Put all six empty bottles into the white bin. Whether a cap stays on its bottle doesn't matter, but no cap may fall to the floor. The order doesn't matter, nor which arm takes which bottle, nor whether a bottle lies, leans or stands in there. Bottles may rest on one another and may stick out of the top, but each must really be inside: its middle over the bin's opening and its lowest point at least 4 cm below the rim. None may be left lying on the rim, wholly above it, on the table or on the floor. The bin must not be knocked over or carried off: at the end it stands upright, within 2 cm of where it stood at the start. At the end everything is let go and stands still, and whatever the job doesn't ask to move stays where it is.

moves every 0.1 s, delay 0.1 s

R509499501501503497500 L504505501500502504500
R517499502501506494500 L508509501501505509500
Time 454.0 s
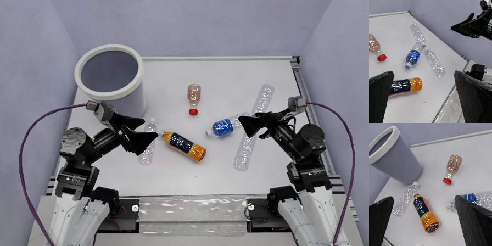C561 R550666350448503585575549544086 L472657335579497561554459427086

R531498504502510489500 L514516502501508515500
R538493503504512486500 L518518503503511520500
R543487500506513483500 L518518504505512523500
R542484498507512481500 L517520504507512524500
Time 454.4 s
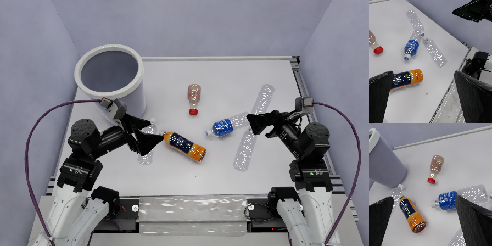C561 R561668353461509592584544532086 L477662335585509552552463423086

R542485496506511479500 L515522504507512525500
R541486496505511479500 L515523503508513525500
R525488495504506484500 L508514503507509518500
R525489496503506484500 L507513504508509518500
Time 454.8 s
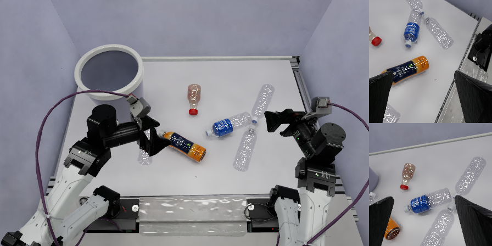C561 R576666353479511597594528517086 L484670336587529540547477415086

R527489497503506483500 L508515504507510519500
R535487497503509482500 L512514503508513521500
R537486498503510482500 L515517503508515523500
R527487497503506484500 L512522504507514524500
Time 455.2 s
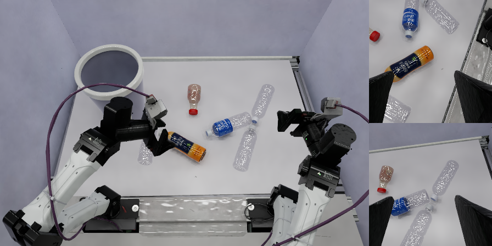C561 R587665352493512599599515505086 L488676337584544531540488409086

R520487497502504486500 L510523504507514525500
R510487498502501489500 L509519504507514524500
R502487499502499492500 L509519505507515524500
R497488499503497494500 L509521505507515524500
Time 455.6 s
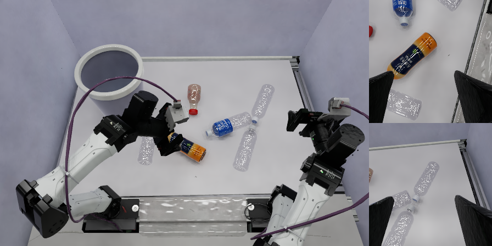C561 R595664352501513599600505498086 L494684338575563520527498404086

R496489499502497496500 L508522504506515524500
R496490499502498496500 L508522504506515524500
R497490499502498497500 L507520505506516524500
R497490499502498497500 L507520505506516524500
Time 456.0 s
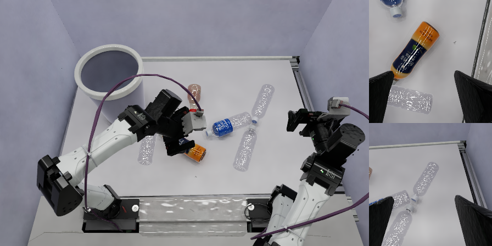C561 R594664352501513599600504499086 L498693339561579511511506401086

R497490499502498497500 L506520505505516524500
R497490499502498497500 L506521504505516524500
R498490499502499497500 L505521504504516524500
R498489499502499497500 L504521504504516525500
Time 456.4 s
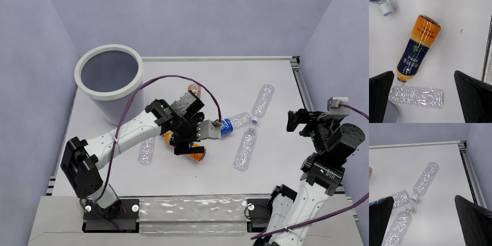C561 R594664352500513599600503499086 L503700340543590506492510401086

R498490499502499497500 L503521504504516525500
R498490499502499497500 L503520504504516525500
R498490499502499497500 L502520503504516525500
R498489499502499497500 L501519503504516525500
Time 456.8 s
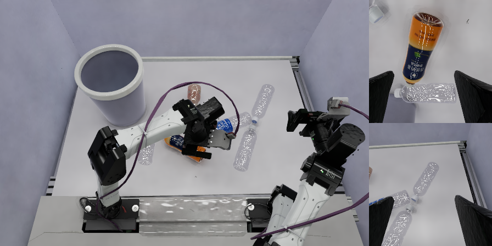C561 R594664352500513599600503499086 L508708342522598504475509404086

R498489499502499497500 L499517503504515523500
R498490499502499498500 L495512502503512520500
R498493499 L493508502502510517500
R498494499 L493504501502508514500
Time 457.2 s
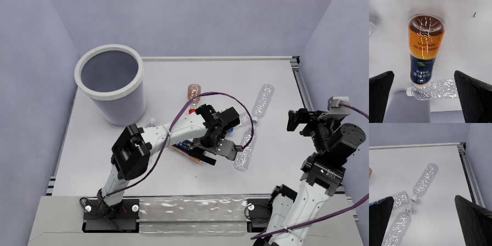C561 R594663352500512599600502499086 L511715342503600506460506409086

R498494500 L495503501501507513500
R498494499 L495503501501507512500
R498494499 L493501501500505510500
R498494499 L493501499500505510500
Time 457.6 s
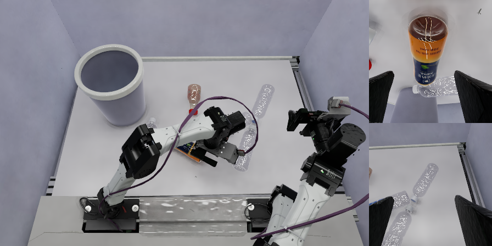C561 R594663352500512599600502499086 L512718343495600507454504411086

R498494500 L494501499500505510500
R498494499 L496501499501505510500
R498494499 L494501498500504508500
R498495500 L492499498500503507500
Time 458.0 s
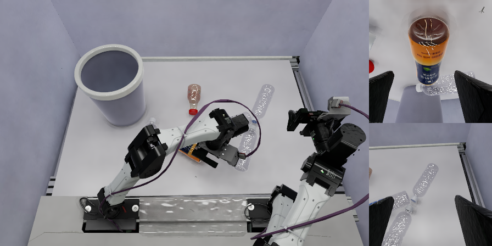C561 R594663352500512599600502500086 L513720344489599509450502413086

R498495500 L491495499499502505500
R498495500 L492495499499502504500
R498495500 L492495499499501504500
R498495500 L493495499500501504500
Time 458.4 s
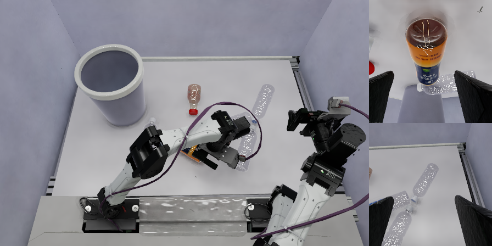C561 R594663352500512599600502500086 L513720343488599509448501414086

R499495500 L493495499500501504500
R499495500 L493495499500501504500
R498495500 L493496499499501504500
R499496500 L493496499499501504500
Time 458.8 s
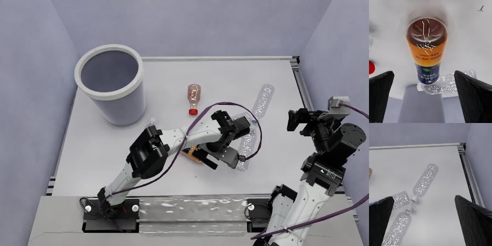C561 R594662352500512599600502500086 L513720343487599509448502414086

R499496500 L493496499499501503500
R499496500 L493496498499501503500
R499496500 L493496498499501504500
R499496500 L493496498499501504500
R499497500 L493496498499501503500
L493496498499501503500
L493496498499501503500
L493496498499500503500
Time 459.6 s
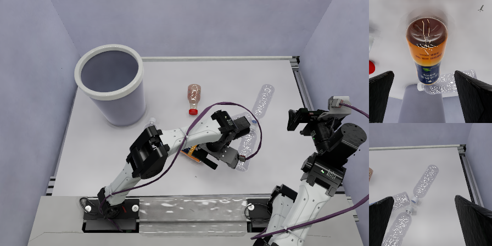C561 R594662352500511599600501500086 L513720343487599509448501415086

L493496498499500503500
L493496498499500503500
L494496499499500503500
L494496499
L495496499
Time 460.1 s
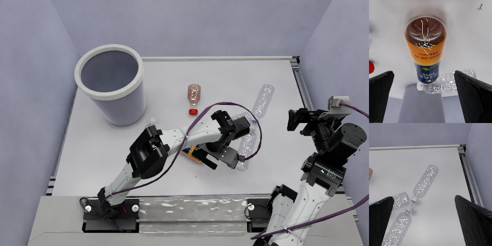C561 R594662352500511599600501500086 L513720343487599509448501415086

L495497499
L495497499
L495507500
L494518501500501502500
L492533502
L490544503
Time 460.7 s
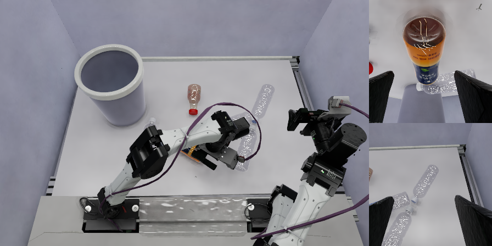C561 R594662352500511599600501500086 L512722343486599509448500415086

L495532505
L498529507
L499529508
L495531507
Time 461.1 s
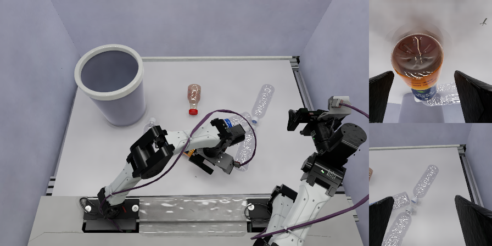C561 R594662352500511599600501500086 L511732342485599509447499415086

L493530506
L494521506500500502460
L494512506500499501460
L494505506500499501469
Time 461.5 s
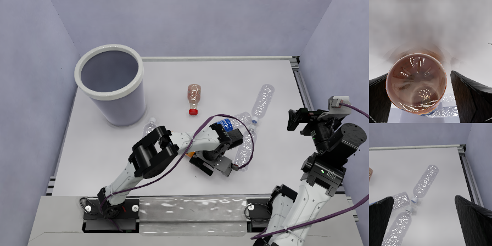C561 R594662352500511599600501500086 L511739342485599509446499416069

L493504506500499501482
L493504506500499501482
L493504506500499501482
L493504506
L493504506
L493504505
L493504505
L493490505
L493476505
L491461506501497500490
L491447508502496498490
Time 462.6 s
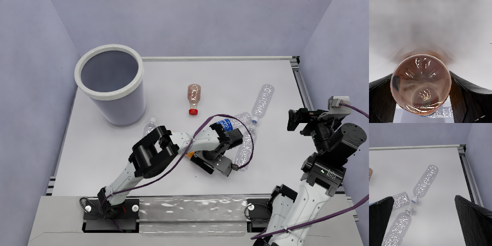C561 R594662352500511599600501500086 L510739343485598508446499416063

L490437508503495496490
L490443505503495496490
L487441506504493495490
L484443506505491495490
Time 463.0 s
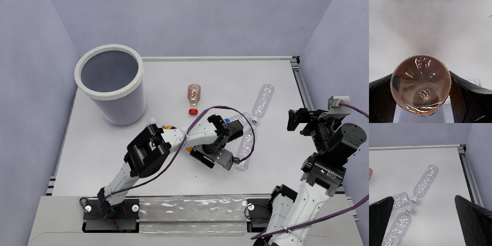C561 R594662352500511599600501500086 L510728345488599510448502415063

L481440507506489494490
L483447506506490494490
L482444507507489492490
L480444507507488491490
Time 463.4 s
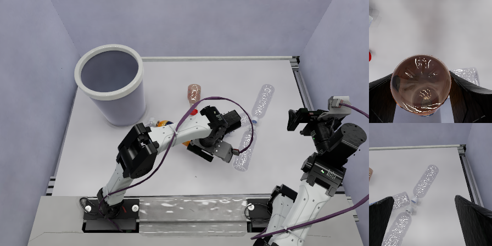C561 R594662352500511599600501500086 L507716347492599513453508412063

L478441508508486490490
L481449508507488492490
L480447508508487491490
L479448507508486490490
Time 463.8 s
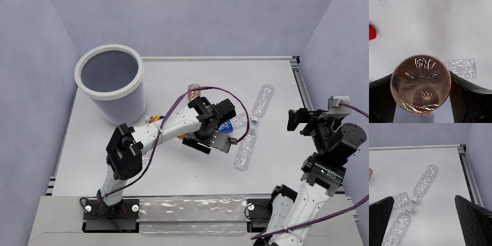C561 R594662352500511599600501500086 L503704349499598517462516409063

L475445508509485489490
L472440510510483487490
L472438510511483486490
L473442509511484486490
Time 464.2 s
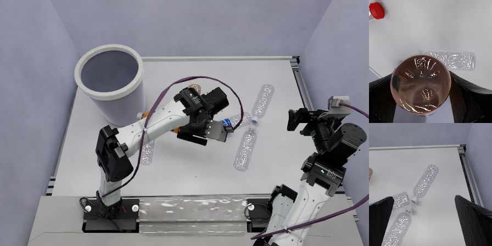C561 R594662352500511599600501500086 L498692352505597524474524407063

L472445508511484486490
L472446507511483486490
L473449507510484487490
L472447508511483486490
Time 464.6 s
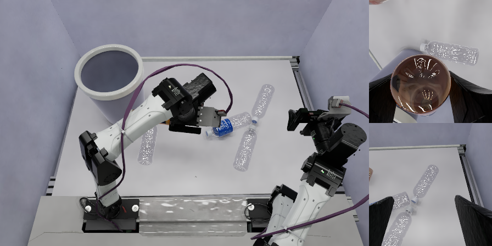C561 R594662352500511599600501500086 L492680355513593533489535407063

L471447508511483485490
L472451507510484486490
R493506506497499500500 L471450507511484485490
R487512513494499501500 L470449507512484484490
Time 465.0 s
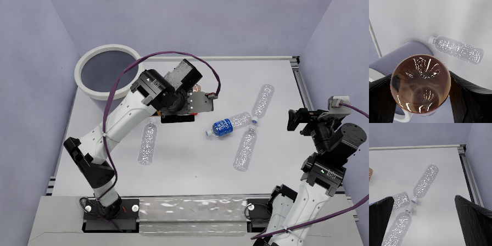C561 R593662352499511599600501501086 L486668358519588543506543410063

R485514516492499501500 L472454506511485486490
R486519519489502501500 L472454506511485486490
R488521521488506501500 L474455506511485485490
R483521522487506501500 L473456506511485485490
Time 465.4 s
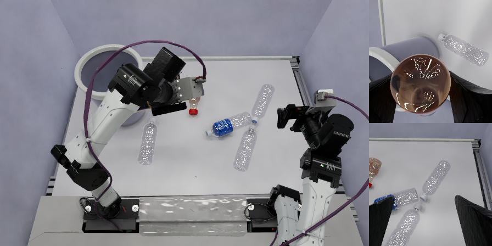C561 R585667357490519598600502509086 L480657361523582552521548415063

R491513515491507501500 L478465503509488488490
R493511514491509501500 L479464503510488488490
R490510515492510501500 L479463504510488487490
R479511518491508501500 L476459507512487485490
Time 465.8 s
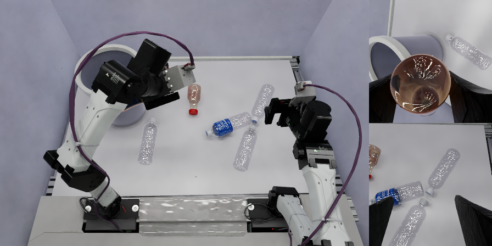C561 R578675364490533594600502510086 L474650363524577559533551421063

R484508514493507502500 L478463506511488487490
R487508514493509502500 L479463505511489486490
R486509515493510502500 L481461507512489485490
R476507517493508502500 L478458511513487483490
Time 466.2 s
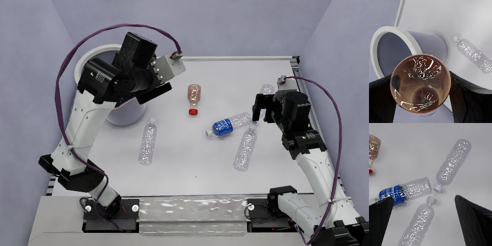C561 R570681369491543590600502509086 L468644366523571566544553427063

R481506514494507502500 L484463509512490485490
R484509514494508501500 L486462509513490484490
R483508514494509501500 L486462510513491483490
R474510517493508501500 L482458513515489482490
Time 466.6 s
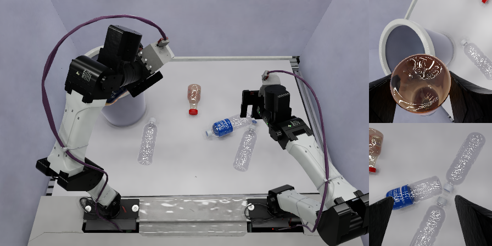C561 R561686374492551586600502508086 L462638369521566573555553436063

R480508513494507502500 L486461510514491483490
R482511511494508501500 L488462511514491483490
R482511511494508501500 L488462512514492483490
R474513514493508501500 L483459515515490481490
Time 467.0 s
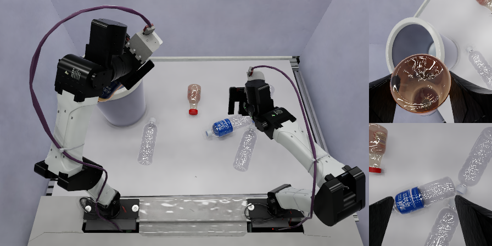C561 R552692379494557582600502506086 L457633373519559578566551445063

R480512510494507501500 L488463513514492484490
R482514509493508500500 L490467515513492483490
R482513509493508500500 L491470517513492483490
R474514514493508500500 L486468522513490481490
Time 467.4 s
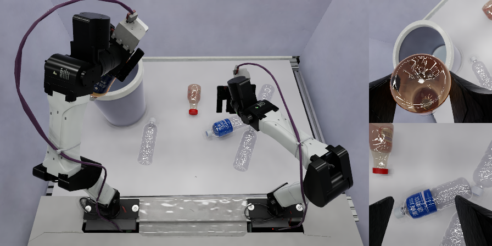C561 R543697383495563578600502505086 L451628376517552584576548455063

R481513509494507500500 L489471519513492484490
R482516507493507499500 L490473520512493484490
R482516507493507499500 L490476522512493483490
R475516512493507499500 L486478525511491481490
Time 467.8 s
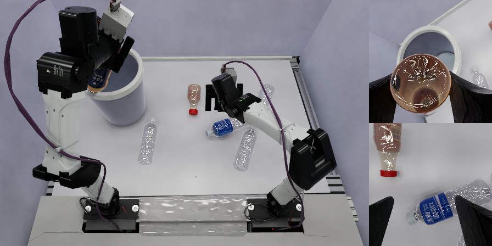C561 R533703387497568574600502503086 L446624381514545588584542466063

R481514508494507498500 L490482522510493484490
R483518506493507498500 L491485523509493484490
R483518506493507498500 L491487525509493483490
R477519510493507498500 L486487527510491482490
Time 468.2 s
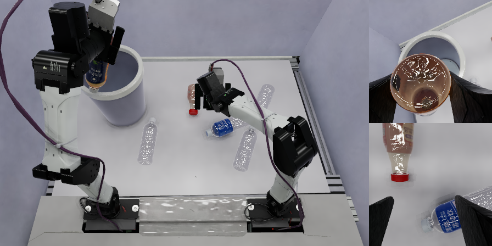C561 R524709391498572569600502501086 L441623386510540591591533476063

R483516506494507498500 L489487523509493485490
R486517503493507497500 L492488522509494485490
R492513501494507497500 L494486520509495486490
R491510504495507497500 L493487519509495486490
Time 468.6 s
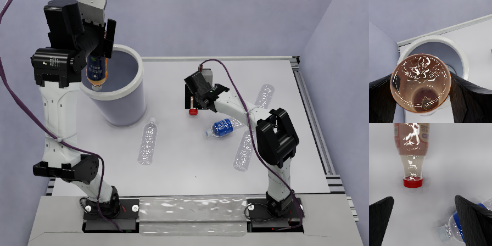C561 R515716394499576565600502500086 L436624392506537593596523484063

R493511502495506497500 L492487518509495487490
R498509499495505497500 L495488515508496489490
R501507498496505497500 L497488514508497491490
R502505498497505497500 L498487512508498492490
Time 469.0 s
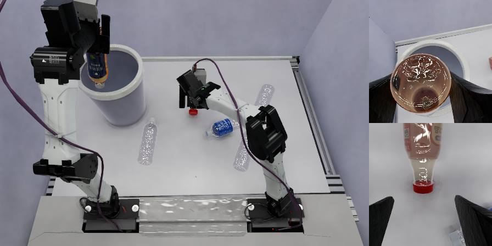C561 R510720396500578563600501498086 L433624395503535593598516490063

R500504499497505497500 L497488512507498492490
R500505499497505497500 L497488511507498492490
R501505499497505497500 L497487511507498493490
R503505498497505497500 L498487511507498493490
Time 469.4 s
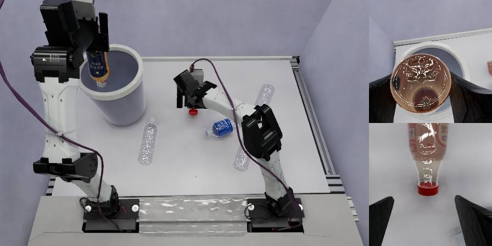C561 R507721397500579561600501497086 L432625397502535594599512493063

R504503498497504497500 L498487510507499494490
R505501498498504497500 L498487509507499494490
R506500497498504497500 L499486507507499495490
R507499497499504497500 L501486506507500496490
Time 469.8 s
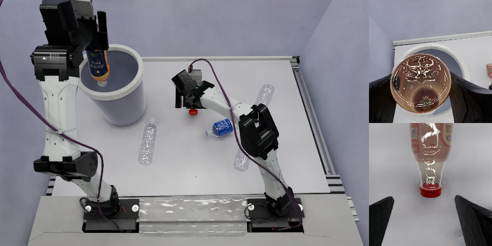C561 R506723397501580560600501497086 L431625398501534594599510495063

R507499497499504497500 L501487505507500496490
R508499497499504497500 L501487505507500496490
R508499497499504497500 L501487505507500496490
R508499497499504497500 L501483503507500496490
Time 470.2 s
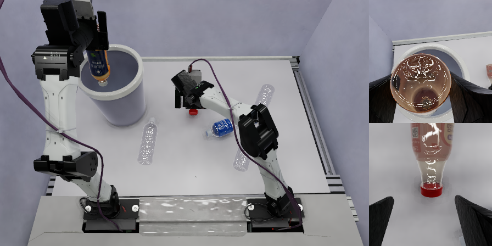C561 R506723397501580560600501497086 L431626399501535594599509495063

R508499497499504497500 L501482503508500497490
R509499497499504497500 L501482502508500497490
R508499498499503497500 L501482502508500497490
R506498499499503498500 L501482502507500497490
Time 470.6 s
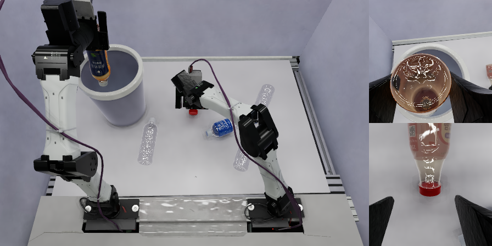C561 R506723397503580560600500495086 L431626399501535594599509495063

R504498500 L501483502507500497490
R504499500 L501482502507500497490
R504500500 L501482502507501497490
R505501499 L501482502507500497490
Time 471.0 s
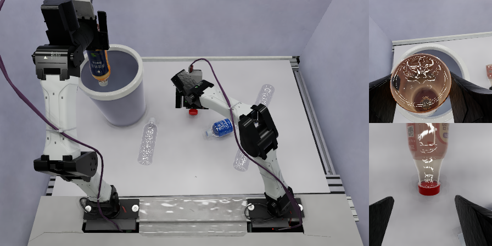C561 R507722397503580559600500495086 L431626399501535594599509495063

R504501500 L501482502507500497490
R504500500 L501482502507500497490
R504500500 L501482501507500497490
R504500500 L501482502507500497490
R504499500 L501483502507500497490
R504499500 L501483502507501497490
R504499500 L501483502507501497490
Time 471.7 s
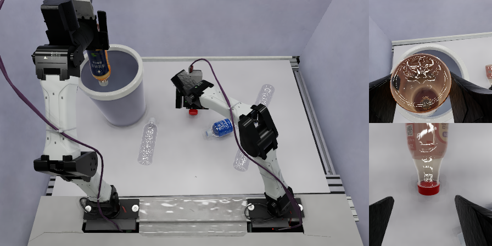C561 R507723396504581559600500494086 L431626399501534594600508495063

R504500500 L501484501507501497490
R504499500 L500484501507500498490
R504499500 L500484501506500498490
R504499500 L500485501506500498490
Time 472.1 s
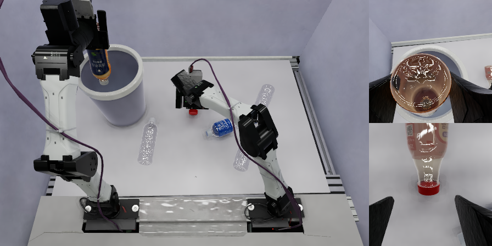C561 R507723396504581559600500494086 L431626399502533594600508495063

R504499500 L500486500506500498490
R504499500 L500486500506500498490
R503499500 L500486500506500498490
R502499501 L500486500506500498490
R502499501 L500486500505500498490
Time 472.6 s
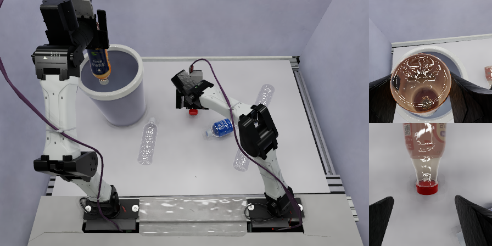C561 R507722396505581559600499494086 L431625399502533594600508495063

L500488500505500498490
L500490499504500498490
L500490498503500499490
L500492498
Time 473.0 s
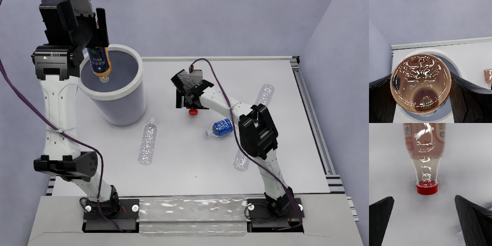C561 R507722396505580559600499493086 L431624400502531595600507495063

L500493497
L500493497
R502514505 L499506503500499499490
R502527510500499500500 L498518508498498498490
R502537514500499500480 L497532514496497498490
R501542514500498500480 L495538516495496498490
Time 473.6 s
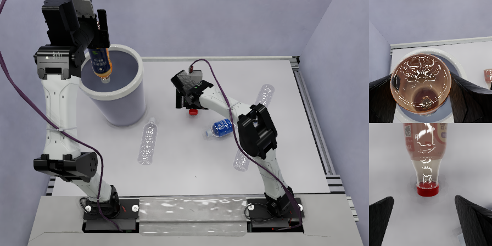C561 R507725397505580559600499493084 L431628402502533594600506496063

R502541515500498500485 L494536516496495498490
R500527512501497501500 L494517510500496499490
R498519511502497502500 L493515510501495499490
R497515509502497502500 L492518511501495499490
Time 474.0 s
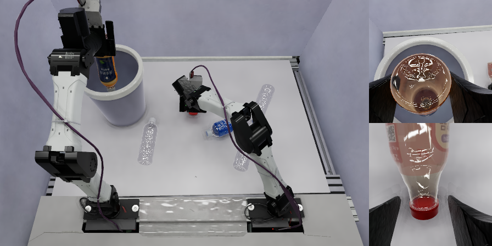C561 R509736400507581558600497492067 L431642406502541591600504496063

R497517509501497502500 L492530514498494499490
R498517507500497501500 L492524510498494499490
R500515504499497500460 L492523511499494499490
R500509502499497501460 L492528514499494499490
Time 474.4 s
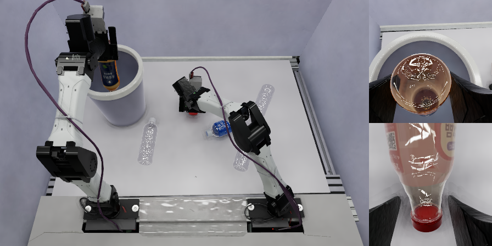C561 R508739402506580560600498492062 L431651409500545589600503499063

R499505502500497501465 L492541516497494499490
R500505501499497501479 L492534513497495499490
R499505501499497501479 L492534515497494499490
R499505501499497500479 L492535516497494499490
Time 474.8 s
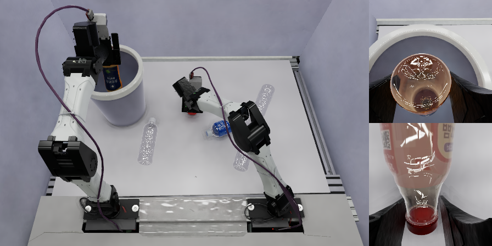C561 R508739402506580560600498492043 L430661412498548588600502502063

R499505501499497500490 L492542517496494500490
R499505501499497501490 L492538514496495500490
R499505501500497501490 L492540514496494500490
R499505501499497501490 L492539513497494500490
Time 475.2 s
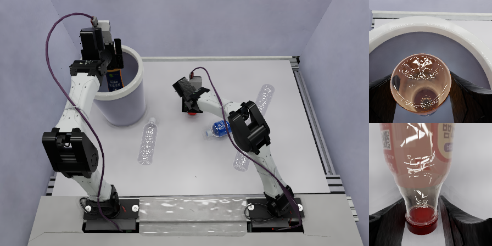C561 R508739402506580560600498492043 L429672415496552585600501504063

R499505501499497501490 L491539514497494500490
R499491501499497501490 L491545514496494499490
R499477501500496501490 L491548514496494499490
R499476501500496501490 L492537511497494500490
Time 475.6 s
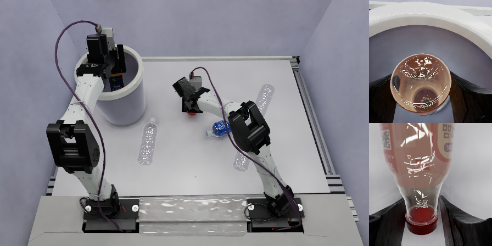C561 R508739402506580559600498492043 L428683418494555583600501507063

R495463501502494502490 L493530509498495500490
R492451500504491504490 L493522508499495500490
R489438499507489506490 L494523507499496500490
R489438501507490507490 L494521505498496500490
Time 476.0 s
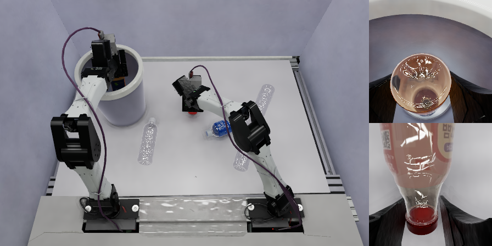C561 R508737402507581558600496494043 L428691421492557582600500510063

R484431500511486510490 L494524505497496501490
R481433497513482510490 L493524504497496501490
R481445496512482509490 L493521503498496501490
R476445495514480511490 L494517501498496501518
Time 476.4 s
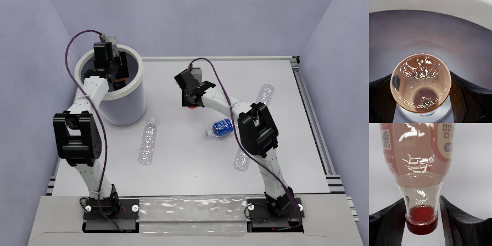C561 R507723402498577564600501503043 L427696422491558581599500511063

R470443495517477513490 L494513500498497501518
R467443492519474514490 L494508500498497501516
R465437491521472515490 L495508500498497501500
R463433493523472517490 L494496502498497501500
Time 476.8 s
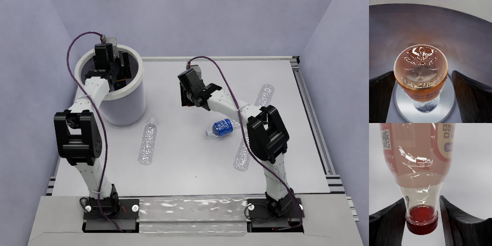C561 R503715399482571568598506519043 L427697423491558581599500511080

R463431493524472517490 L494484505498497501500
R466436492524473516490 L496470500498499500500
R468440491523475515490 L498460494497501499500
R470445490521477514490 L500462486496503499500
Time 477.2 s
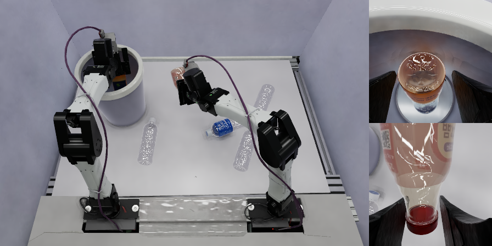C561 R497705398461558572591512539043 L427691425491556582599500512080

R472446490521478514490 L505464475494506498500
R473445488521478514490 L510463468494509497500
R475444487521478514490 L513459463495511496500
R476442486521478514490 L515453460497513496500
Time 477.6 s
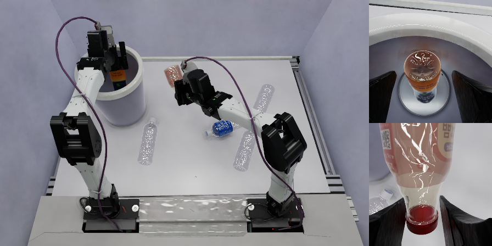C561 R492700396447547571583514553043 L428683421495560580600497508080

R477441486522478514490 L516452459498514496500
R479442485522479514490 L517456457498515496500
R481442484522479514490 L518460456497515496500
R482443484522480514490 L519464455497516495500
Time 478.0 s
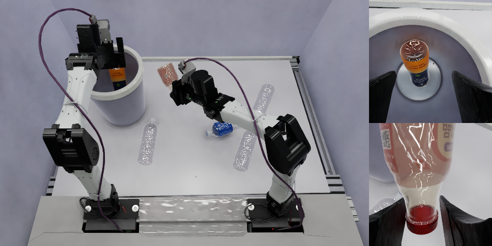C561 R487693394433535566573514567043 L432670412507559580600492498080

R484442483522480514490 L519465455497516495500
R485441482523480514490 L521466454498516495500
R486442481523480514490 L521465453498517495500
R487442480524480514490 L522466452498517495500
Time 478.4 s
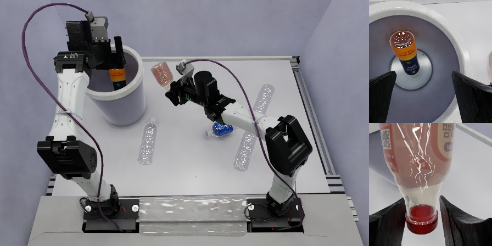C561 R482687391422523559562512577043 L437660403520559578598486486080

R489442479524480514490 L523466452498517495500
R490442478524480514490 L525469451498517495500
R491443477524480513490 L526471450498517495500
R492446477523481513490 L529473451498517495506
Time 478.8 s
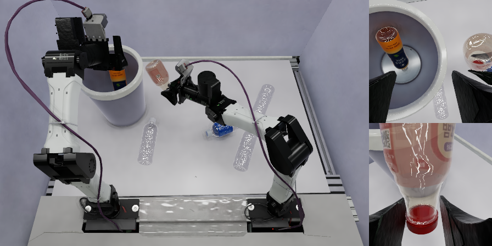C561 R478680388413509549550508586043 L442650393533557575594481473080

R493450477522482512490 L533474452498518495506
R494454478521483511490 L536475454498518495505
R497463481518487509490 L529484463498515496500
R498467483516489507490 L530488466497514497500
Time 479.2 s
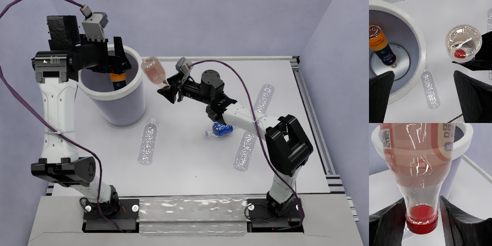C561 R475672384408497538538501592043 L448642383544555571590477462085

R499472485515490506490 L527491470497512497500
R500475487514491506490 L527490472498512498500
R500475488513491506490 L526490474498511498500
R500478490512493505490 L521493478498509498500
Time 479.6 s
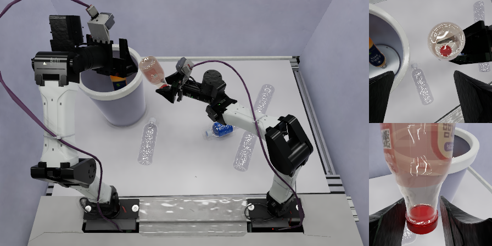C561 R474668382406491532532497595043 L454639378551554567586475455085

R501482491511494504490 L517494480498508498500
R501484492509495504490 L515497483497507498500
R501485493509496503490 L515496482497507498500
R501486494508496503490 L516495483498507498500
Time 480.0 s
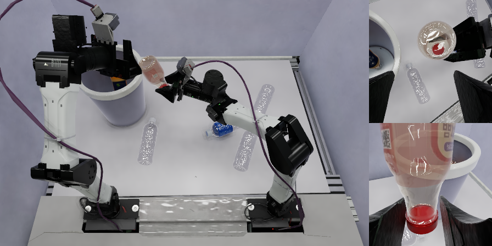C561 R474667381405489530530495595043 L458638375555553564583474451085

R501487494508496503490 L516496483498507498500
R502487495508496503490 L516497484497507498500
R501487494508496503490 L513498485497506498500
R502487495508497503490 L511498486497505498500
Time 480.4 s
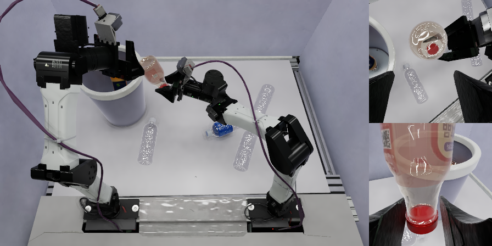C561 R474666381405489529530495595043 L460636373557553563581474448085

R501487495508497503490 L509500489497504499500
R501488495508497503490 L508501489497503499500
R501488495508497502490 L508501490497503499500
R502488495508497502490 L507501490497503499500
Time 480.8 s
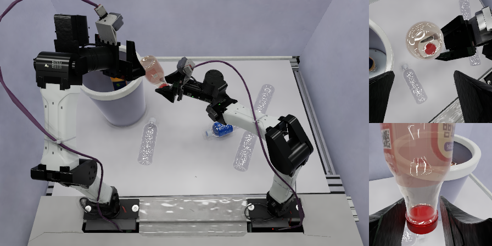C561 R474666381405488529530494595043 L461636373558552562581473447085

R502488495507497502490 L506501490497503499500
R502488495507497502490 L506501490497503499500
R501488494507496502490 L506501490497503499500
R501488494507496502490 L507501490497503499500
R501488494507497502490 L507501490497503499500
R501488495507497502490 L506500491497503499500
R502488495507497502490 L505500492498502499500
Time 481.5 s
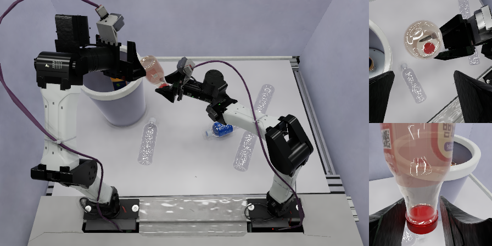C561 R474666381405488529530494595043 L462636372559553562580473447085

R502488495507497502490 L505499492498502499500
R502488495507497502490 L505500493498502499500
R501488494507496502490 L504500494498502499500
R502488494507496502490 L504500494498502499500
R502488494507497502490 L504500494498502499500
R501488495507497502490 L505500493498502499500
R501488495507497502490 L505500493498503499500
R502488495507497502490 L504500494
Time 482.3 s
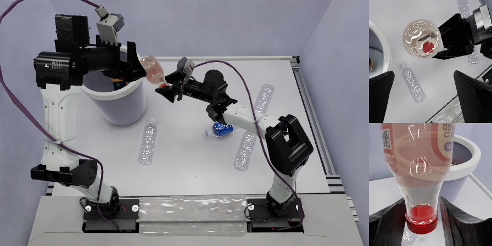C561 R474666381405488529530494595043 L462636372559553561580472447085

R502488495507497502490 L503500495
R502488495507497502490 L503500496
R501488494507496502490 L503501497
R501488494507496502490 L503501497
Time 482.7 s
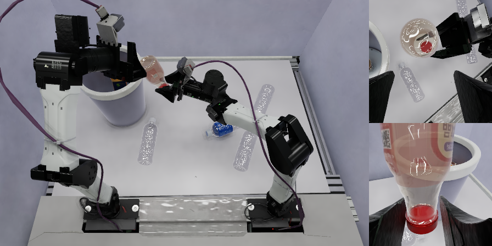C561 R474666381405488529530494595043 L462636371560553560579472446085

R501488495507497502490 L503501497
R502488496507498503490 L503501497
R502488496507498503490 L503501497
R502489497507498503490 L503501497
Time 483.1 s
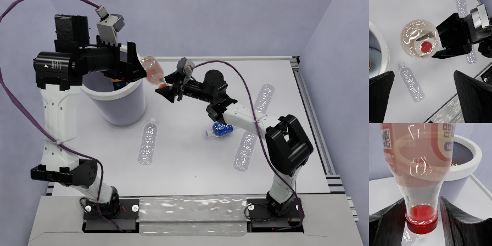C561 R474666381405488528529494596043 L462636371560553560579472446085

R502490496506498502490 L502501497
R502491496506498502490 L502501498
R502492496505498501490 L502501498
R502492496505498501490 L502501498
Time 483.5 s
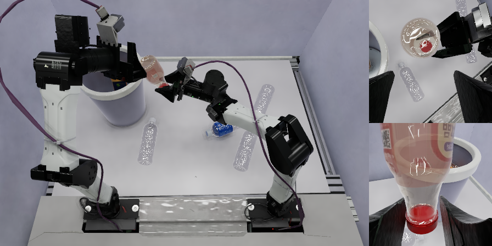C561 R474665381405487528529493595043 L462636371560553560579471446085

R502492496505498501490 L502501498
R502492496505498502490 L508507507498500500500
R502492497505498502490 L513514515496500499500
R502492497505498502490 L520522524495499499500
R501493497505499501490 L522531535494497499500
R501494497504499501490 L518530535494496500500
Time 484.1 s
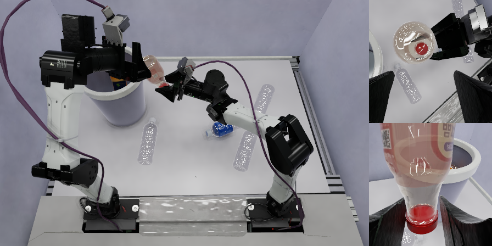C561 R474665381405487527528492596043 L467638372562553557577469445085

R501494497504499501490 L518527535497496500500
R502494497503499501490 L518523534499496501500
R501494497503499501490 L518521529501496501500
R501494496503498501490 L517520527501497501500
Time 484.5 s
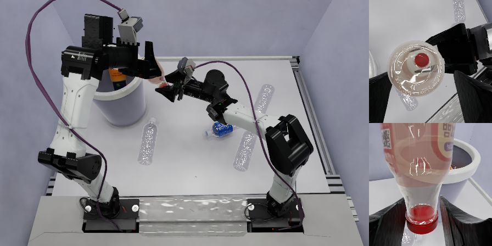C561 R474665381405486527528491596043 L473646379562556555578465447085

R501494496503498501490 L510516521501496501460
R501494497503498501490 L503510517502496501460
R500494496503499501490 L502506512501498500468
R499494495503499501490 L503505507500499500484
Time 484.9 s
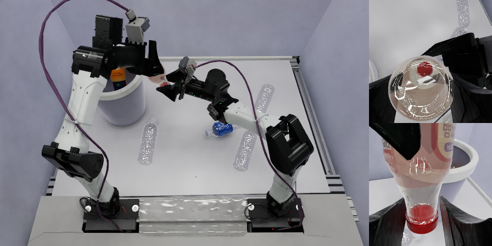C561 R475665381405486527528491595043 L476649384560556556579467449060

R499494495503499501490 L502505507500499500484
R499494495503499501490 L503505507500499500485
R499494495503499501490 L502505507
R499494495503499501490 L502505507
R499494495503499501525 L502505507
R499494495503499501525 L502505507
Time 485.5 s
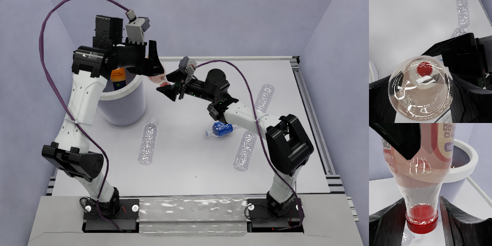C561 R475665382405486527528491595043 L476649384560556556579467449059

R499494495503499501523 L502505507
R499496496 L502505506
R501497497 L501505505
R501498498 L500504503
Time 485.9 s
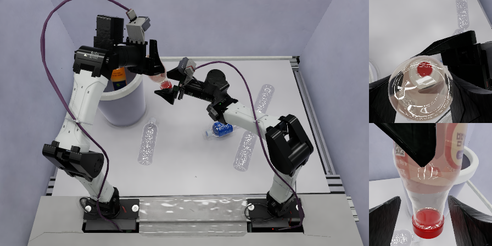C561 R474664381405485526528488595067 L476649385561556557579466449059

R501498498 L500503503
R501498498 L500503502
R501498498 L500503502
R515501495 L500503502
R527503491 L500503502
R541506490497501500500 L492497503501497502490
R546505491496502500500 L483491504503494503490
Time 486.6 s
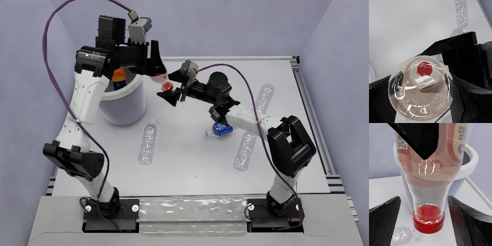C561 R478666379405486527528488595067 L478650384561556556579465449059

R548504494495503500500 L475484504505491504490
R546508499492506499500 L464474503507488504490
R544514502488508498500 L455467500508485505490
R542518504485510497500 L450465497508484506490
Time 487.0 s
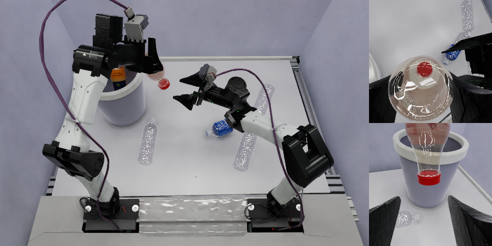C561 R492667377406487531532489594067 L473647387556555562583469453059

R538523507482511496500 L447467495507483507490
R535527509480512495500 L447470493506483508490
R533530512479513494500 L446473493506483508490
R532532513478514494500 L444484496504483510490
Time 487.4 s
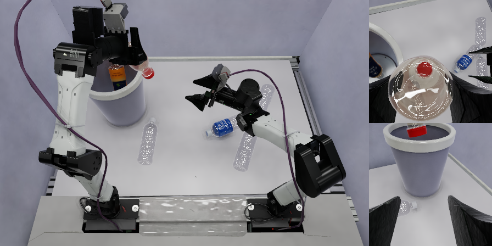C561 R503668377409492540540496591067 L460638388543552574590476464059

R533533513478515494500 L443495499502483511490
R532533513478516494500 L442501501500483512490
R534535513477517494500 L443505502499484513490
R535536513476518494500 L444508504499485513490
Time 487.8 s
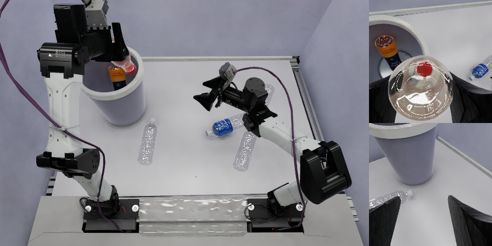C561 R511673380414502551551505586067 L446636390527552581596483479059

R531533511478516495500 L454508503499488511490
R534535511477517494500 L459510503498489510490
R536535511476519494500 L462511504498490510490
R541535513474521493500 L470506503500493508490
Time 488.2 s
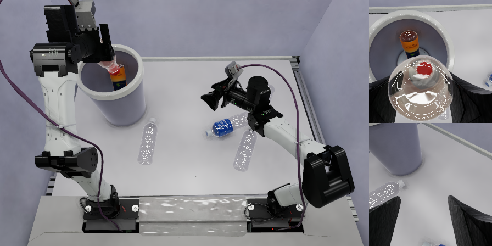C561 R519679383422514561563514577067 L434639392513556582599490491059

R543533513474522493500 L477503502501495507490
R543528513475523494500 L485499500501497505490
R542526513476523494500 L490495499502499504490
R542528511475523494500 L491493498502499504490
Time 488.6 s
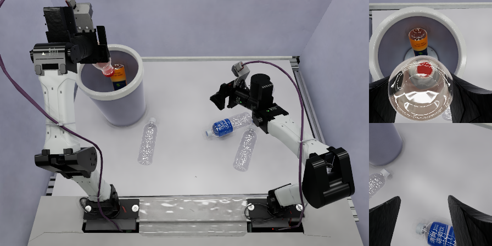C561 R530687387436532570577523560067 L430642393508558581600494495059

R543531511475523493500 L491493498502499503490
R543535510474523493520 L491493498502499503490
R544540509473523493520 L491493498502499503490
R544541507472523493515 L491493498502499503490
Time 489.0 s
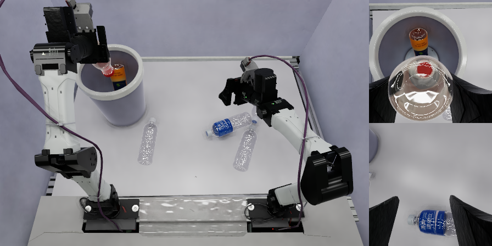C561 R541691390452547574588526540078 L430642393507558581600494495059

R544539506473524493500 L491493498502499503490
R544537505473524493500 L491493498502499503490
R544536503474524493500 L492493498502499503490
R545536501474524493500 L494494498502499502490
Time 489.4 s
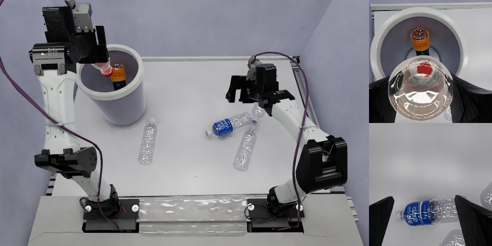C561 R551699393470564570595526518086 L429641393507557582600495495059

R546536500474524492500 L497496498
R546536498474524492500 L499498498
R546535497474524492500 L499498498
R545535495474524493500 L499498498
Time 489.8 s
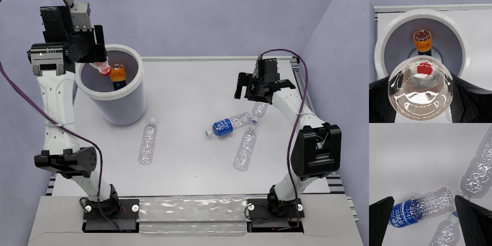C561 R563706396487578561598520495086 L428641393506556582600497496059

R541532493476523493500 L499498498
R534528491479519494500 L499498498
R529524489481517495500 L499498498
R526521489484515495500 L499498498
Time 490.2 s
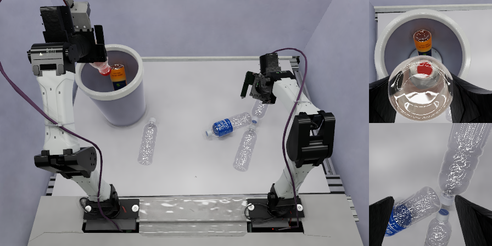C561 R572713397501588548596512476086 L428641393506556582600497496059

R524518490485514496500 L499498498
R523518490487513496500 L499498498
R519516491488511497500 L500498498
R517515491489510497500 L500498498
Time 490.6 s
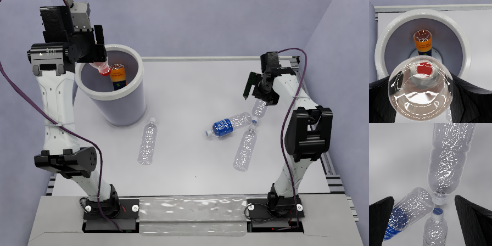C561 R576715397507591541594507468086 L428641393505556582600497496059

R516514492489509497500 L500498498
R517514492489510497500 L500498498
R518515492489510497500 L501498498
R516514490490509497500 L501498498
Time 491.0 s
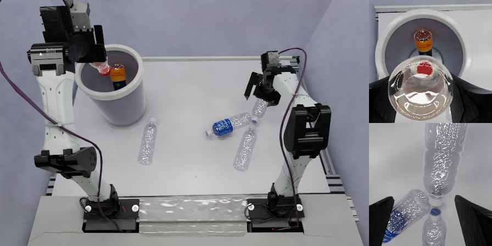C561 R578717397510592537593505464086 L428641393505557582600497496059

R513512490491507498500 L501498498
R511510490492506498500 L501498498
R510510491492506498500 L501498498
R509509492493506498500 L501498498
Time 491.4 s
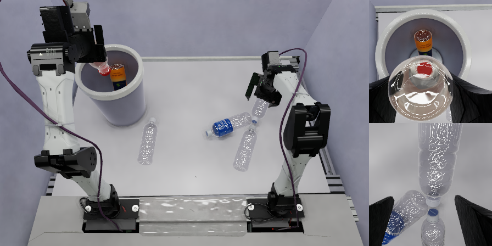C561 R580718397511593535592503462086 L428641393505557582600497496059

R509509492493506498500 L501498498
R509510492493506498500 L501498498
R509510492493505499500 L501498498
R509510492493505499500 L501498498
R509510492493505499500 L501498498
R509510492493505499500 L501498498
R509510492493505499500 L501498498
R509510492493505499500 L501498498
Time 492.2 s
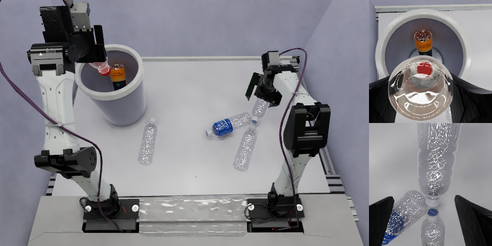C561 R580718397512593535592503461086 L428641393505557582600497496059

R508509492494505499500 L501498498
R505506493495503499500 L501498498
R502502496497502499500 L501498498
L501499498
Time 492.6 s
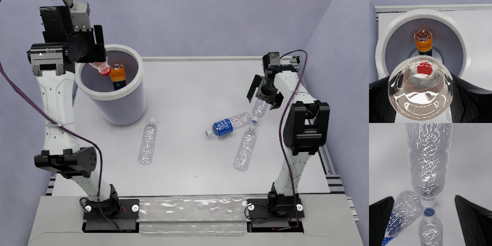C561 R582720395513595529591500458086 L428641393505556582600497496059

L500499499
hold
L501502501
L500502501
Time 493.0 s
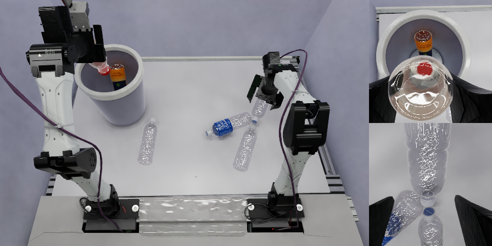C561 R582720395514595529590500457086 L428640393505556583600497496059

L500502501
L500502501
L501502501
L501502501
R501515500500501500500 L501516505496499500490
R502529501500502500500 L501530509492498500490
R502539502 L501544513489497499490
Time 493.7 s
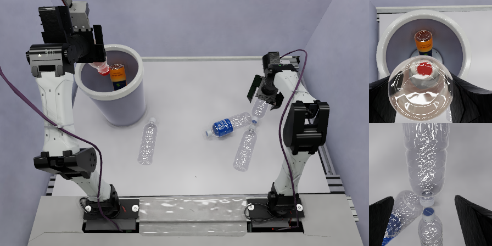C561 R583721395515595528590499456086 L427641393504556583600497497059

R503545502500502500500 L503553516487496499490
R503543505 L504555519487496499490
R502529507503502500500 L504543517490496499490
R502522509504501500500 L505544518490497498490
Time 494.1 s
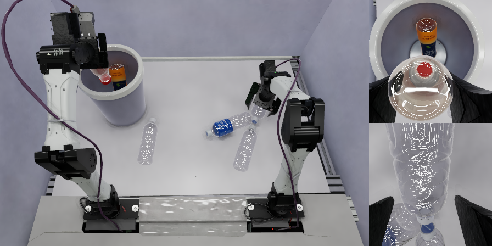C561 R583732394515596525589498455086 L426652394501565576600498500059

R502518509504501500500 L505549518489496498490
R503520506503500500500 L505558519487495498490
R503519503 L506552517488496498490
R503515500501500500460 L506554516488496498490
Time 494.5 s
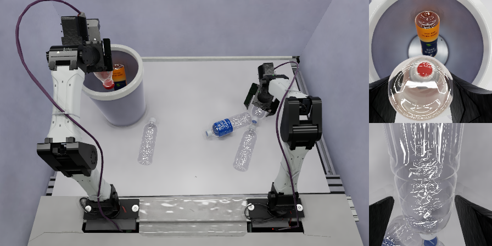C561 R583737396515595527589499455086 L426662397499571571600498503059

R502509500501500500460 L505554514489496498490
R501506500501500500470 L505559513488495499490
R501505499501500500483 L506552511489496499490
R501505499501500500482 L506554510489496499490
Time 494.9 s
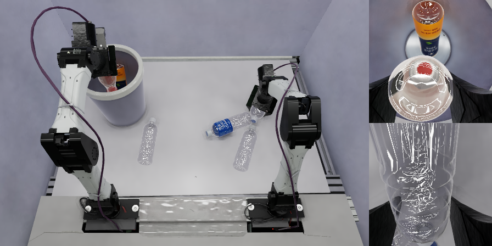C561 R584738397515595527589499454064 L426674400497577564600499507059

R501506499501500500482 L506555507489496499490
R501505499 L505558505488495499490
R501505498 L505563501487495499490
R501506498 L505566498487495498490
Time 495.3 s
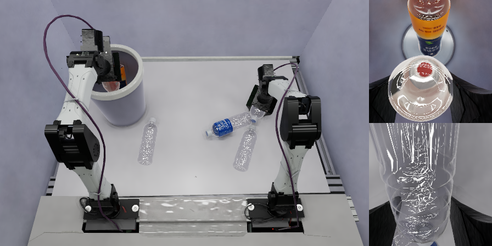C561 R584738397515595528589499454064 L427686401495581558600499510059

R501506498 L505555496489495499490
R501492498 L505549496490496499490
R501479498 L505546496491496499490
R496465498502498501490 L505544495491496499490
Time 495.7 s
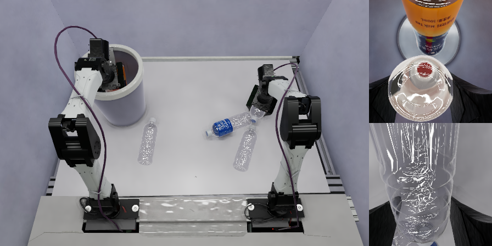C561 R584738397515595527589499454064 L427698400494586551599500513059

R490452499505495502490 L505543493491496499490
R486445500508494503490 L505538494492497499490
R477441499512490505490 L505530495493498499520
R468440501515486506490 L505524496494498499520
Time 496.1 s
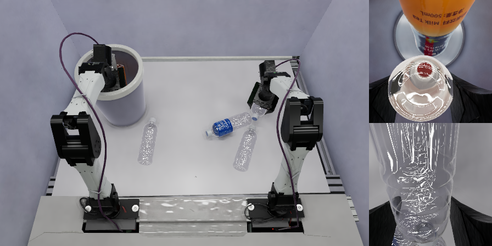C561 R583731396515595528589499454064 L427705399493588548599500515060

R465449501515485506490 L505521497494499499518
R459456499516482507490 L505521496494499500500
R457464497516481508490 L505521495494499500500
R466474497514484507490 L505521495494499500500
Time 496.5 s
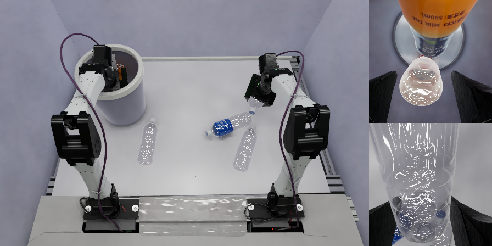C561 R575718397507591541593509464064 L427705399493587548599500515078

R462472501517482508490 L505508497493499499500
R459469504520481508490 L504494498493499499500
R457468504521480508490 L504479500497500500500
R456467504521480508490 L505469501501501500500
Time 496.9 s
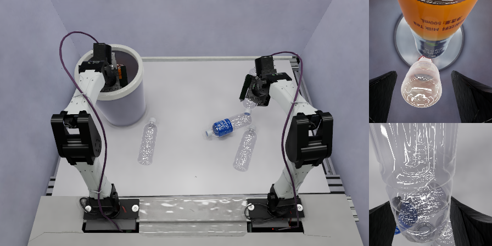C561 R566714395497587549596516476064 L427702401493587549599500515078

R459467506521481508490 L506468498503502501500
R470473506517485507490 L505479494
R471475504517486506490 L505471493505504501500
R469475503517485507490 L506463492508505502500
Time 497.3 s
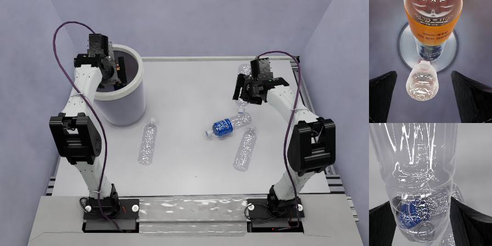C561 R557709395486580558597524491064 L427693403493584554599499515078

R464473501519484507490 L506454492512506502500
R469473502517485506490 L506463494510505502500
R467470503519485507490 L506464492512506501508
R466469503520484507490 L506465490513507501508
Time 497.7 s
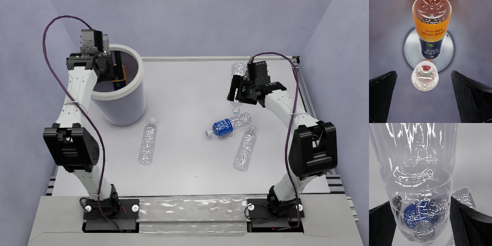C561 R551707395478575563596528501064 L426681401492577564599499512079

R464470500520483507490 L507467488513507502506
R459467499521481508490 L507466485514508502500
R459465500522481509490 L508470487514508501500
R462466500522483508490 L507479489512507501500
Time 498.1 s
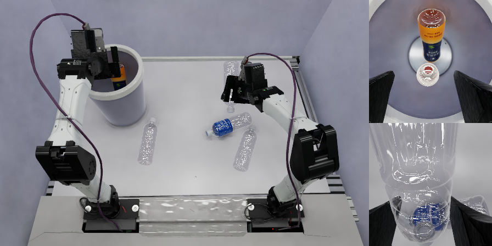C561 R543704395467567567594532514064 L426667397493565575600500509085

R465467499521484508490 L507487493509507500500
R468468499520485507490 L506493496506506500500
R472469498518486507490 L506497499505505500500
R476470498517487506490 L505500499503504500500
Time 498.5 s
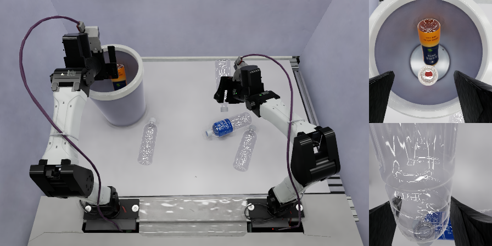C561 R535702395458558569590534526064 L427660393496556583600501505085

R480472497515489505490 L504503500502504500500
R481473497515490504490 L504504501501503499500
R481473496514490504490 L504507502499503499500
R481474495514490505490 L503509503498503499500
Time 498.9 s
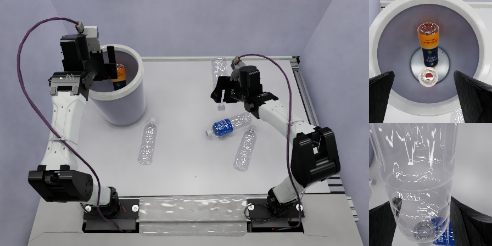C561 R532700395453554570588535532064 L427658392496552585600501503085

R481474495514490505490 L503510503498503499500
R484475495514491504490 L503510503498502499500
R486476496513491504490 L503510503498502499500
R488476496512492503490 L502510503498502499500
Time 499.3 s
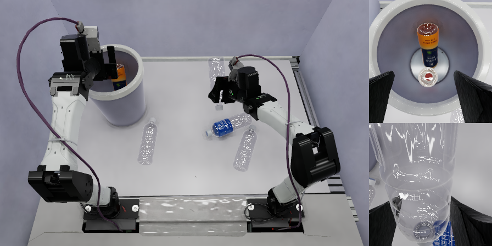C561 R529699395450550570586535536064 L427657392497552585600501503085

R490477496511493503490 L502510503498502499500
R491478495510493503490 L503510503498502499500
R491478495510494503490 L502510503498502499500
R491478495510494503490 L502510502497502499500
R492478496510494503490 L502510502497502499500
R492478496510494503490 L502511502497502499500
R492479495510494503490 L502511502497502499500
R492479496510494503490 L502510502497502499500
R491478495510494503490 L502511502497502499500
R491478496510494503490 L502510502497502499500
R492478495510494503490 L503511502497502499500
R492479495510494503490 L502510502497502499500
R492478495510494503490 L502511502497502499500
R492479495510494502490 L503511502497502499500
R491479496510494502490 L502510502497502499500
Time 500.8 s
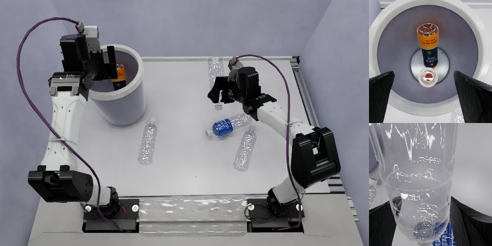C561 R529698395449549571586535538064 L427657392497552585600501503085

R492479496510494502490 L502510502497502499500
R491479496510494503490 L502510502497502499500
R491479496510494503490 L502511502497502499500
R491479496510494503490 L502511502497502499500
R492479495509494503490 L502510502497501499500
R492479495509494502490 L502510502
R492480496509494502490 L501510502
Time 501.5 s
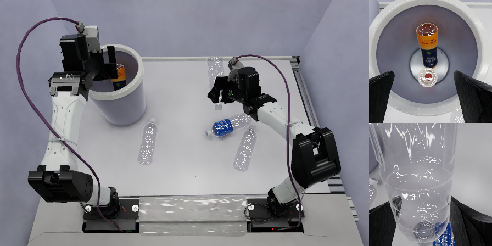C561 R529698395448548571585535539064 L428657392498552585600501502085

R492483497508495502490 L501510502
R493485498507495502490 L501510502
R493486498507496502490 L501510502
R493486498507496502490 L501510502
R494486498507496502490 L502510502
R494486498507496502490 L501510502
R494487498507496502490 L501510502
R494487498507496502490 L501509502
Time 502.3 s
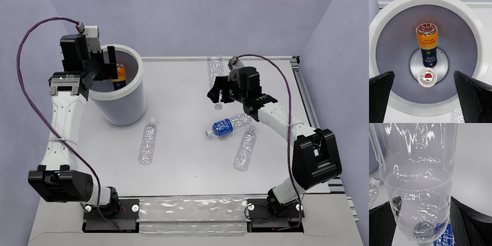C561 R528696395447547571585535540064 L428658392498552585600501502085

R494487498507496502490 L501508502
R494486498506496502490 L501508502
R494486498506496501490 L501508502
R494486498506496501490 L501507501
R494486498506496501490 L501507501
R487483496509493503490 L501507501
R479480495512490504490 L501507501
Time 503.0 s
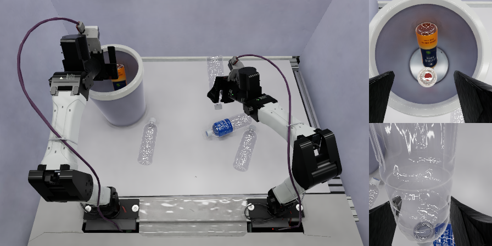C561 R528696394447546571585535541064 L428658392498552585600501502085

R468475493517486507490 L506503498498505500500
R461473492520483508490 L512499495499510500500
R457471491522482509490 L521492489499517501500
R455468491524481510490 L527485484500523501500
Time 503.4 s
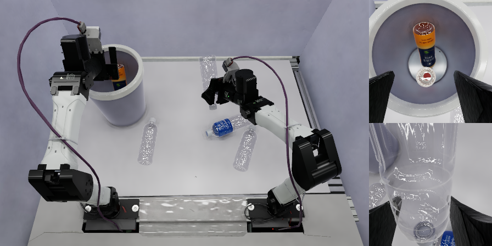C561 R520693392438537569578534553064 L429658392502553585600501497085

R455468491525481510490 L532478479501527501500
R455472491524480510490 L535469476503529501500
R455477491523480510490 L537466474504531501500
R456482490522480509490 L538467472504531501500
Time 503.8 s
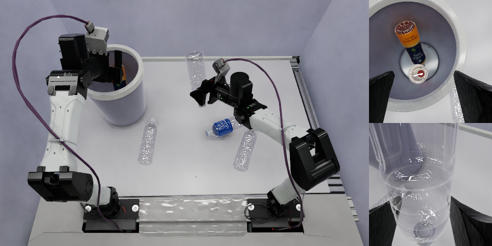C561 R507684390424517562564528571064 L437656389520554581597501476085

R456482488522481509490 L540471470504532501500
R457479486524481510490 L541474470503532501500
R457476485525481510490 L542477469503533501500
R458474486525481511490 L542478469503533501500
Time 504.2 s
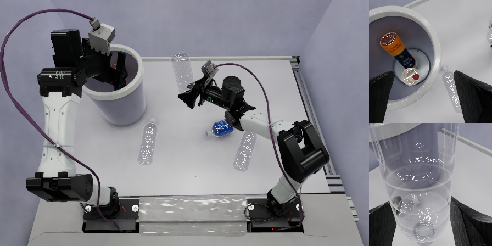C561 R495682386413503549549519585064 L445647382540551576587503452085

R460471486525482511490 L541483470502532501500
R465469487524484511490 L538487471501530501500
R472472488521487510490 L532490474500525500500
R477477489518489509490 L527491476500522500500
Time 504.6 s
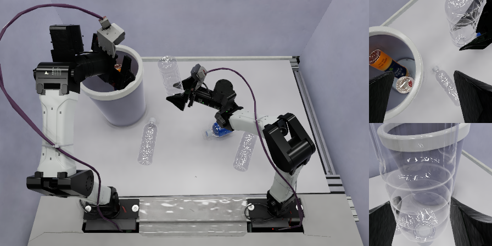C561 R483678383407488533533507594064 L454642377558549565572506431085

R481482491515491507490 L524492478500519499500
R484486493513492506490 L522492480501517499500
R486489494511493505490 L520494482500515499500
R489491495509495504490 L516494484500512499500
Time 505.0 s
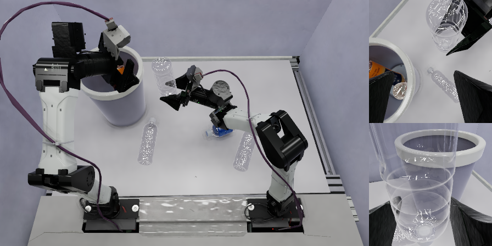C561 R478674380405479523524498597064 L459640373567549556561507421085

R490494496508496503490 L515494486500511499500
R490495496507496503490 L515494486500511499500
R488495496508496503490 L516494485500511499500
R489497497507496503490 L516493485500511498500
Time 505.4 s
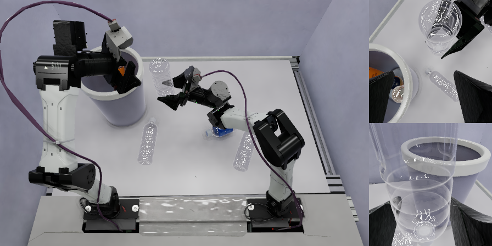C561 R476672379405476518520493598064 L461639371570549551555508417085

R491498497506497502490 L513495486500509498500
R494499499504498502490 L511495488500507498500
R496499500503499502490 L509496490500505499500
R497499501503499502490 L508496490500505499500
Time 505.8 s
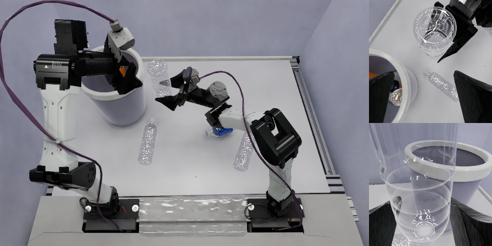C561 R474671378405474515518490598064 L462639370573549548551508415085

R496501501 L508496490499505499500
R496501501 L508496491499504499500
R496501501 L508496491499504498500
R497501501 L508497491500504498500
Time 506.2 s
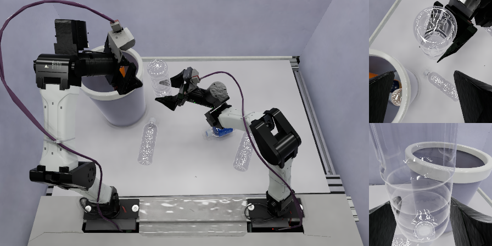C561 R474671378405473514517489598064 L462639370573549548551508414085

R497501501 L507497491499504498500
R497501501 L508497492499504498500
R497501501 L508496491500504498500
R497501501 L508497491500504498500
R497502501 L508497492499504499500
R498501501 L508497492500504499500
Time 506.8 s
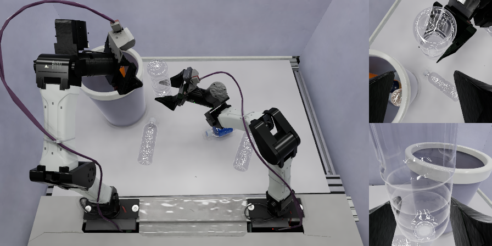C561 R474671378405472514517489598064 L463639370573549548551508414085

L508496491500504498500
L507496492500504498500
L507496492500504499500
L508496492500504499500
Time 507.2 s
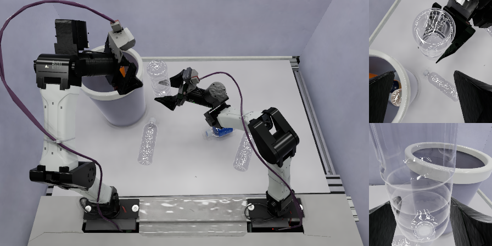C561 R473671378405472513517488598064 L463639370573549548551508414085

L508496491500504499500
L507496492500504499500
L507496492500504498500
L507496492500504499500
L507496492500504499500
L508496491500504499500
L507497492499504498500
L516500497499504499500
L526504502499504500500
L538509508500504500500
L542514516
L531513518
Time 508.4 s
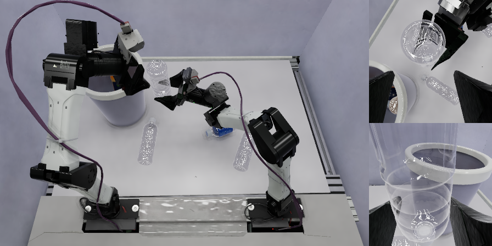C561 R473671378405472513517488598064 L470640370576549543545509411085

L527510520500497500500
L526510521501496500500
L524511519501496500500
L523513517
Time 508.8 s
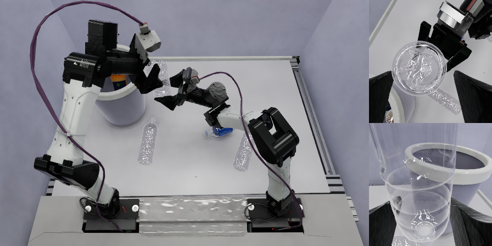C561 R473671378405472513517488598064 L479644374575550543545509411085

L515507513500497499460
L509502509501497499460
L504499505501498499471
L505499502500498499482
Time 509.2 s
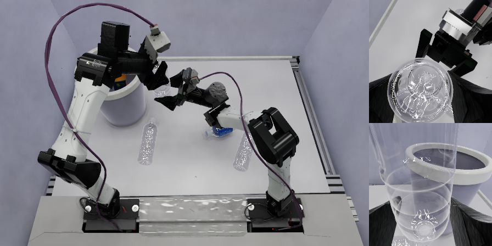C561 R473671378405472513517488598064 L483647377575550544545509411064

L505498502500499499482
L505498502500499499482
L504498502
L505498502
R500499501500501500523 L505498502
R500499501500501500523 L504498502
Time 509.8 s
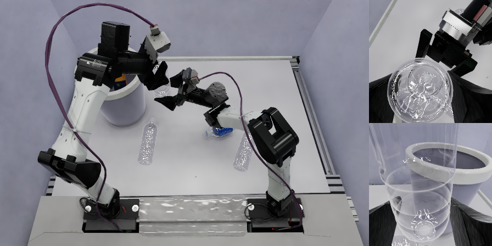C561 R473671378405472513516488598064 L483647377575550544545509411064

R500499501500501500521 L505498502
L504498502
L504498501
L504498501
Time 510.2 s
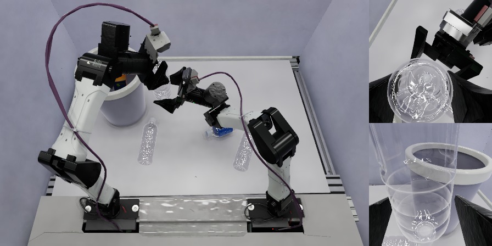C561 R473671378405472513517488598086 L483648377575550544546509411064

L504498501
L504498501
L504498501
R514505498 L504498501
R527509496 L504498501
R541514495497502499500 L500492501500496498490
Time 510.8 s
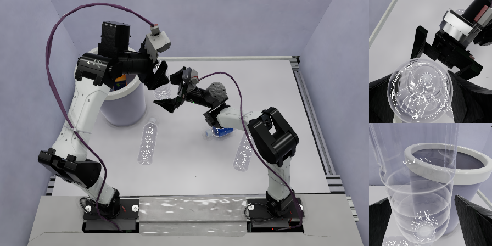C561 R473672378405472514517488598086 L483648377575550544546509411064

R550512493496503500500 L495486501501493497490
R553503491496504501500 L491480502502491497490
R538492489499501503500 L492480501502492497490
R533495489495504503500 L484468501504488496490
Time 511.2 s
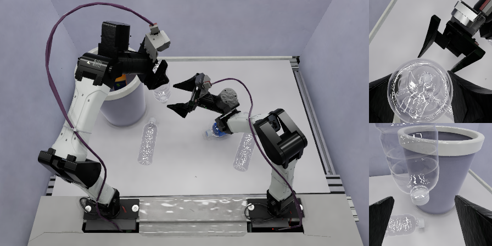C561 R486680379405476522524494597086 L482647378574550545549507413063

R531501491491506502500 L476457500505484494490
R529507492488507501500 L475457499506483494490
R528505498487511501500 L471455497505481494490
R527506503484514501500 L469455494505480493490
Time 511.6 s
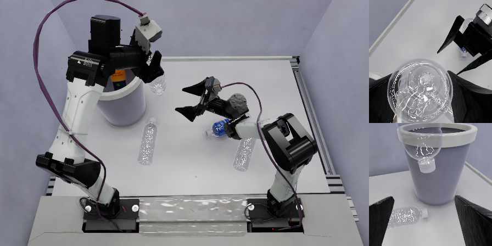C561 R494680376407477528528500596086 L477640380569546556559508420063

R523510503484513500500 L471457494505481494490
R522513504482514499500 L467458494505479493490
R521516506480515499500 L465459492504478493490
R518517505481513499500 L470465492503481493490
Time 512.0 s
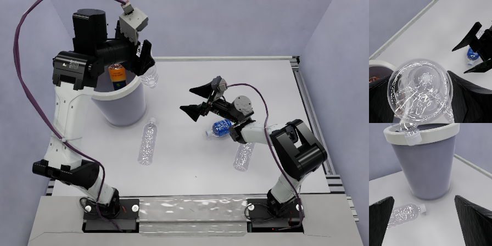C561 R499681377411481542540510591086 L470630381561540568572509431063

R518517504480514499500 L465464493504479493490
R517519503479515499500 L461468496504478494490
R514518500482512499500 L466475496503481495490
R514518499481513499500 L461480499503480496490
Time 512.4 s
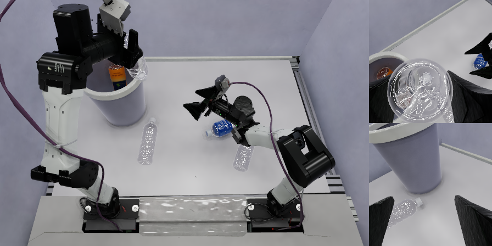C561 R503684380418489556553523582086 L461622381550535580583507445063

R514519500480514499500 L459488503501479496490
R513519498482512500500 L463490503501481496490
R513519497482513500500 L460493504500480497490
R514520498481513500500 L459496505500480497490
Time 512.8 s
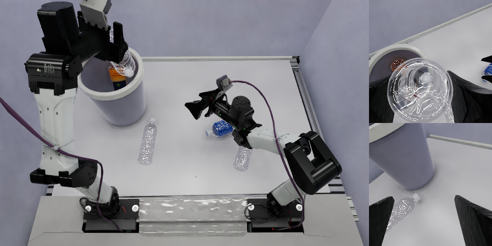C561 R506686380426499567563532571086 L450620384536534587592505460063

R513519498482512500500 L463497505500481498490
R514518498481514500500 L460501507500480498490
R515517498480516500500 L460505510499480499490
R515516498478519500500 L461507511499481499490
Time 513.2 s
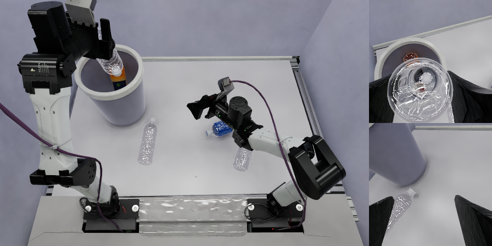C561 R509692381435511575572541556086 L439622386522536591597504475063

R515513499478520500500 L463502510501482499490
R516511500478521501500 L476499508502488499490
R517512500478522501500 L486496506503492499490
R518515498478522501500 L493493504504495499490
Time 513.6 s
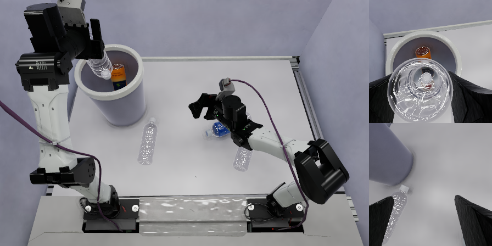C561 R512696380449528581581548534086 L430625388509539592599504488063

R518516497477523500500 L496492503504496499490
R518517496478523500500 L496492502504496499490
R519518495477523500500 L496491501504497499490
R519523494477524499500 L497491501504497499490
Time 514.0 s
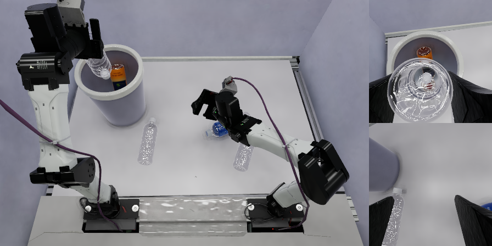C561 R516698380466543583585551508086 L430626389508539592599503490063

R520529493476524498500 L497491500504497499490
R519532491475524497500 L497490500504497499490
R520533489475524497500 L497490500504497499490
R521530488476524497500 L497490500504497499490
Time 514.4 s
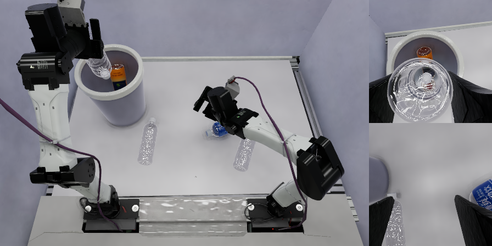C561 R519701380483559579585549481086 L430626389508539592599503490063

R521529487476525497500 L497490500504497499490
R522529486476525496500 L497490500504497499490
R522529485476525496500 L497490500504497499490
R523529484476525495500 L497490500504497499490
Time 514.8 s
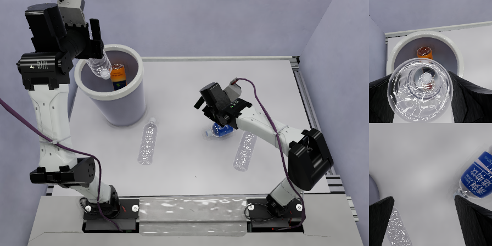C561 R522706378499574568579542456086 L430626389508539592599503490063

R525529483476526495500 L497490500504497499490
R526527483476527495500 L498491499503498499490
R526526481476527494500 L499493498
R526525481477526494500 L499494498
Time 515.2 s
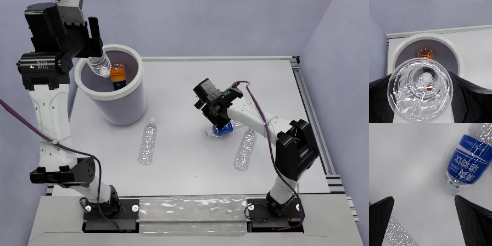C561 R524711376513585552569530434086 L429625390506538592600503492063

R523523480478524495500 L499494498
R521520479480520496500 L499494498
R519517480482519496500 L500494498
R517516481483517497500 L499494498
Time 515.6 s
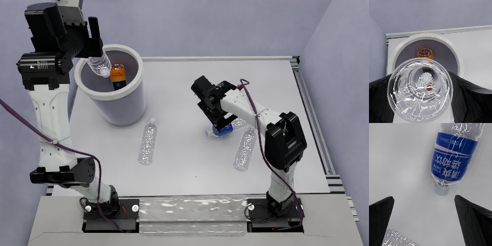C561 R528715374524590536556517419086 L429625390506538592600502492063

R515515482484516497500 L499494498
R515515482484515496500 L499494498
R515514482484515496500 L500494498
R513512484486512497500 L500494498
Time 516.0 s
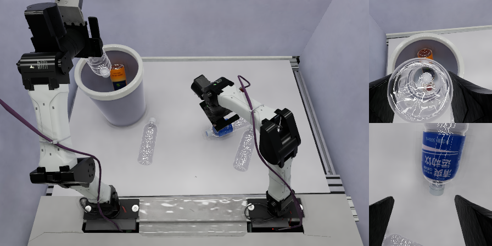C561 R529717373528593525546509412086 L429625390506538592600502492063

R513510485489509497500 L500494498
R512508486491507497500 L500495498
R511507487492505497500 L500495498
R510506488493505498500 L500496498
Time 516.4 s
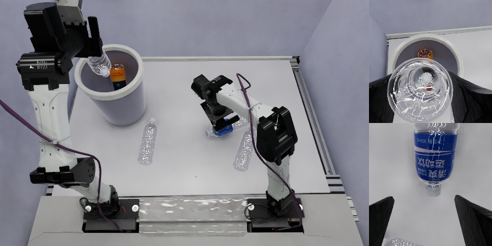C561 R530718372530594519542505409086 L429625390506537593600502492063

R510507489493505498500 L500496498
R509507489493505498500 L500496498
R509507489493504498500 L500496498
R510506489493504498500 L500496498
R510506490493504498500 L500496498
R510506490493504497500 L500496498
R510506490493504497500 L500496498
R510506490493504497500 L500497498
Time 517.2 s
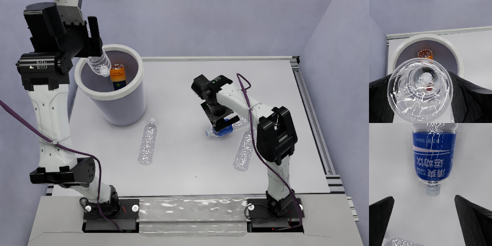C561 R530718371529594518541505409086 L429624390506537593600502492063

R510507490493504497500 L500497498
R510508489493504497500 L500498499
R509507490494504498500 L500498499
R506505493496503499500 L500498498
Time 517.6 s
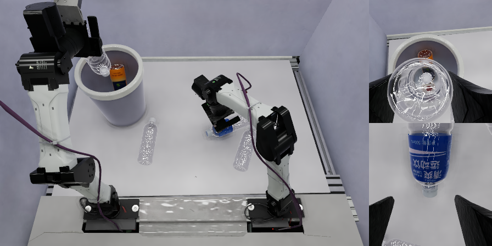C561 R531719370531594515540502408086 L429624390506537593600502492063

R504503494497502499500 L500498499
R504503494497501499500 L500498498
R504503494497501499500 L500498499
R504503495497501499500 L500498499
R504503495497501499500 L500498498
R504503495497501499500 L500498498
R504503495497501499500 L500498499
R504503495497501499500 L500498498
R503503495 L500498499
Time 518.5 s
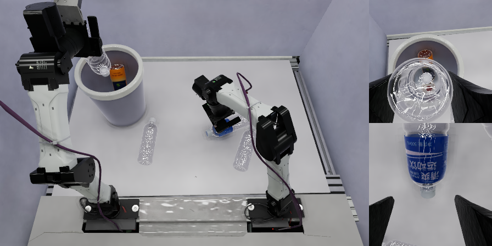C561 R532719370531594514539500408086 L429624390506537593600502492063

R502503496 L500498499
R501502497 L500498498
R501502498 L500498498
R501502499 L500498498
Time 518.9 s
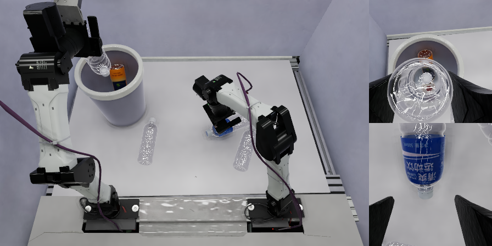C561 R532719369532594512538499408086 L429624390506537593600502493063

R501502499 L500498498
R505511502 L501510504498499499490
R508520505 L503522510495499498490
R511530507 L504536516492498497490
R511535509 L506545520489498496490
R508535510 L508546521489498495490
R505531510503498502500 L511546522490498495490
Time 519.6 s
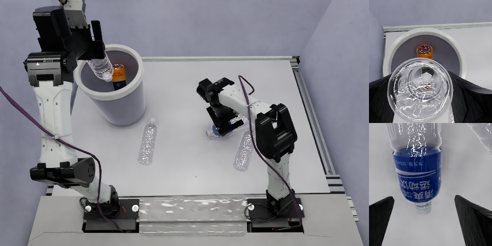C561 R537727370534594508535496407086 L428633393504543590600499496063

R502528510503497502500 L511550523490498495490
R500527509503497502500 L513554524489498495490
R499520508503497501500 L510540519491499496490
R499518505502497501500 L510539518492499497490
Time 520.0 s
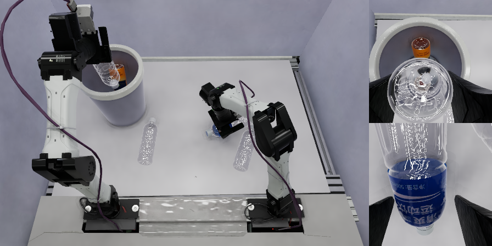C561 R539734371533594509535496406086 L430645398504551586600494499063

R499515504502497501500 L510541517492499497490
R500515504502497501500 L512549517491499496490
R500513503501497500500 L511542514492499497490
R500510503501497500461 L511545515491499497490
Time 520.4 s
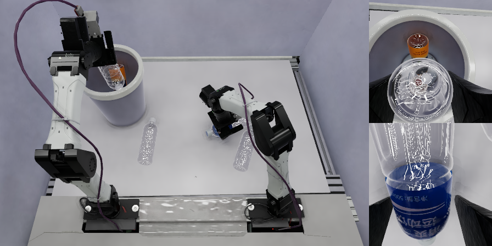C561 R539738372533594510535498406086 L431655402503556582600491502063

R499507502501497500461 L511545514491499497490
R500504502501498500471 L512551515491499496490
R500504502501498500482 L511544511492500497490
R500504501501498500482 L511547511491499497490
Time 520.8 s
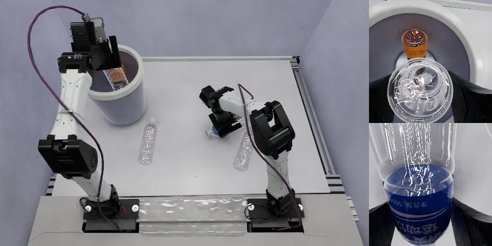C561 R539739372533594510536497407065 L432666406503562579599488505063

R500504501501498500482 L512546511492499497490
R500504501 L512545510492499497490
R500504501 L512554509490499497490
R500504501 L511557507489499497490
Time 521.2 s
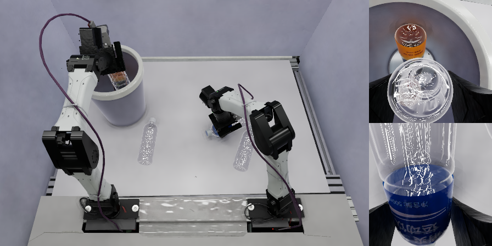C561 R539739372533594510536497407065 L433676409503566575599486508063

R500504501 L510545504492500498490
R500490501 L509542502492500498490
R501475500 L509540502493500499490
R498461502504495501490 L509536502494500499490
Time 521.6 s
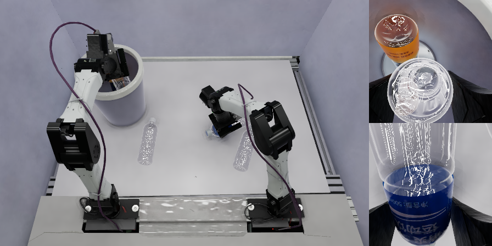C561 R539739372533594510536497407065 L434687411504570571598484511063

R494447504507492501490 L509537500493501499490
R491438505510490502490 L508534499493501499490
R487432508515486503490 L507526498494501500519
R483433509519482503490 L508521497495502500519
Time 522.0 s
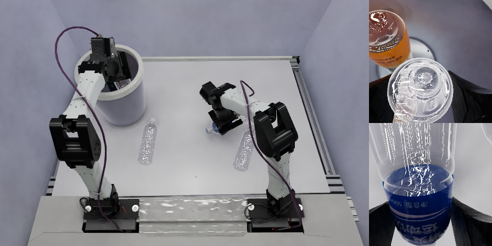C561 R538731373530594514541500409065 L434693412504572569598483513064

R480441508520479502490 L508518496495502500517
R478447511522477502490 L507518495495502500500
R478455513523477502490 L506505496494502500500
R478460514524477502490 L505491497494502500500
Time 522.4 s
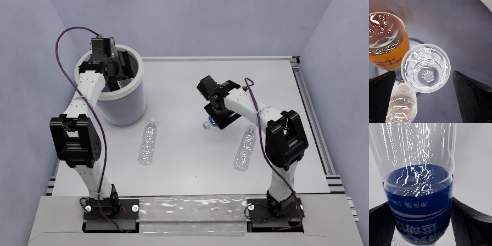C561 R532718374523592532557514419065 L434693412504572570598482513081

R478463515523480502490 L507477494495505501500
R478464516523482503490 L508466489497508501500
R478464517522483504490 L508465482496511501500
R484469514518488503490 L508482480494510501500
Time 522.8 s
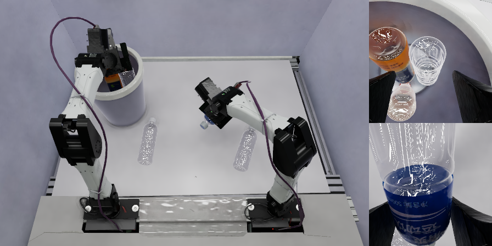C561 R527713375514586548571525435065 L434683415504569572598482512081

R482466514518488504490 L510482474495514502500
R480464514520487504490 L511482469496518502500
R479464512520486505490 L511478467497520502500
R476461513522484505490 L513463463502523502500
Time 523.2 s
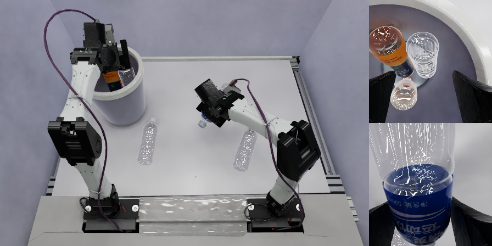C561 R524711377507582557578531446065 L436677411510571570599484503081

R473457515524483506490 L515456460506525502500
R475460514522486506490 L514464463505523502500
R473458513523484507490 L517468462505525502500
R471456513524483507490 L518472461504526502500
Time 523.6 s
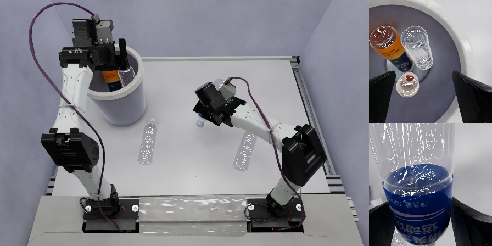C561 R519708378497574567585538463065 L438666404521566572598486485081

R475458512521485507490 L516482467502522502500
R470455511523483508490 L519479463504524502500
R467453510524481509490 L521475460506526502500
R471457507521484509490 L518479465504522501500
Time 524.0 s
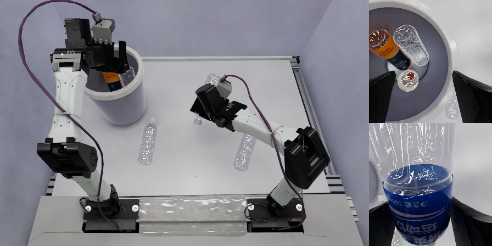C561 R515705381487565575589541479065 L441659397532563571594489467081

R468453507522482510490 L519478461505524501500
R466449508524481510490 L521477459506525501500
R470452506522484510490 L519485465503522501500
R469450505523483510490 L522481461505524501500
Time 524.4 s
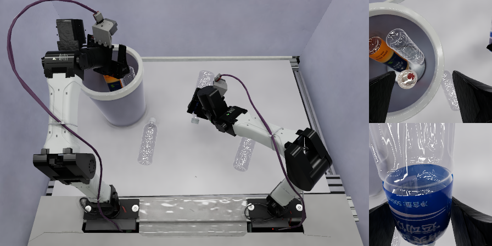C561 R510703382475556579590544497065 L444652389543558569587494451081

R467447504525481511490 L525478459506526501500
R471449503522484511490 L523485464504522500500
R469447502524482511490 L527483461505523500505
R468444502525481511490 L532482459506525500505
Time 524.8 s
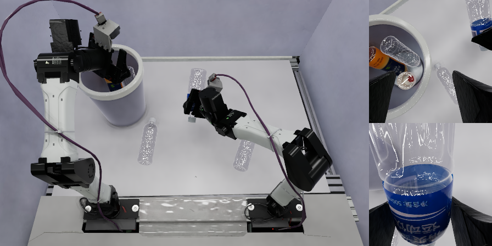C561 R505701383463546580588545515065 L448646382553554565578500437082

R471447501523483511490 L530486464504523500500
R470448500524482510490 L533485463505523500500
R469449500526480510490 L535486462505524500500
R467450499528478510490 L534488463504523499500
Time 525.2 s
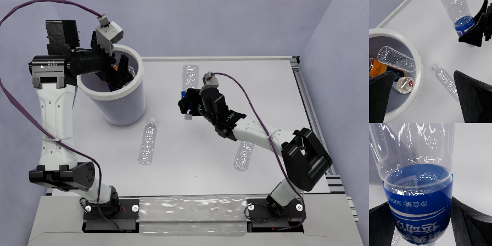C561 R499695383450534580583545533065 L453641376562551560567506426085

R466452498529476510490 L531487464504522499500
R467455498529476509490 L523492471502517499500
R468456497530476509490 L517497477500513499500
R469455496530476510490 L513501482498510499500
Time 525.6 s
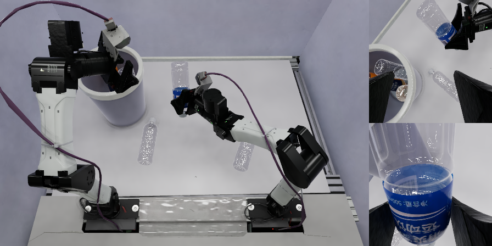C561 R491690383434518573572540556065 L459637371569547554556511418085

R470454494531476510490 L511503484497508499500
R471453492531476510490 L511503485497508499500
R472451491532476510490 L511502485497507498500
R472447490533476511490 L510502485497507498500
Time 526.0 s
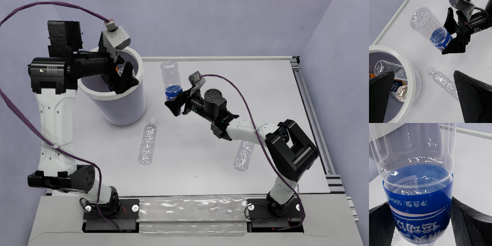C561 R484689383420505560558530575065 L459636370570547554555512418085

R472442490534476512490 L510502486497507498500
R474441489534477513490 L510502486497507498500
R478444488532479512490 L511503485497507498500
R483449488528482511490 L511502485497507498500
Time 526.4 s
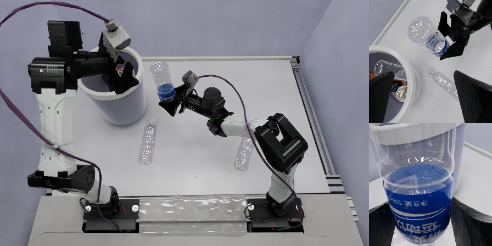C561 R477685382410492542540517590065 L460636370570547554555512417085

R487454488525485510490 L511503485497507498500
R489457489523487510490 L511503486496507498500
R490460490522488509490 L511503486496507498500
R492463492519490509490 L511503486496507498500
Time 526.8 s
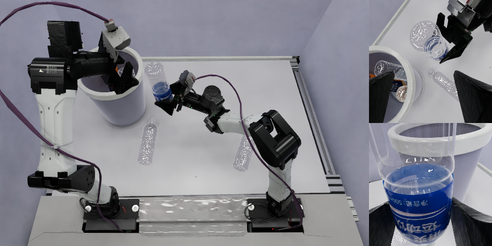C561 R473681380405483528527505596065 L460636370570547554555512417085

R493464492519490508490 L511503486496507498500
R493465492519490508490 L511503486496507498500
R495467493517492508490 L509503488497506499500
R497469494514494507490 L507503492498505499500
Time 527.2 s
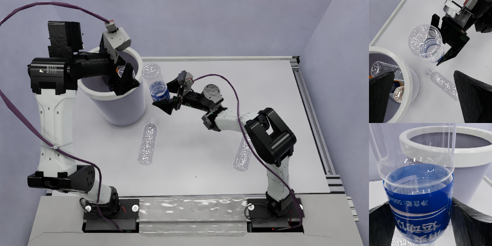C561 R470679379404478518519496598065 L461636368572547551553510416085

R499472495511496506490 L503502496
R499472496510498506490 L501501498
R500472497509499506490
R500473497509499506490
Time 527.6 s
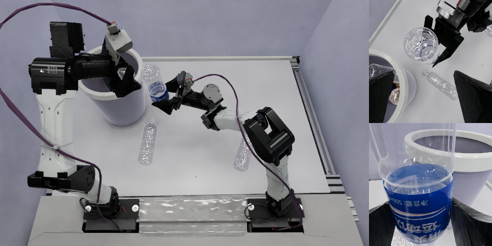C561 R470678378404478514516494599065 L462637367574547548550509414085

R500473498509499506490
R500473498509499506490
R500473498509499506490
R500473498509499506490
R500473497509499506490
R500475497508499506490
R500481497506499504490
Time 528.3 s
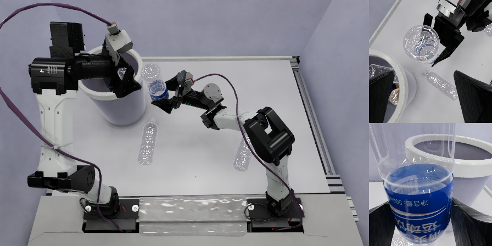C561 R470675378404475513516490598065 L462637366574547548550509414085

R500487498504499503490
R500489498503499502490
R500489499503499502490
R500490499502499502490
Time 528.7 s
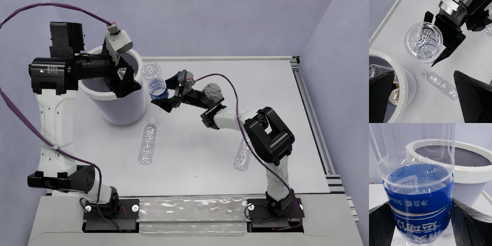C561 R470674378404473512516488598065 L462637366574547548550509414085

R500490499
R500491499
R500492499
R500492499
R500493499
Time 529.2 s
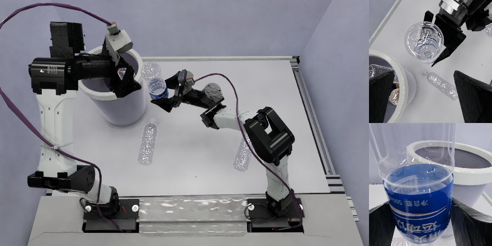C561 R470673378404473511515487598065 L462637366574547548550509414085

R501495499
R501497499
hold
hold
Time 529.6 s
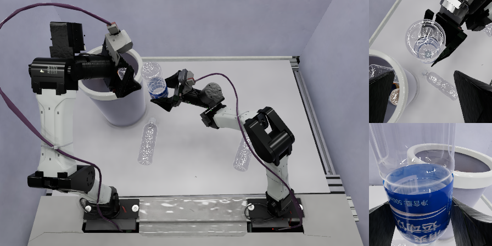C561 R470672378405471511515486598065 L462637366574547548550509414085

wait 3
L508505505
L516510510
L526516517
L530516525503497501500
L520508525505495501500
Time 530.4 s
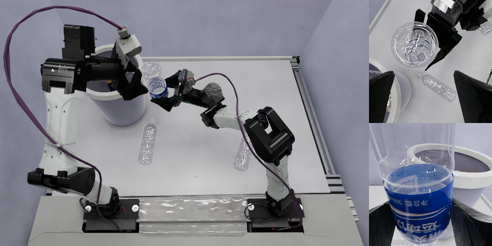C561 R470672378405471511515486598065 L469643367576549542545505411085

L517504527506493500500
L517502527505493499500
R499499498 L518505526504494499500
R499499498 L517505524504495499500
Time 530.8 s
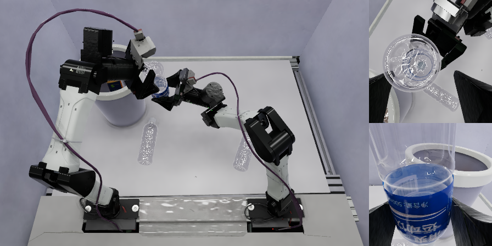C561 R470672379405471511516486598066 L475647371575549543546507412085

R499499498 L511503520503495499461
R499499498 L506503517501495500461
L503502513500496499471
L503502510499497499482
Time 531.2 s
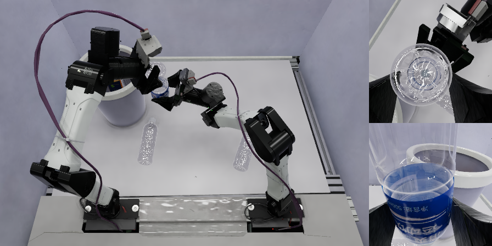C561 R470672378405471511515486598066 L478647374574548547548511413065

L503503510499497499482
L503503510499497499482
L503503510499497499490
L503503510499497499490
R499500500500501500522 L503503510499497499490
R499500500500501500522 L503502509499497499490
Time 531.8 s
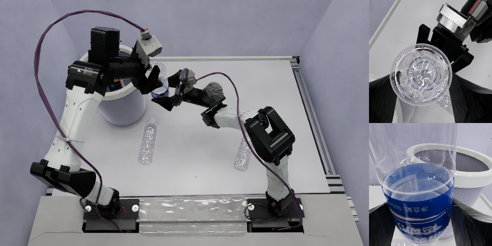C561 R470672378405471511515487598066 L478647374574548547548511413065

R499499500500501500520 L503502508
L499499506
R502500502 L496496503
R503500502 L496495503503499501490
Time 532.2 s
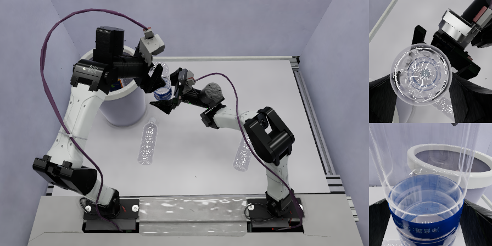C561 R470672378405471511515487598086 L480649376575548546549507413065

R503500502 L496495502503499501490
R503500502 L496495502503499501490
R502500502 L495495502503499501490
R516504501 L495495502503499501490
R529508499 L495495502503499501490
R542513497499502499500 L492489502503496500490
R549513496499503499500 L489483502504494500490
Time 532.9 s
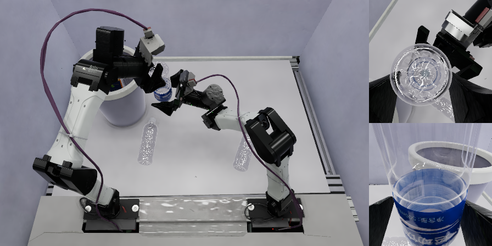C561 R472674377405473512516489598086 L480649376575548546549507413065

R551512494498503499500 L486476502504491499490
R535506493 L487476501505493499490
R533507491496503499500 L481466500505489497490
R534512490492506497500 L475462499505485496490
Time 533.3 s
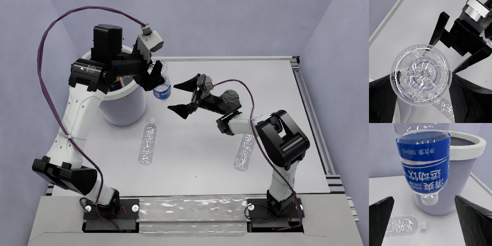C561 R486677376405475519522492597086 L479646377573547550553507416065

R534517490490507495500 L472460499505484496490
R534516494488510495500 L467455498505481495490
R532519500485513494500 L464453495505479495490
R526525501485512493500 L467458494504481496490
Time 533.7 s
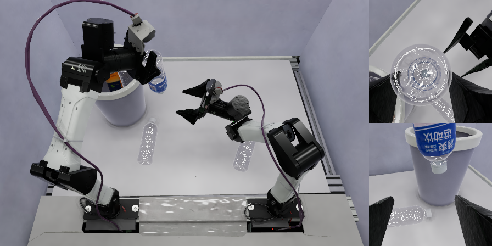C561 R495678371406478526527498596086 L474637378568542560564507423065

R526529500482513492500 L464458494505479496490
R526530501481514491500 L461461495504478495490
R522530501483512492500 L465470496503480496490
R523530500482513491500 L459472499503478496490
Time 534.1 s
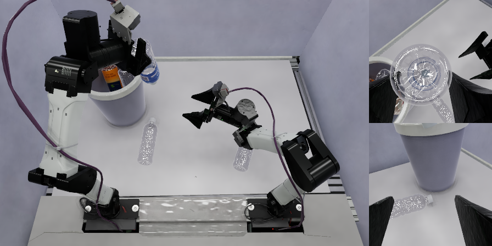C561 R501681369409487539538509592086 L467626378559536573576506435065

R524533499480515491500 L455475502502477497490
R521533499482512492500 L460480501502481498490
R522533496482513492500 L456484505502479499490
R521534495480513491500 L454494508500478499490
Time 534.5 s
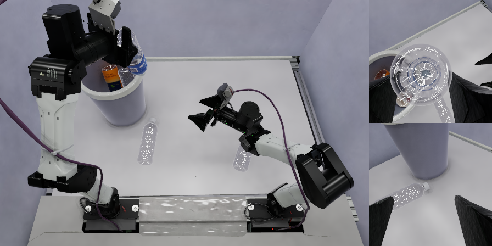C561 R507684368414498551550517585086 L458619380547531583586504450065

R518534494482511492500 L458496507499481500490
R518532492481512492500 L454499510499479500490
R519533492481512491500 L453502511499479501490
R518534492481511492500 L457503509499481501490
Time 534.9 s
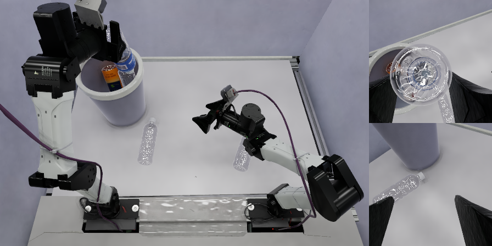C561 R512688366421509560560525576086 L448619383533532589593502464065

R521535490480513491500 L454506511498480501490
R524537488478514490500 L454509513498480501490
R526540484476516489500 L456510513498481501490
R529539483475517489500 L458509513499482502490
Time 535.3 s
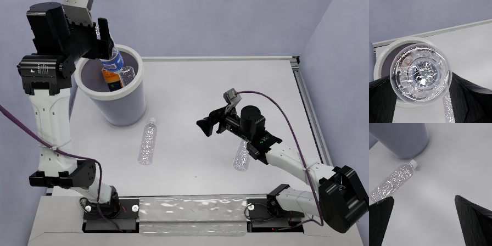C561 R517692363430523567571531563086 L438622386519536592598501480065

R530538483475519489500 L469502509501487502490
R531537483475519489500 L478496505502491502490
R530533483475519489500 L485493502503494502490
R530528483476519489500 L488492501503496502490
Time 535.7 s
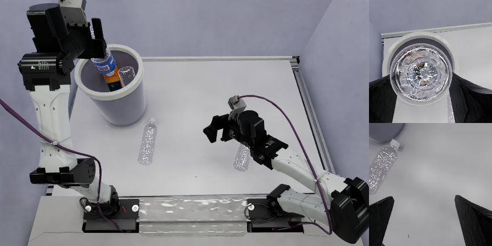C561 R525701357444544571583535544086 L432626389510539592599501489065

R529524482477520490500 L488492500503496502490
R530524480478520489500 L488491500503496502490
R531525478478520489500 L488491500504496502490
R532525478477520489500 L488491500504496502490
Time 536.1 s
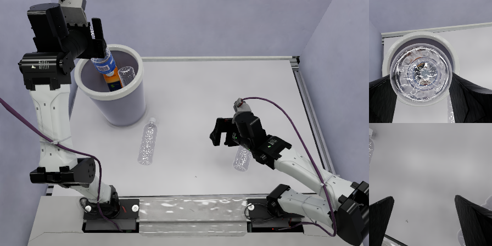C561 R533706351462562569592533522086 L432626389509539592599501490065

R532524477477521489500 L488490499504496502490
R531523475478521489500 L488491498503496502490
R531524474477521488500 L488491498503496502490
R531526472477521487500 L488491498503496502490
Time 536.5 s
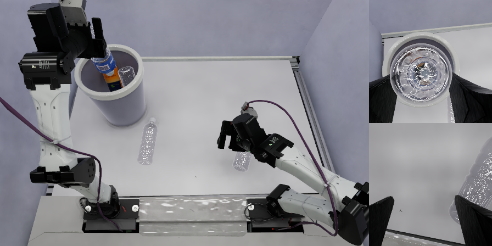C561 R541710345479576562596527500086 L432626390509539592599501490065

R531525473477520487500 L488491498503496502490
R529522474479519488500 L488491498503496502490
R524518478482516490500 L488491498503496502490
R521515481485514491500 L490491498503497502490
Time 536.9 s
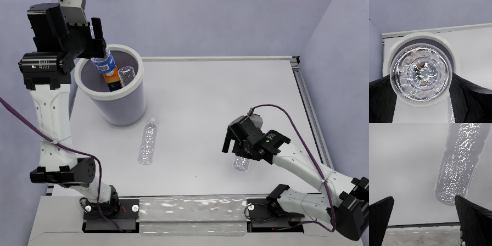C561 R548715338496587549596517479086 L431626390508539592600501490065

R518512484487512491500 L493492498503498502490
R516511487488511492500 L497493498503499501490
R515510489489509492500 L499494499
R512509491491507494500 L499494498
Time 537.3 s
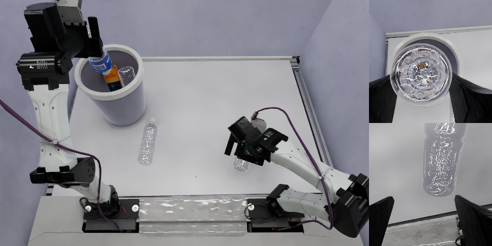C561 R551717334504591541595510469086 L429625390506538592600502493065

R512508491491507494500 L500495498
R512507492492507494500 L500495498
R513508491491508493500 L500495498
R512508492492507494500 L500495498
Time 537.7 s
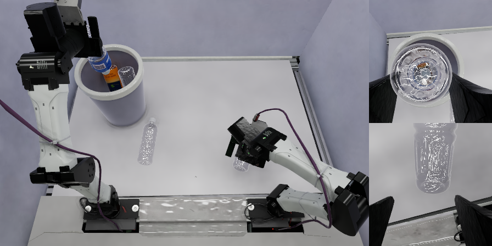C561 R553718332508593537593506465086 L429625390505538593600502493065

R510507494493506494500 L500495498
R508505496494504495500 L500496498
R507505497495504495500 L500496498
R507504498495503496500 L500497497
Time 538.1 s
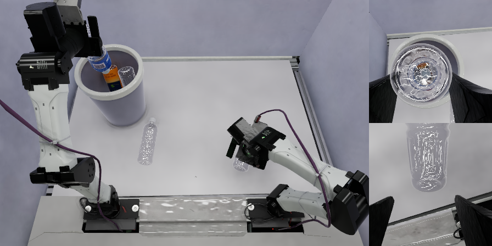C561 R554719330510593534592504462086 L429624390505537593600502493065

R507505498495503496500 L500497497
R507505498495503496500 L500498497
R506505498495502496500 L500498497
R506505498495502496500 L500497497
R506505498495502496500 L500498497
R506505498495502496500 L500498497
R506505498495502496500 L500498497
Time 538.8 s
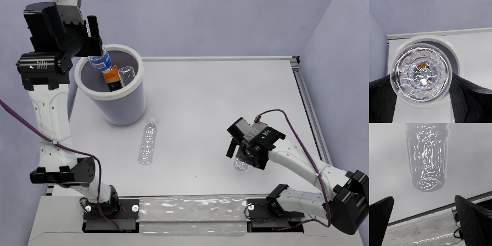C561 R554719330511594534592503461086 L429624390505536593600502493065

R505504498496502496500 L500498497
R504502497497501497500 L500498497
R502500498 L500498497
R502500499 L500498497
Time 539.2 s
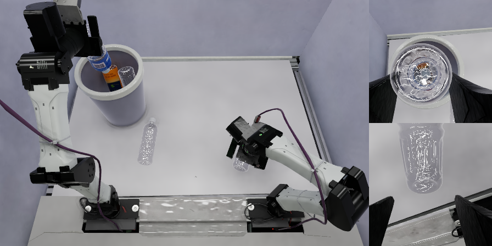C561 R555720330514594530592499460086 L429624390505536593600502493065

L500498497
L500498497
L500499497
hold
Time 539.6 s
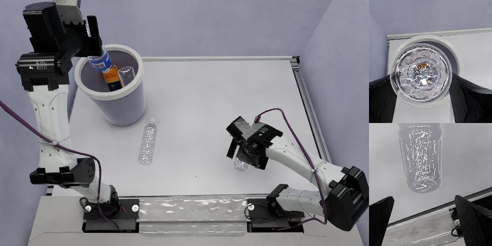C561 R555720330514594530592499460086 L429624390505536593600502493065

hold
hold
hold
hold
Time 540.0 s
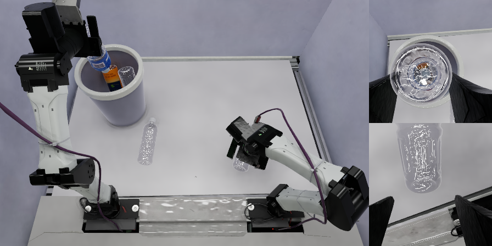C561 R556720330515594529592498460086 L429623389505536593600502493065

hold
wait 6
R499509503 L498506504498496500490
R498519505 L496511507497491500490
R498533508500499501500 L494521511495484500490
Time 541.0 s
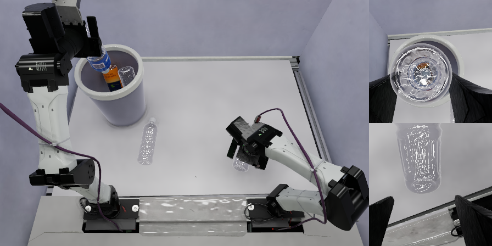C561 R556720330515594529591498460086 L428624389504536593600502495065

R499545509501498501500 L494529515493479499490
R500546509501497501500 L494535517492475498490
R497542510502496502500 L491536518493471498490
R495532511503496503500 L488542520493469498490
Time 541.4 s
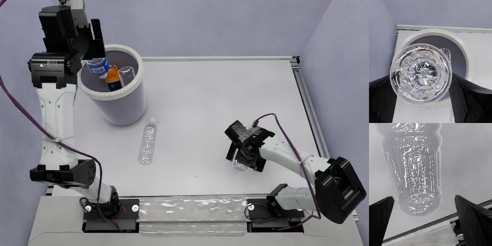C561 R557732331518595527591495458086 L426630391488541590599504511065

R495527510503496504500 L487549520493468499490
R496518507503496503460 L487552519493469499490
R496512504502496503460 L486551517494470500490
R496507501501496502470 L489541515496475500490
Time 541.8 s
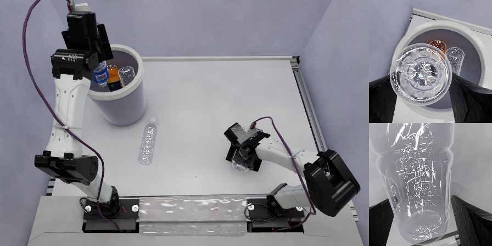C561 R557738334517594529591497458070 L423644396465548580593506537065

R498506499500497502483 L489541513497477500490
R499506497499497501483 L490543512497479500490
R500506497499497501483 L489548512496479500490
R499506496499497501490 L493539511497484500490
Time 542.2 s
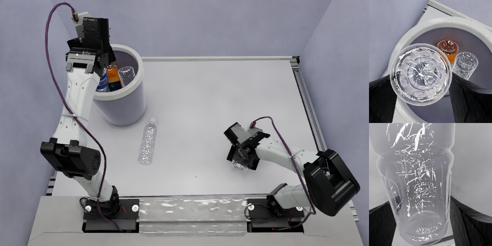C561 R556738335516594530591498458064 L419655399450551570584508554065

R499506496499497501490 L494541510497485501490
R499506496499497501490 L494542508497485501490
R500506497499497501490 L493544508497484501490
R500494497499497501490 L493551509495484501490
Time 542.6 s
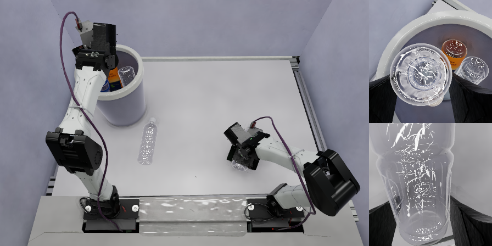C561 R556738335516594530591498458064 L417665402442553562576509564065

R499482497499497501490 L493556507495484501490
R499480496499497501490 L495545503495487501490
R493468500502494503490 L495537500496488501490
R491462502504492505490 L496530498498489502490
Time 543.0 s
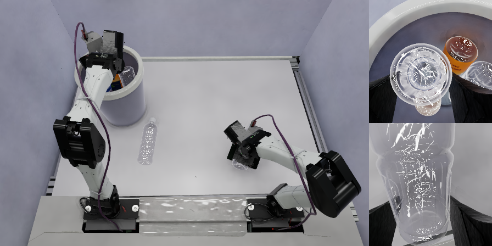C561 R556735335516594530591498458064 L415679404436556553569512571065

R489458502505490505490 L496530496497490502490
R482457506508486507490 L497534496496491502490
R476460508509483508490 L498533497496491502490
R478472505507484507490 L499527497497493502490
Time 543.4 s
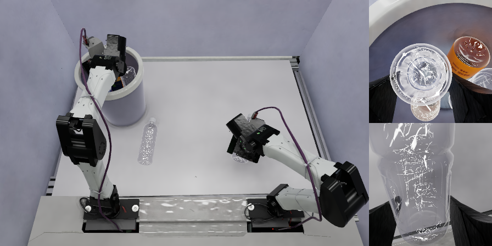C561 R553722338509592538593506463064 L414685404433556548564512576065

R473475508509482508490 L499520497497494502518
R469476511512480510490 L499514497497495502518
R460472516516478513490 L499511498497496502516
R454467522519477516490 L499511497496497503500
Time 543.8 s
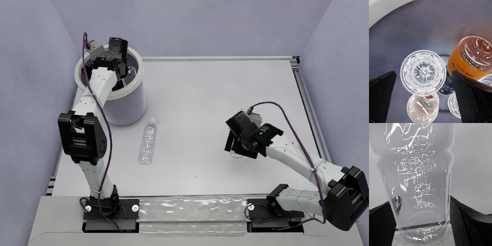C561 R548717340501590545596511476064 L414688404432557546562511578080

R450466525521476517490 L499497498496497503500
R448465526522475517490 L499483498496497503500
R448466525522476517490 L503469497496502502500
R449466524522476517490 L506461493496507502500
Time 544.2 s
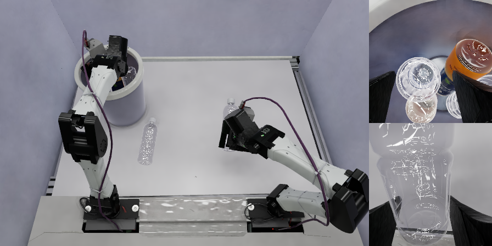C561 R539711346483582555597523495064 L415685406432556547562509578081

R456470519519480514490 L506471488494509502500
R456471518519479514490 L510477484493516501500
R454471517520478514490 L514474482494521499500
R450471518522476515490 L516472481496525498500
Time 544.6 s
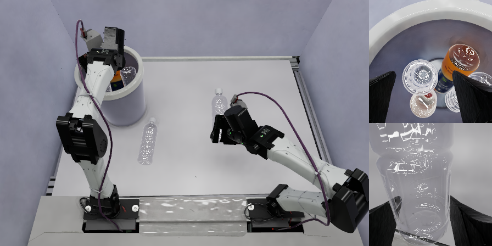C561 R529705352467571562594533513064 L416676405436556552568510573081

R448471518523475516490 L517474483498527497500
R447472516523474515490 L517482486499528498500
R447470515524474516490 L516489489498529498500
R447467515525474516490 L517492491499530498500
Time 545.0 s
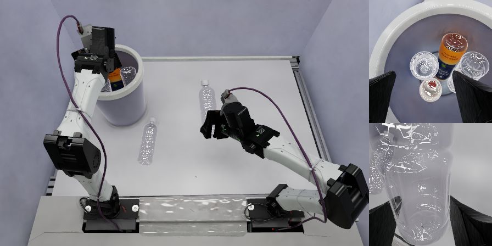C561 R519700357450557565586539533064 L419667400451556567583506555081

R448465514526474517490 L518491492500530498500
R449464512527474517490 L519490491501530498505
R451462511527475517490 L521489490502530498505
R455461509527476517490 L520491491502528498500
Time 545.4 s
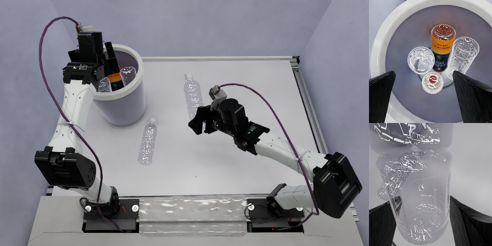C561 R506696362433541562574541554064 L422663397471556577594503533084

R460461508526477516490 L518494492501525499500
R466460505525480515490 L516498495500520499500
R470459504523482514490 L515501497500517499500
R473457502522484514490 L513503497499514499500
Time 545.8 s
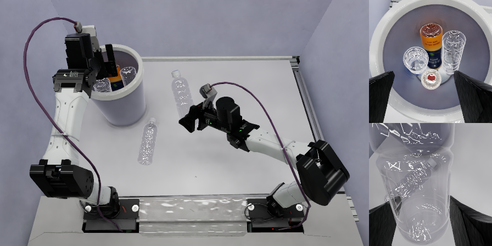C561 R497695365421528554561539569064 L425660394487553584599502514085

R476457502521486513490 L511502497499511499500
R480460501519488512490 L509500497500509499500
R484465499517489510490 L508500497500507499500
R486467499516490509490 L506501497499505499500
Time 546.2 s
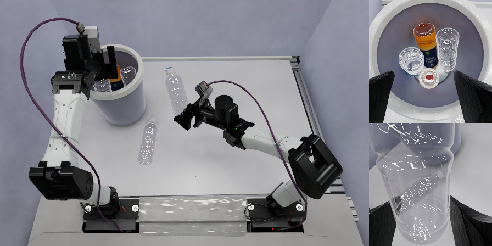C561 R492691367415518550553537577064 L426660394495553585600501505085

R486468499516490509490 L505502498499504499500
R485469499516490509490 L504503499498503499500
R486470499516491509490 L504503499498503499500
R489472498514492508490 L504503499
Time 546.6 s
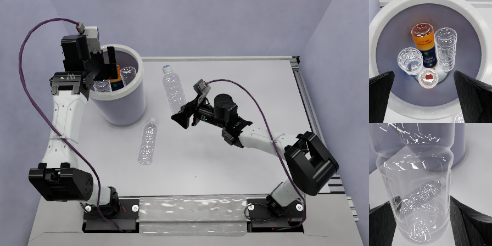C561 R489689368413513547548535580064 L427659393497553585600501503085

R492472497513493507490 L504503499
R494472496513494506490 L504503499
R494473496512494506490 L503503499
R495475497512494506490 L503503499
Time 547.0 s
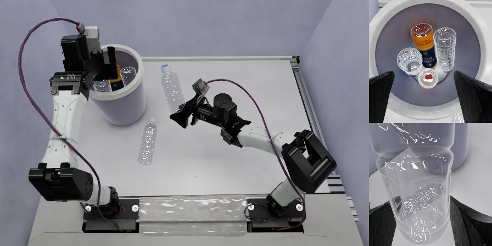C561 R488689368412511545546534582064 L427659393498553585600501502085

R495475496511494506490 L502503499
R495475497511495506490 L501503499
R494476496511495506490 L501503499
R494476496511495506490 L501503499
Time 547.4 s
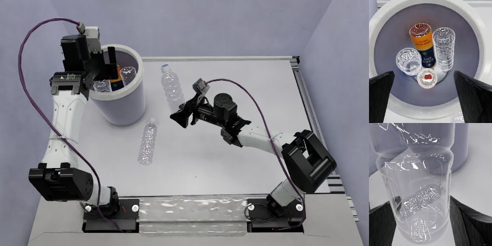C561 R488688368411511545546534582064 L428659393498553585600501501085

R495476497511495506490 L501503499
R495477497511495505490 L501503499
R495477497510495505490 L501503499
R495477496510495505490 L501503499
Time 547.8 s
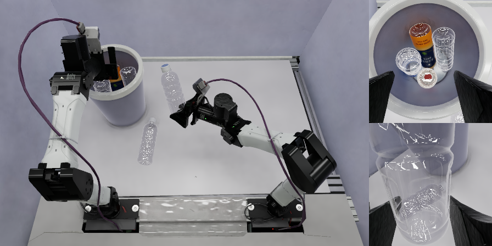C561 R488688368411510545546533582064 L428659393499553585600501501085

R495478496510495505490 L500502499
R495479496510495505490
R495479496510495505490
R496479496510495505490
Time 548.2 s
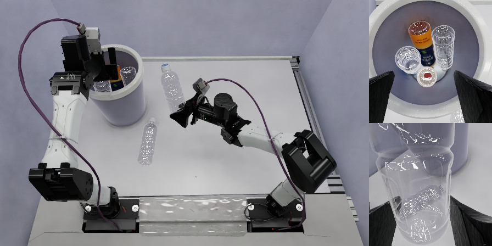C561 R488688368411510545546533582064 L428660393499554584600500501085

R496479496510495505490
R495479496510495505490
R495479496510495505490
R495479496510495505490
R495479496510495505490
R495479496510495505490
R495479496510495505490
R495479496510495505490
R491476497513493507490 L507496497500504500500
R486474500515491508490 L513491492500509499500
R480473503517488510490 L524484485500517498500
R476473504518486511490 L532480479500523497500
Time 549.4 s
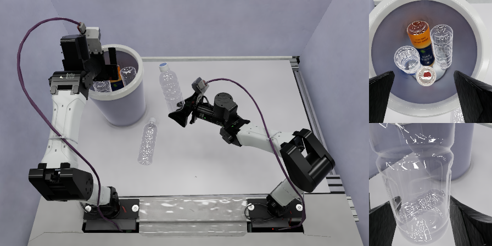C561 R486685368409504541541530586064 L429659392502554584600500497085

R474472503520485512490 L538478474500527497500
R475471502521484513490 L541477469500530497500
R477470500521485513490 L543476466500531497500
R480470499520486512490 L544476463500532496500
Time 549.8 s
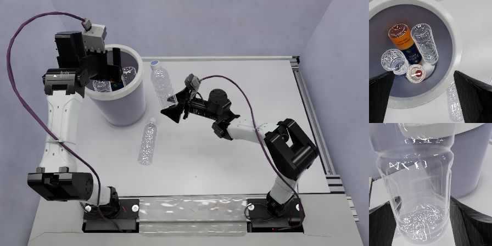C561 R478682371405493529527521594064 L437653387522554581597497475085

R485473497518488511490 L545477462500533496500
R488476496516490510490 L547481462499533496500
R494482495512493507490 L547485462498533496500
R498487495508496505490 L543490466497530496500
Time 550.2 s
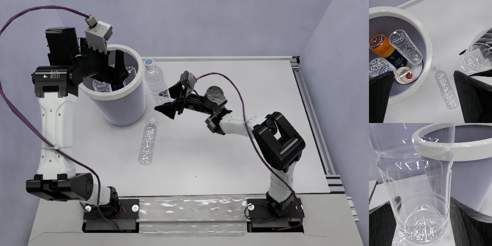C561 R472677372403481517515511598064 L447643379545550574587496450085

R501490495505498503490 L537496472496526497500
R501491497504499503490 L531499475496522497500
R501492498504499503490 L527500477497519497500
R501493498503499502490 L525499479497517497500
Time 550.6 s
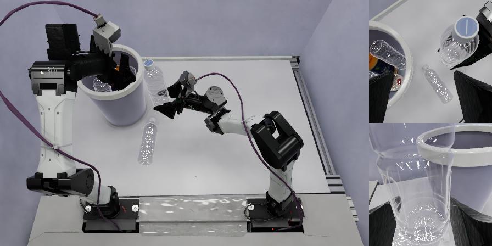C561 R472676371403479514513508599064 L455640373560550562574495433085

R501493498503499502490 L522498481498515497500
R501494499503499502490 L519498484498512498500
R501494499503500502490 L517500485497511498500
R501494499502500502490 L516501486497510498500
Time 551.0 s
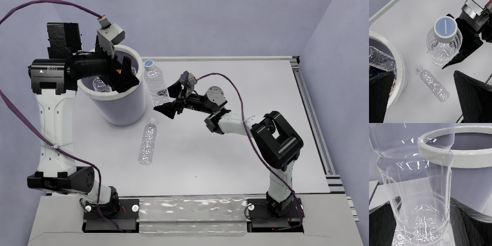C561 R472676371403479513512507599064 L458638370567549556566494426085

R501494499 L516500487497510497500
R501495499 L516501486497510497500
R501495499 L515500487498509498500
R501495499 L513501489498508498500
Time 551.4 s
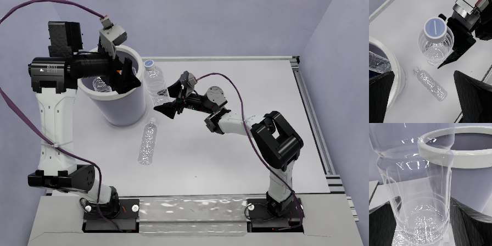C561 R472676371403479513512507599064 L460638368570548552562493422085

R501495499 L511501491498506498500
R501494499 L510502492498505498500
R501495499 L509503493497505498500
R500496499 L509503493497504498500
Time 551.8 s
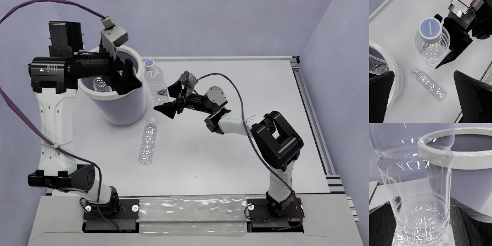C561 R472675371403478513512506599064 L461637367572548550560493421085

R500497500 L509503493497504498500
R500497500 L509503493497504499500
R501498500 L508503493498504499500
R501497500 L508502493498504499500
R500498500 L508503494498504499500
R500498500 L508502494498504498500
R500498500 L508502494497504498500
R500498500 L508502493497504498500
R500498500 L509503493497504498500
R500498500 L509503493498504498500
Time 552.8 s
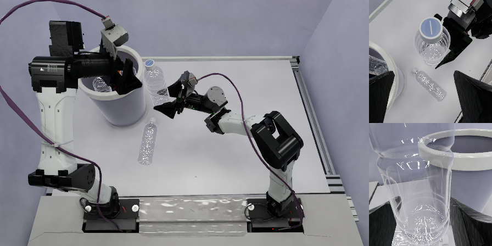C561 R472675371403477513512506599064 L462637367572548550560493420085

L509503493498504498500
L508503493498504499500
L508503493498504499500
L508503493498504498500
L508503493497503498500
L508503493497503498500
L509503493497504498500
L508503493497503498500
L508503493497503498500
L508503493497503498500
L516508498497504499500
L524513503497504499500
L533521510498503499500
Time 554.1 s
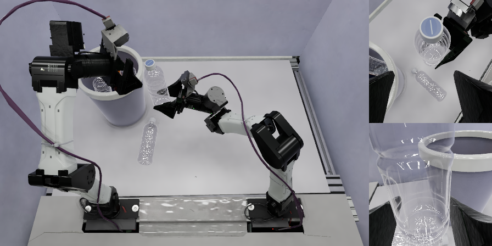C561 R472674371404477513512505599064 L463638367573548548558493419085

L535525518
L524517517
L521508518503496500500
L520505519504496499500
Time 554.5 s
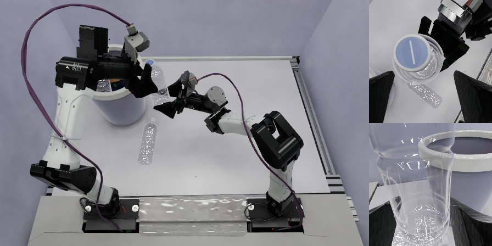C561 R472674371404477513512505599064 L474646369576550542553489416085

L520509518503496500500
L520514517500496500500
L513510514500496500460
L506507512500496500460
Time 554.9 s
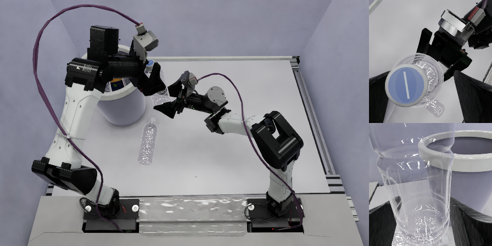C561 R472674371404477513512505599064 L479647373575549544554492416080

L503507508499497500470
L503507504497498499482
L503507504497498500482
L503508504497498500482
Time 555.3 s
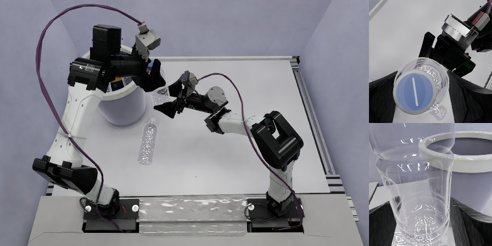C561 R472674371404477513512505599064 L480647374575548545555493417064

L503507503497498500490
L503507503498498499490
R501501501500500500523 L503507504497498499490
R500501501500500500523 L503508503497498500490
R500501500500500500521 L503508503497498500490
R500501499 L503507503498498500490
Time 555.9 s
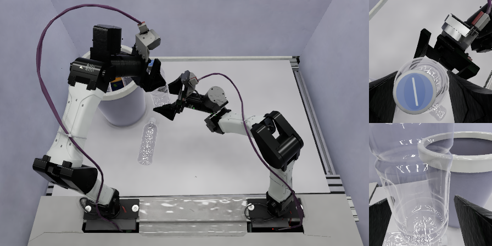C561 R472674371404476513513505599085 L480647374575548545555493417064

R500502498 L503506503
R500502498 L503506503
R499502497 L502506503
R500502498 L502506503
R500502498 L502506503
R514506496 L503506503
R527509494 L503506503
R538518490497501497500 L496499504499495500490
R543522484494502496500 L489491506500491499490
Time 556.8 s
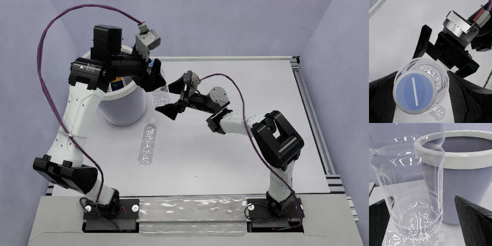C561 R476677373404477516515506599086 L480648375575548546556492417064

R537513480494502497500 L487487505501490499490
R522508480493503496500 L479475506503486499490
R509510483491505495500 L470465508504482498490
R502514485489506494500 L468464507504481498490
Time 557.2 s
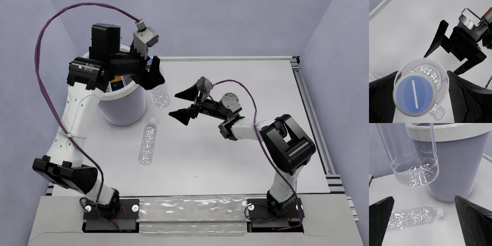C561 R487682372404483524522512597086 L477645376571548551561493421064

R495522485486508491500 L465465507504479498490
R491527486484509489500 L464471506502478498490
R492526488485509489500 L466475505501480499490
R491526489485510489500 L463473507502478498490
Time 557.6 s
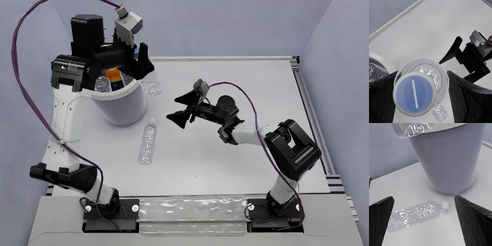C561 R484686369406492533531522593086 L469634378563542566574496432064

R490526490484512488500 L460475509502477498490
R491521491486510489500 L464482509500479499490
R488517489486510490500 L460487513500478499490
R487511491487511491500 L457491515500477500490
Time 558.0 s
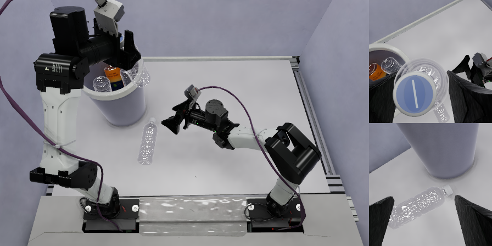C561 R481695367410508543544530585086 L459625381550538578584497447064

R489507491488510493500 L459495514500479500490
R487507488487510492500 L456499517500479500490
R488510488486511491500 L455502518500479501490
R489511489486511492500 L457504519500480501490
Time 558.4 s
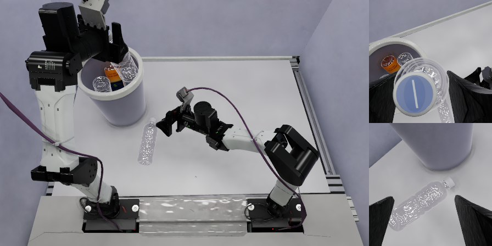C561 R477698366417521551555534576086 L449624385536539585593498462064

R487515486485512490500 L455508522499479502490
R486523485483514488500 L455511525499479502490
R489524487485511489500 L463509521500483501490
R489530483483512488500 L466509520500484501490
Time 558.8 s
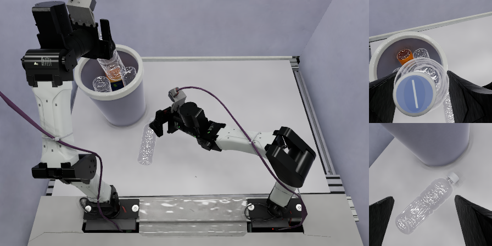C561 R471698364425531558566537565086 L437627390520541589598499478064

R491535482481514486500 L469507518501485501490
R488534479480517485500 L476503514502488501490
R486532474479518484500 L482501511502491501490
R490534471479520483500 L488499508502494500490
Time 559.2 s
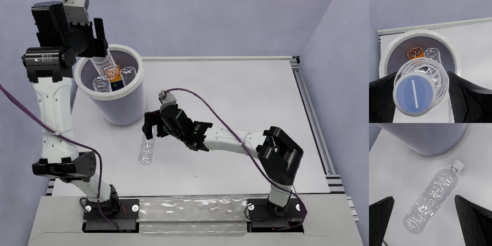C561 R465702360437547562578537551086 L431630393511543590599500488064

R495537471479521482500 L491497506503495500490
R500540470479522481500 L491497506503495500490
R504542468479522480500 L491497505503495500490
R507542466479522480500 L492496504503496500490
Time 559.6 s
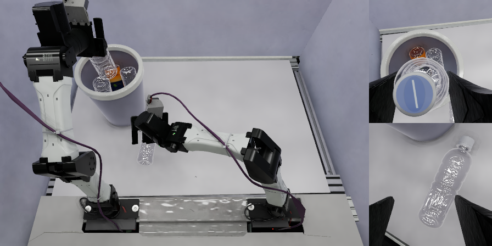C561 R458707353454563563589535530086 L430631394510543590599500489064

R510539466481521481500 L492495503503496500490
R515534470484518483500 L492495503503496500490
R519531472487516484500 L493495503503496500490
R520527476489513485500 L493495503503496500490
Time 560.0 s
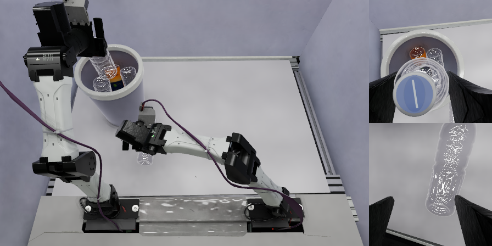C561 R454714346472576558596528510086 L430631394509543590599500490064

R517523478491512487500 L492495503503496500490
R515521480492510489500 L493495503502496500490
R516519482493507490500 L493495503502496500490
R515518483494506490500 L493495503502496500490
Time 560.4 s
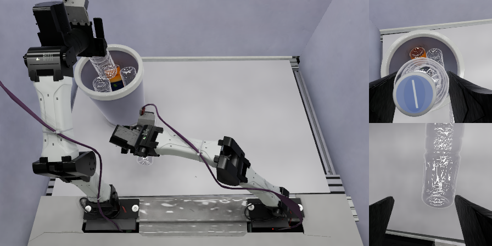C561 R455717343483582555598522498086 L430631394509543590599500490064

R513516484494506491500 L493495502503496500490
R510516484494506492500 L493494501503496500490
R512518482494505491500 L494493501503497500490
R513517483495504491500 L494494501503497500490
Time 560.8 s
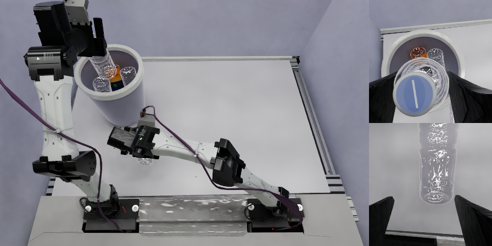C561 R455718341488584553598519492086 L430631395508544590600501491064

R512515485496502492500 L495494501503497499490
R511512488496501493500 L495494501503497499490
R511511489497501494500 L495494501503497500490
R510510490497501494500 L495494501503498500490
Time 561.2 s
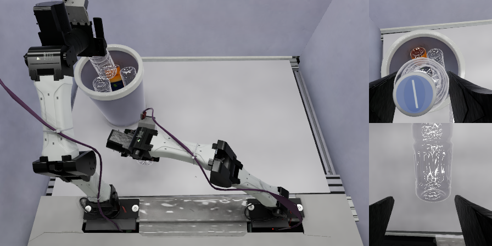C561 R456720339491585552598517490086 L430631395508544590600500491064

R509511491497501494500 L495494501503498500490
R509511491497500494500 L495494501503498500490
R509511491497500495500 L495494501503498500490
R509512490497500494500 L495494501503498500490
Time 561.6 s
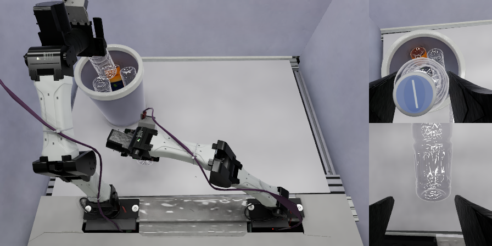C561 R456719339491585552598517490086 L430631395508543590600500491064

R509512490497500494500 L495495500502498500490
R509512491497500494500 L497495500
R509512491497500495500 L497496500
R509511491497500495500 L497496500
R509512491497500495500 L497496500
R509512491497500495500 L497496500
R509512491497500495500 L497496500
R508511491498500495500 L497496500
R508511491498500495500 L498496500
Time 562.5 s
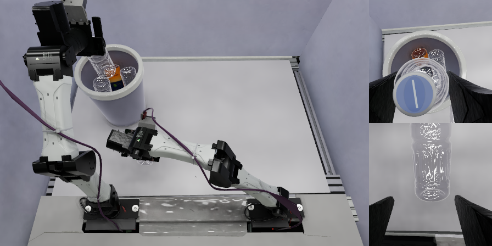C561 R457720339492585552598516489086 L429631395507543590600500492064

R507509491498500496500 L499496500
R507508492498500496500 L500496500
R507508492498500496500 L500496500
R506506493498500496500 L500496500
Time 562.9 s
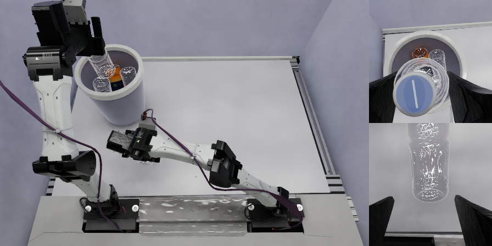C561 R457721339493585552598515489086 L428631395507543590600500493064

R506506493498500496500 L500496500
R506506492498500496500 L500496500
R505506493498500497500 L500496500
R505506493498500497500 L500496500
R505506493498500497500 L500496500
R503511496502500496500 L500496500
R501516499506501496500 L500496500
R498527503512501496500 L500496500
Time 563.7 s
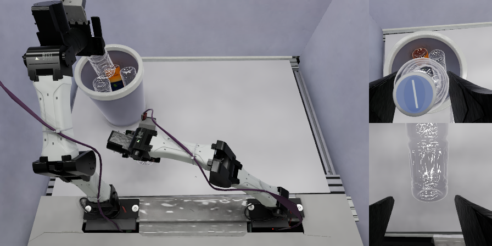C561 R457721339493585552598514489086 L428631395506543590600500493064

R496538506516502495500 L500497500
R496545505514502496500
R494543506511502498500
R497538505506502500500
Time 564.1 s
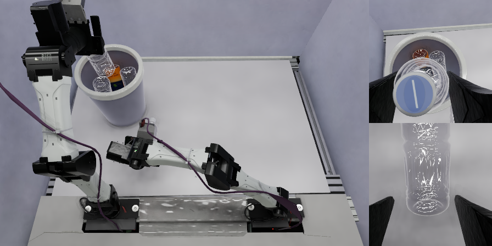C561 R457730339497579561599511491086 L428630395506542591600500493064

R499534504503502500500
R501523502502501500460
R501515501502501500460
R503511501502501499470
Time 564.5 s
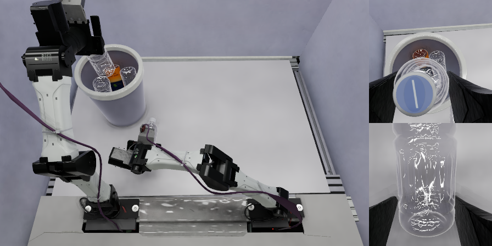C561 R456737340496577563599513491070 L428630395506542591600500493064

R504509500501501498482
R505509499500501497482
R506510499500501497482
R506509499500501497490
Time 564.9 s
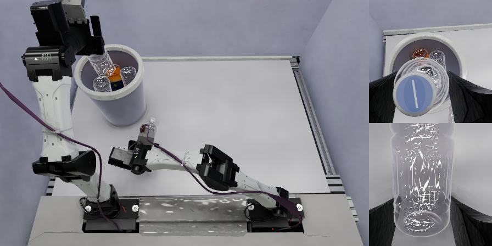C561 R455738341495577564599514490065 L428630395506542591600500493064

R506509499500501497490
R506509499500501497490
R506509499
R506497499
R506484499500501497490
R508470500501499498490 L502510503498501500490
R508456501502498500490 L504518507496501499490
R510451501503497500490 L506525509494501499490
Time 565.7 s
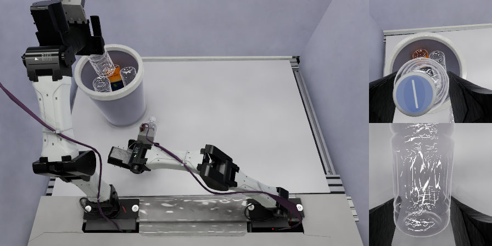C561 R456736341496577564599513490065 L428630395506542591600500493064

R513438503506495503490 L509537512490502498490
R516426506509493506490 L512544514488503498490
R518423508511491508490 L515549516487504498490
R515426511512490511490 L516554517486504498490
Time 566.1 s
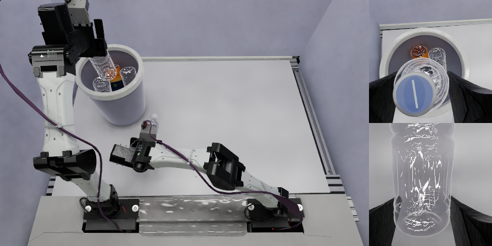C561 R460727340495576565599512494065 L428638398506548588600499493064

R512434513513489513490 L518553516486505497490
R513442514514489513490 L518551514487505497490
R513446515515488514490 L518551513487505497490
R512444516516487515490 L520552512487505497490
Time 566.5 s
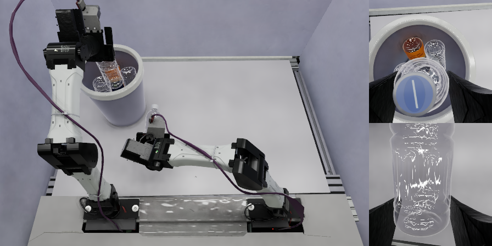C561 R466714341483569570598520505065 L431652404508559581600496492064

R508446515515488515490 L520546510489506497490
R507444516516487517490 L521547509489506496490
R506444516517485518490 L520548508489506496490
R506449515517484517490 L521546508489506496490
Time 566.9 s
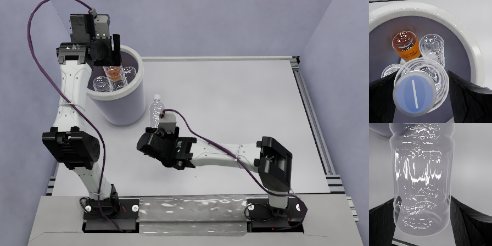C561 R473705345470559575595527517065 L433665408511566574599494491064

R501449514516483517490 L521545507489506496490
R493451513514483517490 L520540504490506496490
R490457509513484515490 L519535501491505496490
R489464505510487512490 L518533497491505496516
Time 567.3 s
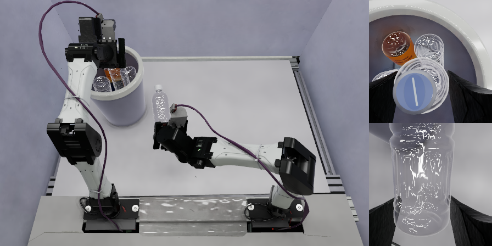C561 R477698350457546577589533530065 L435672411512570571599493490064

R490470500507490509490 L517532496490505496516
R490473497505492508490 L517530493490505497514
R493475497504494507490 L514521492492504497500
R494476498504495507490 L513514490494504498500
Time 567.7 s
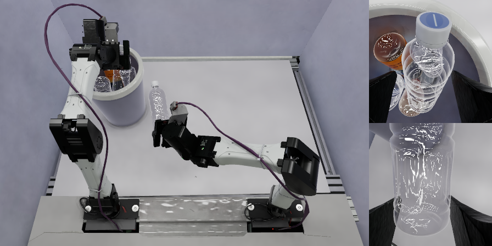C561 R476696351451542577586535536065 L436678413514572568599491489078

R495477498503495507490 L513512489495504498500
R496477498503495506490 L513512489495504498500
R496478497503495506490 L512511489495504498500
R496478498503496506490 L512509490495504498500
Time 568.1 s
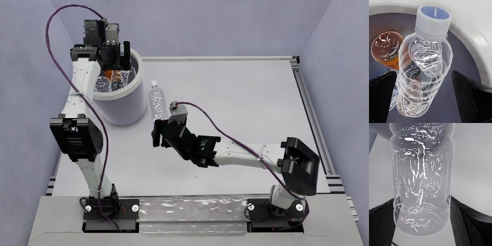C561 R475695351450541576586536537065 L436679413514572568599491490078

R497478498503496506490 L512494493496504498500
R497478498503496506490 L511481495496504498500
R497478498503496506490 L507469488498502499500
R497478498503496506490 L503466477500501500500
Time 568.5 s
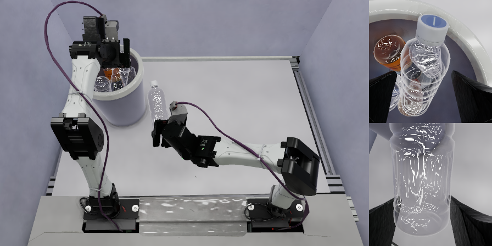C561 R475695351450541576586536537065 L436674415514571569599491489078

R497478498503496506490 L499471464499499501500
R497479499503496506490 L495468458502497502508
R497485499502497504490 L492459455506496503508
R498494500 L489456454509495504506
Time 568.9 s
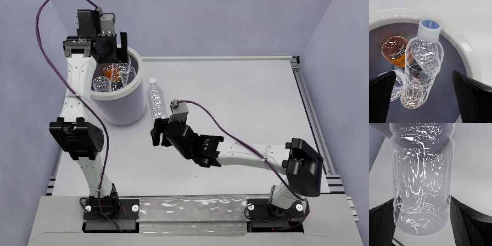C561 R475690350446537576583538540065 L436665411513569572599492490083

R498502499 L491468465506496503500
R499503500 L490477471505495503500
R499503500 L489486477504495503500
R499503501 L488490478503495503500
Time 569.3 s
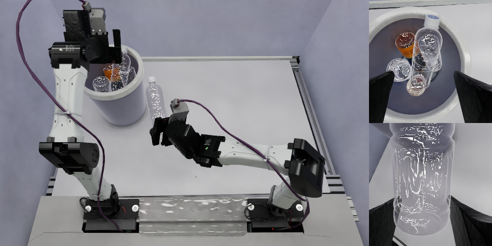C561 R474689350445536575582539541065 L433653401508561579600496493085

R499503500 L489487478504496503500
R499503500 L491485482504497502500
R499503500 L493487483504497502500
R499503501 L494492485503498502500
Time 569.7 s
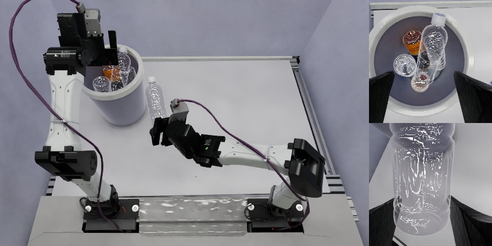C561 R474689350445536575582539541065 L431649397504558582600498497085

R499503501 L494495486502498502500
R499503500 L494494486502498501500
R499503500 L494493486502498501500
R499503500 L494494486502498502500
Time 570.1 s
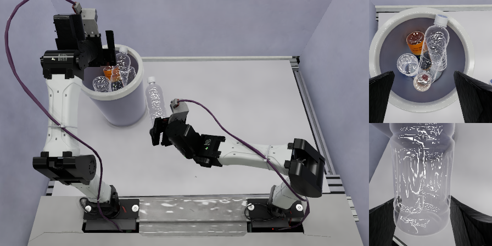C561 R474689350445536575582539541065 L430646395502555583600499499085

R499503501 L495496487
R499503501 L497498489
R499503500 L498500491
R499503500 L498501492
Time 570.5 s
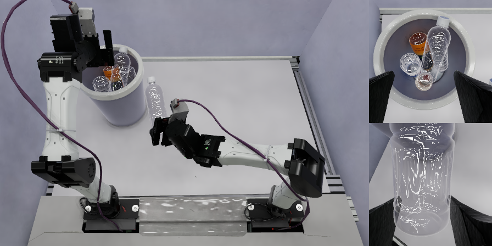C561 R474689350445536575582539541065 L429645394500553585600500500085

R499503500 L498501492
R500503501 L498501492
R499503501 L498501492
R499503500 L498501492
R499503500 L499502492
R499503500 L499502493
R499503501 L500502496
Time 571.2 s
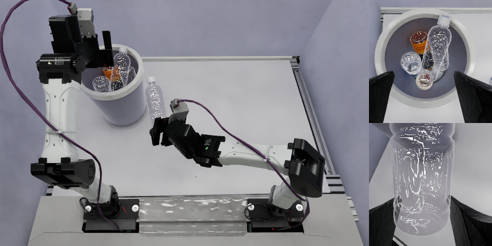C561 R474689350445536575582539541065 L428644393499553585600500501085

R500503501 L500503498
R499503500 L500504499
R499503500 L500504499
R499503500 L500504499
R499503501 L500504499
R500503501 L500504499
R499503500 L500504499
R499503500 L500503499
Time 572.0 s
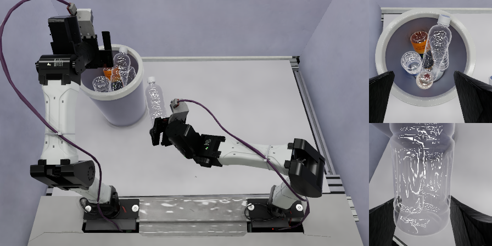C561 R474689350445536575582539541065 L428644392499553585600500501085

R499503500 L500503499
R499503500
R499503500
R500503500
R500502501
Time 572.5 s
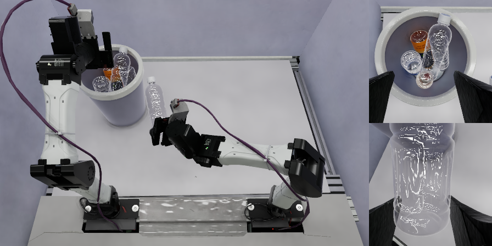C561 R474689350445536575582539541065 L428645392499553585600500501085

R500503501
R499503501
R500498503503497502490
R500494507505494504490
R501488512509490507490
R500479515512486510490
R497468516516483513490
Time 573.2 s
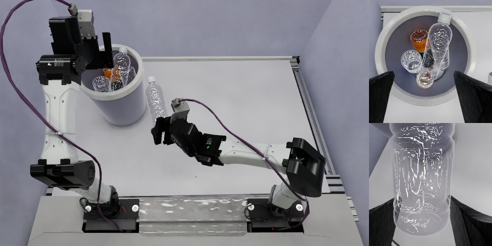C561 R476691353442534574580538546065 L428645392499554584600500501085

R493459514518480516490
R491456512519479517490 L508496494500503497500
R490457511520478517490 L517493487499506494500
R491460508520478516490 L528488478498509490500
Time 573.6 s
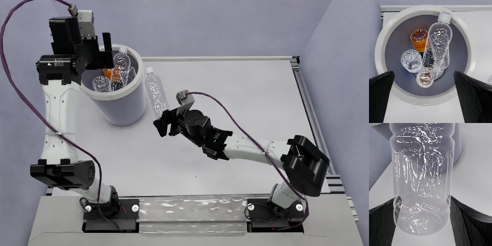C561 R476687360429519568569539561065 L428645391499555584600500500085

R491465507519478515490 L537482472498513487500
R490475502515481511490 L538479474500513487500
R490484501514482509490 L542477472500514485500
R491487501514482508490 L545478469499515484500
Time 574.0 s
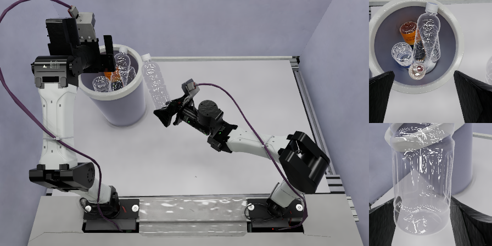C561 R476677366418499558553537576065 L433643385509557582600494493085

R492487501513484508490 L542481473498514485500
R494486502513483509490 L545481472497515484500
R495483504514484509490 L546483471496515484500
R495480502513485509490 L543485473496515485500
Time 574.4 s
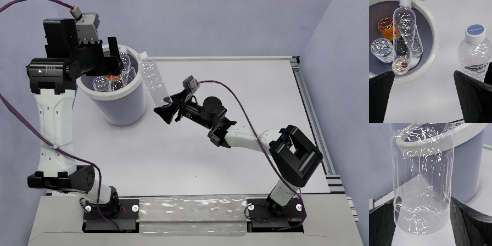C561 R475676368412489546541532586065 L443639378524556579597483483085

R494478501513486509490 L541487477496514486500
R495476499512487509490 L537489480497512487500
R495477499511488508490 L534489483497510489500
R495482499508490507490 L530490485498509490500
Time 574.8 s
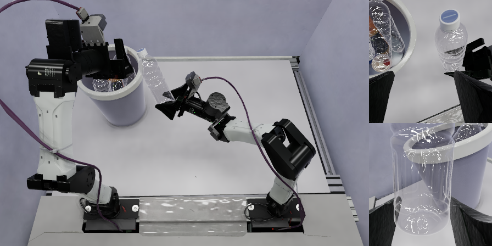C561 R476673371409480535530524592065 L451636373537556574593474473085

R495486498505492505490 L524490488498507491500
R496488499504494505490 L521490490499506492500
R497490499503494504490 L520490491499506493500
R497491501502495504490 L520489491499506493500
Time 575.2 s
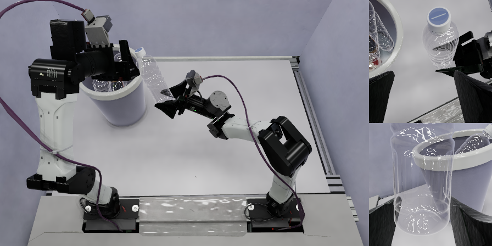C561 R475671371407474527523519595065 L456636370543556571590469470085

R498492502501495504490 L520489491499506493500
R497493502501495503490 L520491492499506493500
R497493501501495503490 L519494494498506493500
R497494501500496503490 L517495495498505494500
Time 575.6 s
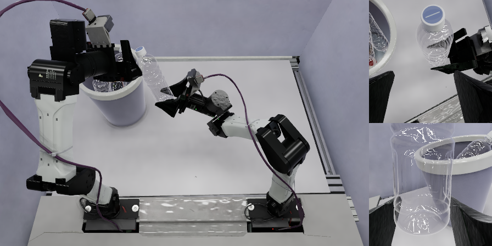C561 R475670371407472524520516597065 L458634368546555570589467468085

R497495500499497502490 L514495496499504495500
R496497500499498502490 L512495497499504495500
R496497501 L511495498499504495500
R497497501 L511495498499504496500
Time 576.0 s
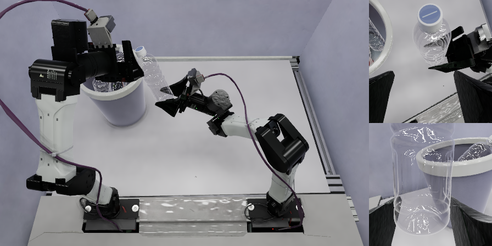C561 R475669371407470522518515597065 L460634367547555569588466467085

R497498502 L512495498499504496500
R497498502 L511495498499504496500
R497498502 L510496499499503496500
R497498502 L510497500499503496500
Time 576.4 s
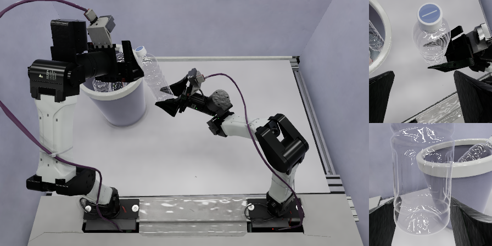C561 R475669371407470522518515597065 L460634367548555569588466466085

R497498502 L511497499499503496500
R497499501 L511497500499503496500
R498500501 L511497500499503496500
R499500500 L510497500499503496500
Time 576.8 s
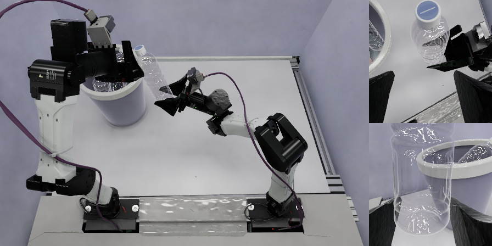C561 R475668371407470521517516597065 L460634367548555569588466466085

L510497500499503496500
L510497500499503496500
L511497500499503496500
L511497500499503496500
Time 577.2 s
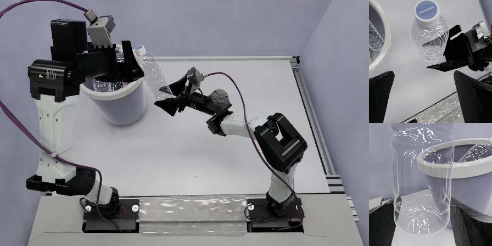C561 R474669371407470521517517597065 L460634367548555569588465466085

L509497500500503497500
L508497501500503497500
L508497501500503497500
L508497501500503497500
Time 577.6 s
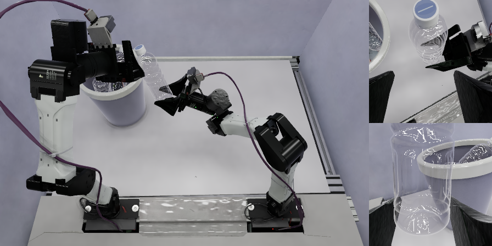C561 R474668371407469521517517597065 L460634367549555568587465466085

L508497501500502497500
L507497501500502497500
L506498502
L505498502
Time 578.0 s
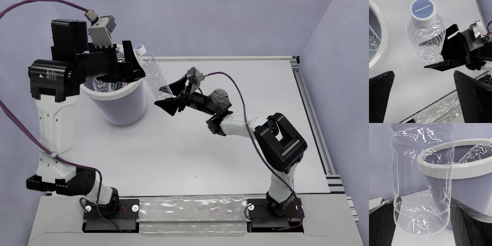C561 R474668371407469521517517597065 L461633366550554568587464466085

L505498502
L505498502
L510502512
L514507522
L519514533
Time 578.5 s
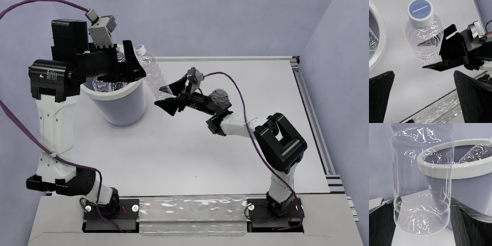C561 R474668371407469521517517597065 L462633367551554567586463465085

L521522541
L517520537
L515518536501497501500
L514515535503497501500
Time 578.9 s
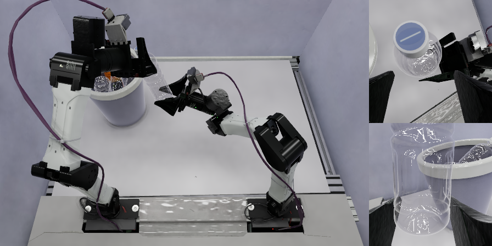C561 R474668371407469521517517597065 L469639375554555564584461463085

L513514532503497501500
L512516529502497501500
L506511522502496501460
L501506516502496501460
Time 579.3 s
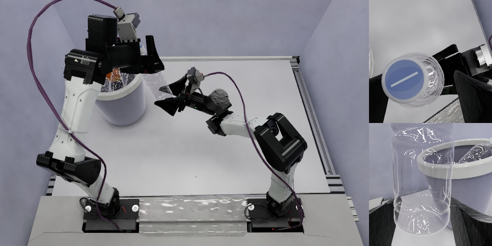C561 R474668371407469521517517597065 L474643382554554565584461463080

L499502511502497501470
L499502508501498501482
L499502508501498501482
L499502508501498501482
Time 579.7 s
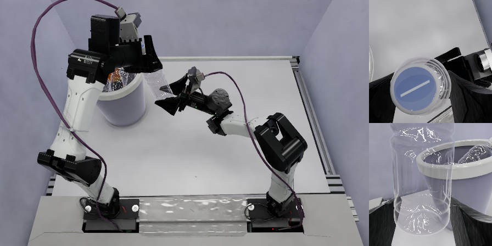C561 R475668372407469521517517597065 L474644383553554566585461464063

L499502508
L499502508
R499501500500500500523 L499502507
R499500500500500500523 L499501507
R499499499500500500521 L499500505
L499499502
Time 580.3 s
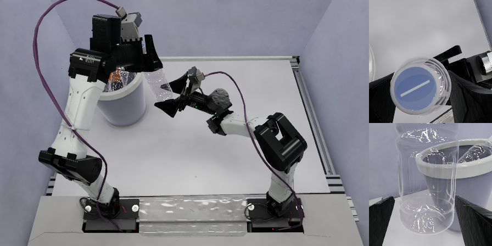C561 R475668372407469522517517597085 L474645385552554566585462465063

L499497499
L499497498
L500497498
L499497498
L499497498
R511505496 L499497498
R523509494 L499497498
R537510491500502496500 L492490498503498500490
R548504489500503493500 L484483499505496501490
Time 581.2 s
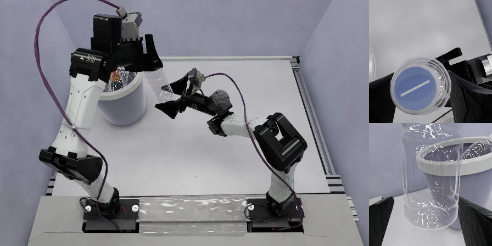C561 R477672371407471522517518597086 L474645385551554567586462465063

R551490488503504492500 L480478499506494502490
R548482486505504490500 L470469499509492504490
R544492486503505486500 L461465498510489505490
R542506488500506482500 L454466498510488506490
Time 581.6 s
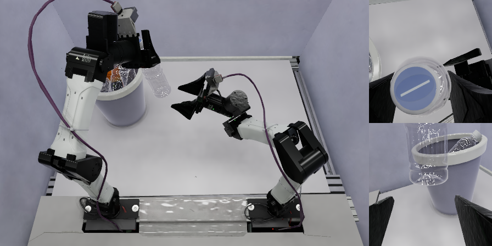C561 R491667370407475527524515596086 L471639386548550572587464466063

R529516491497504484500 L464478496506491506490
R529520492496504484500 L463480495506491507490
R531523492496505483500 L461480495506491508490
R539522491495507481500 L454477497507489509490
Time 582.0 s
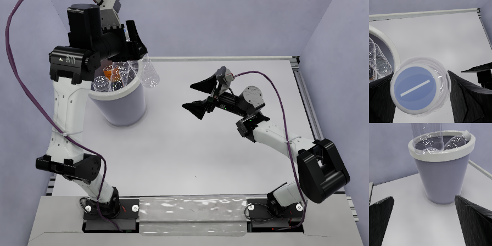C561 R500664368407484532531510595086 L462631387540544580591470472063

R532516490497505485500 L461481497506490508490
R530514489498504486500 L459491501504490509490
R528519491497504486500 L457501504502490511490
R530521491496504485500 L449503508502488512490
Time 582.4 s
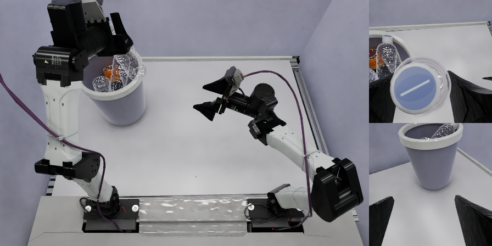C561 R510664366408495539539506592086 L451624388530539587595476479063

R525515491497503488500 L459503506501491510490
R521510491498502490500 L464506507501492510490
R516508491499501491500 L469509508500494510490
R516506492499501492500 L469510509500494510490
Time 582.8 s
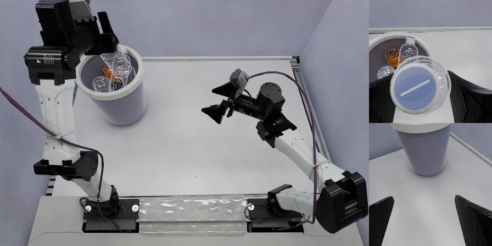C561 R517667365410505544544505590086 L441625391518540590598483487063

R515502492501501493500 L469508507500494509490
R513499493501500495500 L475504505501495507490
R508499494501499497500 L479503504501496507490
R505499495 L481504504501496506490
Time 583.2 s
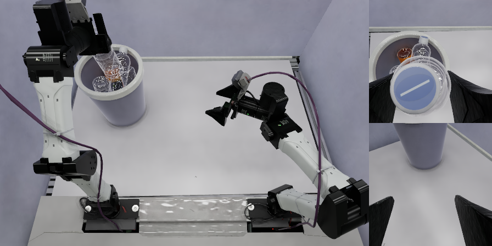C561 R520668364411511545546504589086 L434628393512542590599489492063

R503499495 L482503503501496506490
R502498495 L482503503501496505490
R502498496502498499500 L482500501502496505490
R502497496502498499500 L482499501502497505490
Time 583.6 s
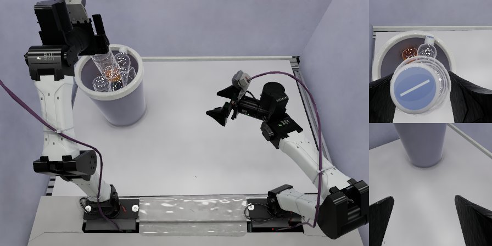C561 R520668363412512545546504589086 L432630395509543590599491495063

R503497496 L483499500502497505490
R502497496 L486496497502498505490
R502497496 L489496497502498504490
R502496496502498500500 L491496495501498504490
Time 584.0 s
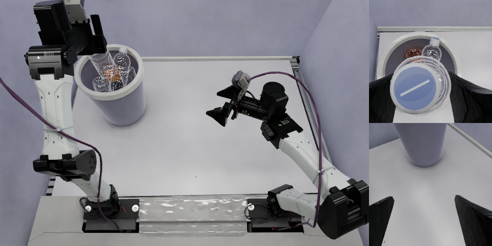C561 R521668363412512545546504589086 L429631396506543590600493496063

R502496496 L491496495501498503490
R502496496 L491496495501499503490
R502496496 L492496495501499503490
R502496496 L492496495501499503490
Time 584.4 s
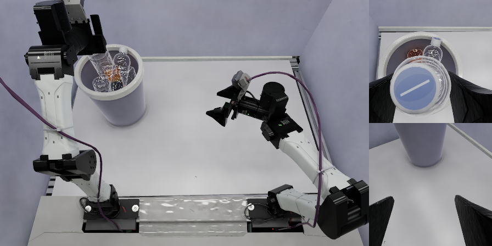C561 R521668363412512545546504589086 L429631396506543590600494497063

R502496496 L492496495501499503490
R502496496 L492496495501499502490
R502496496 L492496495
R502496496 L492496495
R502496496 L492496495
R501497497 L492496495501499502490
R501499497 L492496495501499503490
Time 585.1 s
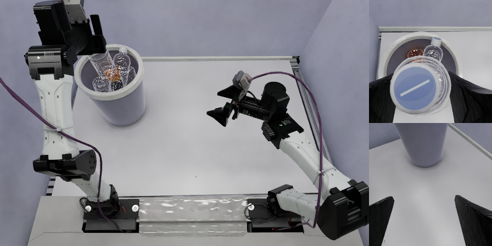C561 R521668363411511544545503589086 L429631396506543590600494497063

R500501499 L492496495501499503490
L492496495501499503490
L493496495
L493496495
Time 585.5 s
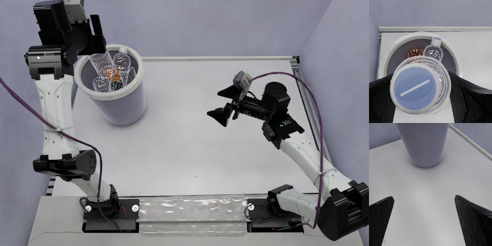C561 R521667363411511544544503590086 L429631396505543590600495497063

L493496495
L494496495
L494496495
L495496495
L495496495
L495496495
L495496495
L490507498497497500490
L485519501492496500490
L481533504486494499490
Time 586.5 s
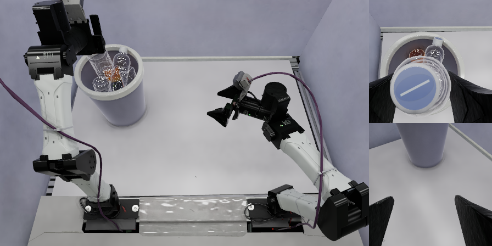C561 R521667363411511544544502590086 L428631396505543590600495497063

L480546508481493498490
L483546508481494497490
L483547505481494497490
L483543501481493496490
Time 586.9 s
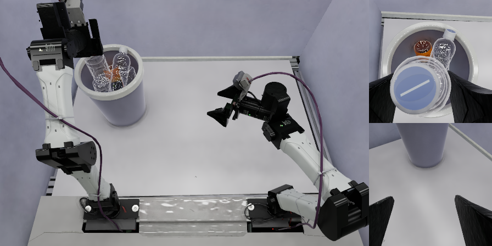C561 R521667363411511544544502590086 L422643400501555583600495503063

L487528498487494497490
L488527498487494497490
L488529497487494497490
L488528497487494497490
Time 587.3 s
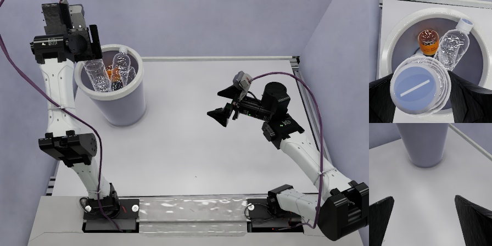C561 R521667363411511544544502590086 L419652402498565576600494507063

L488529498487494497490
L492521496490495497518
L494519493490496497518
L496519491490496498515
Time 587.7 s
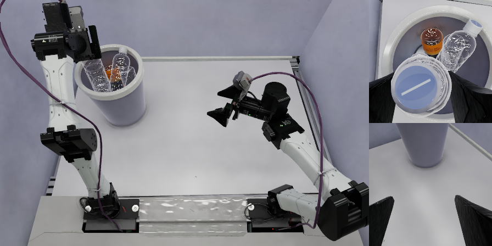C561 R521667363411511544544502590086 L417655404497569572599493511072

L496514492493497498500
L498507492495497498500
L498505493496497498500
L498505493496498498500
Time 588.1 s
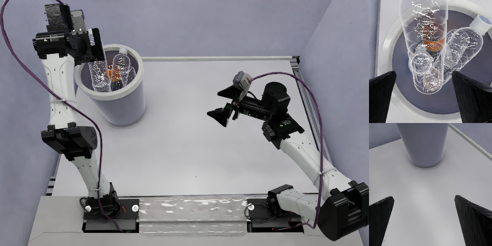C561 R521667363411511544544502590086 L416659403497572569599493512080

L498504493497498499500
L498504493497498499500
L496494496502497499500
L495484499506497500500
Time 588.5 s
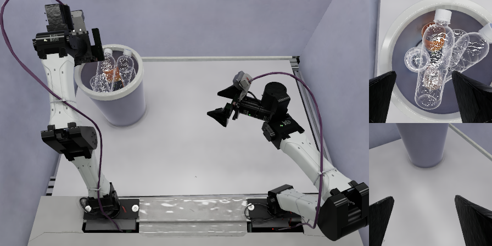C561 R521667363411511544544502590086 L416659403497572569599493512080

L505469489511500502506
L515455478516503504506
L522453468516505505505
L525454468516506505500
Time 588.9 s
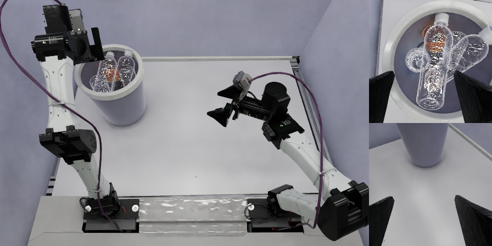C561 R521667363411511544544502590086 L416655401495568573599494512085

L524464475513506505500
L518481484508505504500
L512495491503503504500
L509499493501502503500
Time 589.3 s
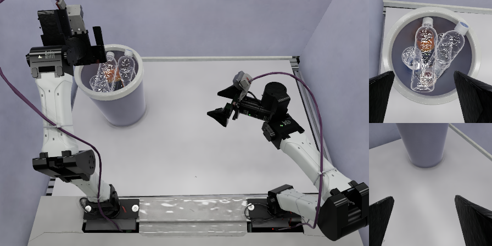C561 R521667363411511544544502590086 L423643393498557582600496506085

L508497492501502503500
L508493489503502503500
L509491487504503503500
L509490487504503503500
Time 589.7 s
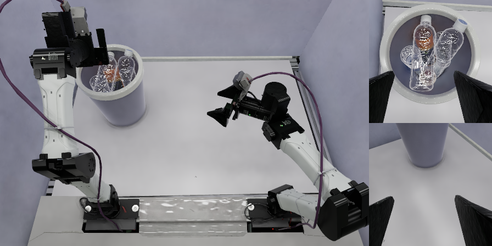C561 R521667363411511544544502590086 L425644392498557582600498505085

L508490489504503503500
L507492491503502502500
L505497493
L504498495
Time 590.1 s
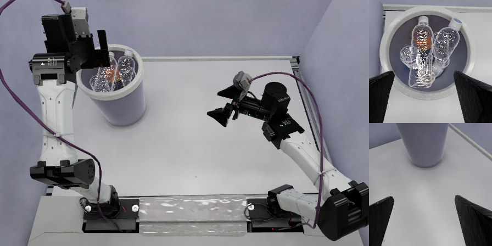C561 R521667363411511544544502590086 L427642389498554584600499503085

L503499496
L503498496
L503498496
L503499496
L503499496
L503499496
L503498496
L503498496
L503498496
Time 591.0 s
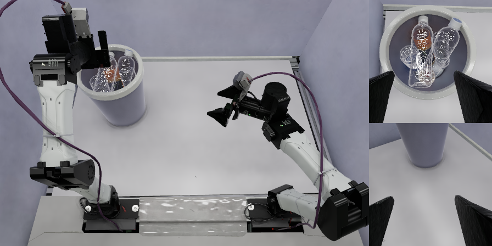C561 R521667363411511544544502590086 L427642389498554584600499503085

L502498496
L502498496
L502498497
L502498496
L502498496
L502498497
L502498497
L502498497
L502498496
L502498497
L502498497
L502498496
L502498497
L502498497
L502498496
L502498496
L502498497
L502498497
L502498497
L502498497
L502498497
L502498497
L501499497
L500500497
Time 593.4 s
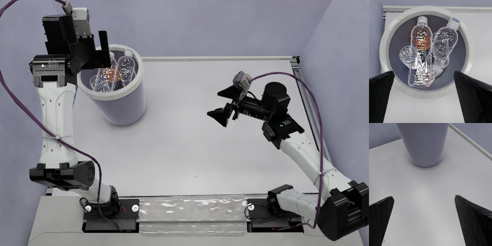C561 R521668363411511544544502590086 L427641389499553585600500502085

done
